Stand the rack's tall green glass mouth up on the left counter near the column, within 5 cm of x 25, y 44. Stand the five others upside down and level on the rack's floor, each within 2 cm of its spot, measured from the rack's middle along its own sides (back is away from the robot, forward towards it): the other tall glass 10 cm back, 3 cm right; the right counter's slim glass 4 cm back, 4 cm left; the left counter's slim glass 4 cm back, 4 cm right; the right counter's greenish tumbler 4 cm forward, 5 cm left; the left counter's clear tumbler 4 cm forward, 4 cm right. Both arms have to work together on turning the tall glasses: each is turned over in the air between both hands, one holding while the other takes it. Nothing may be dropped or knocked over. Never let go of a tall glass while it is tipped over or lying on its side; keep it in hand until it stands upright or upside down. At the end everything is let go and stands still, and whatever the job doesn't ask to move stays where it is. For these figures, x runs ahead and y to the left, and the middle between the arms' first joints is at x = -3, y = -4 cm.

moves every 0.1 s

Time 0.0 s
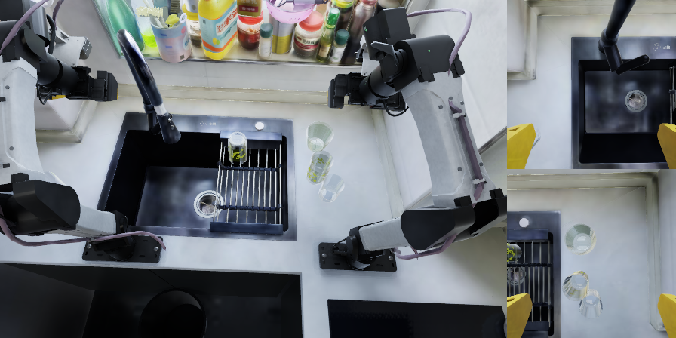C561 R563634369503589545600499496095 L411635373503589545600498496094

R492503496500499507500 L491506496499493500500
R484506491499499515500 L482512491498486499500
R471507485500497526500 L469519484498475498500
R463505480501498535500 L459520479500466499500
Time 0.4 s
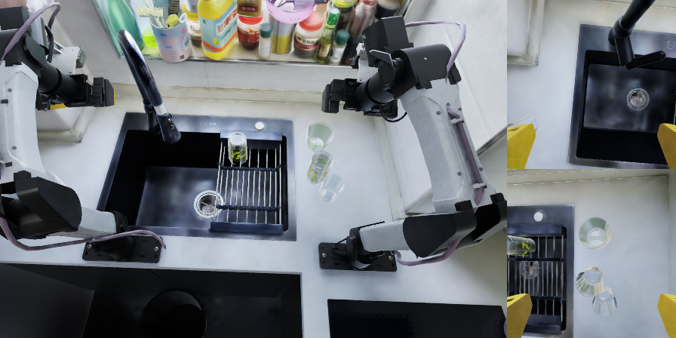C561 R558638367489589544599513498095 L405641370498591541599497511094

R458505476500497540500 L455522476500462499500
R455505474498497543500 L453524475499460499500
R453505474496496544500 L453526475498459499500
R453504473495495545500 L453527474498459499500
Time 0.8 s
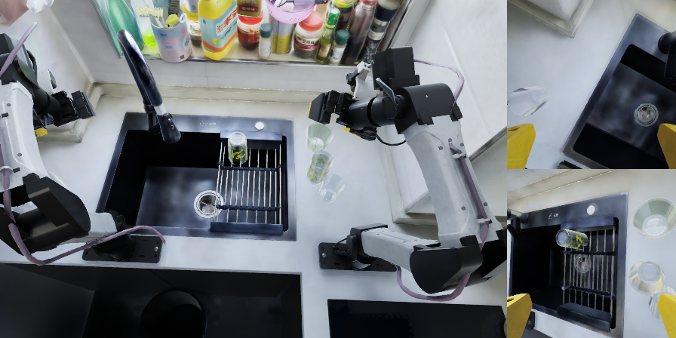C561 R545643360454577545586551501095 L390652363484593533587497549094

R455502472494494545500 L453526474499459500500
R457501470492493545500 L453526473499458500500
R459499469491491544500 L454528472499458500500
R462499468489490544500 L454531472498458500500
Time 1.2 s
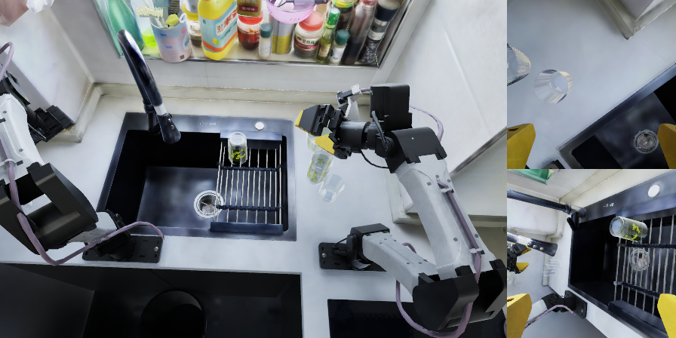C561 R533645355423548543556583507095 L375662355473594522559498581094

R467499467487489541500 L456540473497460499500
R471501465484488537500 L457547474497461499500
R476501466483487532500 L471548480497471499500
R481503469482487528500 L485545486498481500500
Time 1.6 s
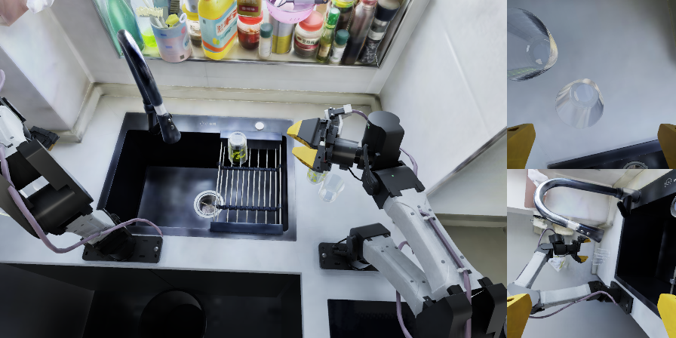C561 R524644348407514533519597513095 L363678349469595508528501596094

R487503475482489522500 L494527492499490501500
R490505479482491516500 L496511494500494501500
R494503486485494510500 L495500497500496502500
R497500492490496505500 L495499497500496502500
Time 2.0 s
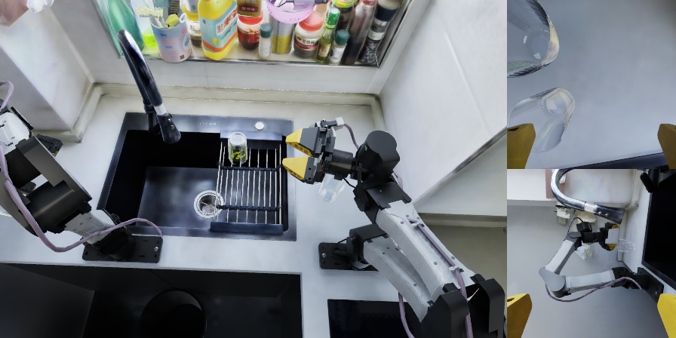C561 R521646343403501525502600502095 L363683348469595506524501597094

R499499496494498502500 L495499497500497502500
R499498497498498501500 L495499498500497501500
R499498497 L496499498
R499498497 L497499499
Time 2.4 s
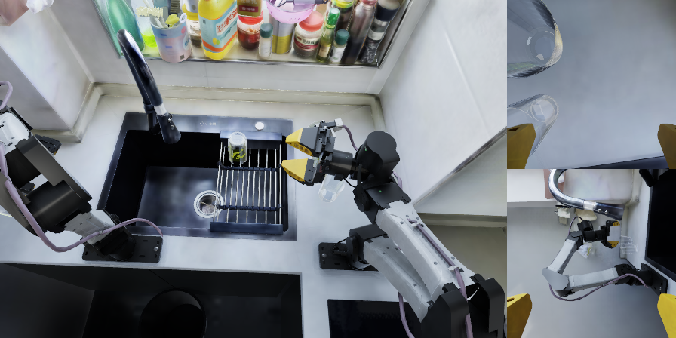C561 R521646342403501524501600499095 L362683347468595505521502598094

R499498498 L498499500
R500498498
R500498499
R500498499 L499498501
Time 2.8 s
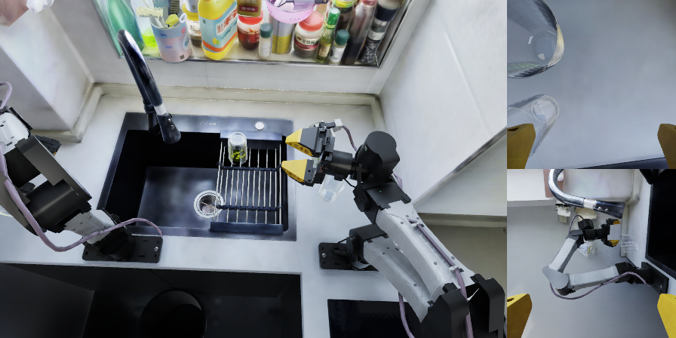C561 R520646342403501523501600498095 L362683347468595505521502598094

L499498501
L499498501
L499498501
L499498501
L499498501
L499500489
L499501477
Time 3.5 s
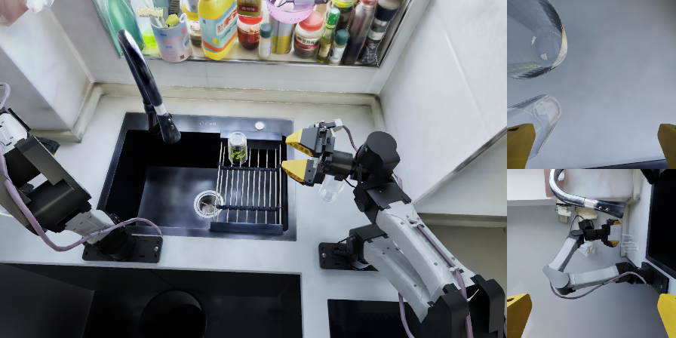C561 R520645341403501523501600499095 L361683345468595504519502598094

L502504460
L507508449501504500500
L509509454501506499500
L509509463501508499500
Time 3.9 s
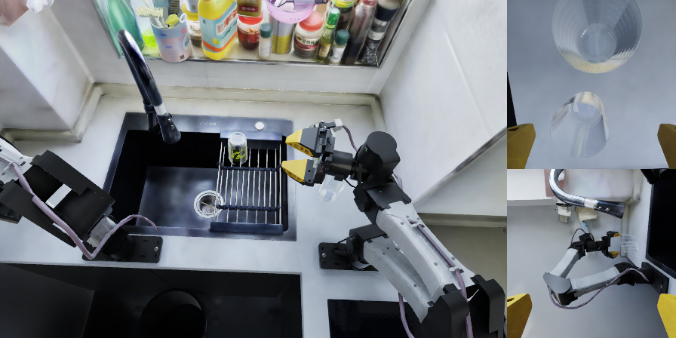C561 R520645341403501523501600499095 L360684328466594502513502599094

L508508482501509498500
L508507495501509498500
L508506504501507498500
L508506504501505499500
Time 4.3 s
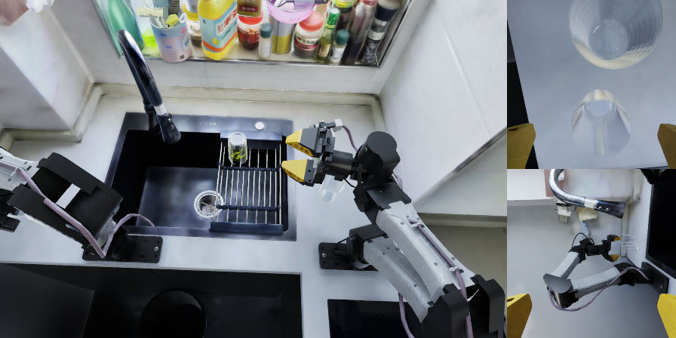C561 R520645341403501523501600499095 L360684324467594503517503598094

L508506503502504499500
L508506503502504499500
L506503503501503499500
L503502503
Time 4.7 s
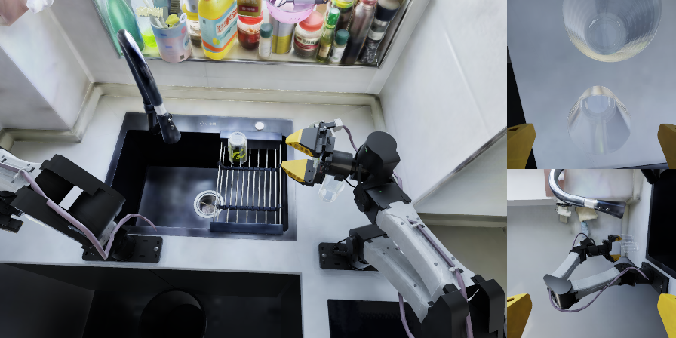C561 R520645341403501523501600499095 L361685325468594505519502598094

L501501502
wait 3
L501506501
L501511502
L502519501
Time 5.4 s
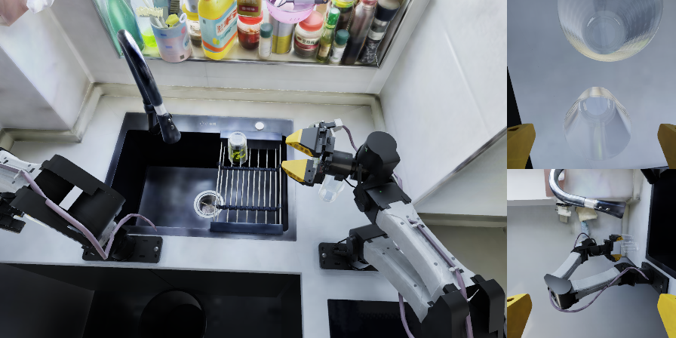C561 R520645341403501523501600499095 L361688325467594506520501598094

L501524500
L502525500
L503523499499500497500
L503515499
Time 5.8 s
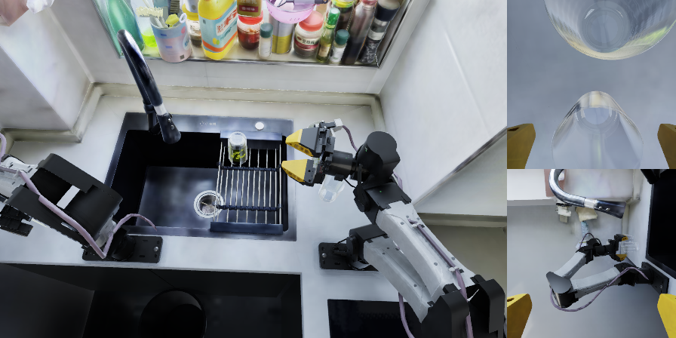C561 R520645341403501523501600499095 L361694325466594506520501598094

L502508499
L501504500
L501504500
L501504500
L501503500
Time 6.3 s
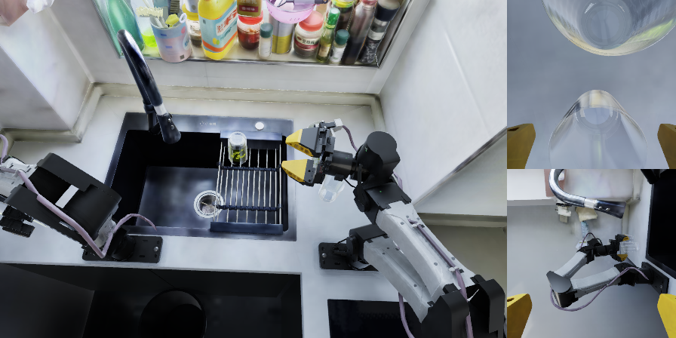C561 R520645341403501523501600499095 L362696325467594506520501598094

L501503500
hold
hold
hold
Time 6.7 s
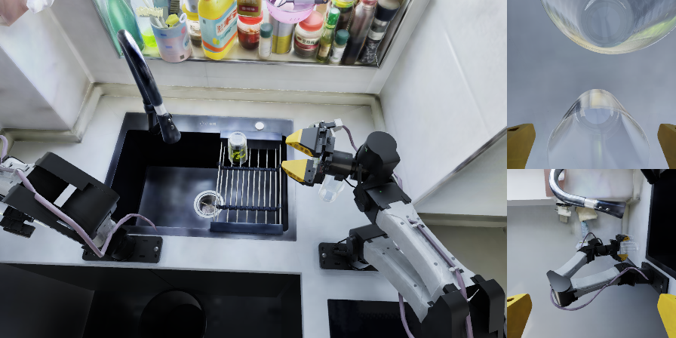C561 R520645341403501523501600499095 L362696325468595505520501598094

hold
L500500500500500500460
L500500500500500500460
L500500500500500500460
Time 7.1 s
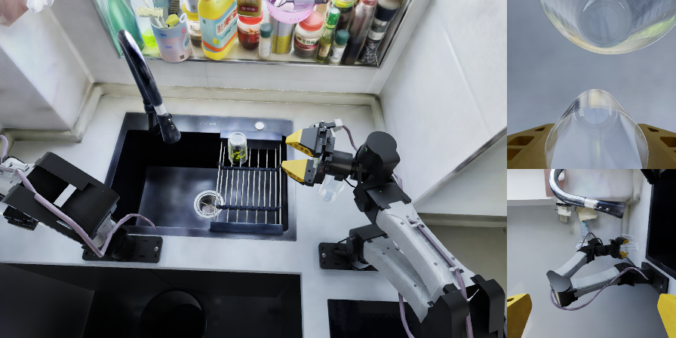C561 R520645341403501523501600499095 L362696325468595506521501598059

L500500500500500500460
L500500500500500500460
L500500500500500500460
L495479502501500501490
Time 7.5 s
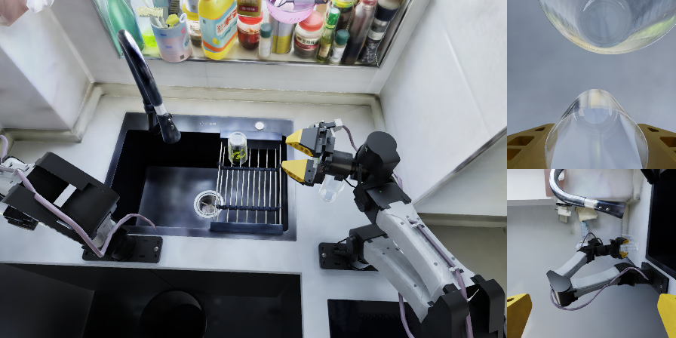C561 R520645341403501523501600499095 L362696325468595505521501598059

L491458503501500503490
L499437509504502503490
L504422515509504507490
L527428520513507505490
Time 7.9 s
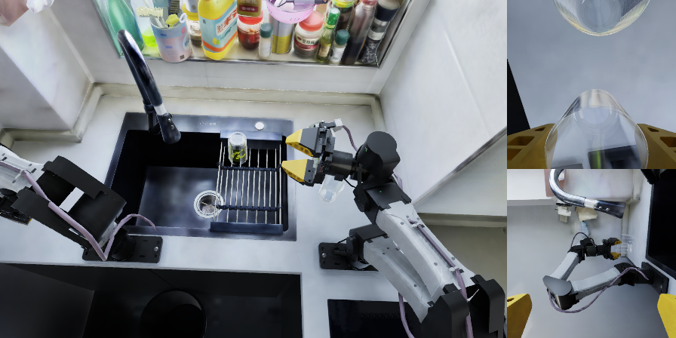C561 R520645341403501523501600499095 L368682325475597506524500597059

L543439524516510501490
L556454526517511496490
L561462526519512494490
L565468526520512492490
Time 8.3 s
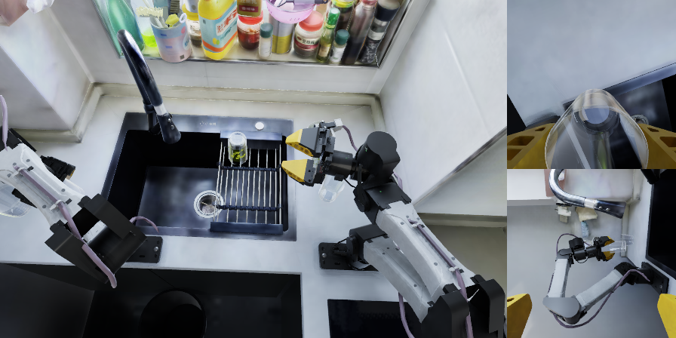C561 R520645341403501523501600499095 L386672330484597518536489593059

L568470525521512490490
L571471524522512486490
L573472521522511483490
L574473518521511479490
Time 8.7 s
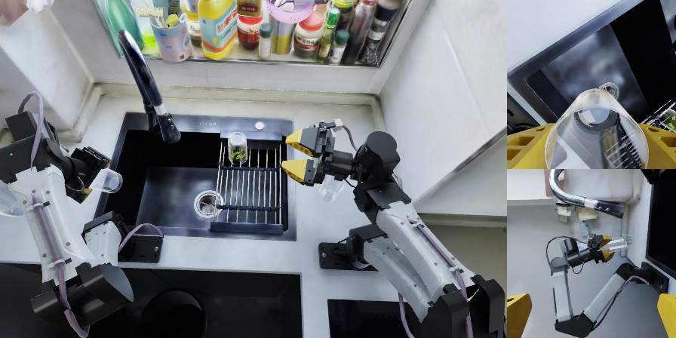C561 R520645341403501523501600499095 L413666337504592540554465576059

L574475514519510476490
L571478510517509474490
L569483505513508472490
L568485502511508471490
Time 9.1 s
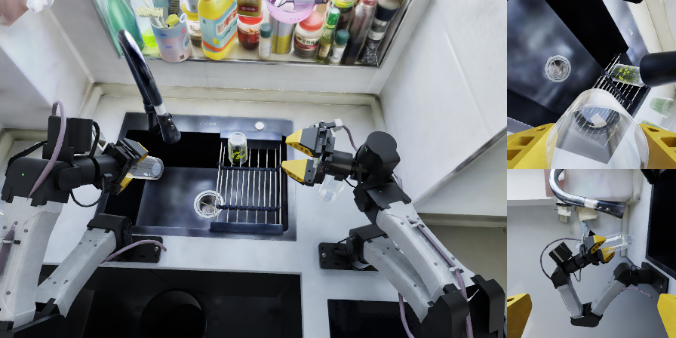C561 R520645341403501523501600499095 L438659341537576553558436551059

L566484502510508471490
L564483501510507472490
L563482501510506472490
L560482501511505474490
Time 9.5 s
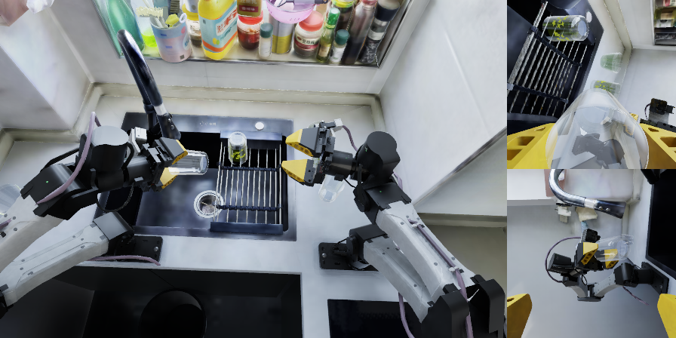C561 R520645341403501523501600499095 L465654341570550552541413528059

L556483502511504475490
L551486503510503479490
L548490504509503482490
L544492503509504484490
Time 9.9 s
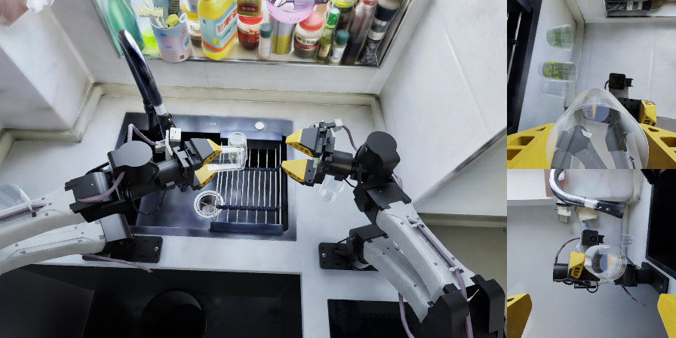C561 R520645341403501523501600499095 L486648340585520548517402512059

L541491502510504485490
L533492501508503488490
L526493500507503491490
L513494501505501495490
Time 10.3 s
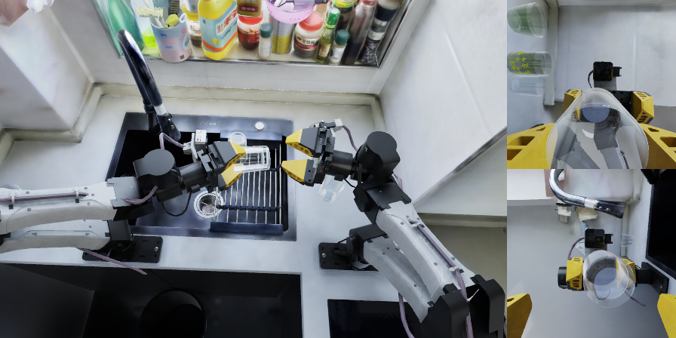C561 R520645341403501523501600499095 L498649339590507544505400505059

L504490502504499497490
L499489501504499498490
L498488502504499497490
L498488502503499497490
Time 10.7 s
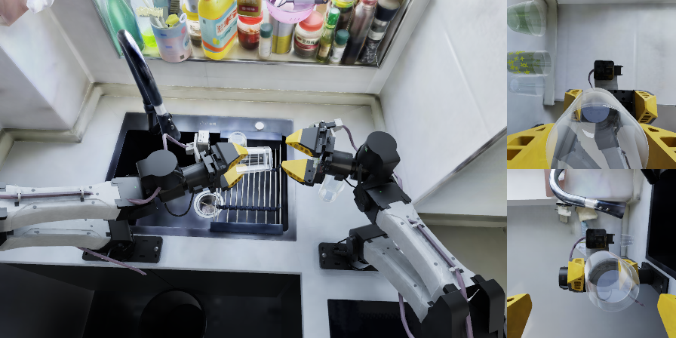C561 R520645341403501523501600499095 L500649339590506543505400504059

L498488502503499497490
L498489502503499497490
L499489502502499497490
L499491501
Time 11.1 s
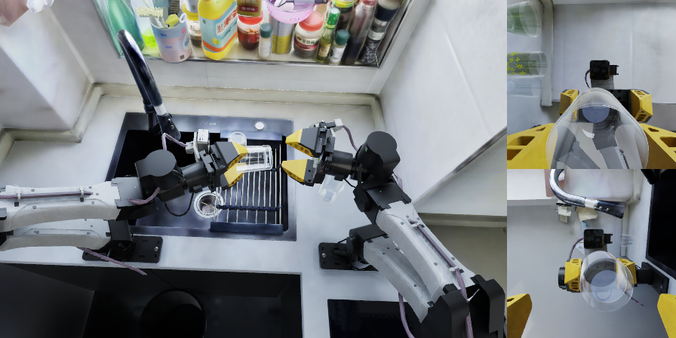C561 R520645341403501523501600499095 L500648339590504543504400502059

L499494501
L499494501
L500495501
L500496501
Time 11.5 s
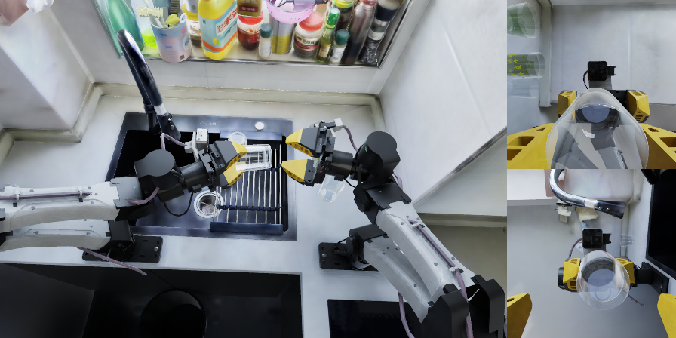C561 R520645341403501523501600499095 L499647340590503544503400502059

L501496500
L501497500
L501497500
L500497501
L501497500
L501497500
L501497500
L500497500
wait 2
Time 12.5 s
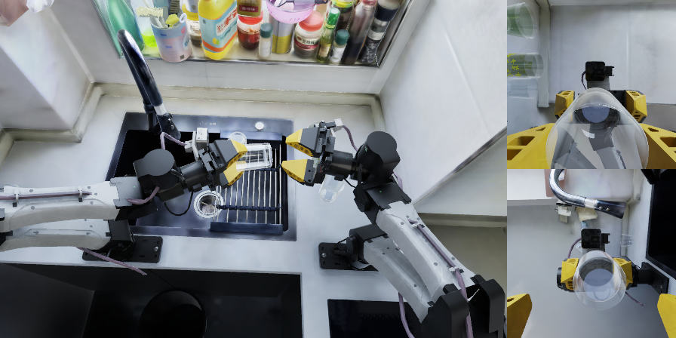C561 R520645341403501523501600499095 L499646340590503544502400502059

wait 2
R492501500499500502500
R485502500499499503500
R475507501496500502500
R469515504492502501500
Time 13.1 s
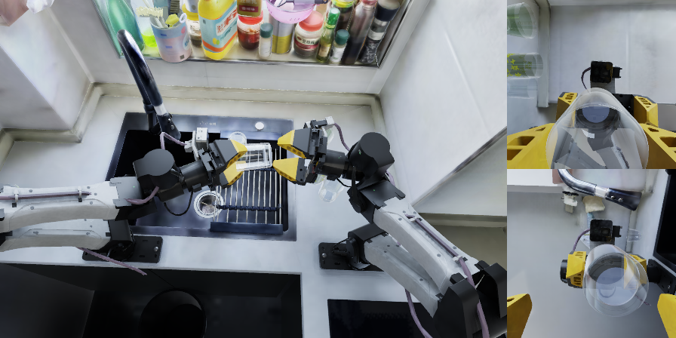C561 R514642339401496516497600505095 L499646340590503544502400502059

R471515505493504500500
R477514508493507499500
R488512509494507499500
R496507510496507499500
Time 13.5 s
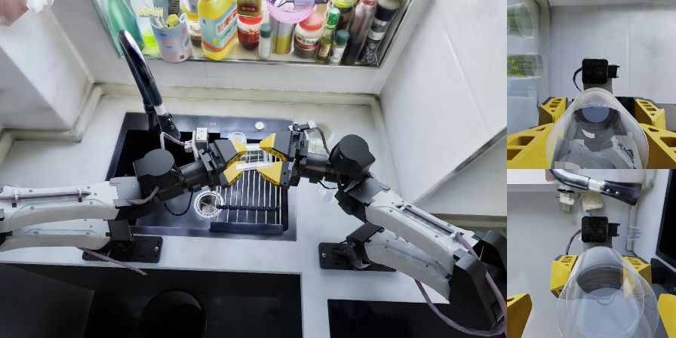C561 R506645339402497518497600501095 L499646340590503544502400502059

R501506508496505499500
R501505505496504499500
R500506504496502499500
R500507504496502499500
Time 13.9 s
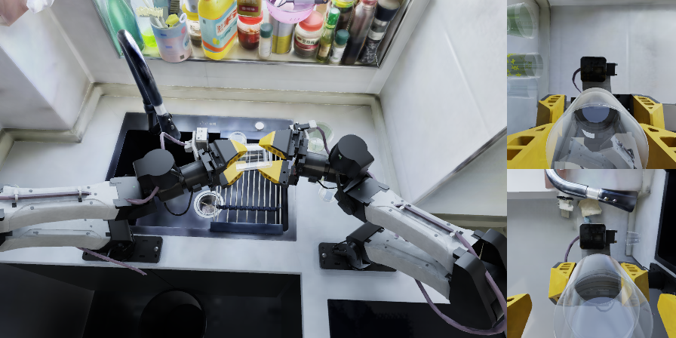C561 R506645340402498521498600500095 L499646340590503544502400502059

R500505502497501500500
R501503501
R501503500
R500503500
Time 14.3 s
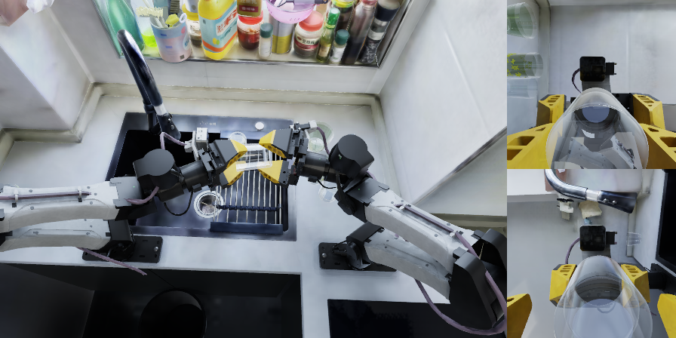C561 R506645340402497521497600499094 L499646340590503544502400502059

R500504500
R500504500
R501504500
R501504499
R501504499
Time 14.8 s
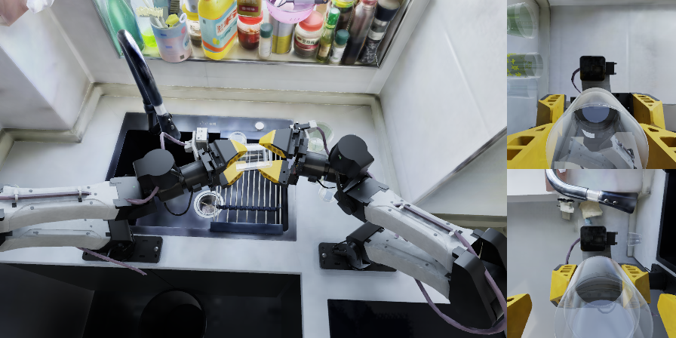C561 R506646341402497521497600499094 L499646340590503544502400502059

R500504499
R500503500
hold
hold
hold
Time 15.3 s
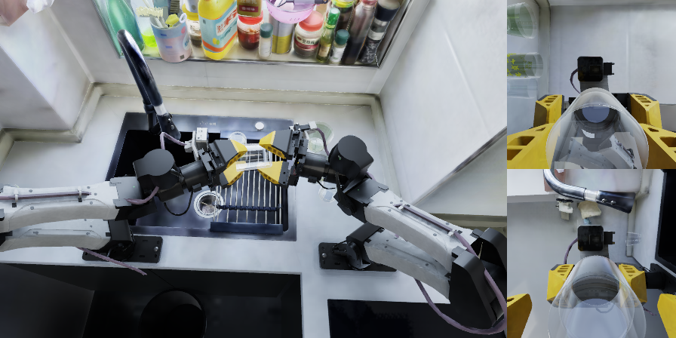C561 R506646340402498521497600498094 L499646340590503544502400502059

R500500499500500500460
R500500499500500500460
R500500500500500500460
R500500501500500499460
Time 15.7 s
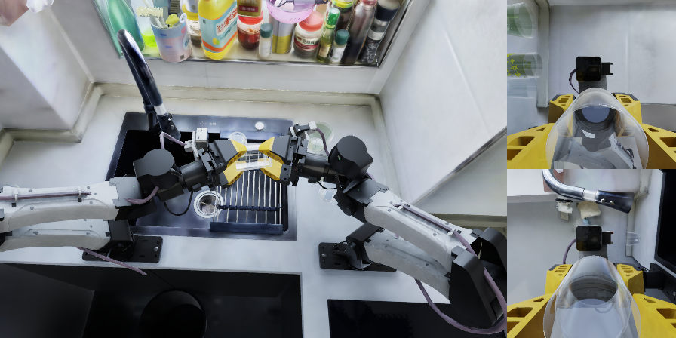C561 R506647340402498521497600498055 L499646340590502544502400502059

R500499500500500500460
R500499500500500500460
R500500500500500499460
hold
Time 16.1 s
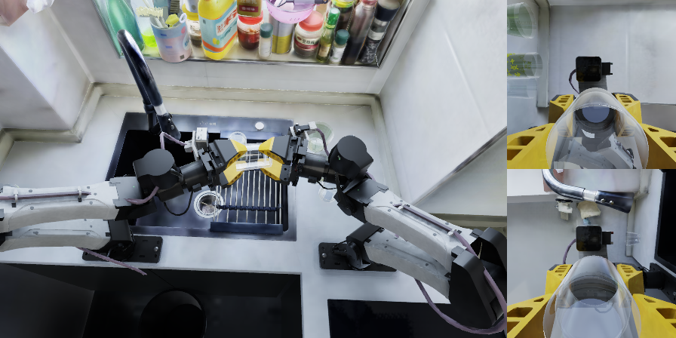C561 R506647340402498521497600498055 L499646340590503544502400502059

hold
L500501500501500501518
L500501500501500501518
L500501500501500501515
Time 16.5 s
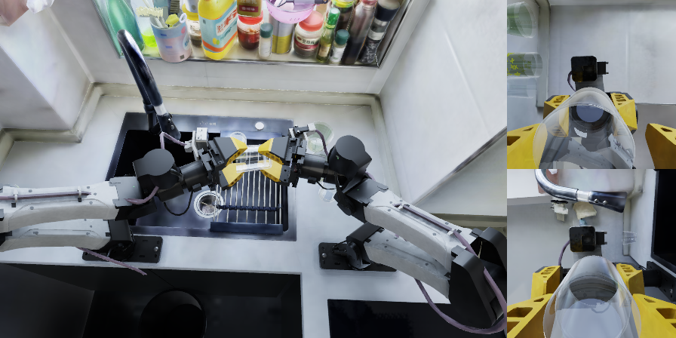C561 R506648340402500521499600495055 L499646340590503544502400502076

R499494500503500502490 L500501500
R499494500503500502490
R500495501
R500496500 L486502499500500500518
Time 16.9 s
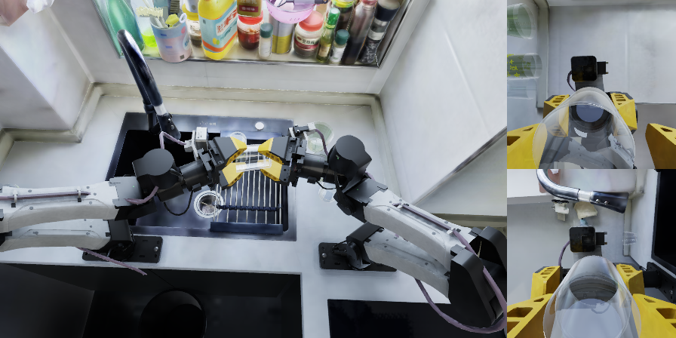C561 R506648341402500521499600496055 L499645339590502544502400501080

R500496500 L471502497500500500518
R508500504502500497490 L451506498499497503508
R515505508503500492490 L441517499497495507500
R512510513508499482490 L439519503496492511500
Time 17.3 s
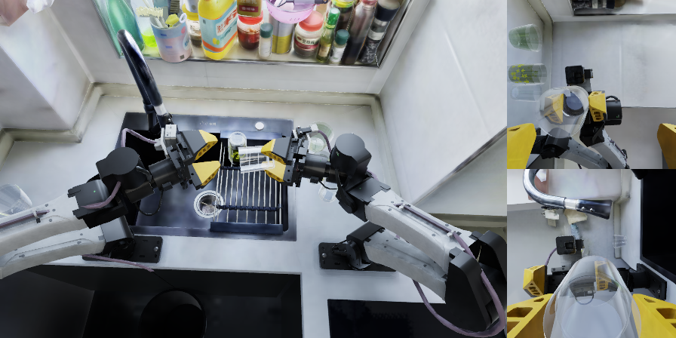C561 R509654343403510524508599491055 L481643340586504550504400502093

R504503513516495477490 L444522505495490515500
R498499515523491474490 L446521507493488519500
R496502520526489471490 L443506507494486519500
R496506524527489470490 L442504507494484521500
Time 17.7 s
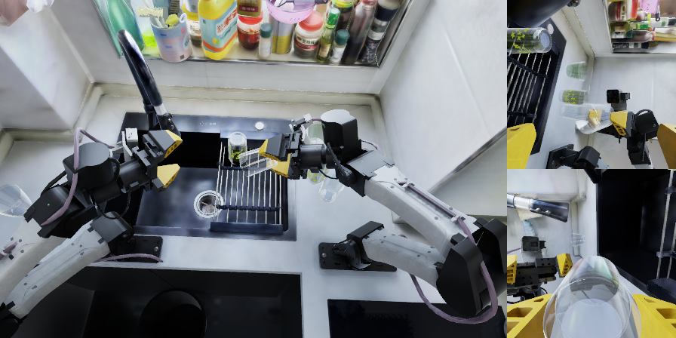C561 R510660347410541517541591499055 L458650344569531565526405517093

R496507527528489469490 L444506506494484523500
R497508527526489468490 L446508505493485525500
R497510527524489466490 L448511506492486526500
R499511529523489466490 L446514507490487527500
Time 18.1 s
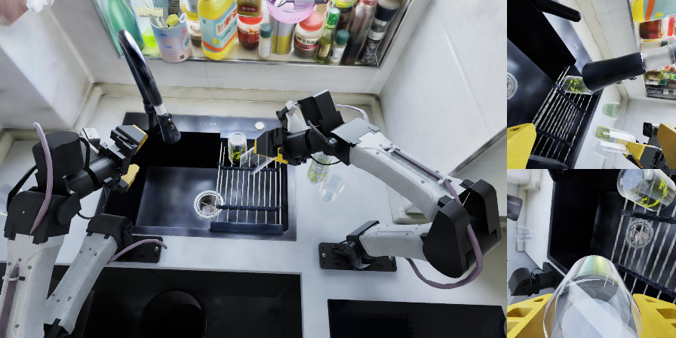C561 R509667354429569516571568520055 L436652345538553576542417537093

R500512531521490465490 L444515506489487528500
R502514531520490465490 L439513504488488528500
R503515531519491464490 L434513502487488528500
R504518531517491464490 L429514500486488528500
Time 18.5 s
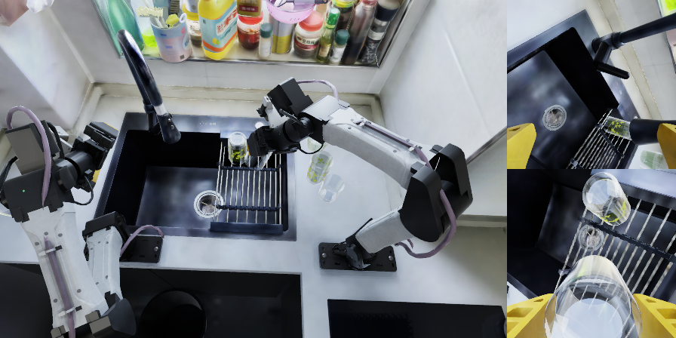C561 R509674361458588520587533538055 L414654347502568573552436557093

R505520531517492463490 L428515497485489527500
R505527525513494473490 L425516492484489525500
R506533518510497481490 L422515489484488524500
R506521512507499490490 L422516486484488522500
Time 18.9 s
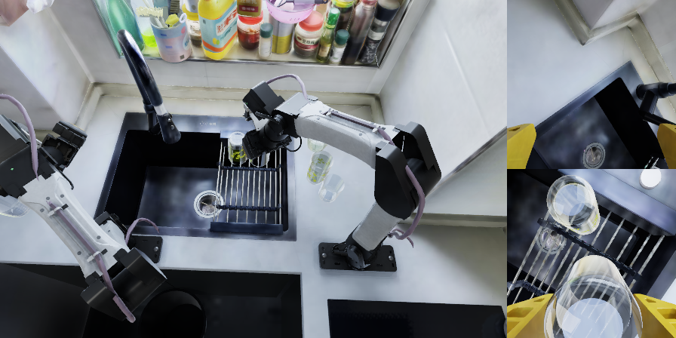C561 R509682368479594527588506547055 L392655346475572565555455571093

R507514503503500493490 L424518484483488520500
R507509498500500495490 L426525481483487517500
R504507498500501497490 L428532478482486515500
R503508497 L431543475482485512500
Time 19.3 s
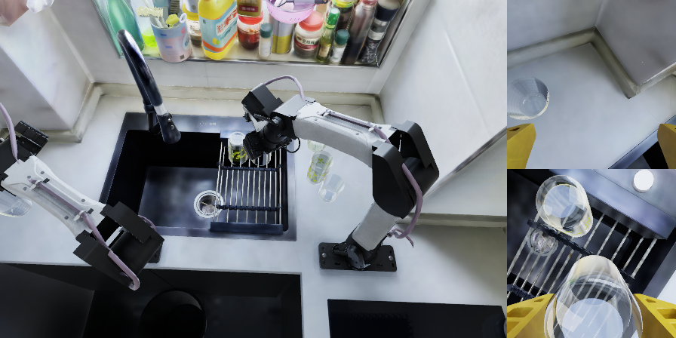C561 R510684369483594531588501548055 L362654344443564551552480583093

R503508497 L434549473482485509500
R503506497 L443562472483486505500
R502504499 L451571472485487502500
R501502499 L474577476488491496500
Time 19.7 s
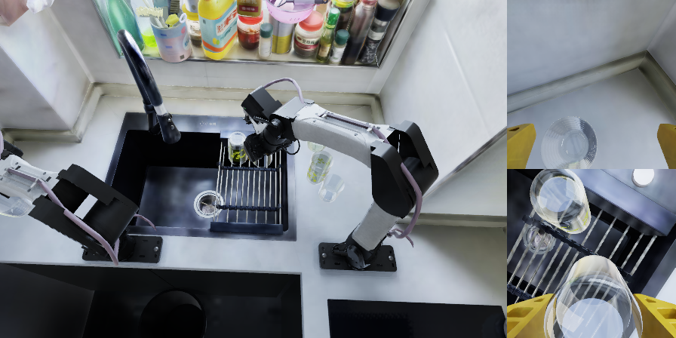C561 R511685369484594530588499548055 L341664341428559537542495590093

L492574481491494493500
L504556486494496492500
L508539489495497493500
L507527490497497494500
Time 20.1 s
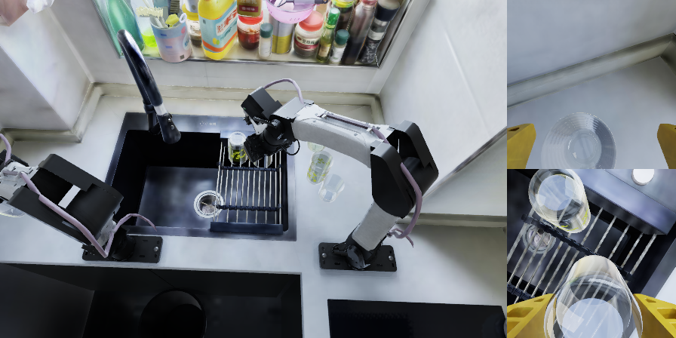C561 R511685368485594530588499547055 L337677338428562531539499592093

L507524490497497494500
L508525491497498494500
L508525491497498494500
L506520493498498495500
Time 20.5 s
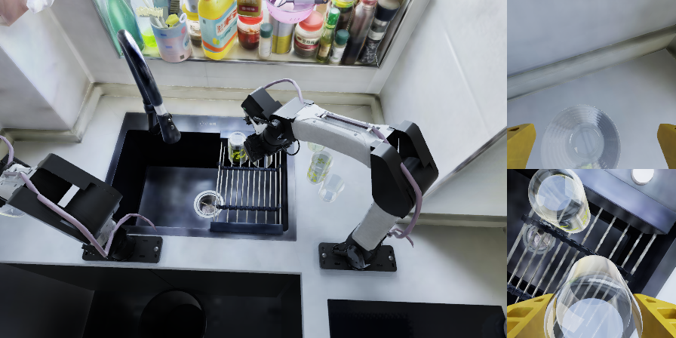C561 R511685368485594530588500547055 L338680337429564530539500592093

L503512495499498497500
L501505497
L501502499
hold
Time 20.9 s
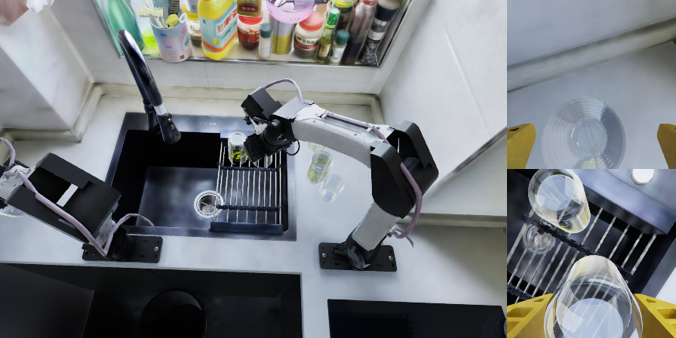C561 R511685368485594530588500547055 L339683336430566528538501593093

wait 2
R500506498 L496505495
R500513497 L492510490
R501522496 L495510492
R502528498 L500507498500503498500
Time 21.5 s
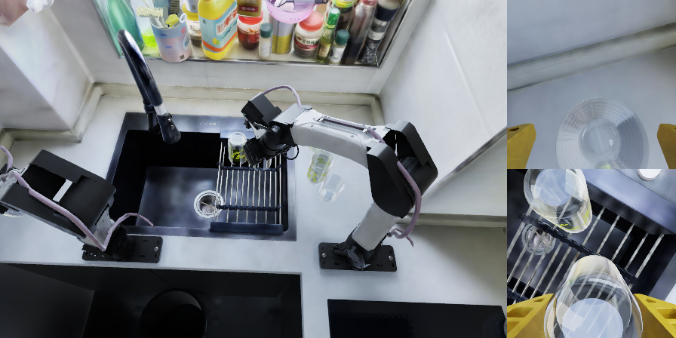C561 R510690368483594531588500547055 L336685332429566525534501594093

R502532499 L501501504500504499500
R503534498 L501499504500504500500
R503532498 L501499504500504500500
R503530498 L501499504501503500500
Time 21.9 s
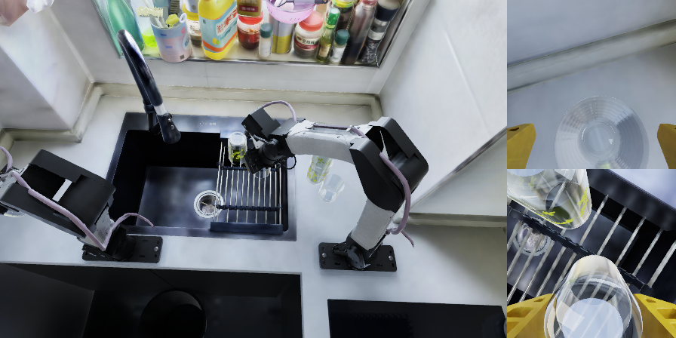C561 R511702368484594531588500547055 L337686332430566526535501594093

R502524499 L501499503
R502519499 L500499502
R502510500
R501504500
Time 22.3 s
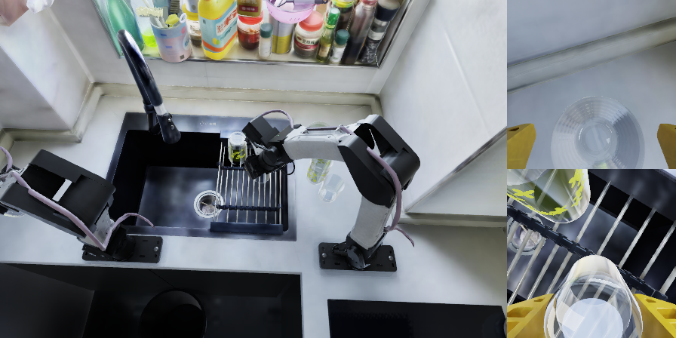C561 R511708367484594530588500547055 L337686333430566528537500593093

hold
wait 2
L500504500
L500510501
L501521501
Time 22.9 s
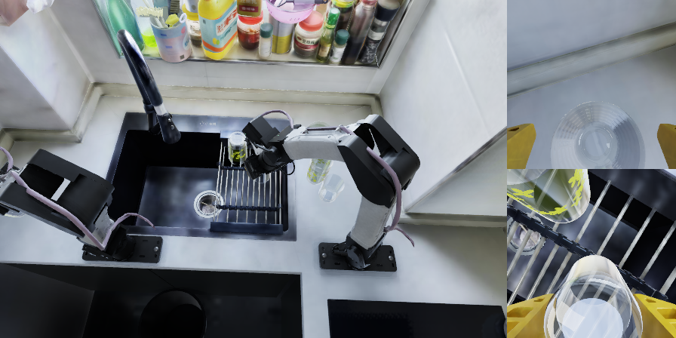C561 R511708367484594530588500547055 L336686333429564528537500593093

L504531500
L506531499499500497500
L506527499499500497500
L504516500
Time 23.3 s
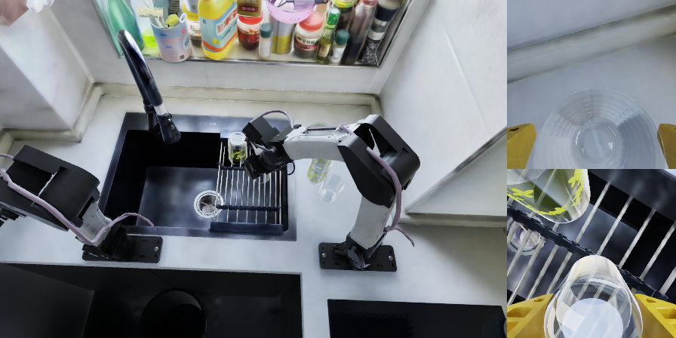C561 R511708367484594530588500547055 L336694333429565528537500593093

L504510500
L503505500
L503504500
L503504500
L503504500
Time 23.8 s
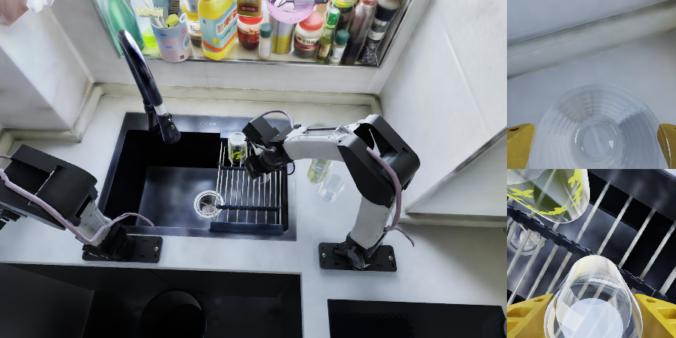C561 R511708367484594530588500547055 L337695333430566528537500593093

L502503500
L501502500
hold
hold
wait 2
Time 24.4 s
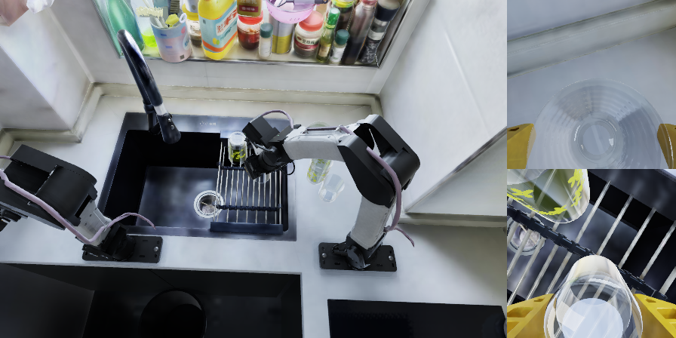C561 R511708367484594530588500547055 L337696333430566528537500593093

R500500500500500500518 L500500501500500500460
R500499500500500500518 L500500501500500500460
R500500500500500500515 L500500500500500500460
L500500499500500500460
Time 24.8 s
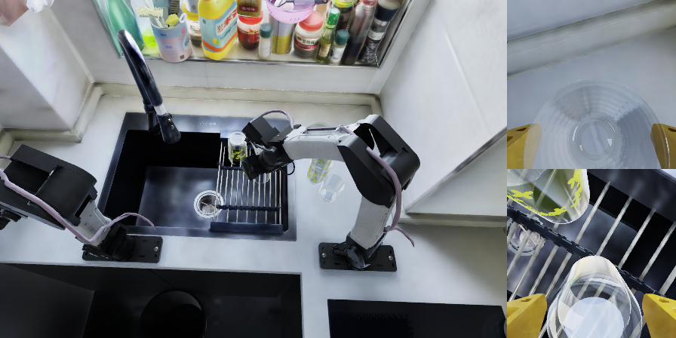C561 R511708367485594530588499547072 L337696333430566528537500593084

L500500500500500500460
hold
R496477504500500501500 L495478502500500502490
R492454508502500502500 L490455503500500503490
R488431505501501513523 L505434509502501504490
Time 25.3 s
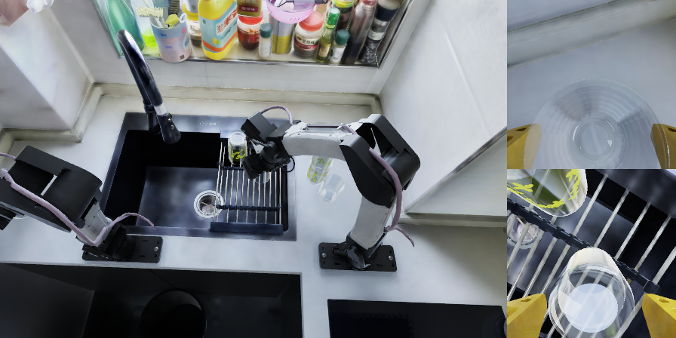C561 R512703367487595527588498547077 L340694332436572526537500593084

R487415500501503523523 L515416515505502509490
R490420489497505533511 L532413522509504509490
R492432483492506538500 L544423523512505505490
R497449475487506540500 L556441521513505500490
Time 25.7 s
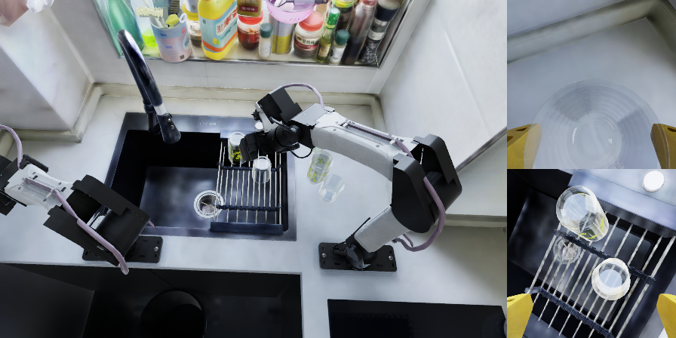C561 R510681367465588531588520542093 L353678336439572532543496590084

R501464467484504540500 L561450520514505496490
R502470463482503540500 L564456519516505494490
R502469462481502541500 L564458518517505492490
R503467462481502541500 L566461515518505490490
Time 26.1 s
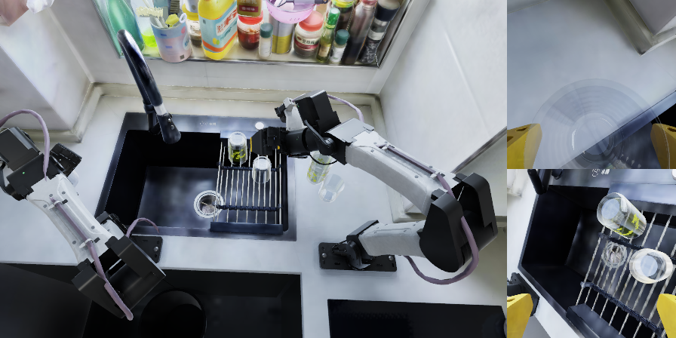C561 R512670360434570529575558531093 L379671341454577544552483584084

R505466462481501541500 L567463513519505487490
R507466461480500541500 L566466511519505484490
R509466461479499541500 L564468508519504482490
R511467461477497539500 L558469506519503480490
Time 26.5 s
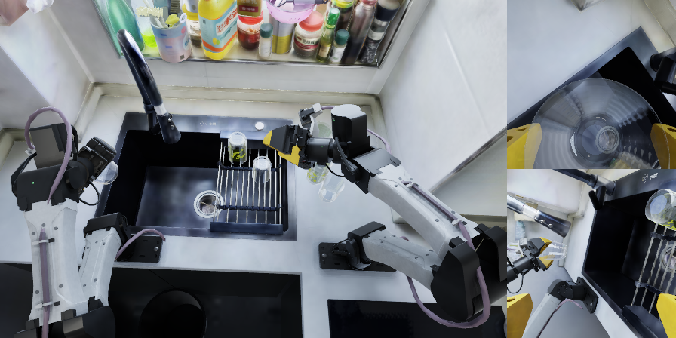C561 R515658353412537529544587521093 L405667344477578559562465570084

R513469461475496538500 L553471503518501479490
R512475465476495532500 L548471502517500477490
R511483469476494525500 L545470502517500476490
R506494479479494514500 L544468502517499474490
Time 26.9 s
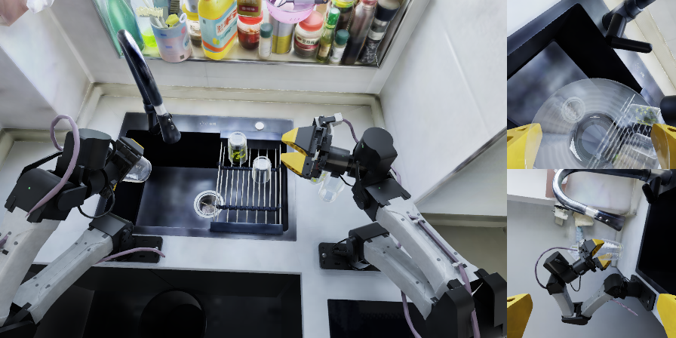C561 R519644344404502527505599510093 L428663344508572569564444552084

R503502488483495506500 L547467504518500473490
R501506493490496502500 L553468505518499471490
R501505495495497501500 L556472505517498470490
R501505495497497501500 L559480505515496472490
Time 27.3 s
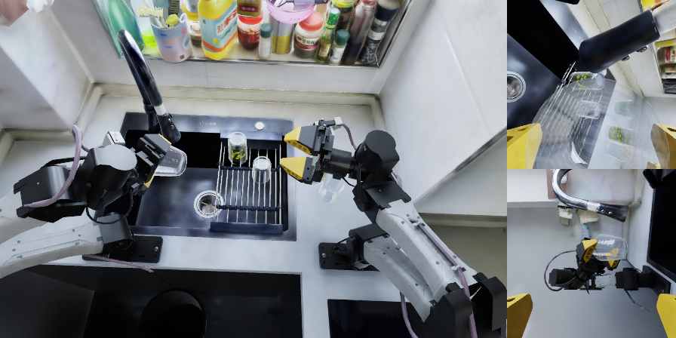C561 R520644342403500524500600500093 L453654344539552576548418532084

R501504496 L559484506515495475490
R500504496 L555485504515495478490
R500502497 L550486502515495482490
L544488501513495486490
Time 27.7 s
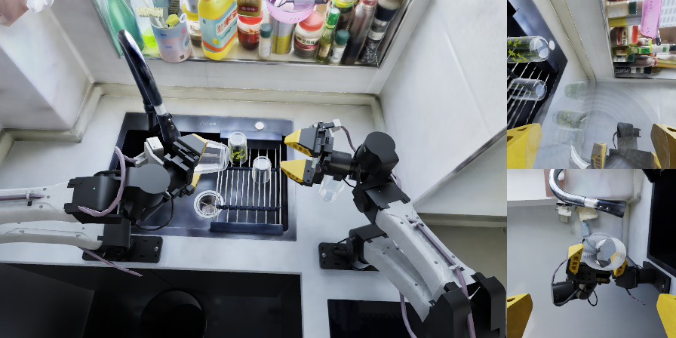C561 R520645341403501522500600498093 L477650343553527580521404518084

L541489500513496489490
L538491498512497491490
L538491496512498492490
L532494496510498495490
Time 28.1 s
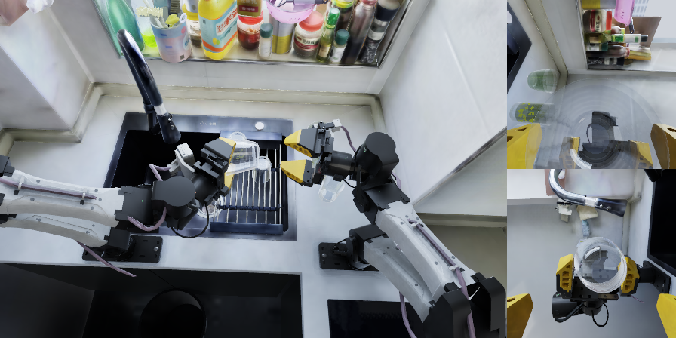C561 R520645341402500522500600498093 L494647341556508582504400507084

L525494497509498497490
L512495499506498500490
L503495499504499501490
L499492499
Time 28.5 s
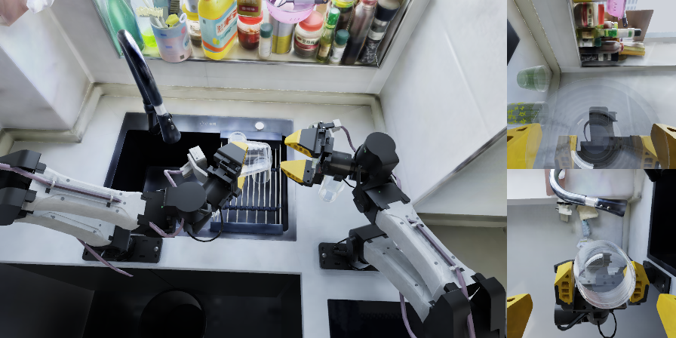C561 R520645341402500522500600498093 L499648341556503583503400502084

L499492499
L499493499
L499493499
L499494499
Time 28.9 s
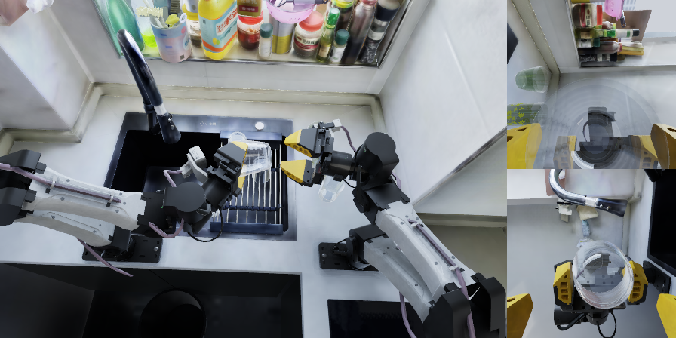C561 R520645341402500522500600498093 L499647341556503583504400501084

L499494499
L499494500
L499495500
L499495500
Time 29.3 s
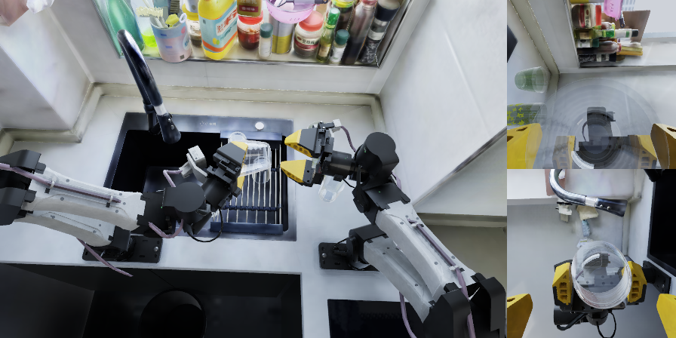C561 R520645341402500522500600498093 L498647341556502583503400500084

L500496500
L500497500
L501498500
L501498500
L501498500
L501498500
L501498500
L501498500
L501498500
L501498500
hold
R492500501500501501500 L501498500
R485501501500502502500
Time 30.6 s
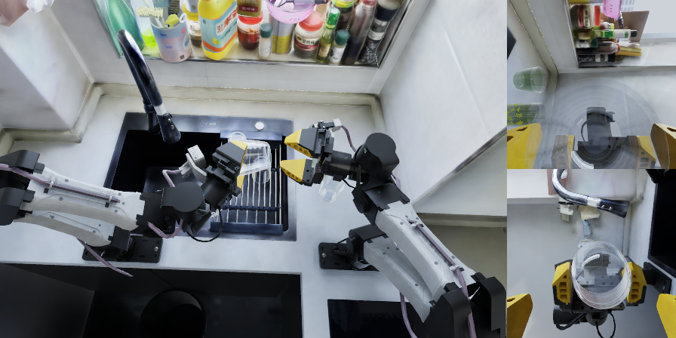C561 R519644341402499522499600501093 L498646341556502583503400500084

R474503501498502502500
R468506504495504501500
R470506506495505500500
R475504508495506500500
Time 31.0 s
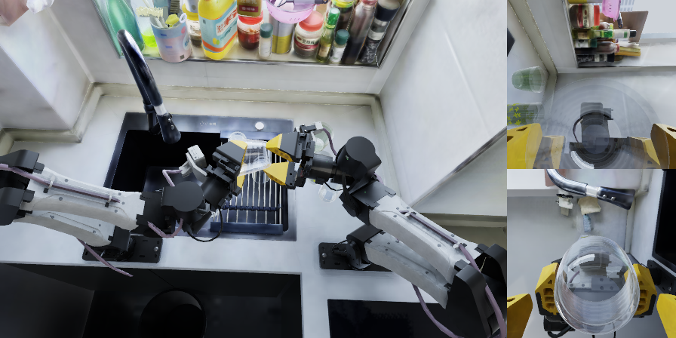C561 R509646339402498520498600501093 L498646341556502583502400500084

R485499508497506500500
R493496507498505501500
R497493506499504501500
R497493504
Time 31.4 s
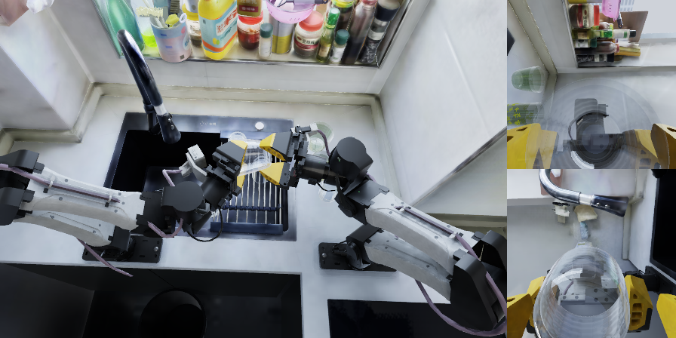C561 R507648341403500524499600499093 L498646341556502583502400500084

R497493502
R497493501
R497492500
R498492501
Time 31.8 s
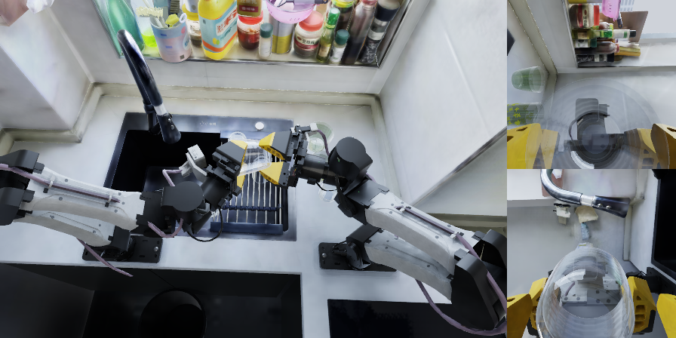C561 R506647341403499525499600499093 L498646341556502583502400500084

R499494501
R500498500
hold
hold
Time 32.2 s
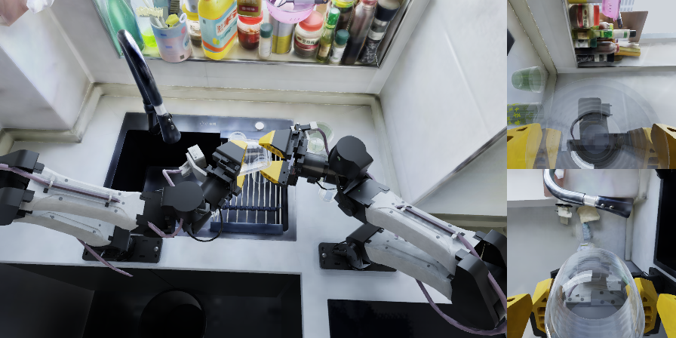C561 R506646341403499525498600498093 L498646341556502583502400500084

hold
hold
R500500500500500500460
R500500500500500500460
R500500500500500500460
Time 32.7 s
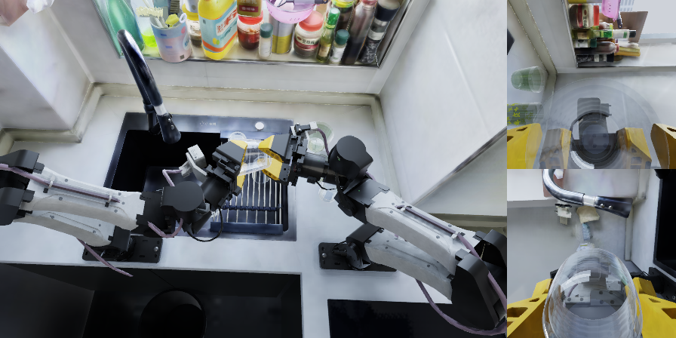C561 R506646341403499525498600498061 L498646341556501583502400500084

R500499500500500500460
R500500500500500500460
R500500500500500500460
hold
hold
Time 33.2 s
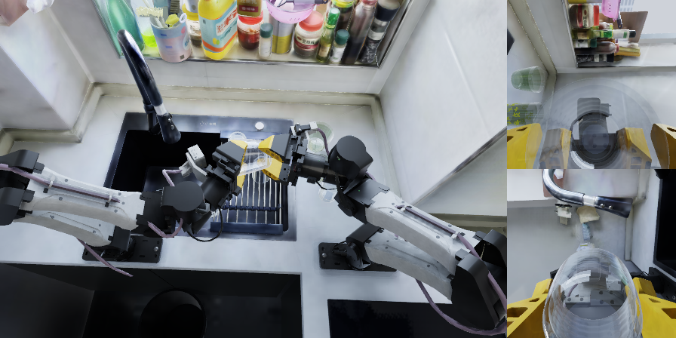C561 R506646341403499525498600498061 L498646341556501583502400500084

L500501500500500501514
L500501500500500501511
L500501500500500501510
L499502500
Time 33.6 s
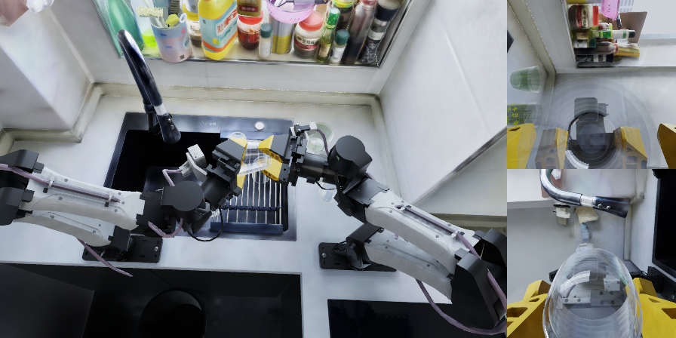C561 R506647341403500525499600497061 L499645341555501583501400500093

L499502500
L499502500
L485501498
L471501496
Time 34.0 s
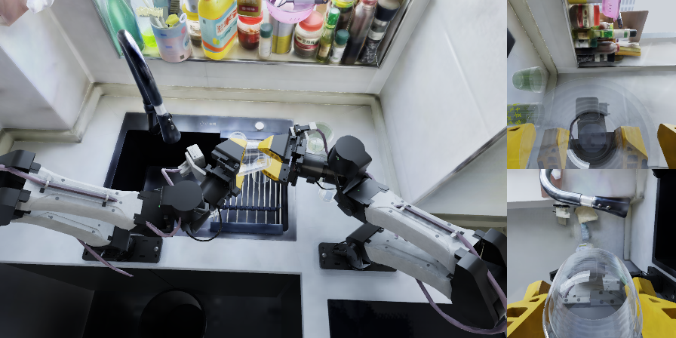C561 R506647341403500525499600497061 L497645340556502583503400501094

R507502502502500497490 L465502496500509499500
R514508504502501492490 L466505498501517499500
R512517505505501482490 L476506498501524500500
R506513503511498476490 L488513495501529503500
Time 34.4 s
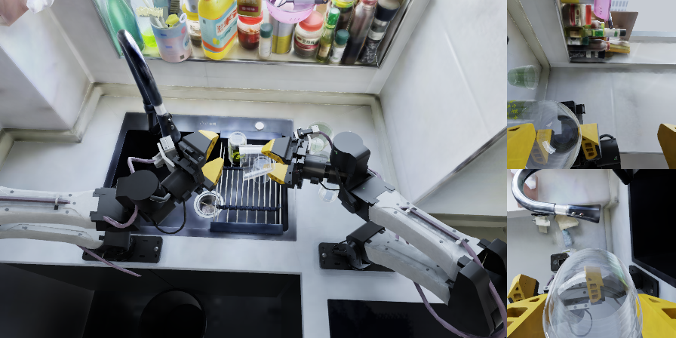C561 R509655342405518526515598488061 L483640342566498576496400501094

R500504503518495473490 L498517488501532505500
R498504507521495470490 L503520483501534506500
R497508509521495468490 L506519481501532505500
R497513510520494466490 L506519480500528505500
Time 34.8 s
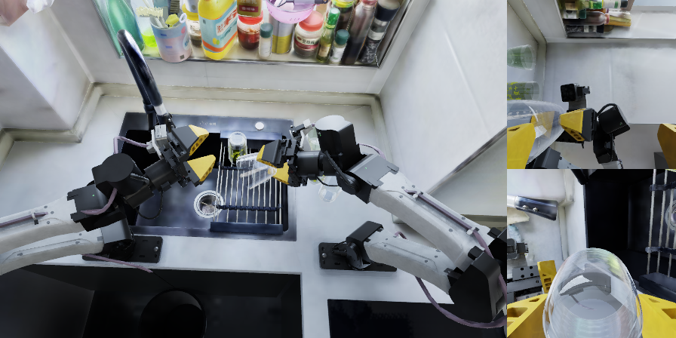C561 R509661342416550522550586496061 L480640342581497558496400500094

R499513513520494465490 L508521481500522506500
R500514515519495465490 L508520485499515505500
R502515516518495465490 L507521490499509505500
R503516517516496464490 L504521495499505505500
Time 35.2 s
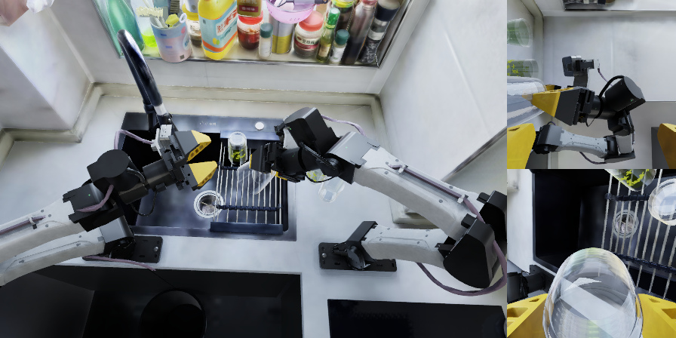C561 R509667343437574522577563508061 L482640338589497546497400500094

R504517517515496463490 L502521499499502505500
R504517517514496463490 L501521500499501505500
R505519517514496464490 L500516501499500503500
R505522517514497464490 L500509501
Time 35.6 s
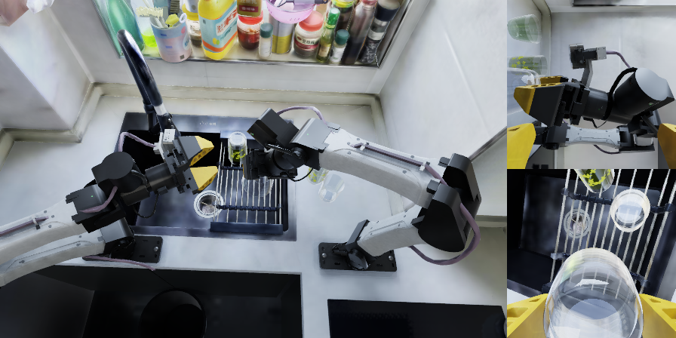C561 R510676345474593525596521520061 L482645337590501544501400501094

R506528515512498473490 L500504501
R505533513510499482490
R506522510507500491490
R509516504504500493490
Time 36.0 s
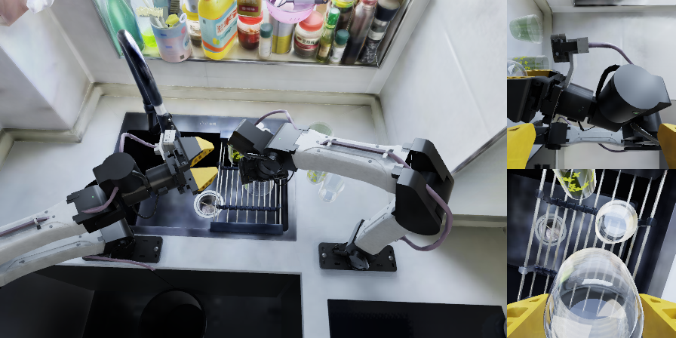C561 R509683348489594532597504522061 L482645337590501544501400501094

R510511500501500494490
R508510499501500495490
R507510499501499496490
R507509499500499496490
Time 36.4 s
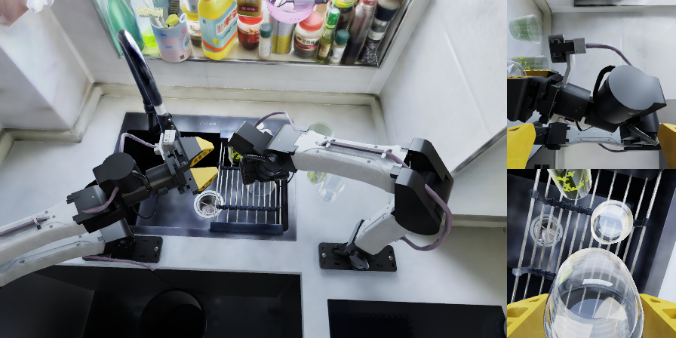C561 R510684349491594533598501522061 L482645337590501544501400501094

R506508499500499496490
R504505499
R503503499
R502502499
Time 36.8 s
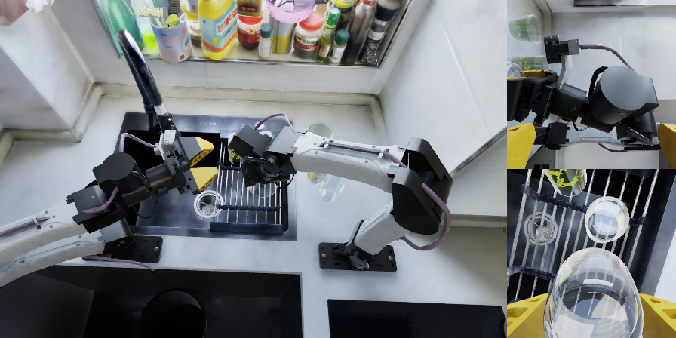C561 R511685349493594534597499523061 L482645337590501544501400501094

hold
hold
hold
hold
R498506497
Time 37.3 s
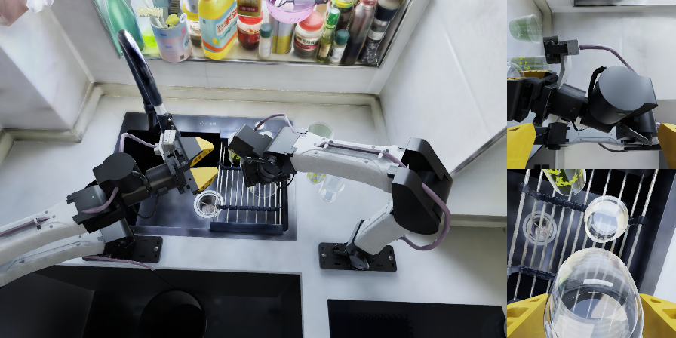C561 R511686348494594533597498523061 L482645337590501544501400501094

R497512495
R497523496
R499530499
R501534500
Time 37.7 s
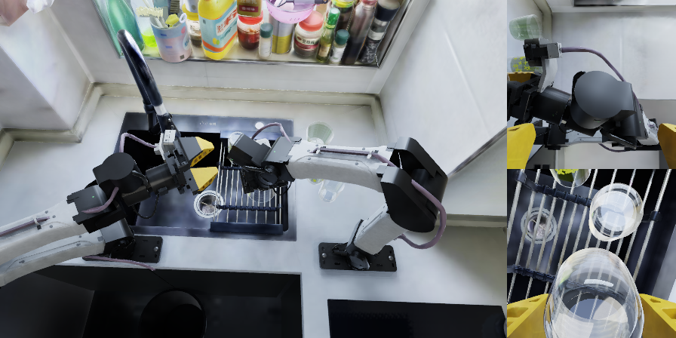C561 R510694347493594534597498525061 L482645337590501544501400501094

R502535499
R501533500
R502532500
R502526500
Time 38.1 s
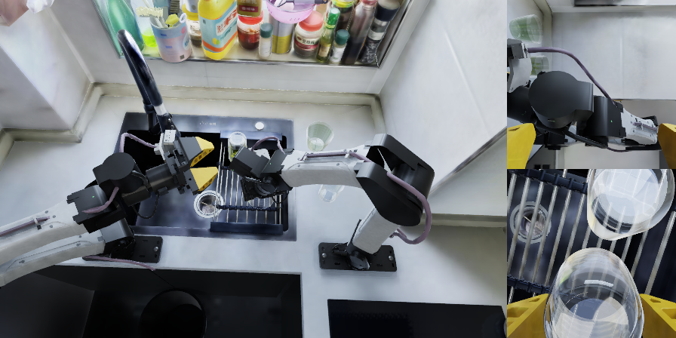C561 R511705347493594533597498525061 L482645337590501544501400501094

R502520499
R501511500
R500504501
R500503500
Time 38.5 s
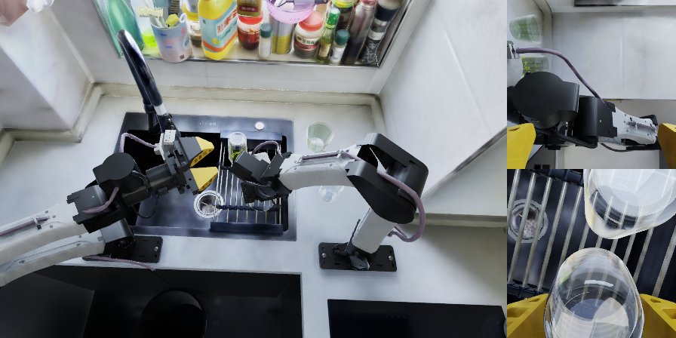C561 R511708347493594534597498525061 L482645337590501544501400501094

R500503500
R500503500
R501503500
R501503499
R501503499
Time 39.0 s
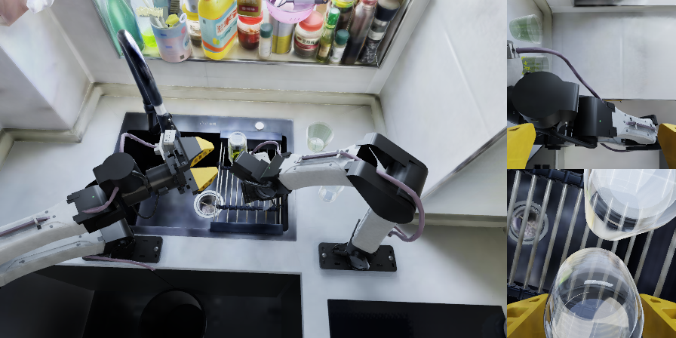C561 R511709347493594534597498524061 L482645337590501544501400501094

R501502499
R501502499
R501502499
R501502499
R501502499
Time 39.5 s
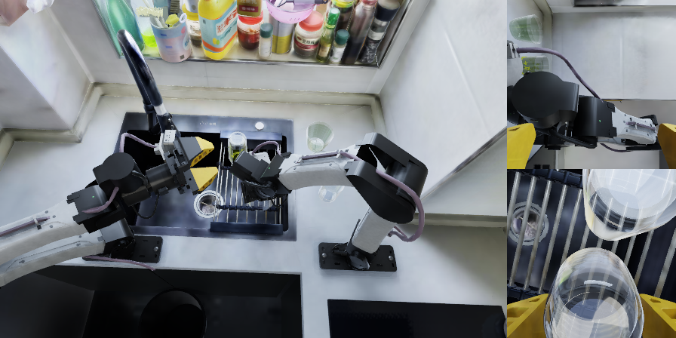C561 R510709347493594534597499523061 L482645337590501544501400501094

R501502499499500500518
R501502499499500500518
R501502498499500500515
R498497500
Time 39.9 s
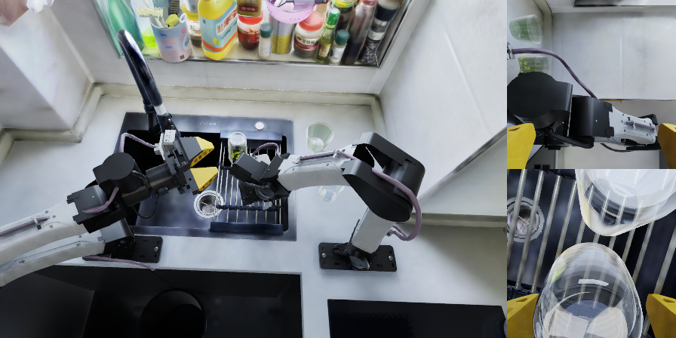C561 R512710347495594533597497523077 L482645337590501544501400501094

R497495501
R497495501
R492474504502500503500
R487454508502500504500
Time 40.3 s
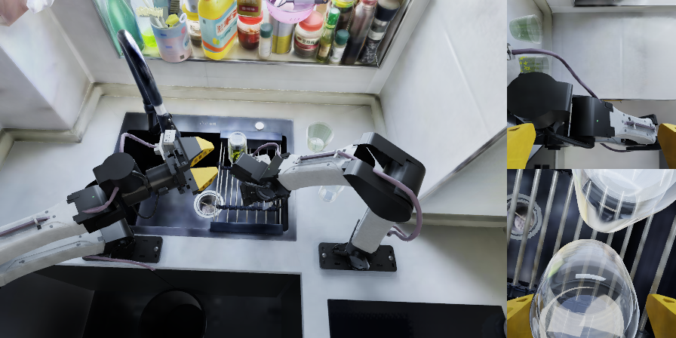C561 R512710346496595532597496523077 L482645337590501544501400501094

R479434520503500507512
R472425532505500509512
R469436546504500507506
R467449556503499504500
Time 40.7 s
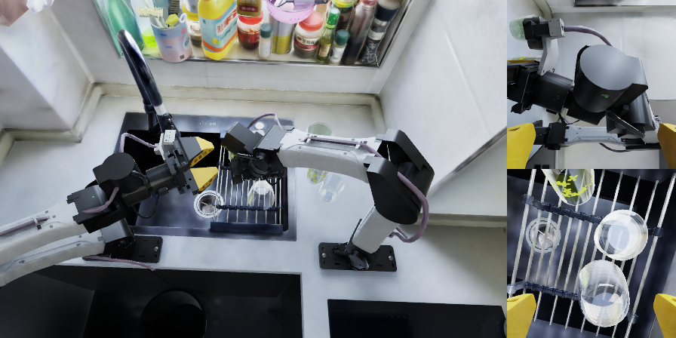C561 R505688356492594534598501521088 L482645337590501544501400501094

R465464562
R467476560499497498500
R467482560498496498500
R466486562499496500500
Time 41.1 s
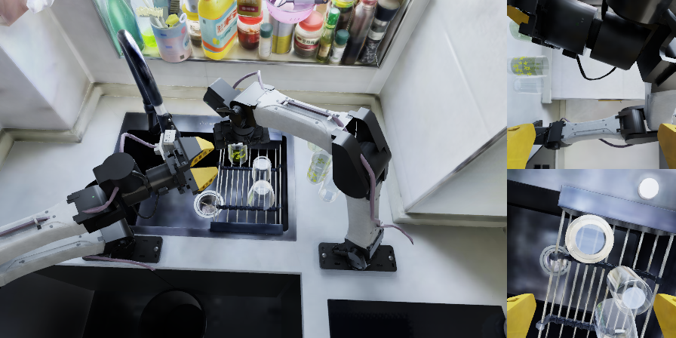C561 R496682373494595532598499520088 L482645337590501544501400501094

R477508543500496500500
R488529523499496499500
R495526508499496498500
R499517502498497498500
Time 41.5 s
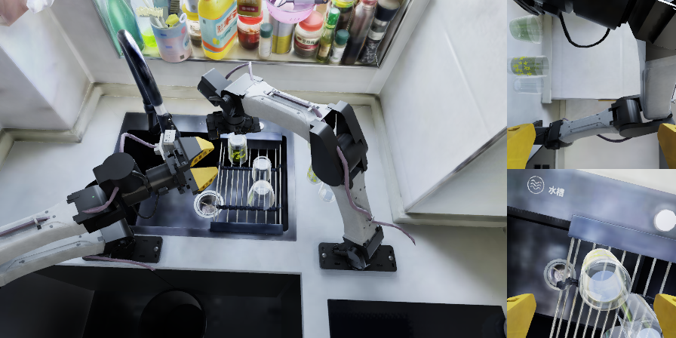C561 R489686384493595532598500521088 L482645337590501544501400501094

R502509501498498498500
R501506502
R501506502
R502506503
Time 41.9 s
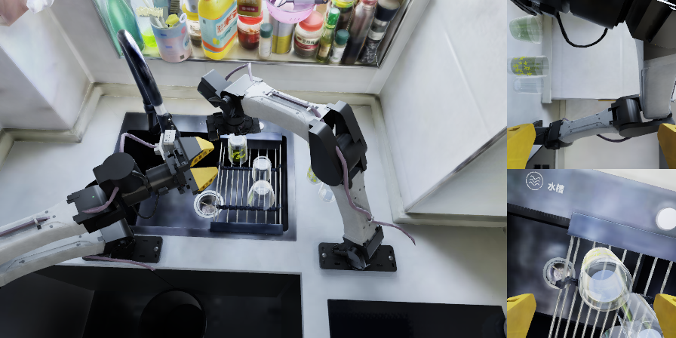C561 R489687384493595531598500522088 L482645337590501544501400501094

R502505503
R501503502
hold
hold
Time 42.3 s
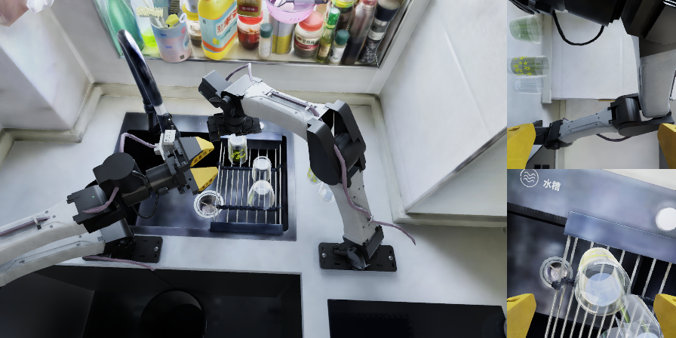C561 R490688384494595530597499523088 L482645337590501544501400501094

hold
hold
R503505502
R506511504
R508525503
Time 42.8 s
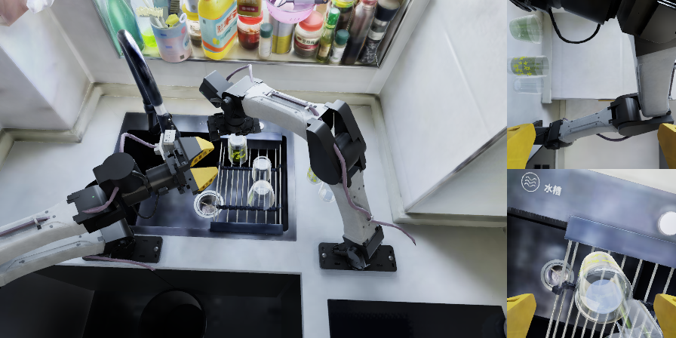C561 R490690386493595531597500523088 L482645337590501544501400501094

R508535499
R505534496
R505532495
R504521496
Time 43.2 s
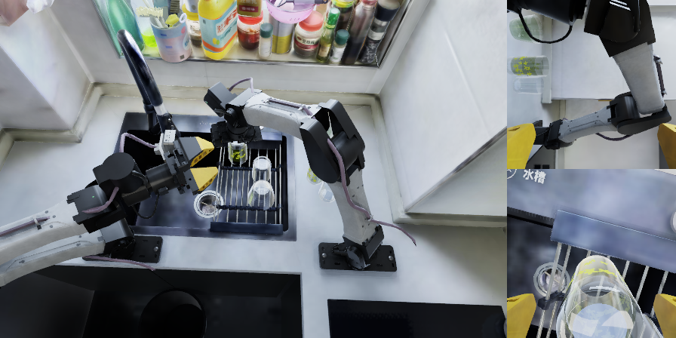C561 R491700386493595531597500523088 L482645337590501544501400501094

R504511496
R503504497
R502503498
R502503498
R502503498
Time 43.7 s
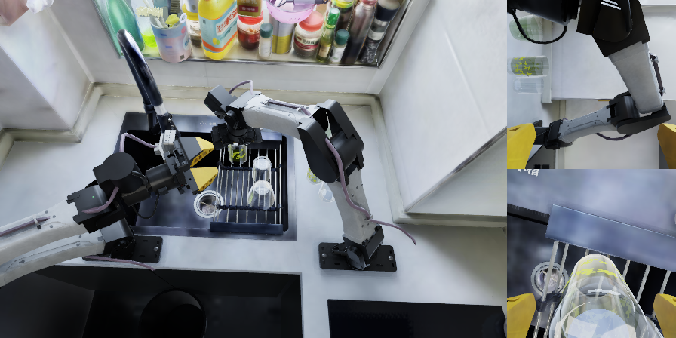C561 R491701386493595530597499523088 L482645337590501544501400501094

R502502498
R501501498
hold
hold
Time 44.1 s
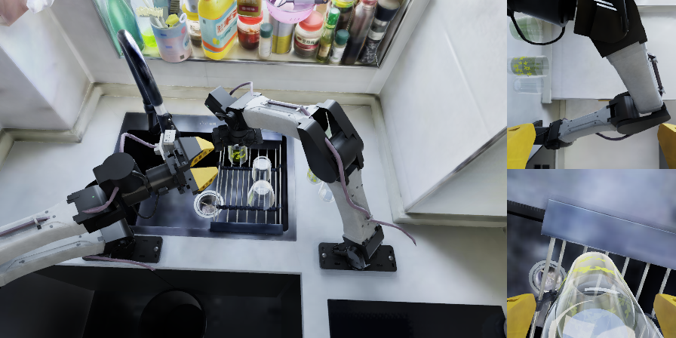C561 R492702385494595530597499523088 L482645337590501544501400501094

hold
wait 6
R500498500501500500460
R500498500501500500460
R500498500501500500460
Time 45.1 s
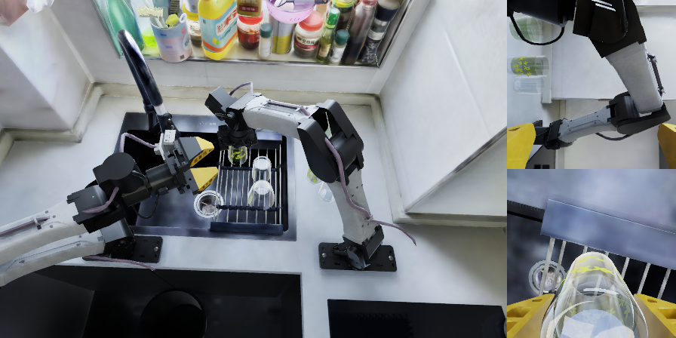C561 R492702385494595530597499523057 L482645337590501544501400501094

R500498501501500500460
R501498501501500500460
R500498501501500500460
R497476504501500501490
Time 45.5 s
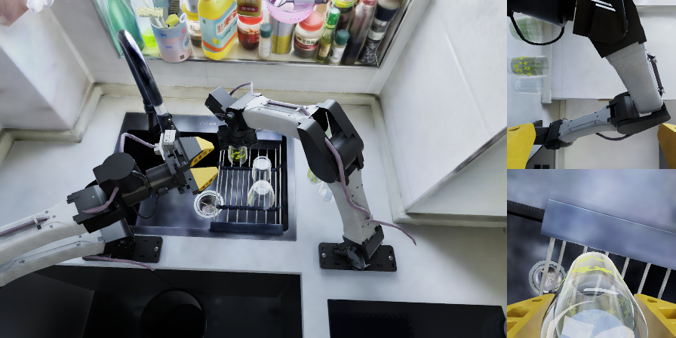C561 R492702385494595530597499523057 L482645337590501544501400501094

R494454507502500502490
R493430506503500506490
R489413508506500512490
R497414495504502523490
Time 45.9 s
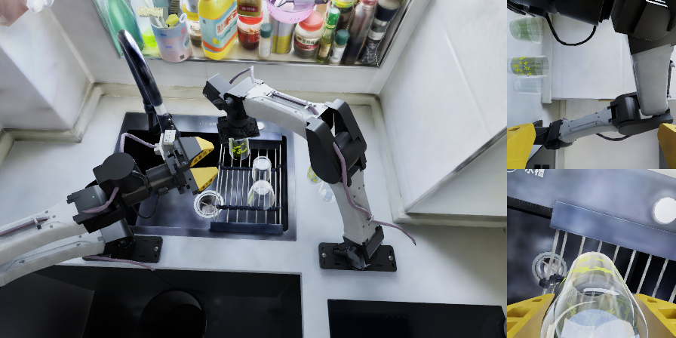C561 R493689384494596527597499523057 L482645337590501544501400501094

R503418487502503534490
R511432476498504539490
R516450469493504538490
R513464463490502538490
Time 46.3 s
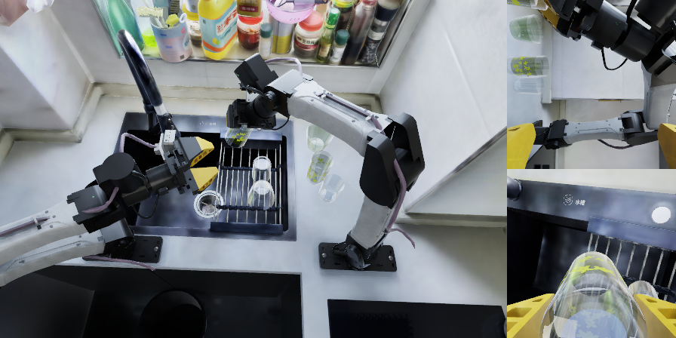C561 R498669378461586533592534519057 L482645337590501544501400501094

R511469460489501538490
R511467459489500539490
R511464459489500540490
R510463458489499541490
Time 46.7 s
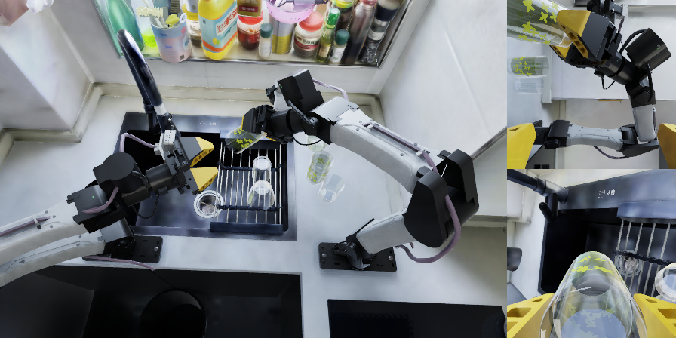C561 R504661368432566532572568513057 L482645337590501544501400501094

R510465456488498541490
R510467454487497540490
R510469453485495539490
R507472451485494538490
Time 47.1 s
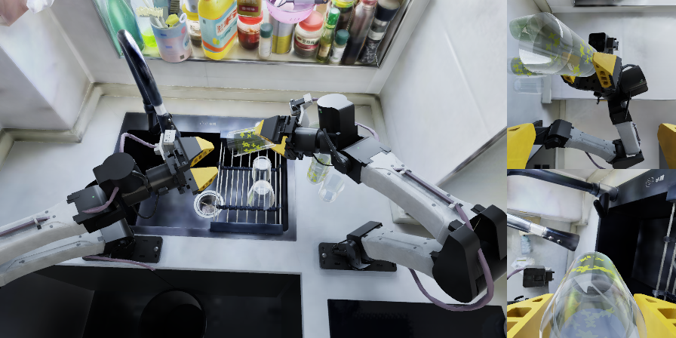C561 R508652356411533532538592511057 L482645337590501544501400501094

R504475449484493537490
R499484453483492530490
R496492460483492523490
R494498475485493513490
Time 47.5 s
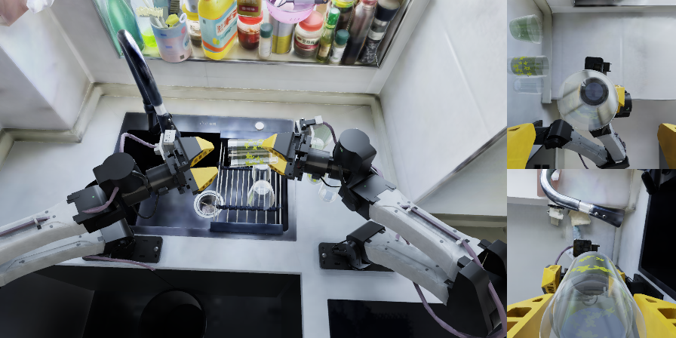C561 R509647342404504526506600505057 L482645337590501544501400501094

R497499488489496506490
R498495497494498503490
R498493498498498503490
R498492498
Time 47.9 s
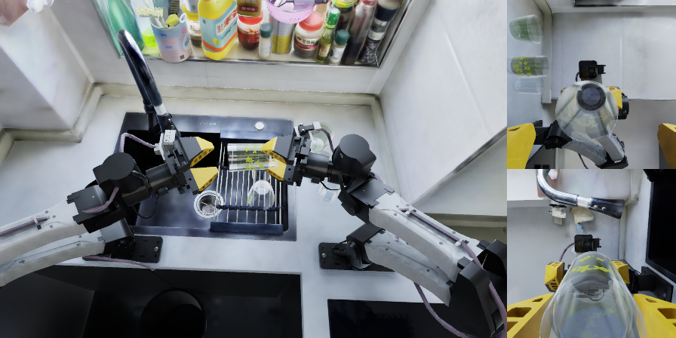C561 R508648341403503525502600498057 L482645337590501544501400501094

R498494498
R498496498
R498496498
R499495498
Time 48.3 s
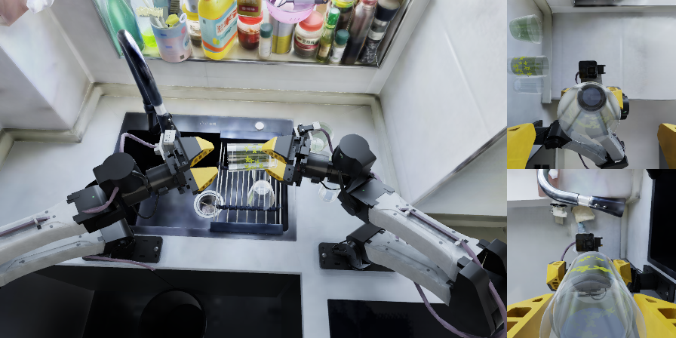C561 R508647341403502524502600497057 L482645337590501544501400501094

R499496499
R499496500
R500496500
R500496501
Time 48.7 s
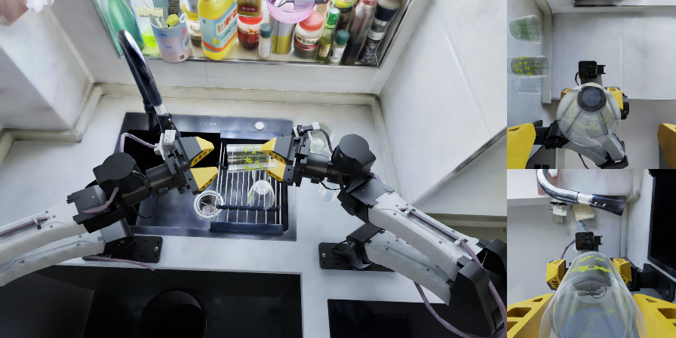C561 R508648340403502523502600497057 L482645337590501544501400501094

R500496500
R500496501
R500496501
R500496501 L509495502501501500500
R500496501 L519490503502503499500
R500496501 L529492505
R500497501 L535490504501503499500
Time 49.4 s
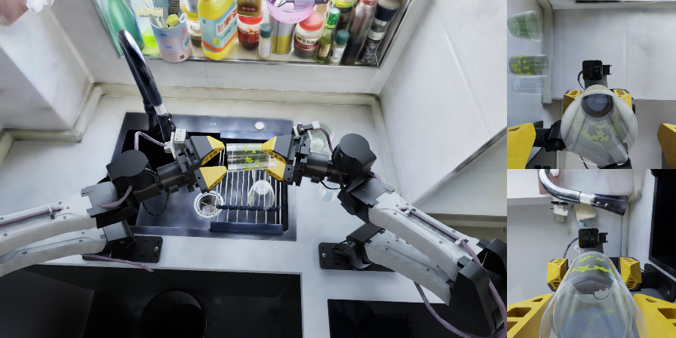C561 R508647341403502523501600498057 L489647339591502542502400502094

L533486503502501498500
L528485504502500497500
L513488503502499498500
L502492503501499499500
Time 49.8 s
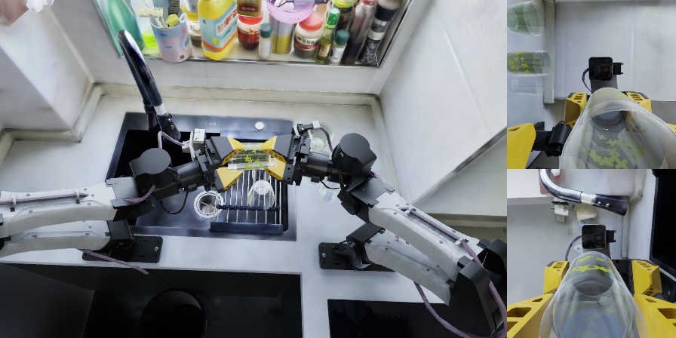C561 R508646341403501523501600498057 L497649340591505541504400503094

L498490501
L499489500
L499489500
L499490500
L500490499
L500490499
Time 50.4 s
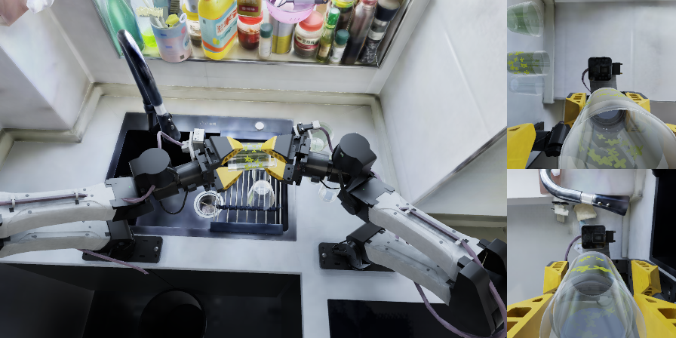C561 R508646341403501523501600498057 L497649340591505541504400502094

L500490499
L500491500
L501492500
L501493500
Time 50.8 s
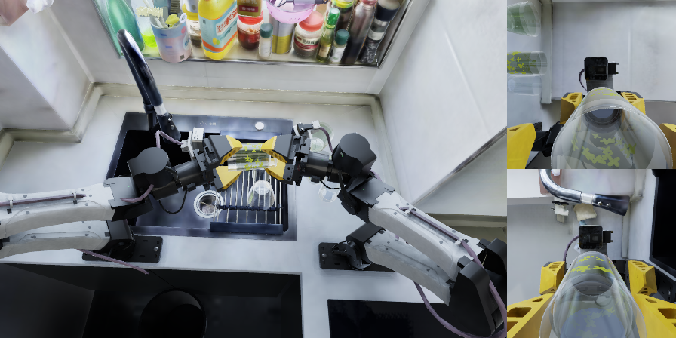C561 R508646341403501523501600498057 L497647340591503541503400502094

L501496500
L500498500
hold
hold
hold
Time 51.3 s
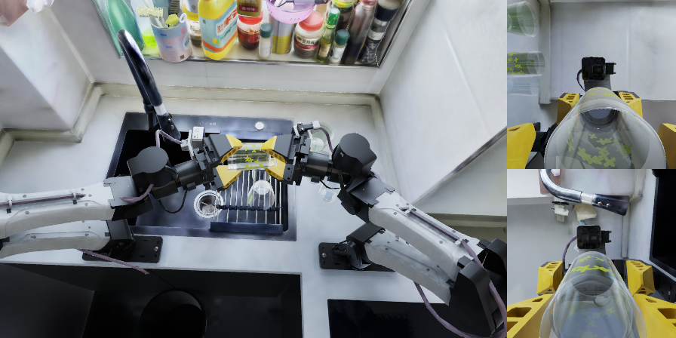C561 R508646341403501523501600498057 L497647340591503541502400502094

L500500500500500500460
L500500500500500500460
L500500500500500500460
L500502500500500501460
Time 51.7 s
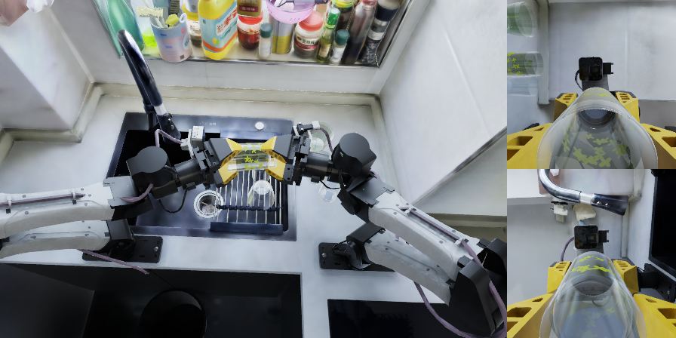C561 R508647341403502523501600497057 L497646340591502541502400501061

L500502500500500501460
L500502500500500501460
hold
hold
R500500499500500500518
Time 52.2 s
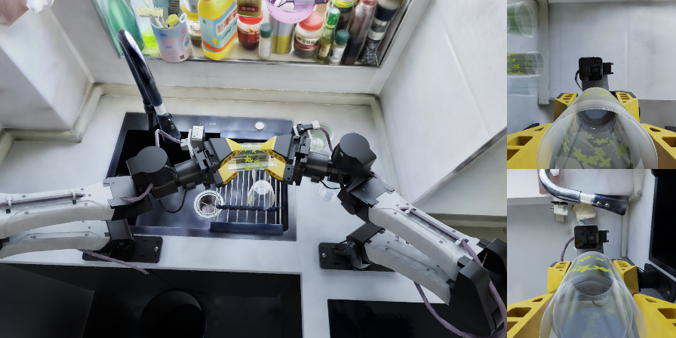C561 R508646341403502523501600497057 L497646340591502541502400501061

R500500499500500500518
R500500500500500500515
L500497500
L500497500
L500497500
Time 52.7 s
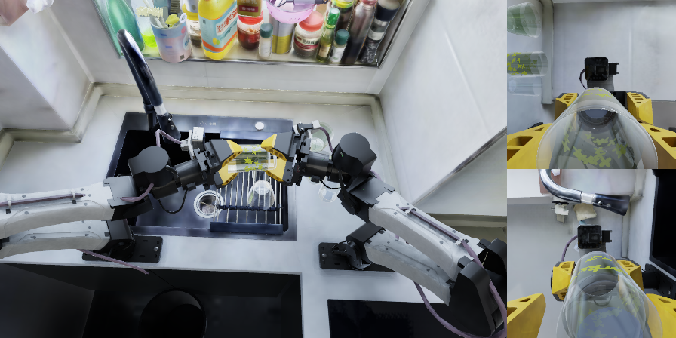C561 R508646341403502523501600498073 L497647340591504541504400501061

R516501502499500500521 L500498500
R532501504499500500521 L500498500
R539507505500500494510 L485500499500499500490
R536517502500497488500 L470503497499498502490
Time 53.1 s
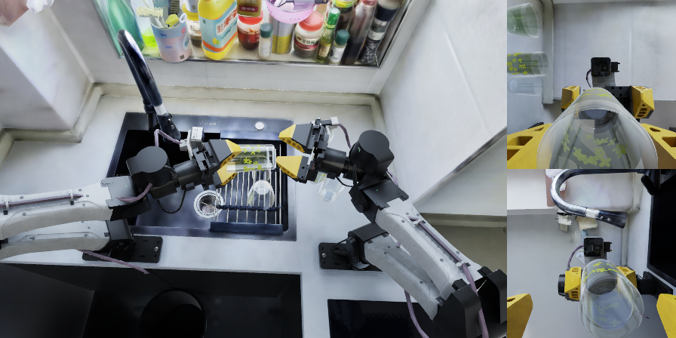C561 R519645344405504530503600497093 L494647340591505542505400502061

R524517501505495482500 L455505497498497507490
R515513502511494479500 L449510496498497511490
R511513506516493473500 L450513497497498517490
R514516513518494469500 L452506498498499518490
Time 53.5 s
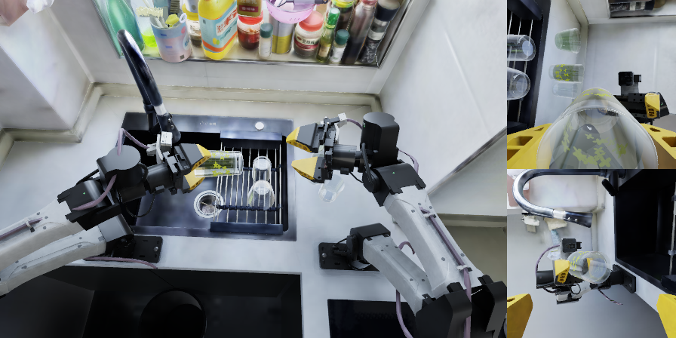C561 R524650344407525526524597493093 L478654340585523547521403510061

R518519518521494465500 L451500499498500521490
R522521522522494462500 L449498498499501524490
R526523523520493459500 L448500500499502526490
R529524523517493458500 L449503503499504528490
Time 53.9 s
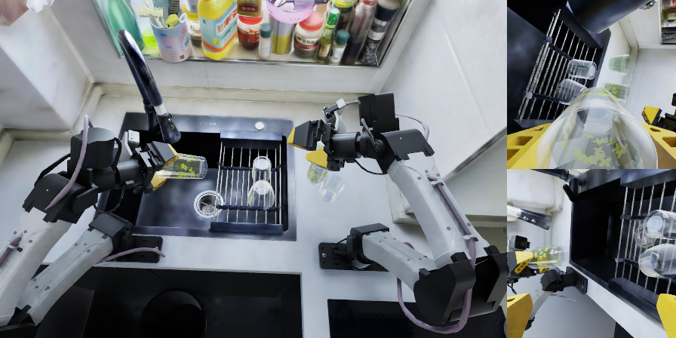C561 R531654350422557526561579508093 L453661342563558551551419529061

R532525522514492457500 L447506510499506530490
R534527520511492457500 L445506515499508531490
R535526519510492457500 L441503524500509530490
R537527518508492456500 L437503528500509530490
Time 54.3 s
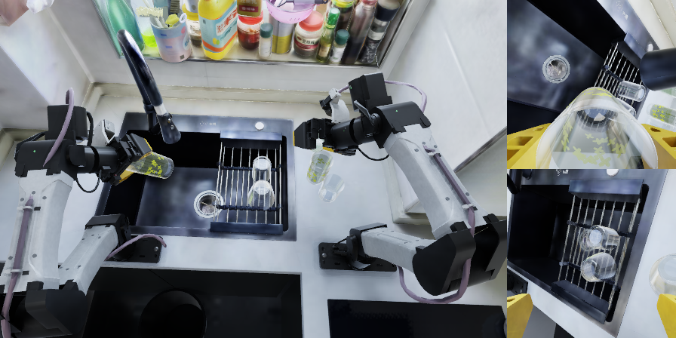C561 R538659356446579528584551520093 L435664347542578546570440538061

R538530517506493456500 L432504530498508529490
R540532516505493455500 L429506529496506529490
R533540510502495465500 L427508528495505528490
R526546505500497475500 L425509529494504527490
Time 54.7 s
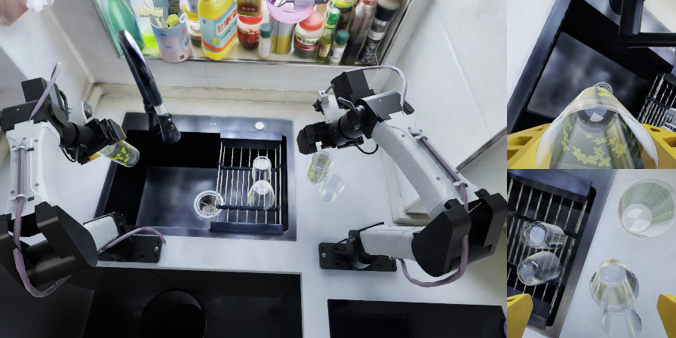C561 R547666362478592532595513530093 L413667359520589541585464539061

R518539499498499484500 L425512527493502526490
R513532491494500489500 L426516527492501525490
R508522491495500493500 L434529521491500522490
R506519491495500495500 L442540516491500519490
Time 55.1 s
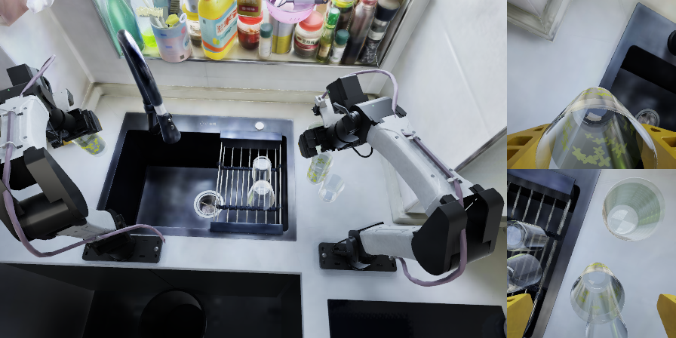C561 R550671364487593535595502531093 L387674373494593537592491539061

R506519490494500496500 L464544504492499512490
R505518490494500496500 L483548493491499505490
R504514492495500497500 L498544485491499500490
R502509495496500498500 L500536487493499499490
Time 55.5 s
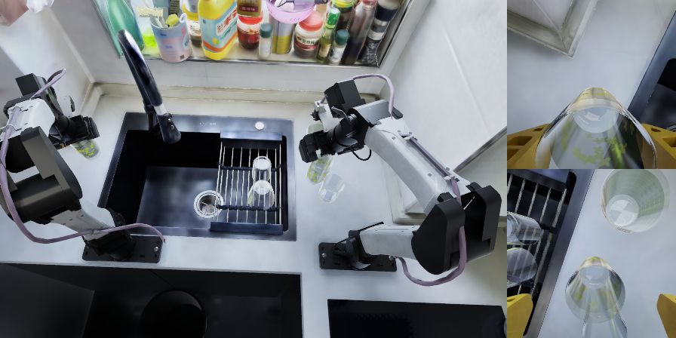C561 R551675362489594531595500531093 L380686376486593535592499538061

R501506496 L501523488495499498490
R501503497 L501516489496499498490
R501502497 L501512489496498498490
L501511489496498498490
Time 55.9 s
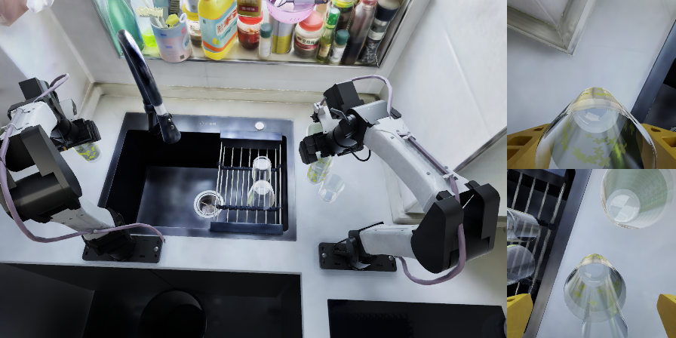C561 R551676362490595530595500531093 L380688376486593534593500538061

L502511489496498498490
L502511489496498498490
L501509491497498498490
L500505495
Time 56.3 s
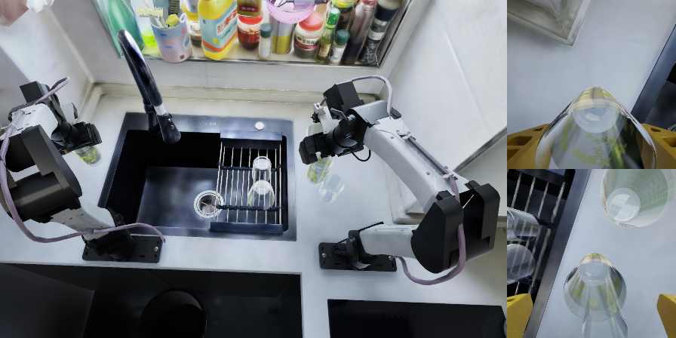C561 R551676361490595530595500531093 L381690374487594532592500538061

L500503497
L501502498
L501502498
L501501499
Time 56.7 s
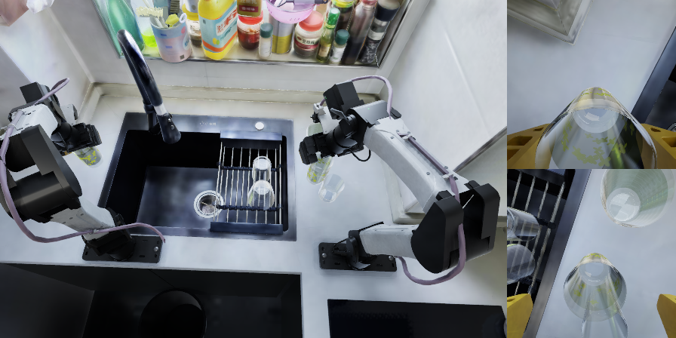C561 R551676361490595530595500531093 L381690373487594531592500539061

hold
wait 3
R500507499
R501514498
R500524499
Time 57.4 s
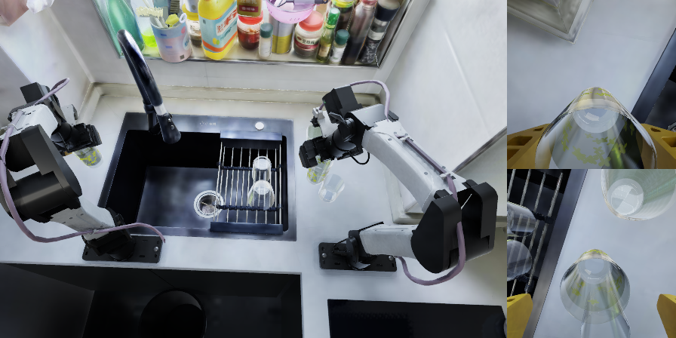C561 R552680360491596528595500531093 L381690373487594531592499540061

R499529502
R500527501
R500524501
R499514502
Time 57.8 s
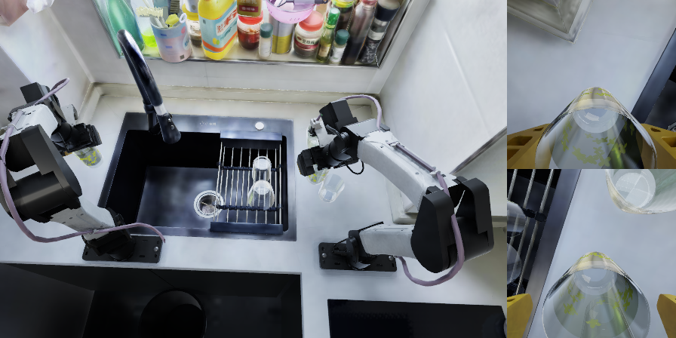C561 R552689359490595528595500531093 L381690373487594531592499540061

R499506503
R498500504
R498498505
R498498504
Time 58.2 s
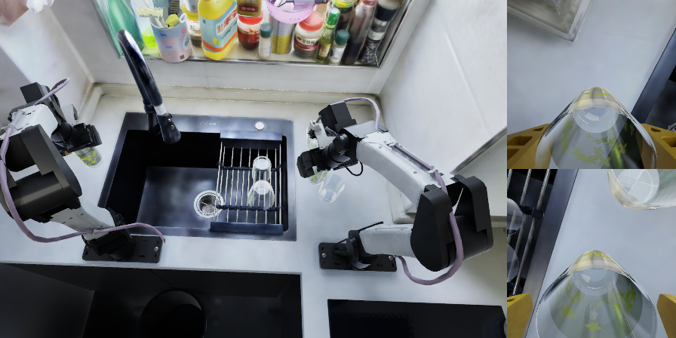C561 R552691359491596528595500531093 L381690373487594531592499540061

R498498505
R499499504
R499499502
hold
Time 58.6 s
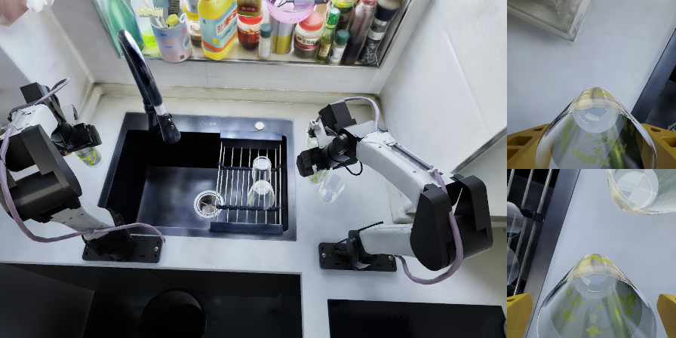C561 R552690360490595529595500531093 L381690373487594531592499540061

hold
hold
R500499501501500500460 L499500500500501501518
R500499501501500501460 L499500500500501500518
R500499500500500500460 L500500500500501500515
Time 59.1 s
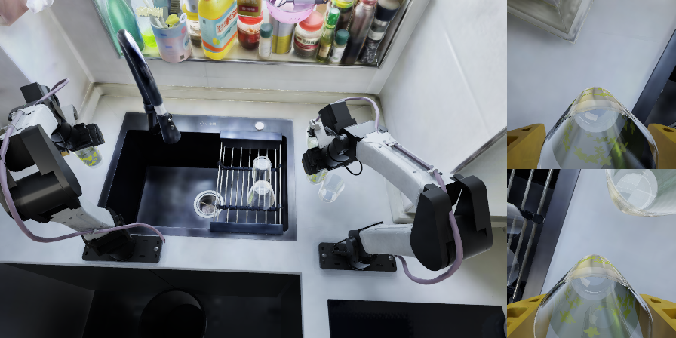C561 R552690360490595529595500531061 L381690373487594531592500540078

R500499500500500500460
R500499500500500500460
R500499500500500500460
R498478504502500501490 L498478504501500501500
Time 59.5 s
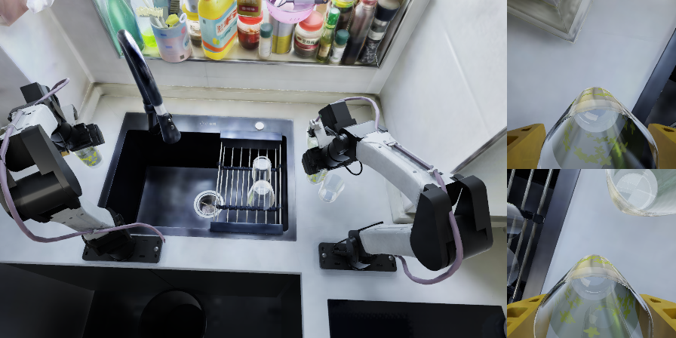C561 R552690360490595529595500531061 L381690373487594531592500539078

R497456508503500501490 L495456508502500502500
R483440509504502513490 L504434508507500500516
R468432511507504524490 L514424503510501498516
R458443498503505534490 L538435491513501491508
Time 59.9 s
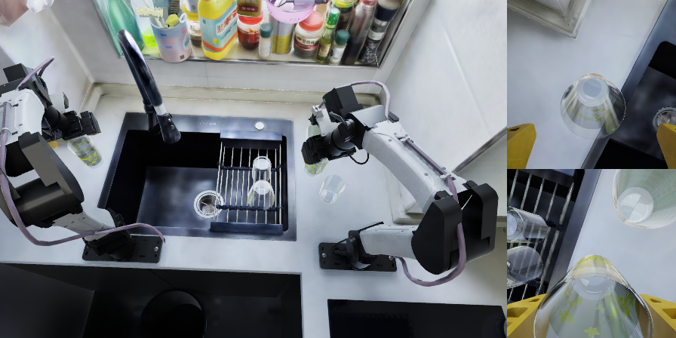C561 R548677361481594530595509531061 L383674370491595529592497539093

R454453488498506540490 L555446488517501484500
R452461482494506544490 L571462483517501477500
R452463480493506546490 L578471481516502473500
R454468475489506546490 L583483477513502469500
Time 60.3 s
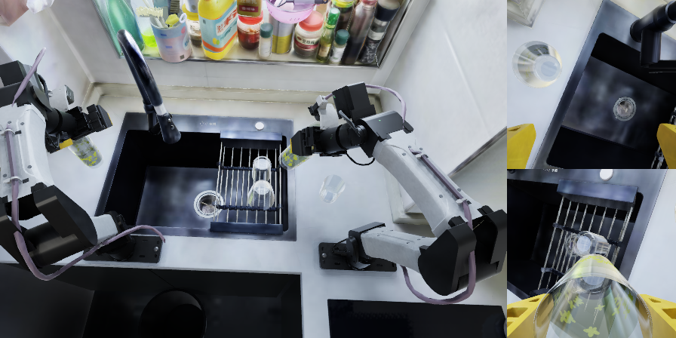C561 R534666358448579533585545526061 L403660363508589544590475535093

R456473469485504545490 L585488474511503467500
R457473469483503545490 L586489473510503465500
R459471467482501545490 L586488472509503463500
R462470465479499544490 L585488474507504461500
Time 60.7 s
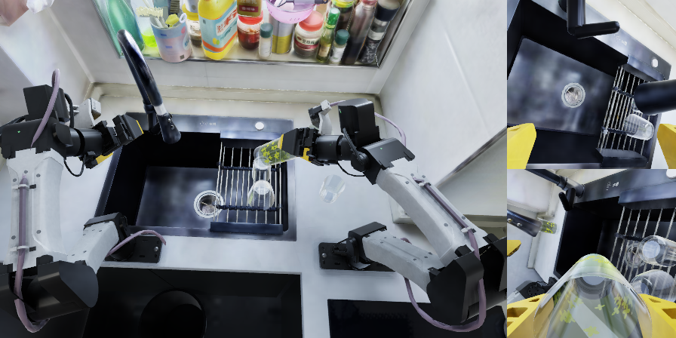C561 R524660354423554534562575521061 L426657355532578554583449524093

R466471464477497543490 L582488475504505459500
R471474465476496540490 L579489474500505457500
R475479466474495536490 L574493473495506457500
R482484473474495529490 L568493473492506457500
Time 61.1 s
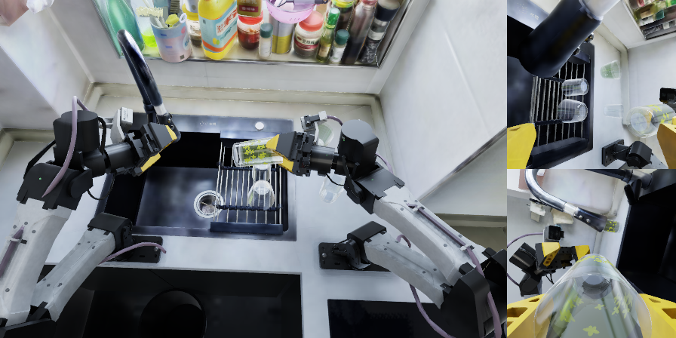C561 R512649345405513527518597515061 L457649347571543555553415498093

R487488480476495523490 L561496476490505460500
R493493489481497514490 L553498481488503464500
R497497494486499507490 L546501486488501468500
R499500498491500503490 L533504493489498475500
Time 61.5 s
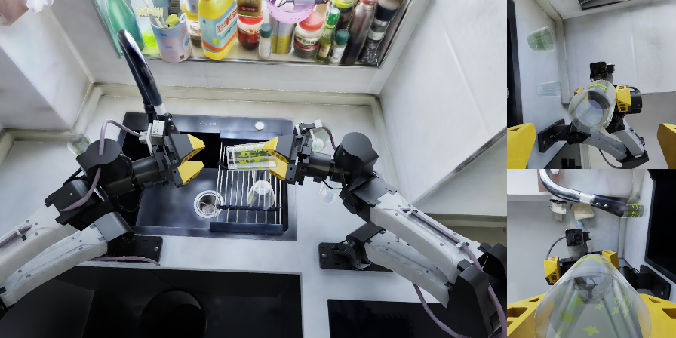C561 R509647341403503523503600501061 L476643338590511543516402491093

R499498499496500502490 L524508498489497482500
R500496500 L512513505490495492500
R500496500 L504514505492496497500
R500497500 L500510504495496499500
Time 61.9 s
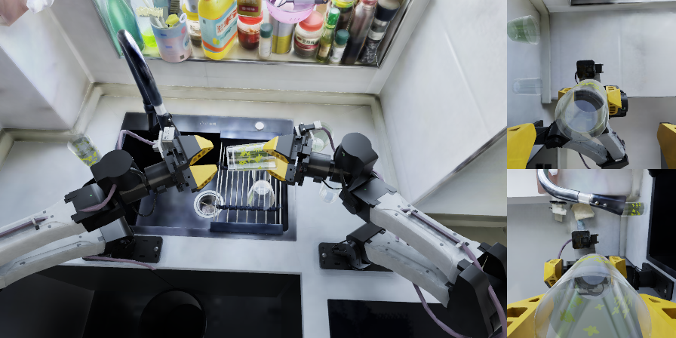C561 R509647341403503523502600498061 L482644338590500543501400499093

R500497500 L500507502497498500500
L500507501
L500507500
L500506500
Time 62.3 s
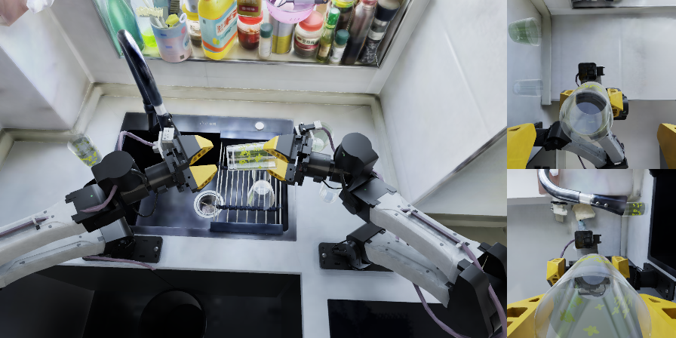C561 R509647341403502523502600497061 L482645338589501545501400500093

L501504499
hold
hold
hold
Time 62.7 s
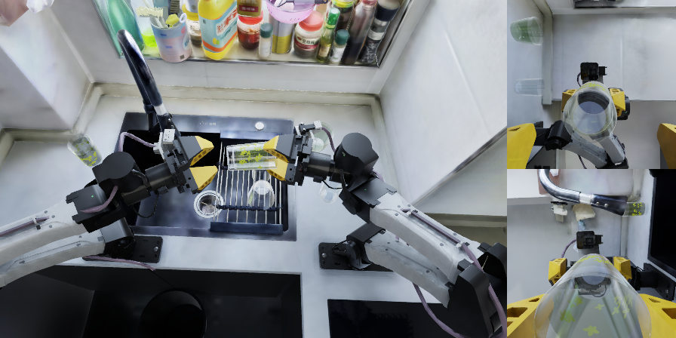C561 R509647341403502523502600497061 L482645338589502545501400501093

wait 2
L508496501501501498500
L517491503502502496500
L529496505501502497500
L536501506
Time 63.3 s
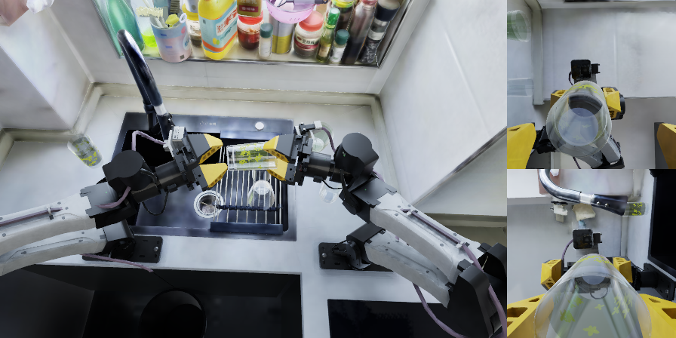C561 R509647341403502523502600497061 L487643338590497543497400499093

L534502506
L528494507
L515488506501498497500
L505487504501498497500
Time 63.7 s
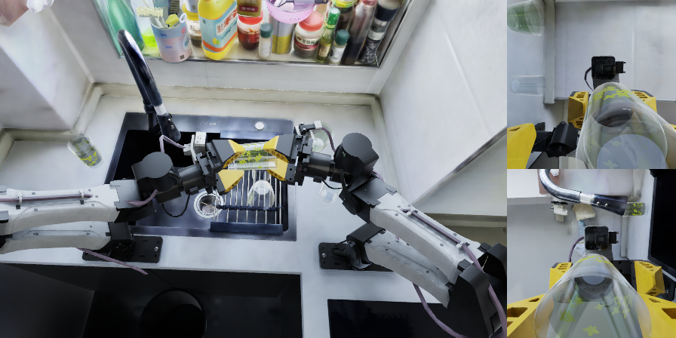C561 R509647341403502523502600498061 L498651339591504541503400502093

L501486503501498497500
L501485502501499497500
L501485501501499497500
L501485501501500497500
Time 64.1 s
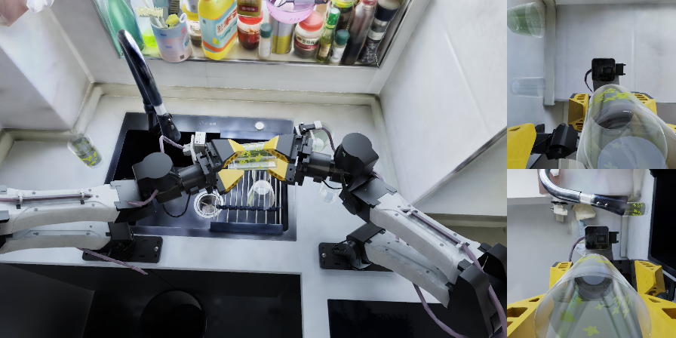C561 R509647341403502523502600498061 L497651340590504543503400502093

L501485501501500496500
L501485501502500496500
L501485501502500497500
L501487501502500497500
L500490501
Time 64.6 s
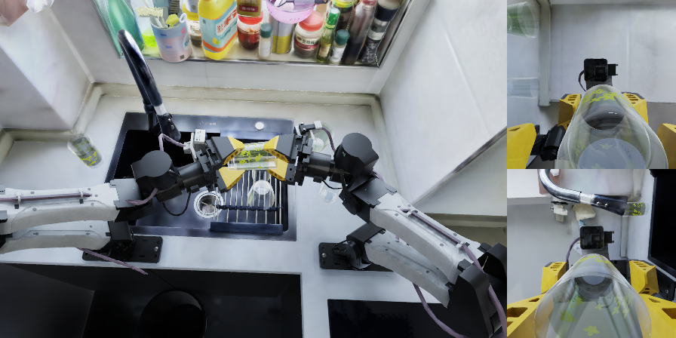C561 R509647341403502523502600498061 L498648340590502543501400502093

L500496500
L500497500
L500498500
L499498500
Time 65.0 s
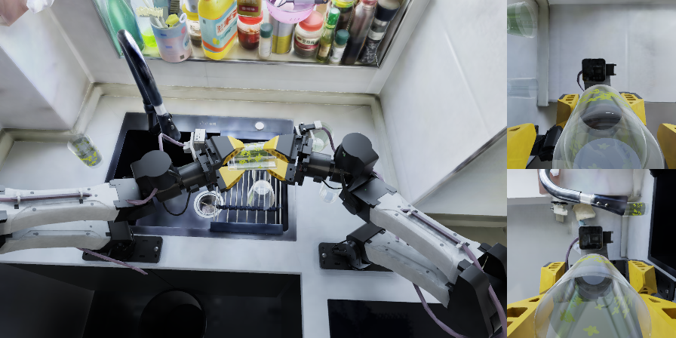C561 R509647341403502523502600498061 L498648340590501543500400501093

hold
hold
hold
hold
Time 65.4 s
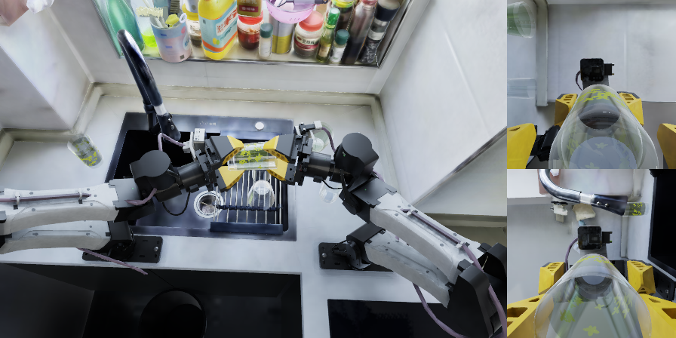C561 R509647341403502523502600498061 L498647340590500543500400501093

L500501500500500500460
L500501500500500500460
L500501500500500501460
L500504500499500502460
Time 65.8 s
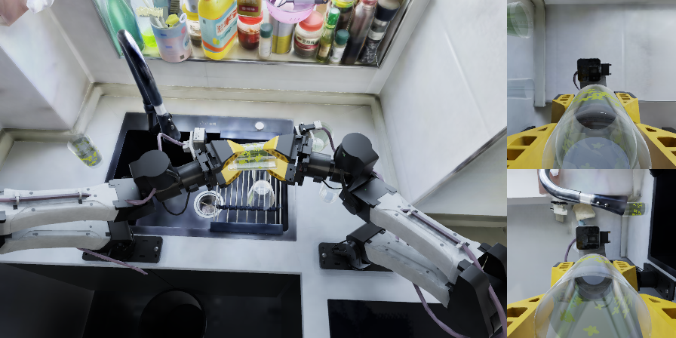C561 R509647340403502523502600497061 L498646340590499543499400500056

L500503500499500501460
L500504500499500501460
L500504500
L500504500
R500500500500500500518 L500503500
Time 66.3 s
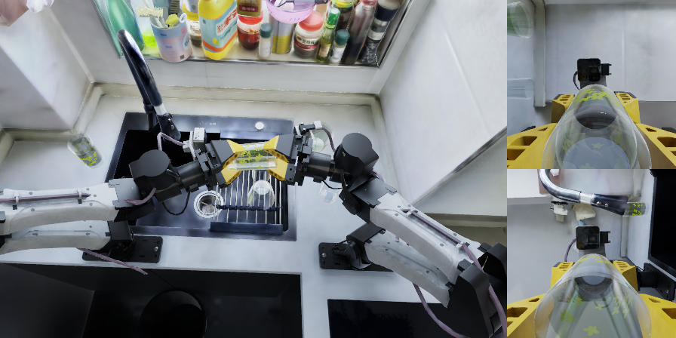C561 R509647340403502523502600497062 L498646340590499543499400501056

R500500500500500500518 L500503500
R500500500500500500515 L500503500
hold
hold
hold
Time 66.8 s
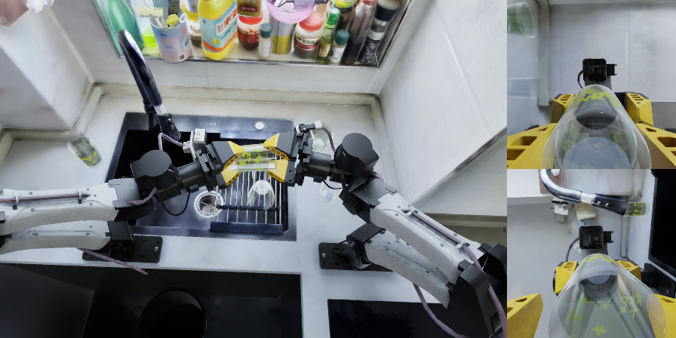C561 R509646340403502523501600498078 L498648340590502543501400501056

R515500502500500500514
R531501504500500500514
R538507505500500494506 L494501501501500504490
R536517501500498488500 L487504502501500509490
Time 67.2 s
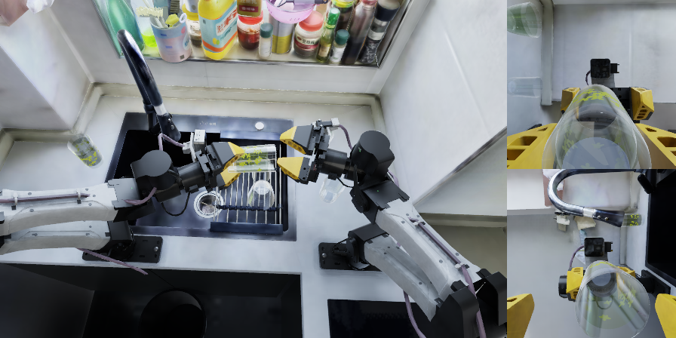C561 R519647344404505529504600496091 L497651340590507543506400504056

R525516497505497483500 L494503509503500518490
R517513496511496480500 L504491516507501523490
R515513498516495474500 L514486524509504527490
R518516503518496470500 L517487529509506529490
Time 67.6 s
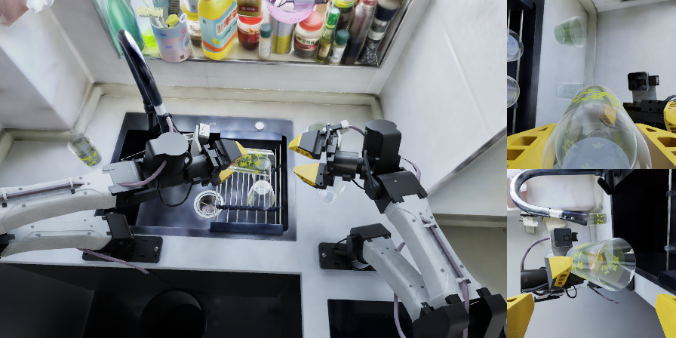C561 R526652342408528527527596492091 L497656345582538542539408505056

R523520509520495465500 L517493534509508530490
R527524512520495461500 L517496537508509531490
R532525513519494459500 L516497540508510531490
R536527513517494458500 L516498542508511531490
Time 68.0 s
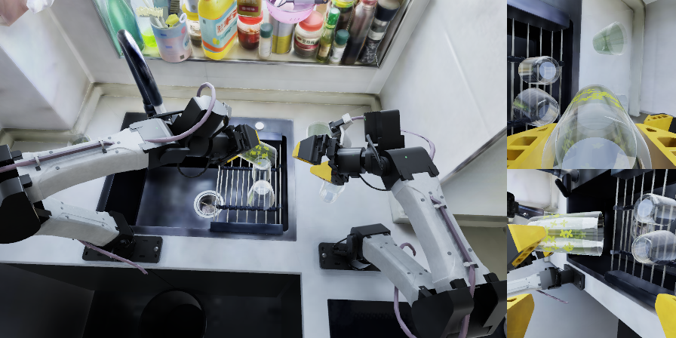C561 R534658343423558528561579505091 L502661356564568536573431501056

R540528512514494457500 L515499545508511531490
R542529511510494456500 L514502548507511532490
R544529510508494456500 L511505551508510533490
R546529508506494455500 L509507553508510534490
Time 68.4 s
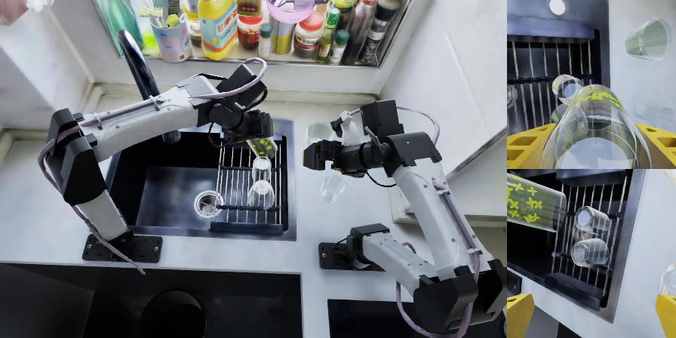C561 R545665345451582531587546515091 L507665368537588529593464491056

R548533507504494455500 L507514553508510534490
R549536506503494455500 L506521554508510535490
R539543503501496465500 L502529542507507525490
R530552499499498475500 L498535530507505516490
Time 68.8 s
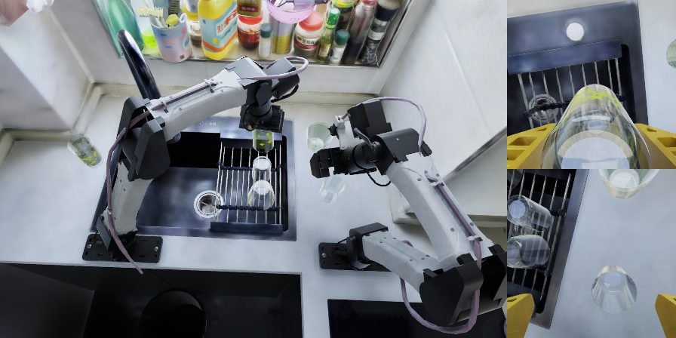C561 R556674349482592536597510522091 L511675381510595529598495481056

R520544494496500485500 L493520517506502509490
R514529491494500490500 L491507510504501506490
R508517492495500494500 L489505506502500505490
R505515492495500496500 L490505504501500505490
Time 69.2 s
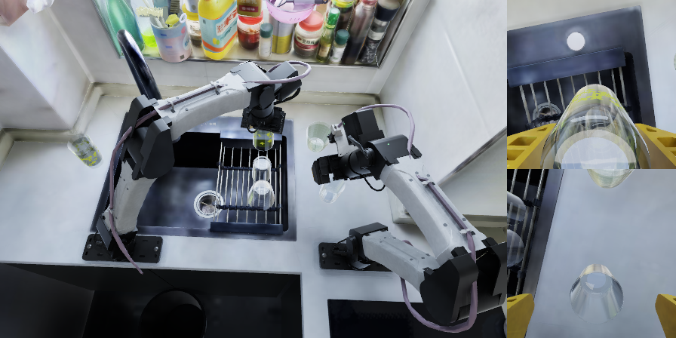C561 R559680349490593535597502522091 L512677383509594532598498479056

R504515492495500497500 L490506504501499505490
R504515492494500497500 L490505504501499504490
R503512493495500498500 L491505503500499504490
R502507495497500499500 L493504502
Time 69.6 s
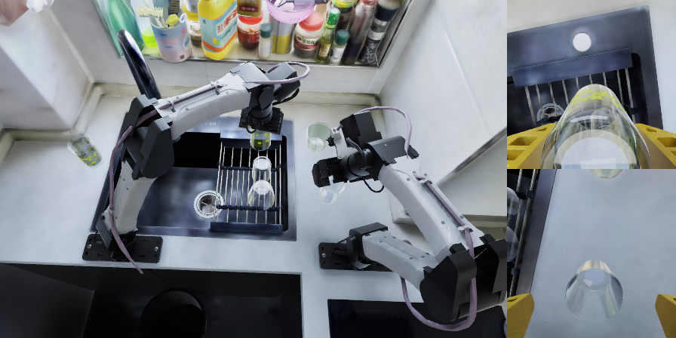C561 R560683348492595532597501522091 L510678384506594533598501479056

R501504496 L497502501
R500502498
hold
hold
hold
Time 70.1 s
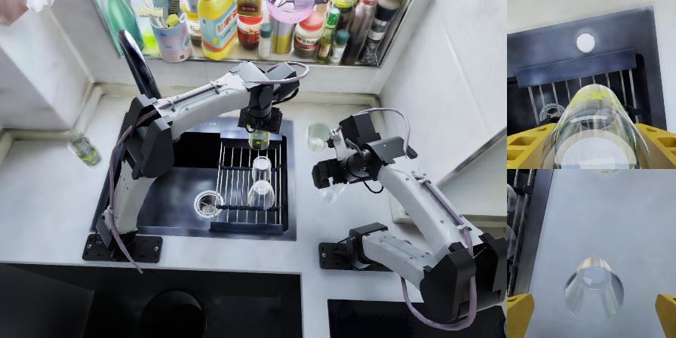C561 R560683347492595531597501522091 L509679384505594533598502479056

hold
hold
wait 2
R501506497 L501506501
R501513495 L502512503
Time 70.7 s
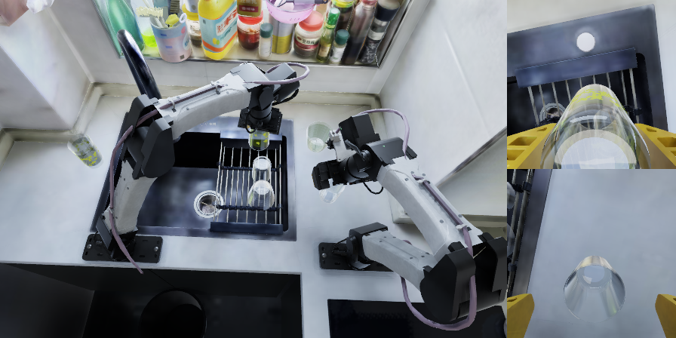C561 R560685346493595529597500522091 L509679384505594533598502479056

R501522496 L501524503
R499526501 L500532501
R499525502 L498537500
R500522501 L497537499
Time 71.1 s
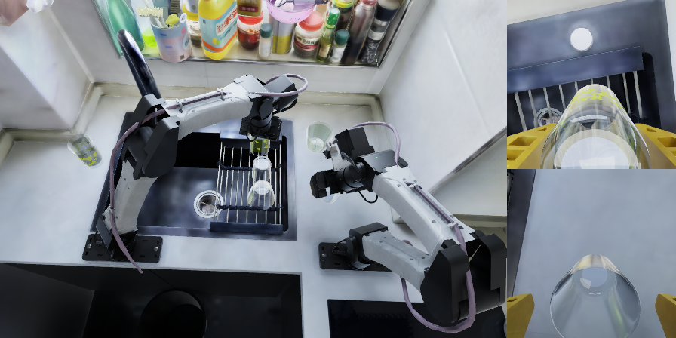C561 R560694345493595529597501523091 L510689385506594534598502479056

R500512502 L498535500
R499505502 L498534499
R499499504 L498528500
R499498504 L498522499
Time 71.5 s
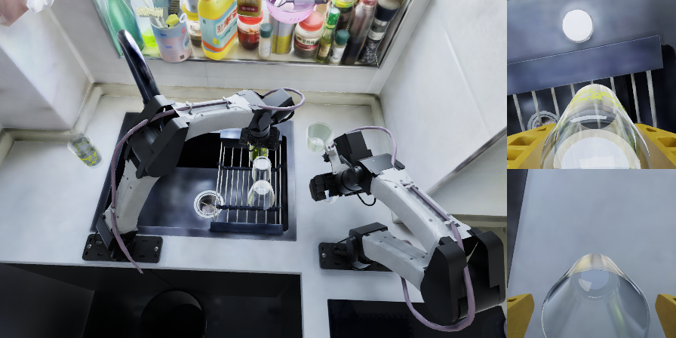C561 R561697344493596529597500523091 L510700385505594533598502479056

R499498504 L499512500
R499499504 L500505500
R499499503
hold
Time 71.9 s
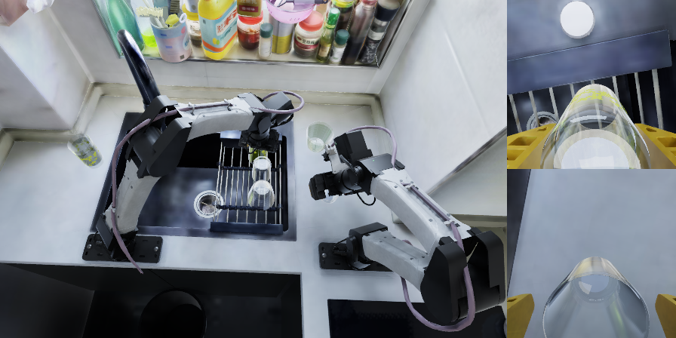C561 R560697345492595530597501523091 L509702384504594533598503479056

hold
hold
hold
hold
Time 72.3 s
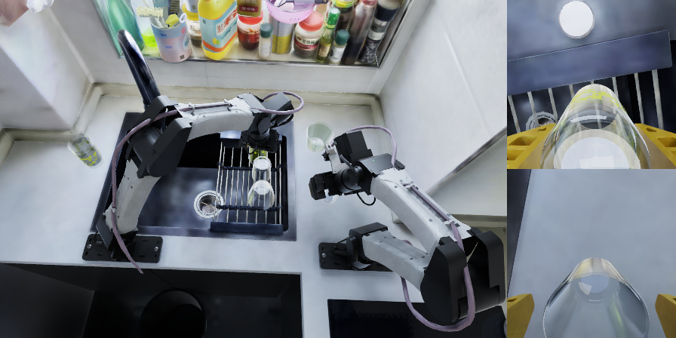C561 R560697345492595530597501523091 L509702384505594533598502479056

hold
R500500500500500500460 L499499500500500499518
R500500500500500500460 L499500500500500500518
R500500500500500500460 L499499499500500500515
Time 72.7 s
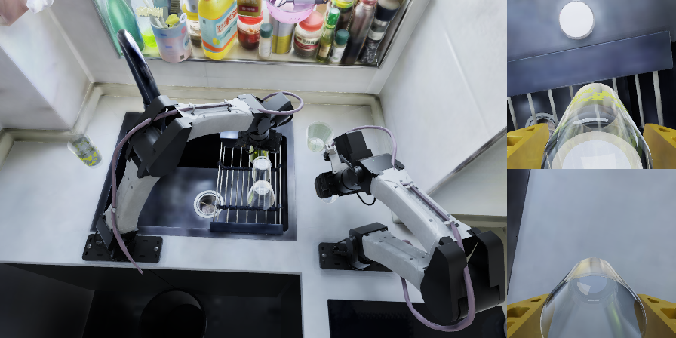C561 R560696345493595531597500522059 L509703385505594533598502479072

R500500500500500500460 L500498500
R500500500500500500460 L500498500
R500500500500500500460
R499480504 L503474502501500499500
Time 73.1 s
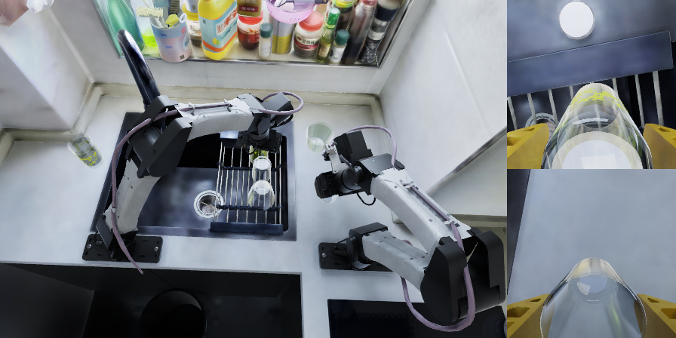C561 R560696345493595530597500522059 L509703384504594533598503479072

R497460508 L506450505502500497500
R482442510502501512490 L509425501504499488522
R466430514506503524490 L510410495507498479522
R452438507504504534490 L502412476506495469510
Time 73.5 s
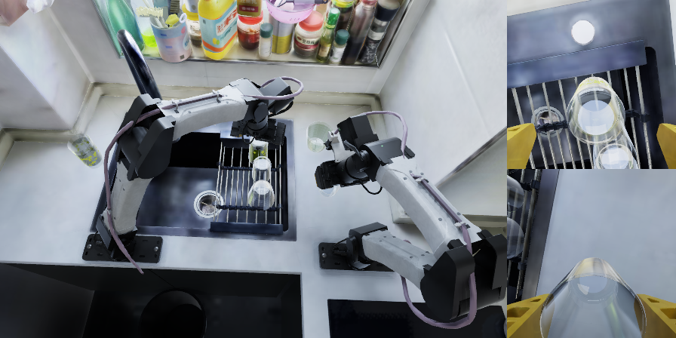C561 R556683346485595528597509520059 L509685383512593535598495480093

R444446500501504541490 L496425460504492463500
R440453495497504544490 L489447448500492461500
R438453493496504547490 L489463443496492461500
R438451492496503548490 L488471440494493462500
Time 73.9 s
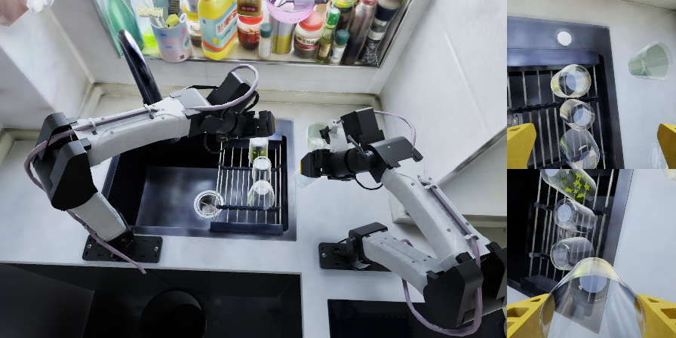C561 R540672347451581532587547515059 L503666370545577545589455487093

R441454487493502548490 L490472439494495461500
R445461481488499547490 L489472441493496460500
R449465478484498545490 L487472444493497461500
R454464478483497544490 L485476448492498461500
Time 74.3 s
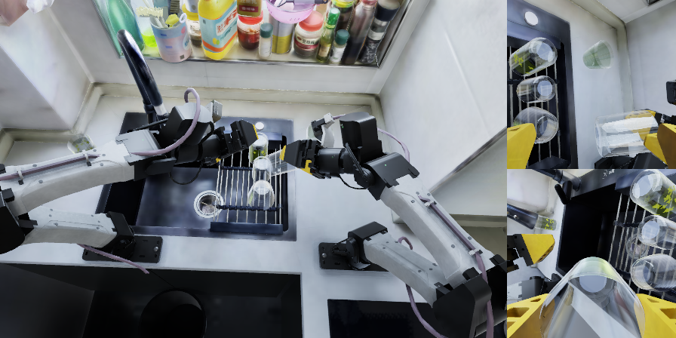C561 R522661347420549533556581515059 L496655354572550548561421491093

R459464477482496542490 L484479453491499462500
R466467478480495538490 L481484461490501462500
R472472480479494534490 L480487467490502463500
R479478484481495528490 L483491473490504468500
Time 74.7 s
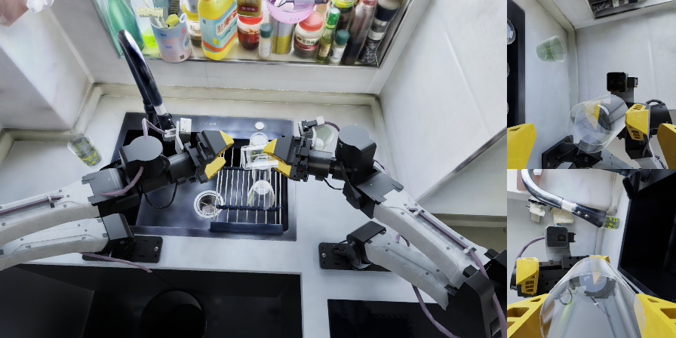C561 R510649343405513527516598511059 L488647343585515550520402494093

R484483488482495522490 L487492477490505473500
R491490494486497512490 L495495484492506484500
R497496499490499505490 L501501489494505493500
R500496500495500502490 L504500492496505497500
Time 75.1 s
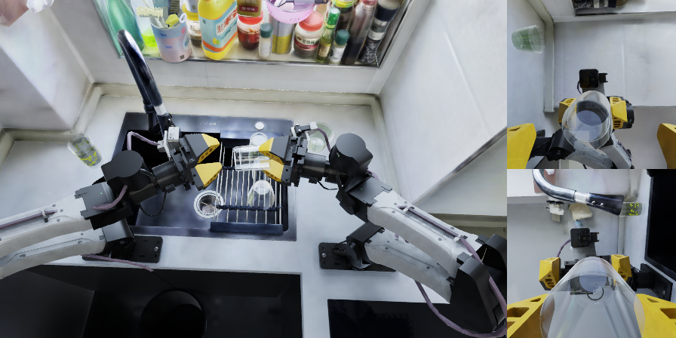C561 R507648340403504523504600497059 L485646340587502548503400499093

R500493499 L504499493498504498500
R500491499 L504499493498504498500
R500491499502500502490 L504499493499504499500
R501491500503500502490 L503500494499504499500
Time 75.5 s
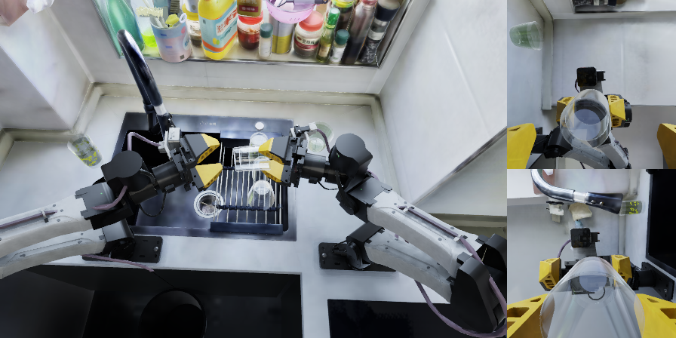C561 R507648340403504522503600495059 L485645340588502547501400501093

R501492500503500502490 L502499495
R501493500 L502500497
R500494500
R500496501
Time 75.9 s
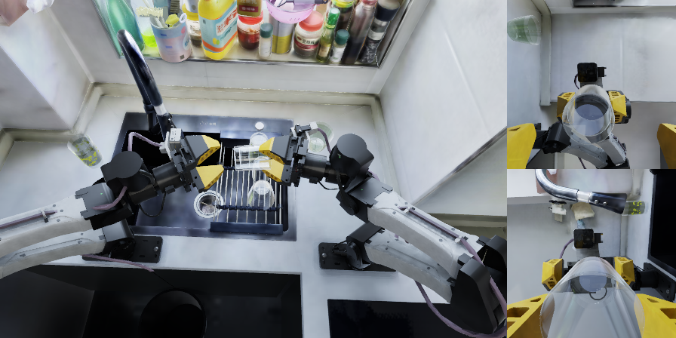C561 R507647340403503522502600497059 L485645339589501545501400501093

R500497501
R500497501
R500498500
hold
R499498500
R499498500
R500498501
R500498501
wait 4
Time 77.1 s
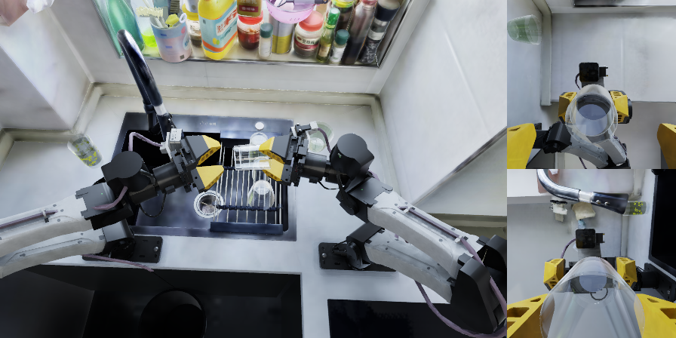C561 R507647340403502523502600498059 L486645339589501545501400501093

hold
hold
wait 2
L507501500
L515502501500501499500
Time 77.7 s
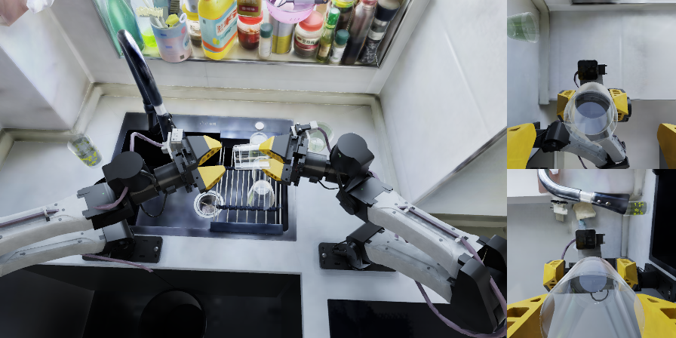C561 R507646340403502523501600498059 L487645338590500543500400500093

L526505503
L532506506499499500500
L530504507
L524496508500497500500
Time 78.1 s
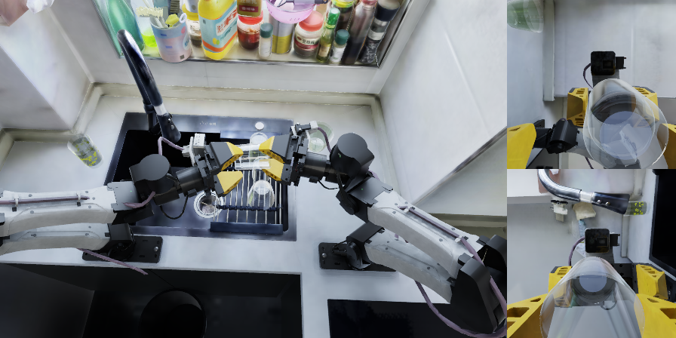C561 R507647340403502523502600497059 L498651338591504541503400502094

L514486508501497498500
L507484506501497497500
L503485504501498497500
L502485504501498497500
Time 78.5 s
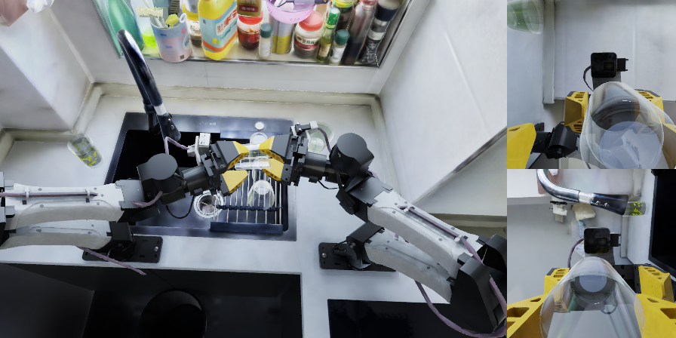C561 R507647341403502523502600497059 L500651339591504542503400502094

L502485504501498497500
L502485504501498497500
L501486503501499497500
L500490502
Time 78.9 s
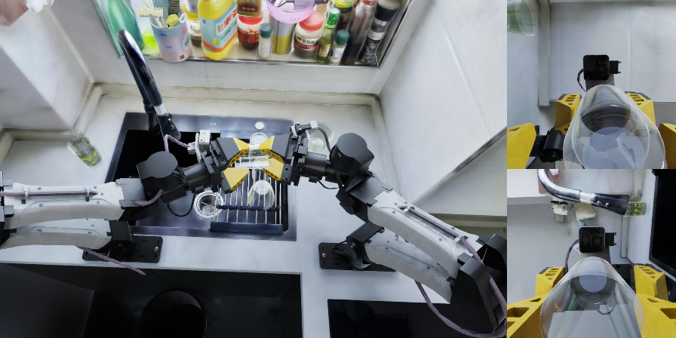C561 R507647341403502523501600498059 L501648339590502543501400501094

L500495501
L500497500
L499498500
hold
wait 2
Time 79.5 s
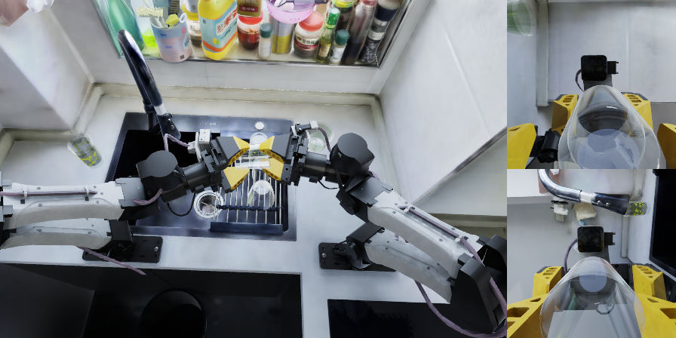C561 R507646340403502523501600498059 L501647339590501543501400501094

hold
hold
hold
hold
L500500500500500500460
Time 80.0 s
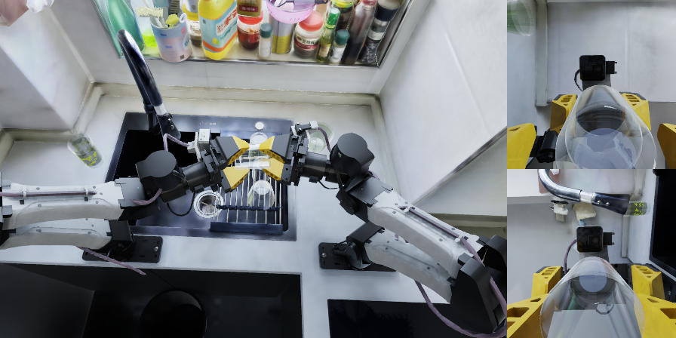C561 R507646340403502523501600498059 L500647339590501543500400501094

L500501500500500500460
L500501500500500500460
L500504500500500501460
L500504500500500501460
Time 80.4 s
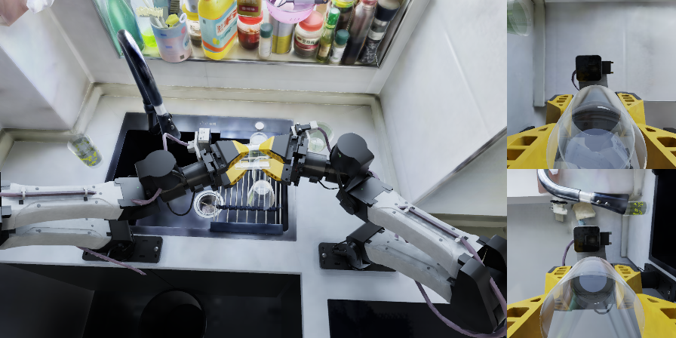C561 R507647340403502523502600498059 L500646339590500543500400501055

L500504500500500501460
L500504500
L500504500
L500504500
R500500500500501500518 L500504500
R500500500500501500518 L500504500
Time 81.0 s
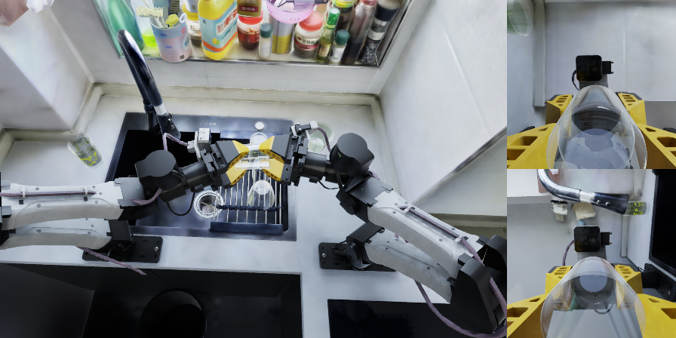C561 R507646340403501523501600498068 L501646339590500543500400501055

R500500501500501500515 L500504500
R500505501
R500505501
R500504501
R515504503498500499518
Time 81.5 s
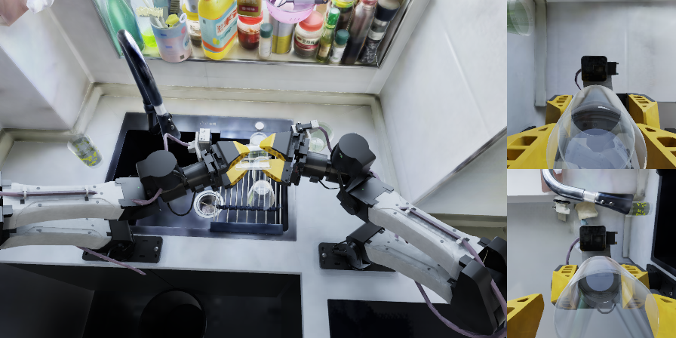C561 R507645340403501523501600499080 L501647339590501543501400501055

R530504505498500499518
R538510507500501493509 L495499496503501504490
R536518506501499486500 L491498492505501508490
R528519507506497480500 L494494493511505514490
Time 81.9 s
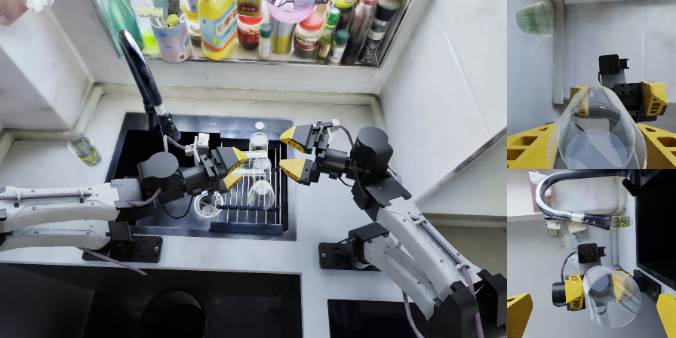C561 R520649345406513530510599491093 L498654338590512542513401501055

R521516509512496477500 L501488496516509517490
R519518513516495472500 L508484503519514520490
R522522519517495467500 L510478510522517520490
R526524524518495464500 L509480514522519521490
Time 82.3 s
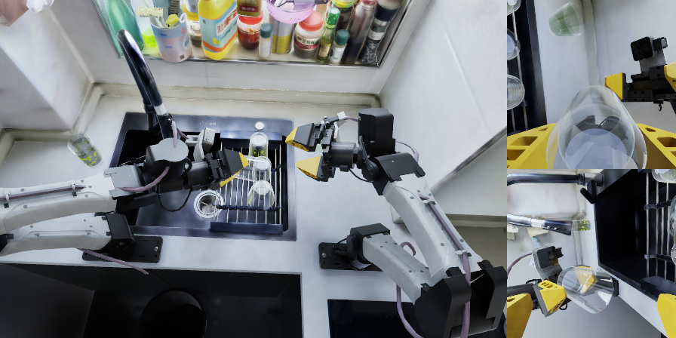C561 R526655348411537528535593490093 L498658340587533536539408490055

R530525528519495461500 L509484515521522522490
R534527528517495460500 L509486518521524521490
R537529529514495459500 L509486521521525521490
R540530528511495458500 L508487523521526521490
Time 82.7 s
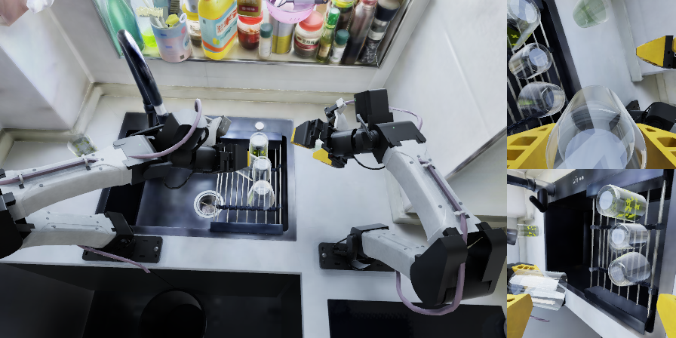C561 R536663357433568529572569503093 L497664346576560523564431467055

R543531528509495457500 L507488526521527520490
R544532527506495457500 L506489529522527520490
R545532526504495457500 L505491531521527520490
R544535528503495457500 L504494533521527521490
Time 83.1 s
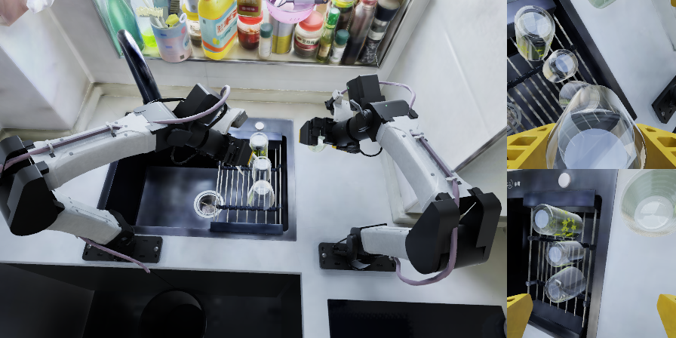C561 R548672366465588532594534509093 L497667353561578513569456443055

R543537530501495457500 L502496537521527521490
R532538531500497467500 L498500539520526522490
R521536532501498478500 L494502541520525523490
R512524518500499488500 L491514539518523521490
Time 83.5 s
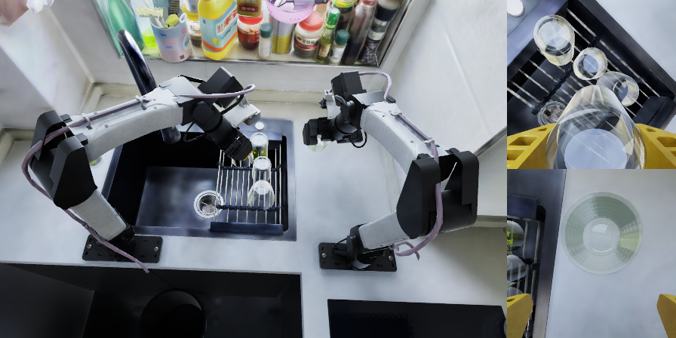C561 R556682376490594532599506513093 L495671361543590510561479423055

R507514505498499493500 L489526537517520519490
R504507499498499496500 L491533526512513512490
R502506499498499497500 L496534518508508506490
R502506498 L495524507503503503490
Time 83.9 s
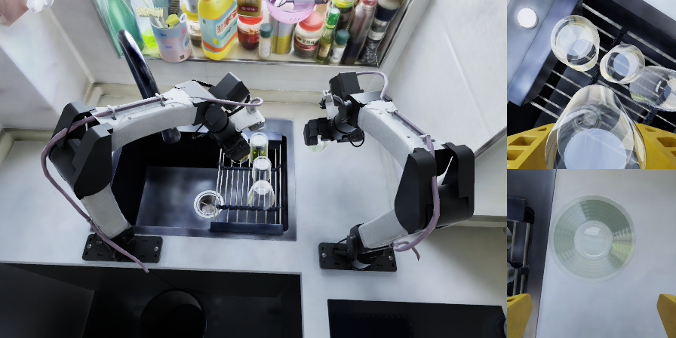C561 R558684378494595532599501513093 L494683369532593516547499412055

R501506498 L494515503500501503490
R501505498 L497504504
R500504498 L499500505
R500502498 L499500505
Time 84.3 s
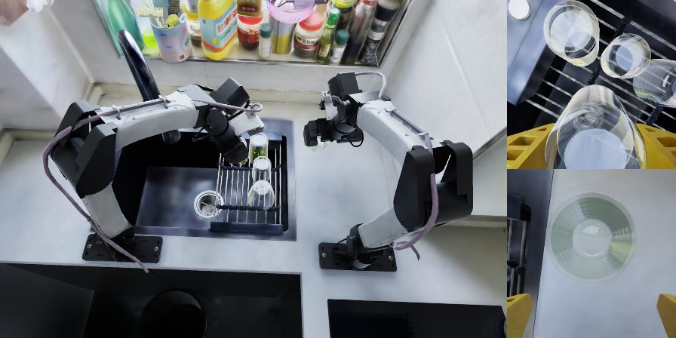C561 R558685378495595531599500514093 L493685369531594516546500411055

R500502498 L499500505
R501501498 L499500504
R500501498 L499500503
R500501498 L500499502
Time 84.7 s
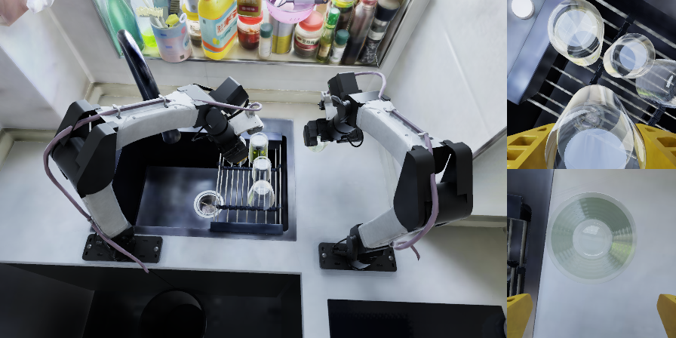C561 R558685378495595531599500514093 L492686370530594516547500412055

R501501498 L501498501
R501501499 L501498501
L501498501
L501498501
L501498501
L501498501
L501498501
L501498501
R498507502 L501505502
R496514504 L502511502
R496521512 L501523501
R496527516 L497534497
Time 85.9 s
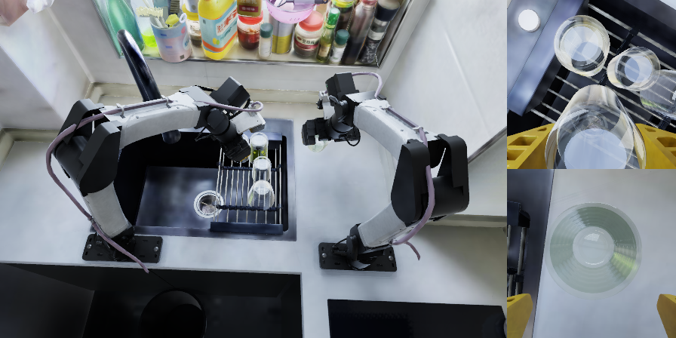C561 R557688381495595532599500514093 L495688372533592519547501412055

R496531518 L493543493497500503490
R496530519 L491546491496500504490
R497524518 L491543491497500503490
R497517518 L492540492497500503490
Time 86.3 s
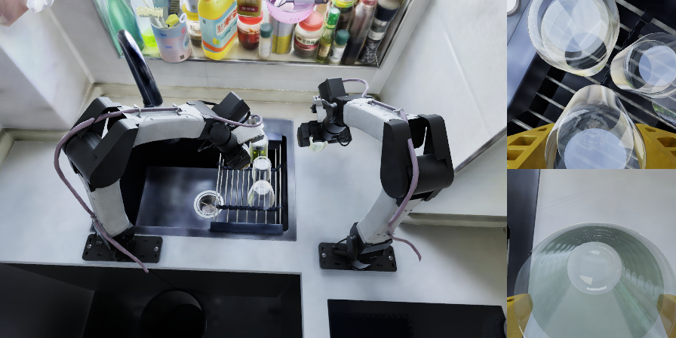C561 R556699386496596528599500514093 L495700372533593519547501412055

R497506515 L492534492497500503490
R498498512503500501500 L492529492497500503490
R498494510504500501500 L492520492497500502490
R498494509504500501500 L492513492498500502490
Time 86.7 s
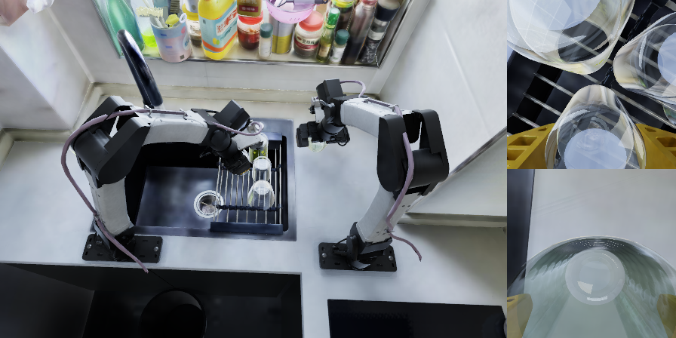C561 R555701387496596527599500514093 L494706372532593518547501412055

R498494508504500501500 L493509492
R498494508504500501500 L494508492
R498495506 L494507493
R499496504 L494507493
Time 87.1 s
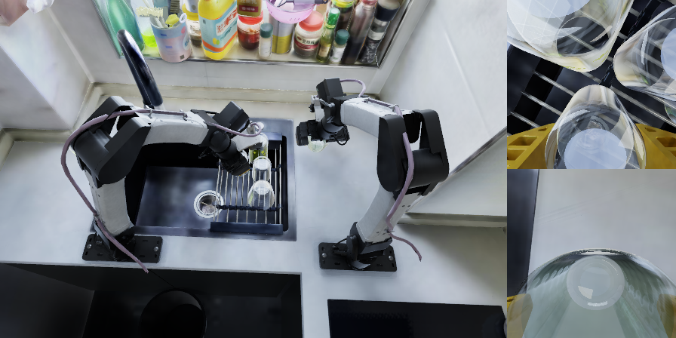C561 R555701389496595530599500514093 L494707371532593517547501412055

R499497503 L495506494
R499497502 L497503496
R500498501
hold
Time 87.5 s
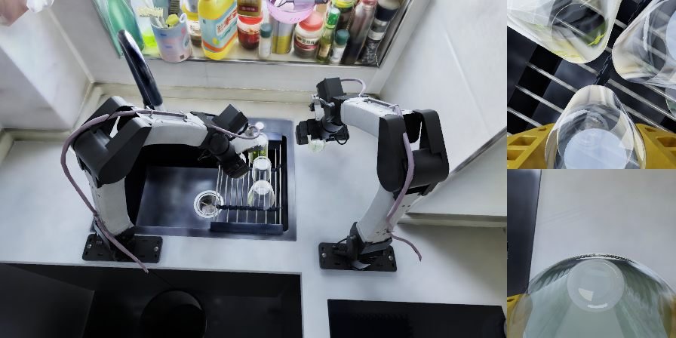C561 R555700389495595530599500514093 L492709370530594516547500412055

hold
hold
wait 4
R500499500500500500460 L500499500500500500518
R500499500500500500460 L501499500500500500518
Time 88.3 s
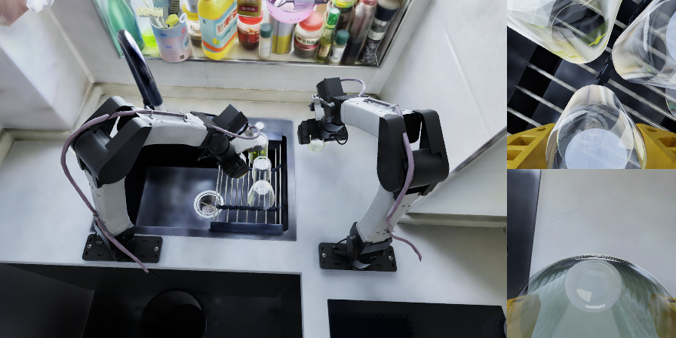C561 R555700389496595531599500514081 L492709370530594516547500412064

R500499500500500500460 L501499500500500500515
R499499500500500501460
R499499500500500501460
hold
L504475504501500499500
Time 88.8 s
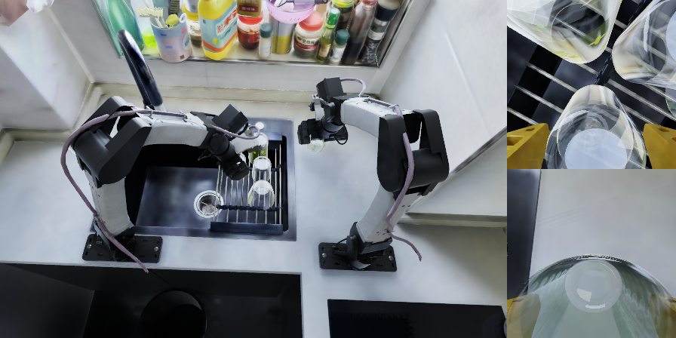C561 R555700389496595531599500514081 L492709370529594515547500412072

L508452508502500498500
R500481501 L515430503502495488522
R499462503 L521419497502490478522
R488442496502501510490 L517431480494484472510
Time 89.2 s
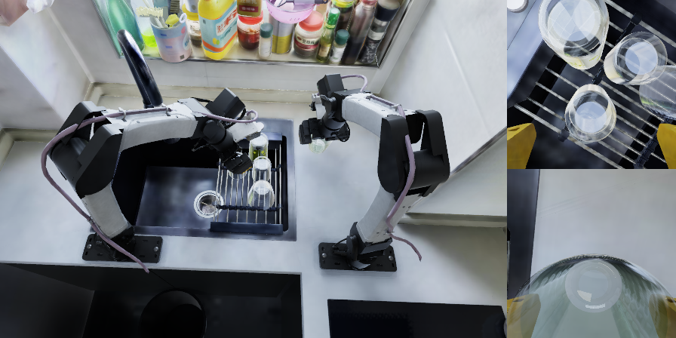C561 R555695387496596526599500515081 L494689369538590519552496415093

R476430492506502519490 L516446470488480468500
R464438476504503530490 L511464461482479468500
R455451468501504537490 L507474454477479468500
R450465460496504542490 L504475454476480468500
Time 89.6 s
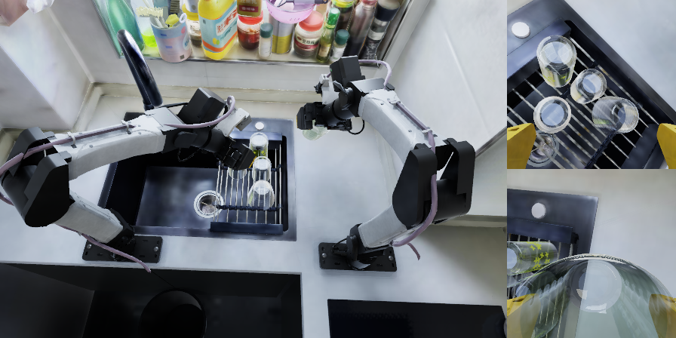C561 R547674382472589536596525513081 L496674360564573524562469428093

R449477451491503544490 L501473455475480468500
R446480449489501545490 L499473458474481468500
R446478448488500545490 L497475460473481468500
R447475447487499545490 L495478464473482469500
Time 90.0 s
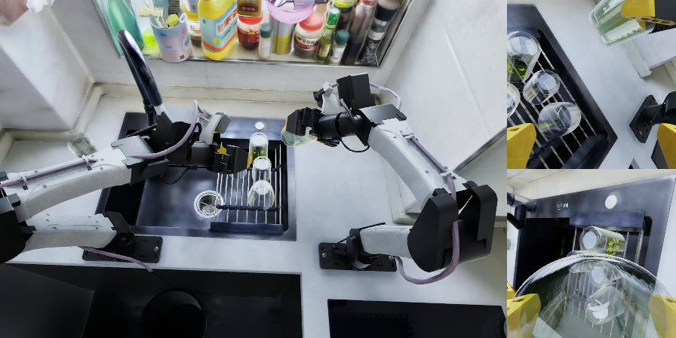C561 R532665369438569538577562513081 L495662348583549527556435448093

R450475445485498545490 L493480468472482469500
R454476444482496544490 L489482476472482469500
R458477443478494543490 L486484483472482470500
R463480445476492540490 L484485491472483470500
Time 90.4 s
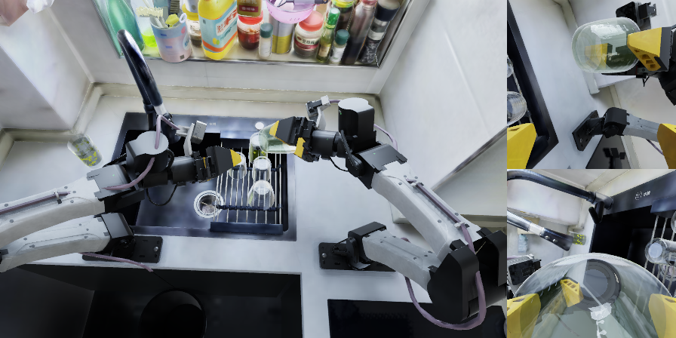C561 R516652355411531535539590519081 L492652339592522533532410471093

R468483447474492537490 L484484496472484470500
R476491456474492530490 L485488500474486474500
R482497467474494523490 L487492502477489477500
R491506485478498512490 L492499504484492486500
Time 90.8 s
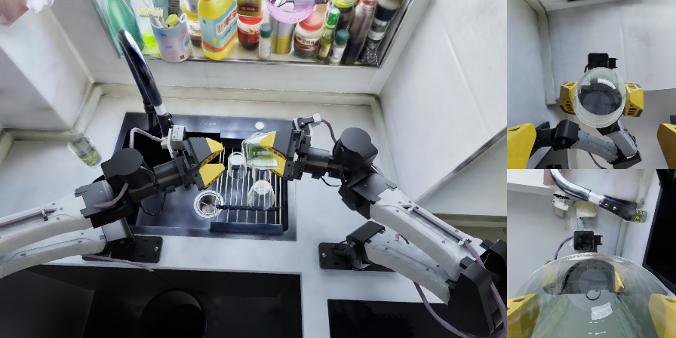C561 R507644340402501521504599510081 L486644337591500542504400493093

R496511497483501504490 L497506504488495494500
R500511504489503501490 L500508503493498499500
R500510503493502500490 L501507502496499500500
R499510502495502499490 L501507501
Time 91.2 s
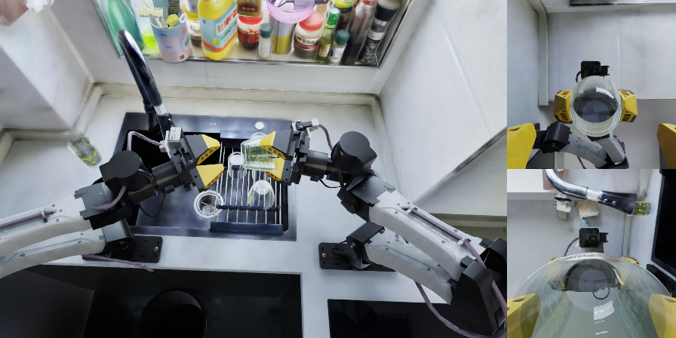C561 R507644340402501522501600501081 L486644338590500544500400499093

R499510502496501499490 L501507501
R499508502497501499490 L502506501
R500506502 L502504500
R500504501 L502504500
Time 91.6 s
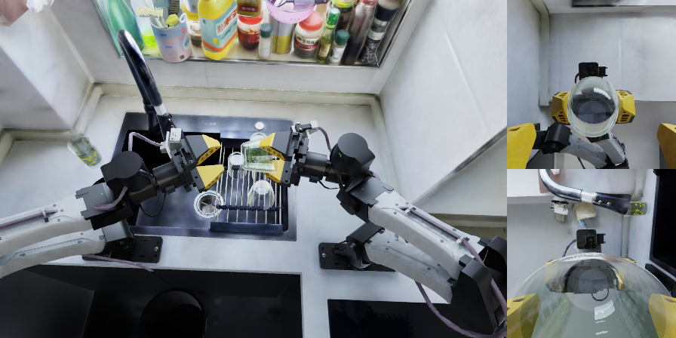C561 R507646340403502523501600498081 L486645338589500545500400500093

L501503500
hold
hold
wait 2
L509500501
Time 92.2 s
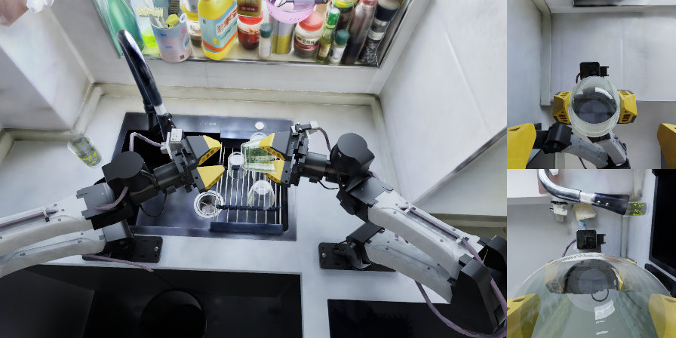C561 R507646340403502523502600498081 L486645338589501545501400501093

L518500502
L530502504
L537499506
L535492507
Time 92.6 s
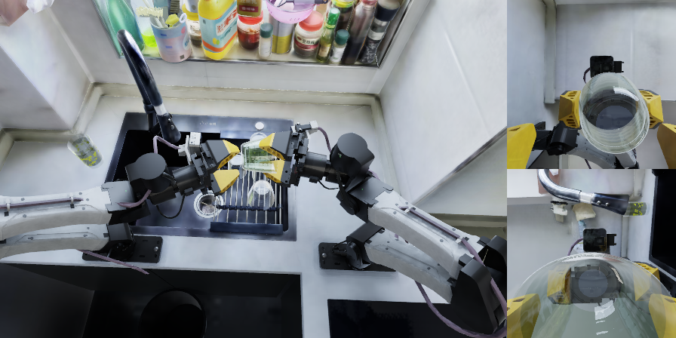C561 R507647340403502523502600497081 L497651339590505542504400502093

L530483508501498496500
L517481506502498495500
R499498500 L508482504501498496500
R499497500 L503483502501499497500
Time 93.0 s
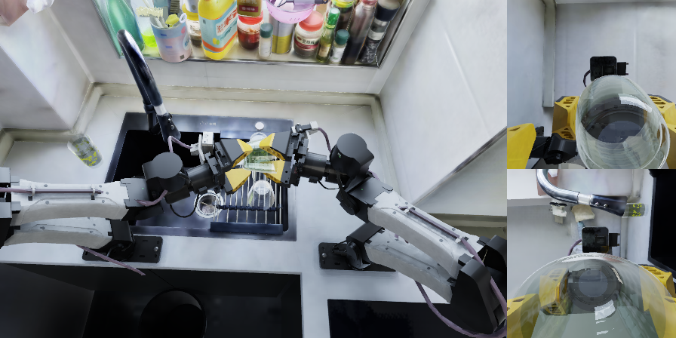C561 R507647341403503524502600497081 L502651340590505544504400502094

R499497499 L503483502501499497500
R500497499 L503482502502499496500
R500497499 L503482502502499496500
R500497499 L502485501501500497500
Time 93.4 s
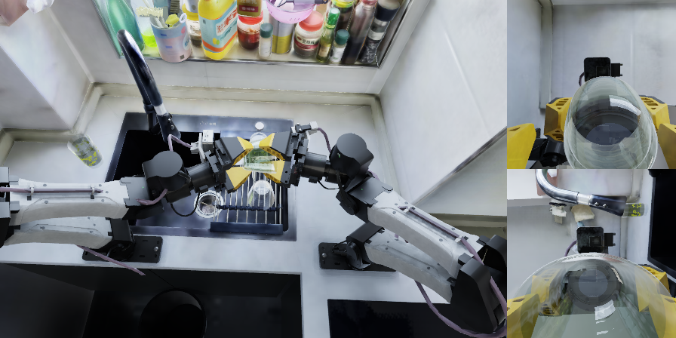C561 R507647341403503524502600497081 L502648340590503544503400502094

R500497499 L502490501
R500497499 L501495500
R500497499
R500497500
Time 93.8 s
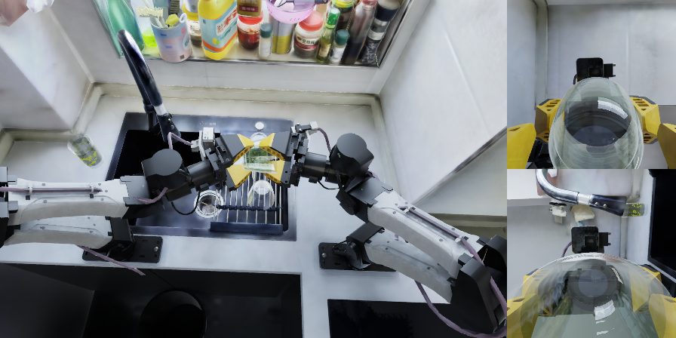C561 R507647341403503524502600497081 L503647340590502544501400501094

R500497500
R500498500
R500497500 L500500500500500500460
R500498500 L500500500500500500460
R500497500 L500500500500500500460
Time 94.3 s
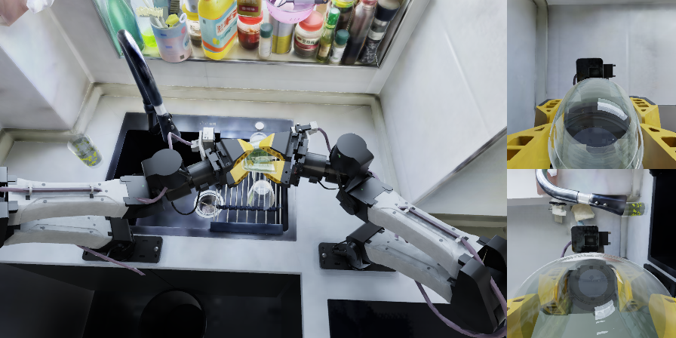C561 R507647340403503523502600497081 L503647340590502544501400501060

R500497500 L500500500500500500460
R500497500 L500500500500500500460
R500497500 L500500500500500500460
R500497500
R500497500
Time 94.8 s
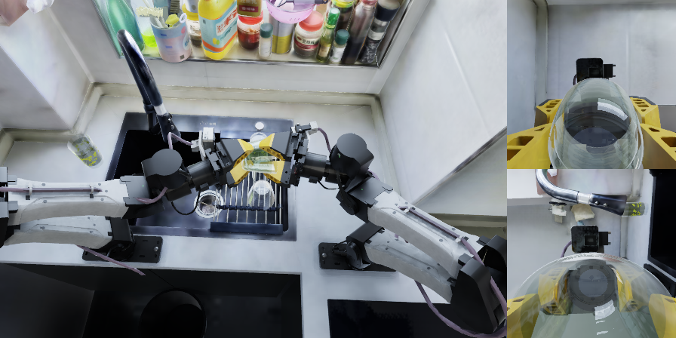C561 R507647340403503523502600497081 L503647340590502544501400501060

R500498500501500501514
R500498500501500501514
R500498500500500501512
R499502501
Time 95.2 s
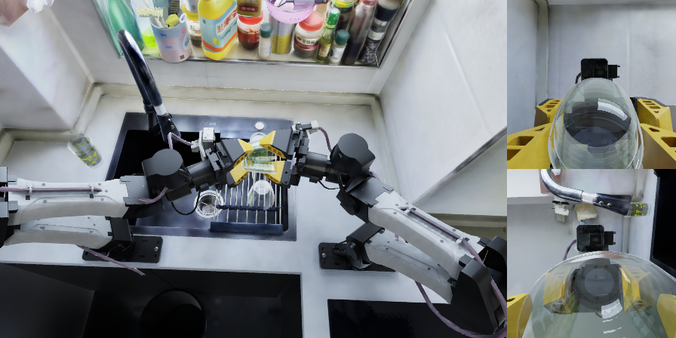C561 R507646340403501523501600498094 L503647340590502544502400502060

R499502501
R499503501
R512503503
R524503504
R540502504 L491503500502501504490
R550505503 L483508500504503509490
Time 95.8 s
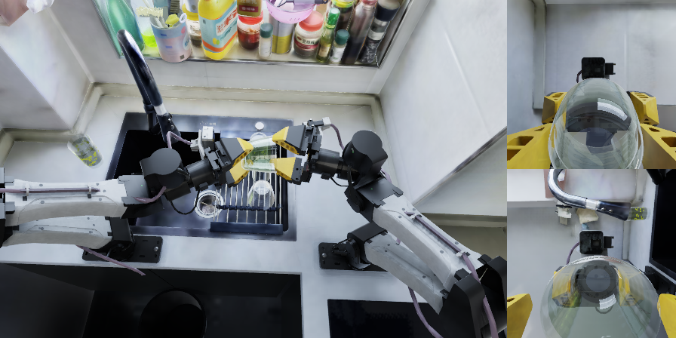C561 R516643343404500527500600500094 L502646340590503544503400502060

R546507500498497499500 L483517501508507519490
R535513493496493498500 L487519503512510524490
R517516489494491498500 L494513502515514526490
R506513489496492499500 L498501501518518525490
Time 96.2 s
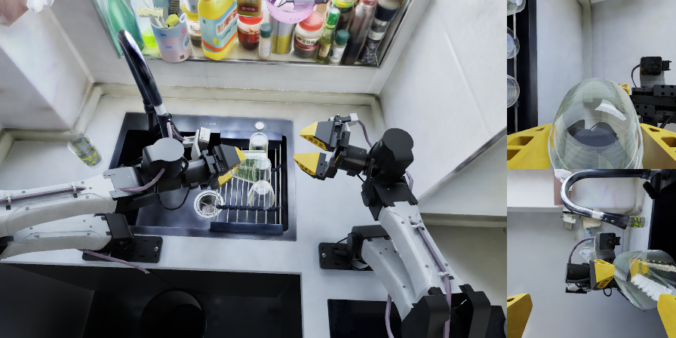C561 R527642344404499526500600502094 L496658342587532538535407497060

R501512491496494500500 L500497503519519524490
R501512496496498500500 L501503505519520526490
R502512499495499499500 L500508506519520527490
R502513500494500499500 L499509508519521527490
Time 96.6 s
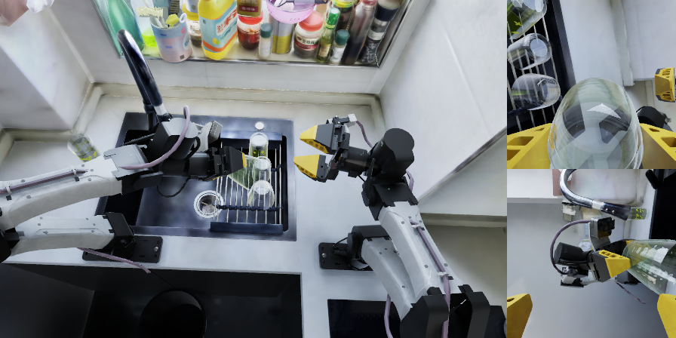C561 R527642342402499522500600502094 L494664343578556527562425478060

R502512500496501500500 L499508511518521526490
R501509501 L498508513518521526490
R501508501 L498509514518521527490
R500504501 L496511516518520528490
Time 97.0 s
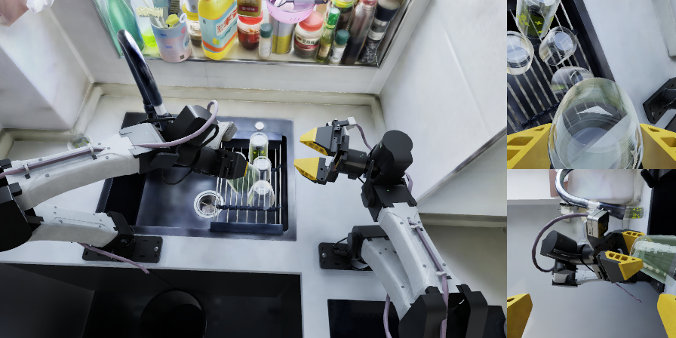C561 R528644342403500522500600500094 L493668344564575519574447458060

R500503501 L495513519518519528490
R500502501 L494515519517519529490
L493519519516519530490
L494521517516520530490
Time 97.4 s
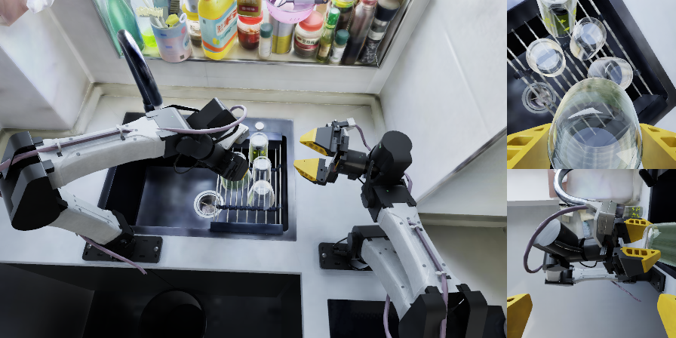C561 R528645342403500522500600499094 L491674348541589518576478439060

L495528514513515522490
L496533511510510514490
L496524508507505508490
L491520500502503508490
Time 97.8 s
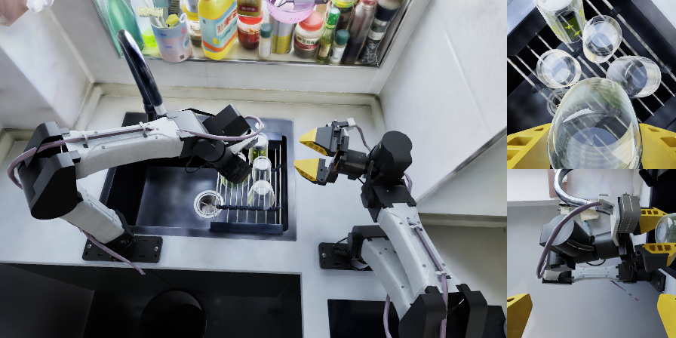C561 R528645342403500522500600499094 L492681352530592524570496429060

L491515498500502506490
L492512497500502505490
L492512497500501505490
L492512497500501504490
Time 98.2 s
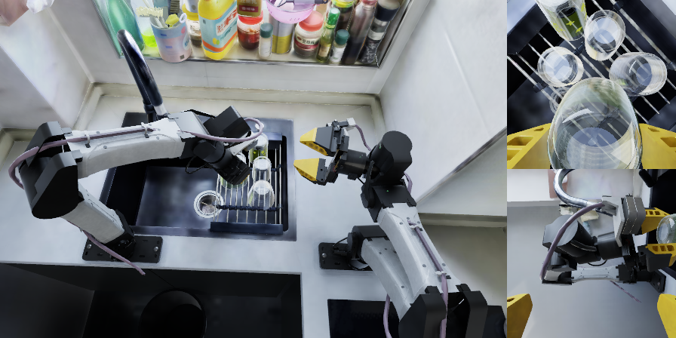C561 R528645342403500523500600499094 L491683352527593525569499428060

L494510498500500504490
L497506499
L499502500
hold
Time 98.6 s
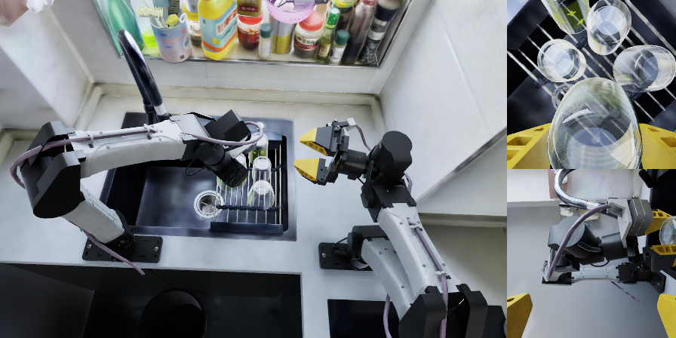C561 R528645342403500523500600499094 L490685352525594525569501427060

hold
hold
L501506496
L502512493
L502522494
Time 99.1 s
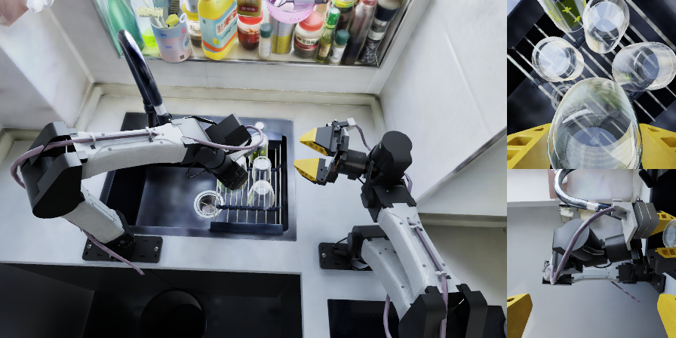C561 R528645342403500523500600499094 L490687351525593525568501426060

L500529497
L498534499
L497536498
L498533499
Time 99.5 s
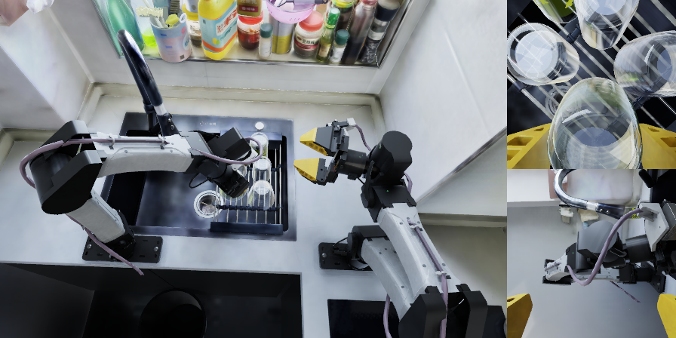C561 R528645342403500523500600499094 L490699351525593525568502426060

L498531499
L498525499
L498521499
L499512499
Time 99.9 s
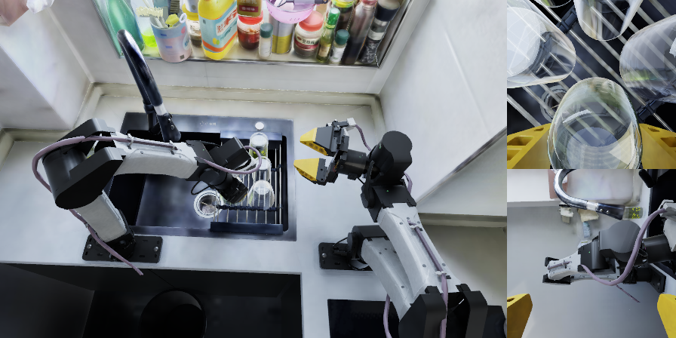C561 R528645342403500523500600499094 L490707350525594525568502426060

L500505500
hold
hold
L501500500499499499518
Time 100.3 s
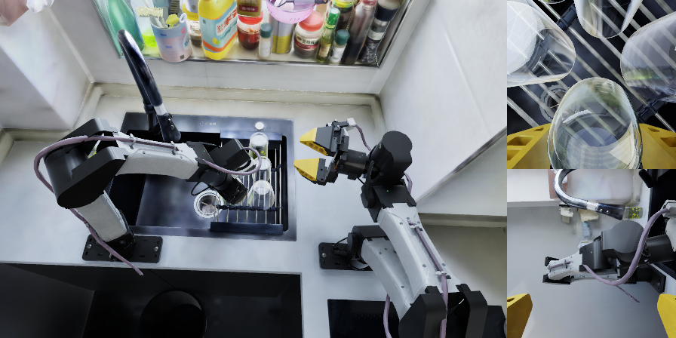C561 R528645342403500523500600499094 L489708350524594525568502426060

L501500500499499499518
L501500500499499499515
hold
hold
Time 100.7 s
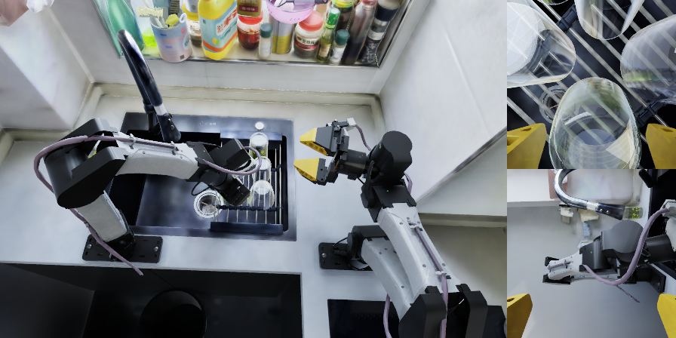C561 R528645342403500523500600499094 L490707350525594525568501427076

hold
L505483503500500498500
L510465506501500497500
L510448506502500496518
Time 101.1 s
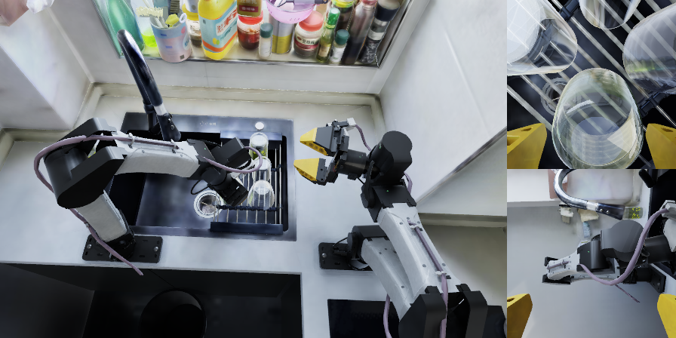C561 R528645342403500523500600499094 L488705349521595522568502427081

L511435507503500494518
L507441504503500494508
L505451503503500495500
L504469502502500496500
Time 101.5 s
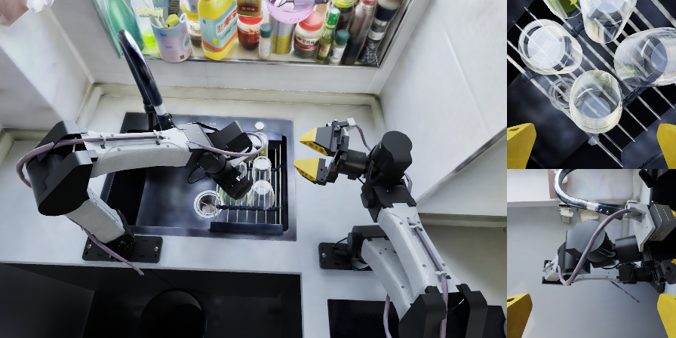C561 R528645342403500523500600499094 L489691350521595523569502427093

L505478503502500496500
L505483503502500496500
L505484503502500496500
L505484503502500496500
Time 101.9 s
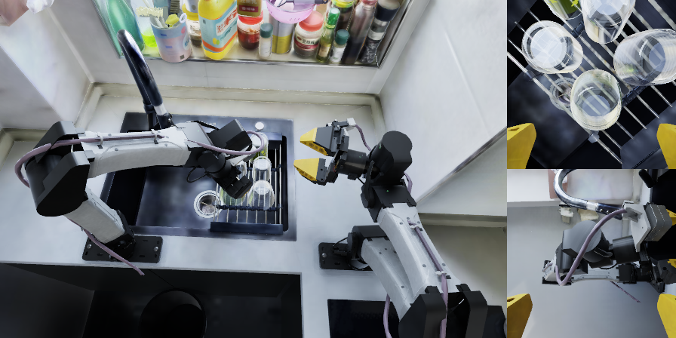C561 R528645342403500523500600499094 L489690350521595523569502427093

L505484503502500496500
L505486503502500496500
L503491502
L501497500
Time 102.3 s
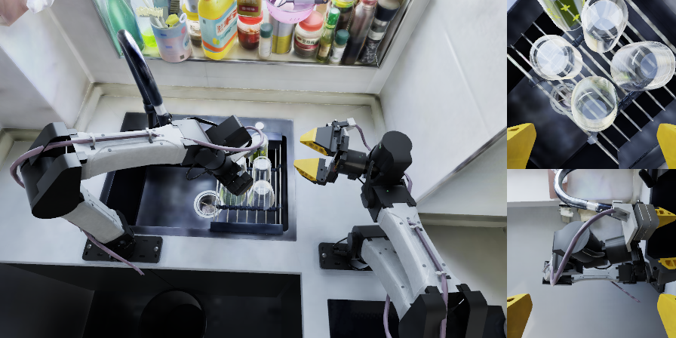C561 R528645342403500523500600499094 L490687350525594525569501427093

hold
hold
hold
hold
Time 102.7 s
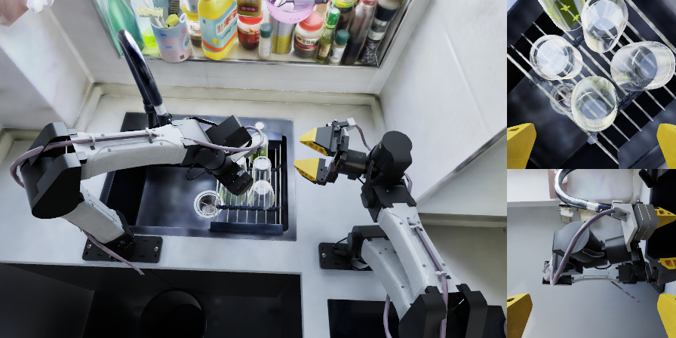C561 R528645342403500523500600499094 L490686350525594525569501427093

hold
hold
hold
hold
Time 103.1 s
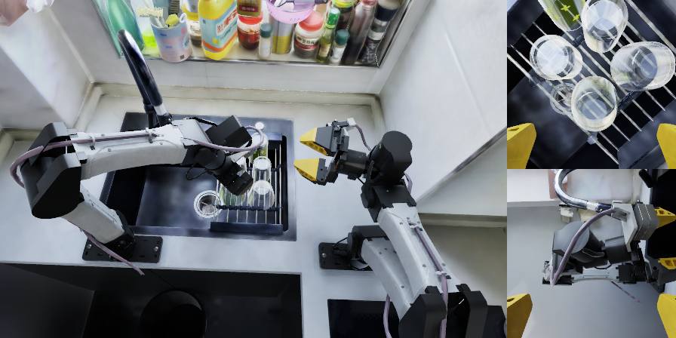C561 R528645342403500523500600499094 L490686350525594525569501427093

hold
hold
hold
hold
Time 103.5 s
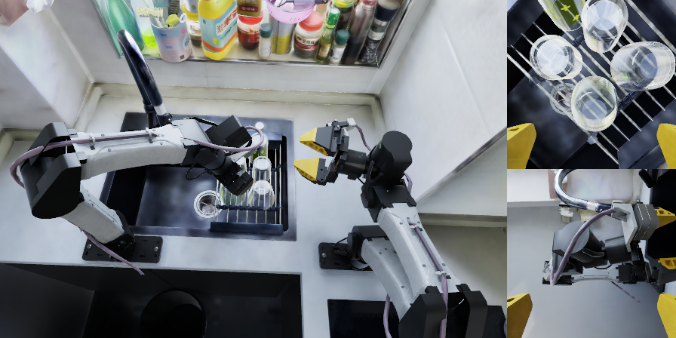C561 R528645342403500523500600499094 L490686350525594525569501427093

done
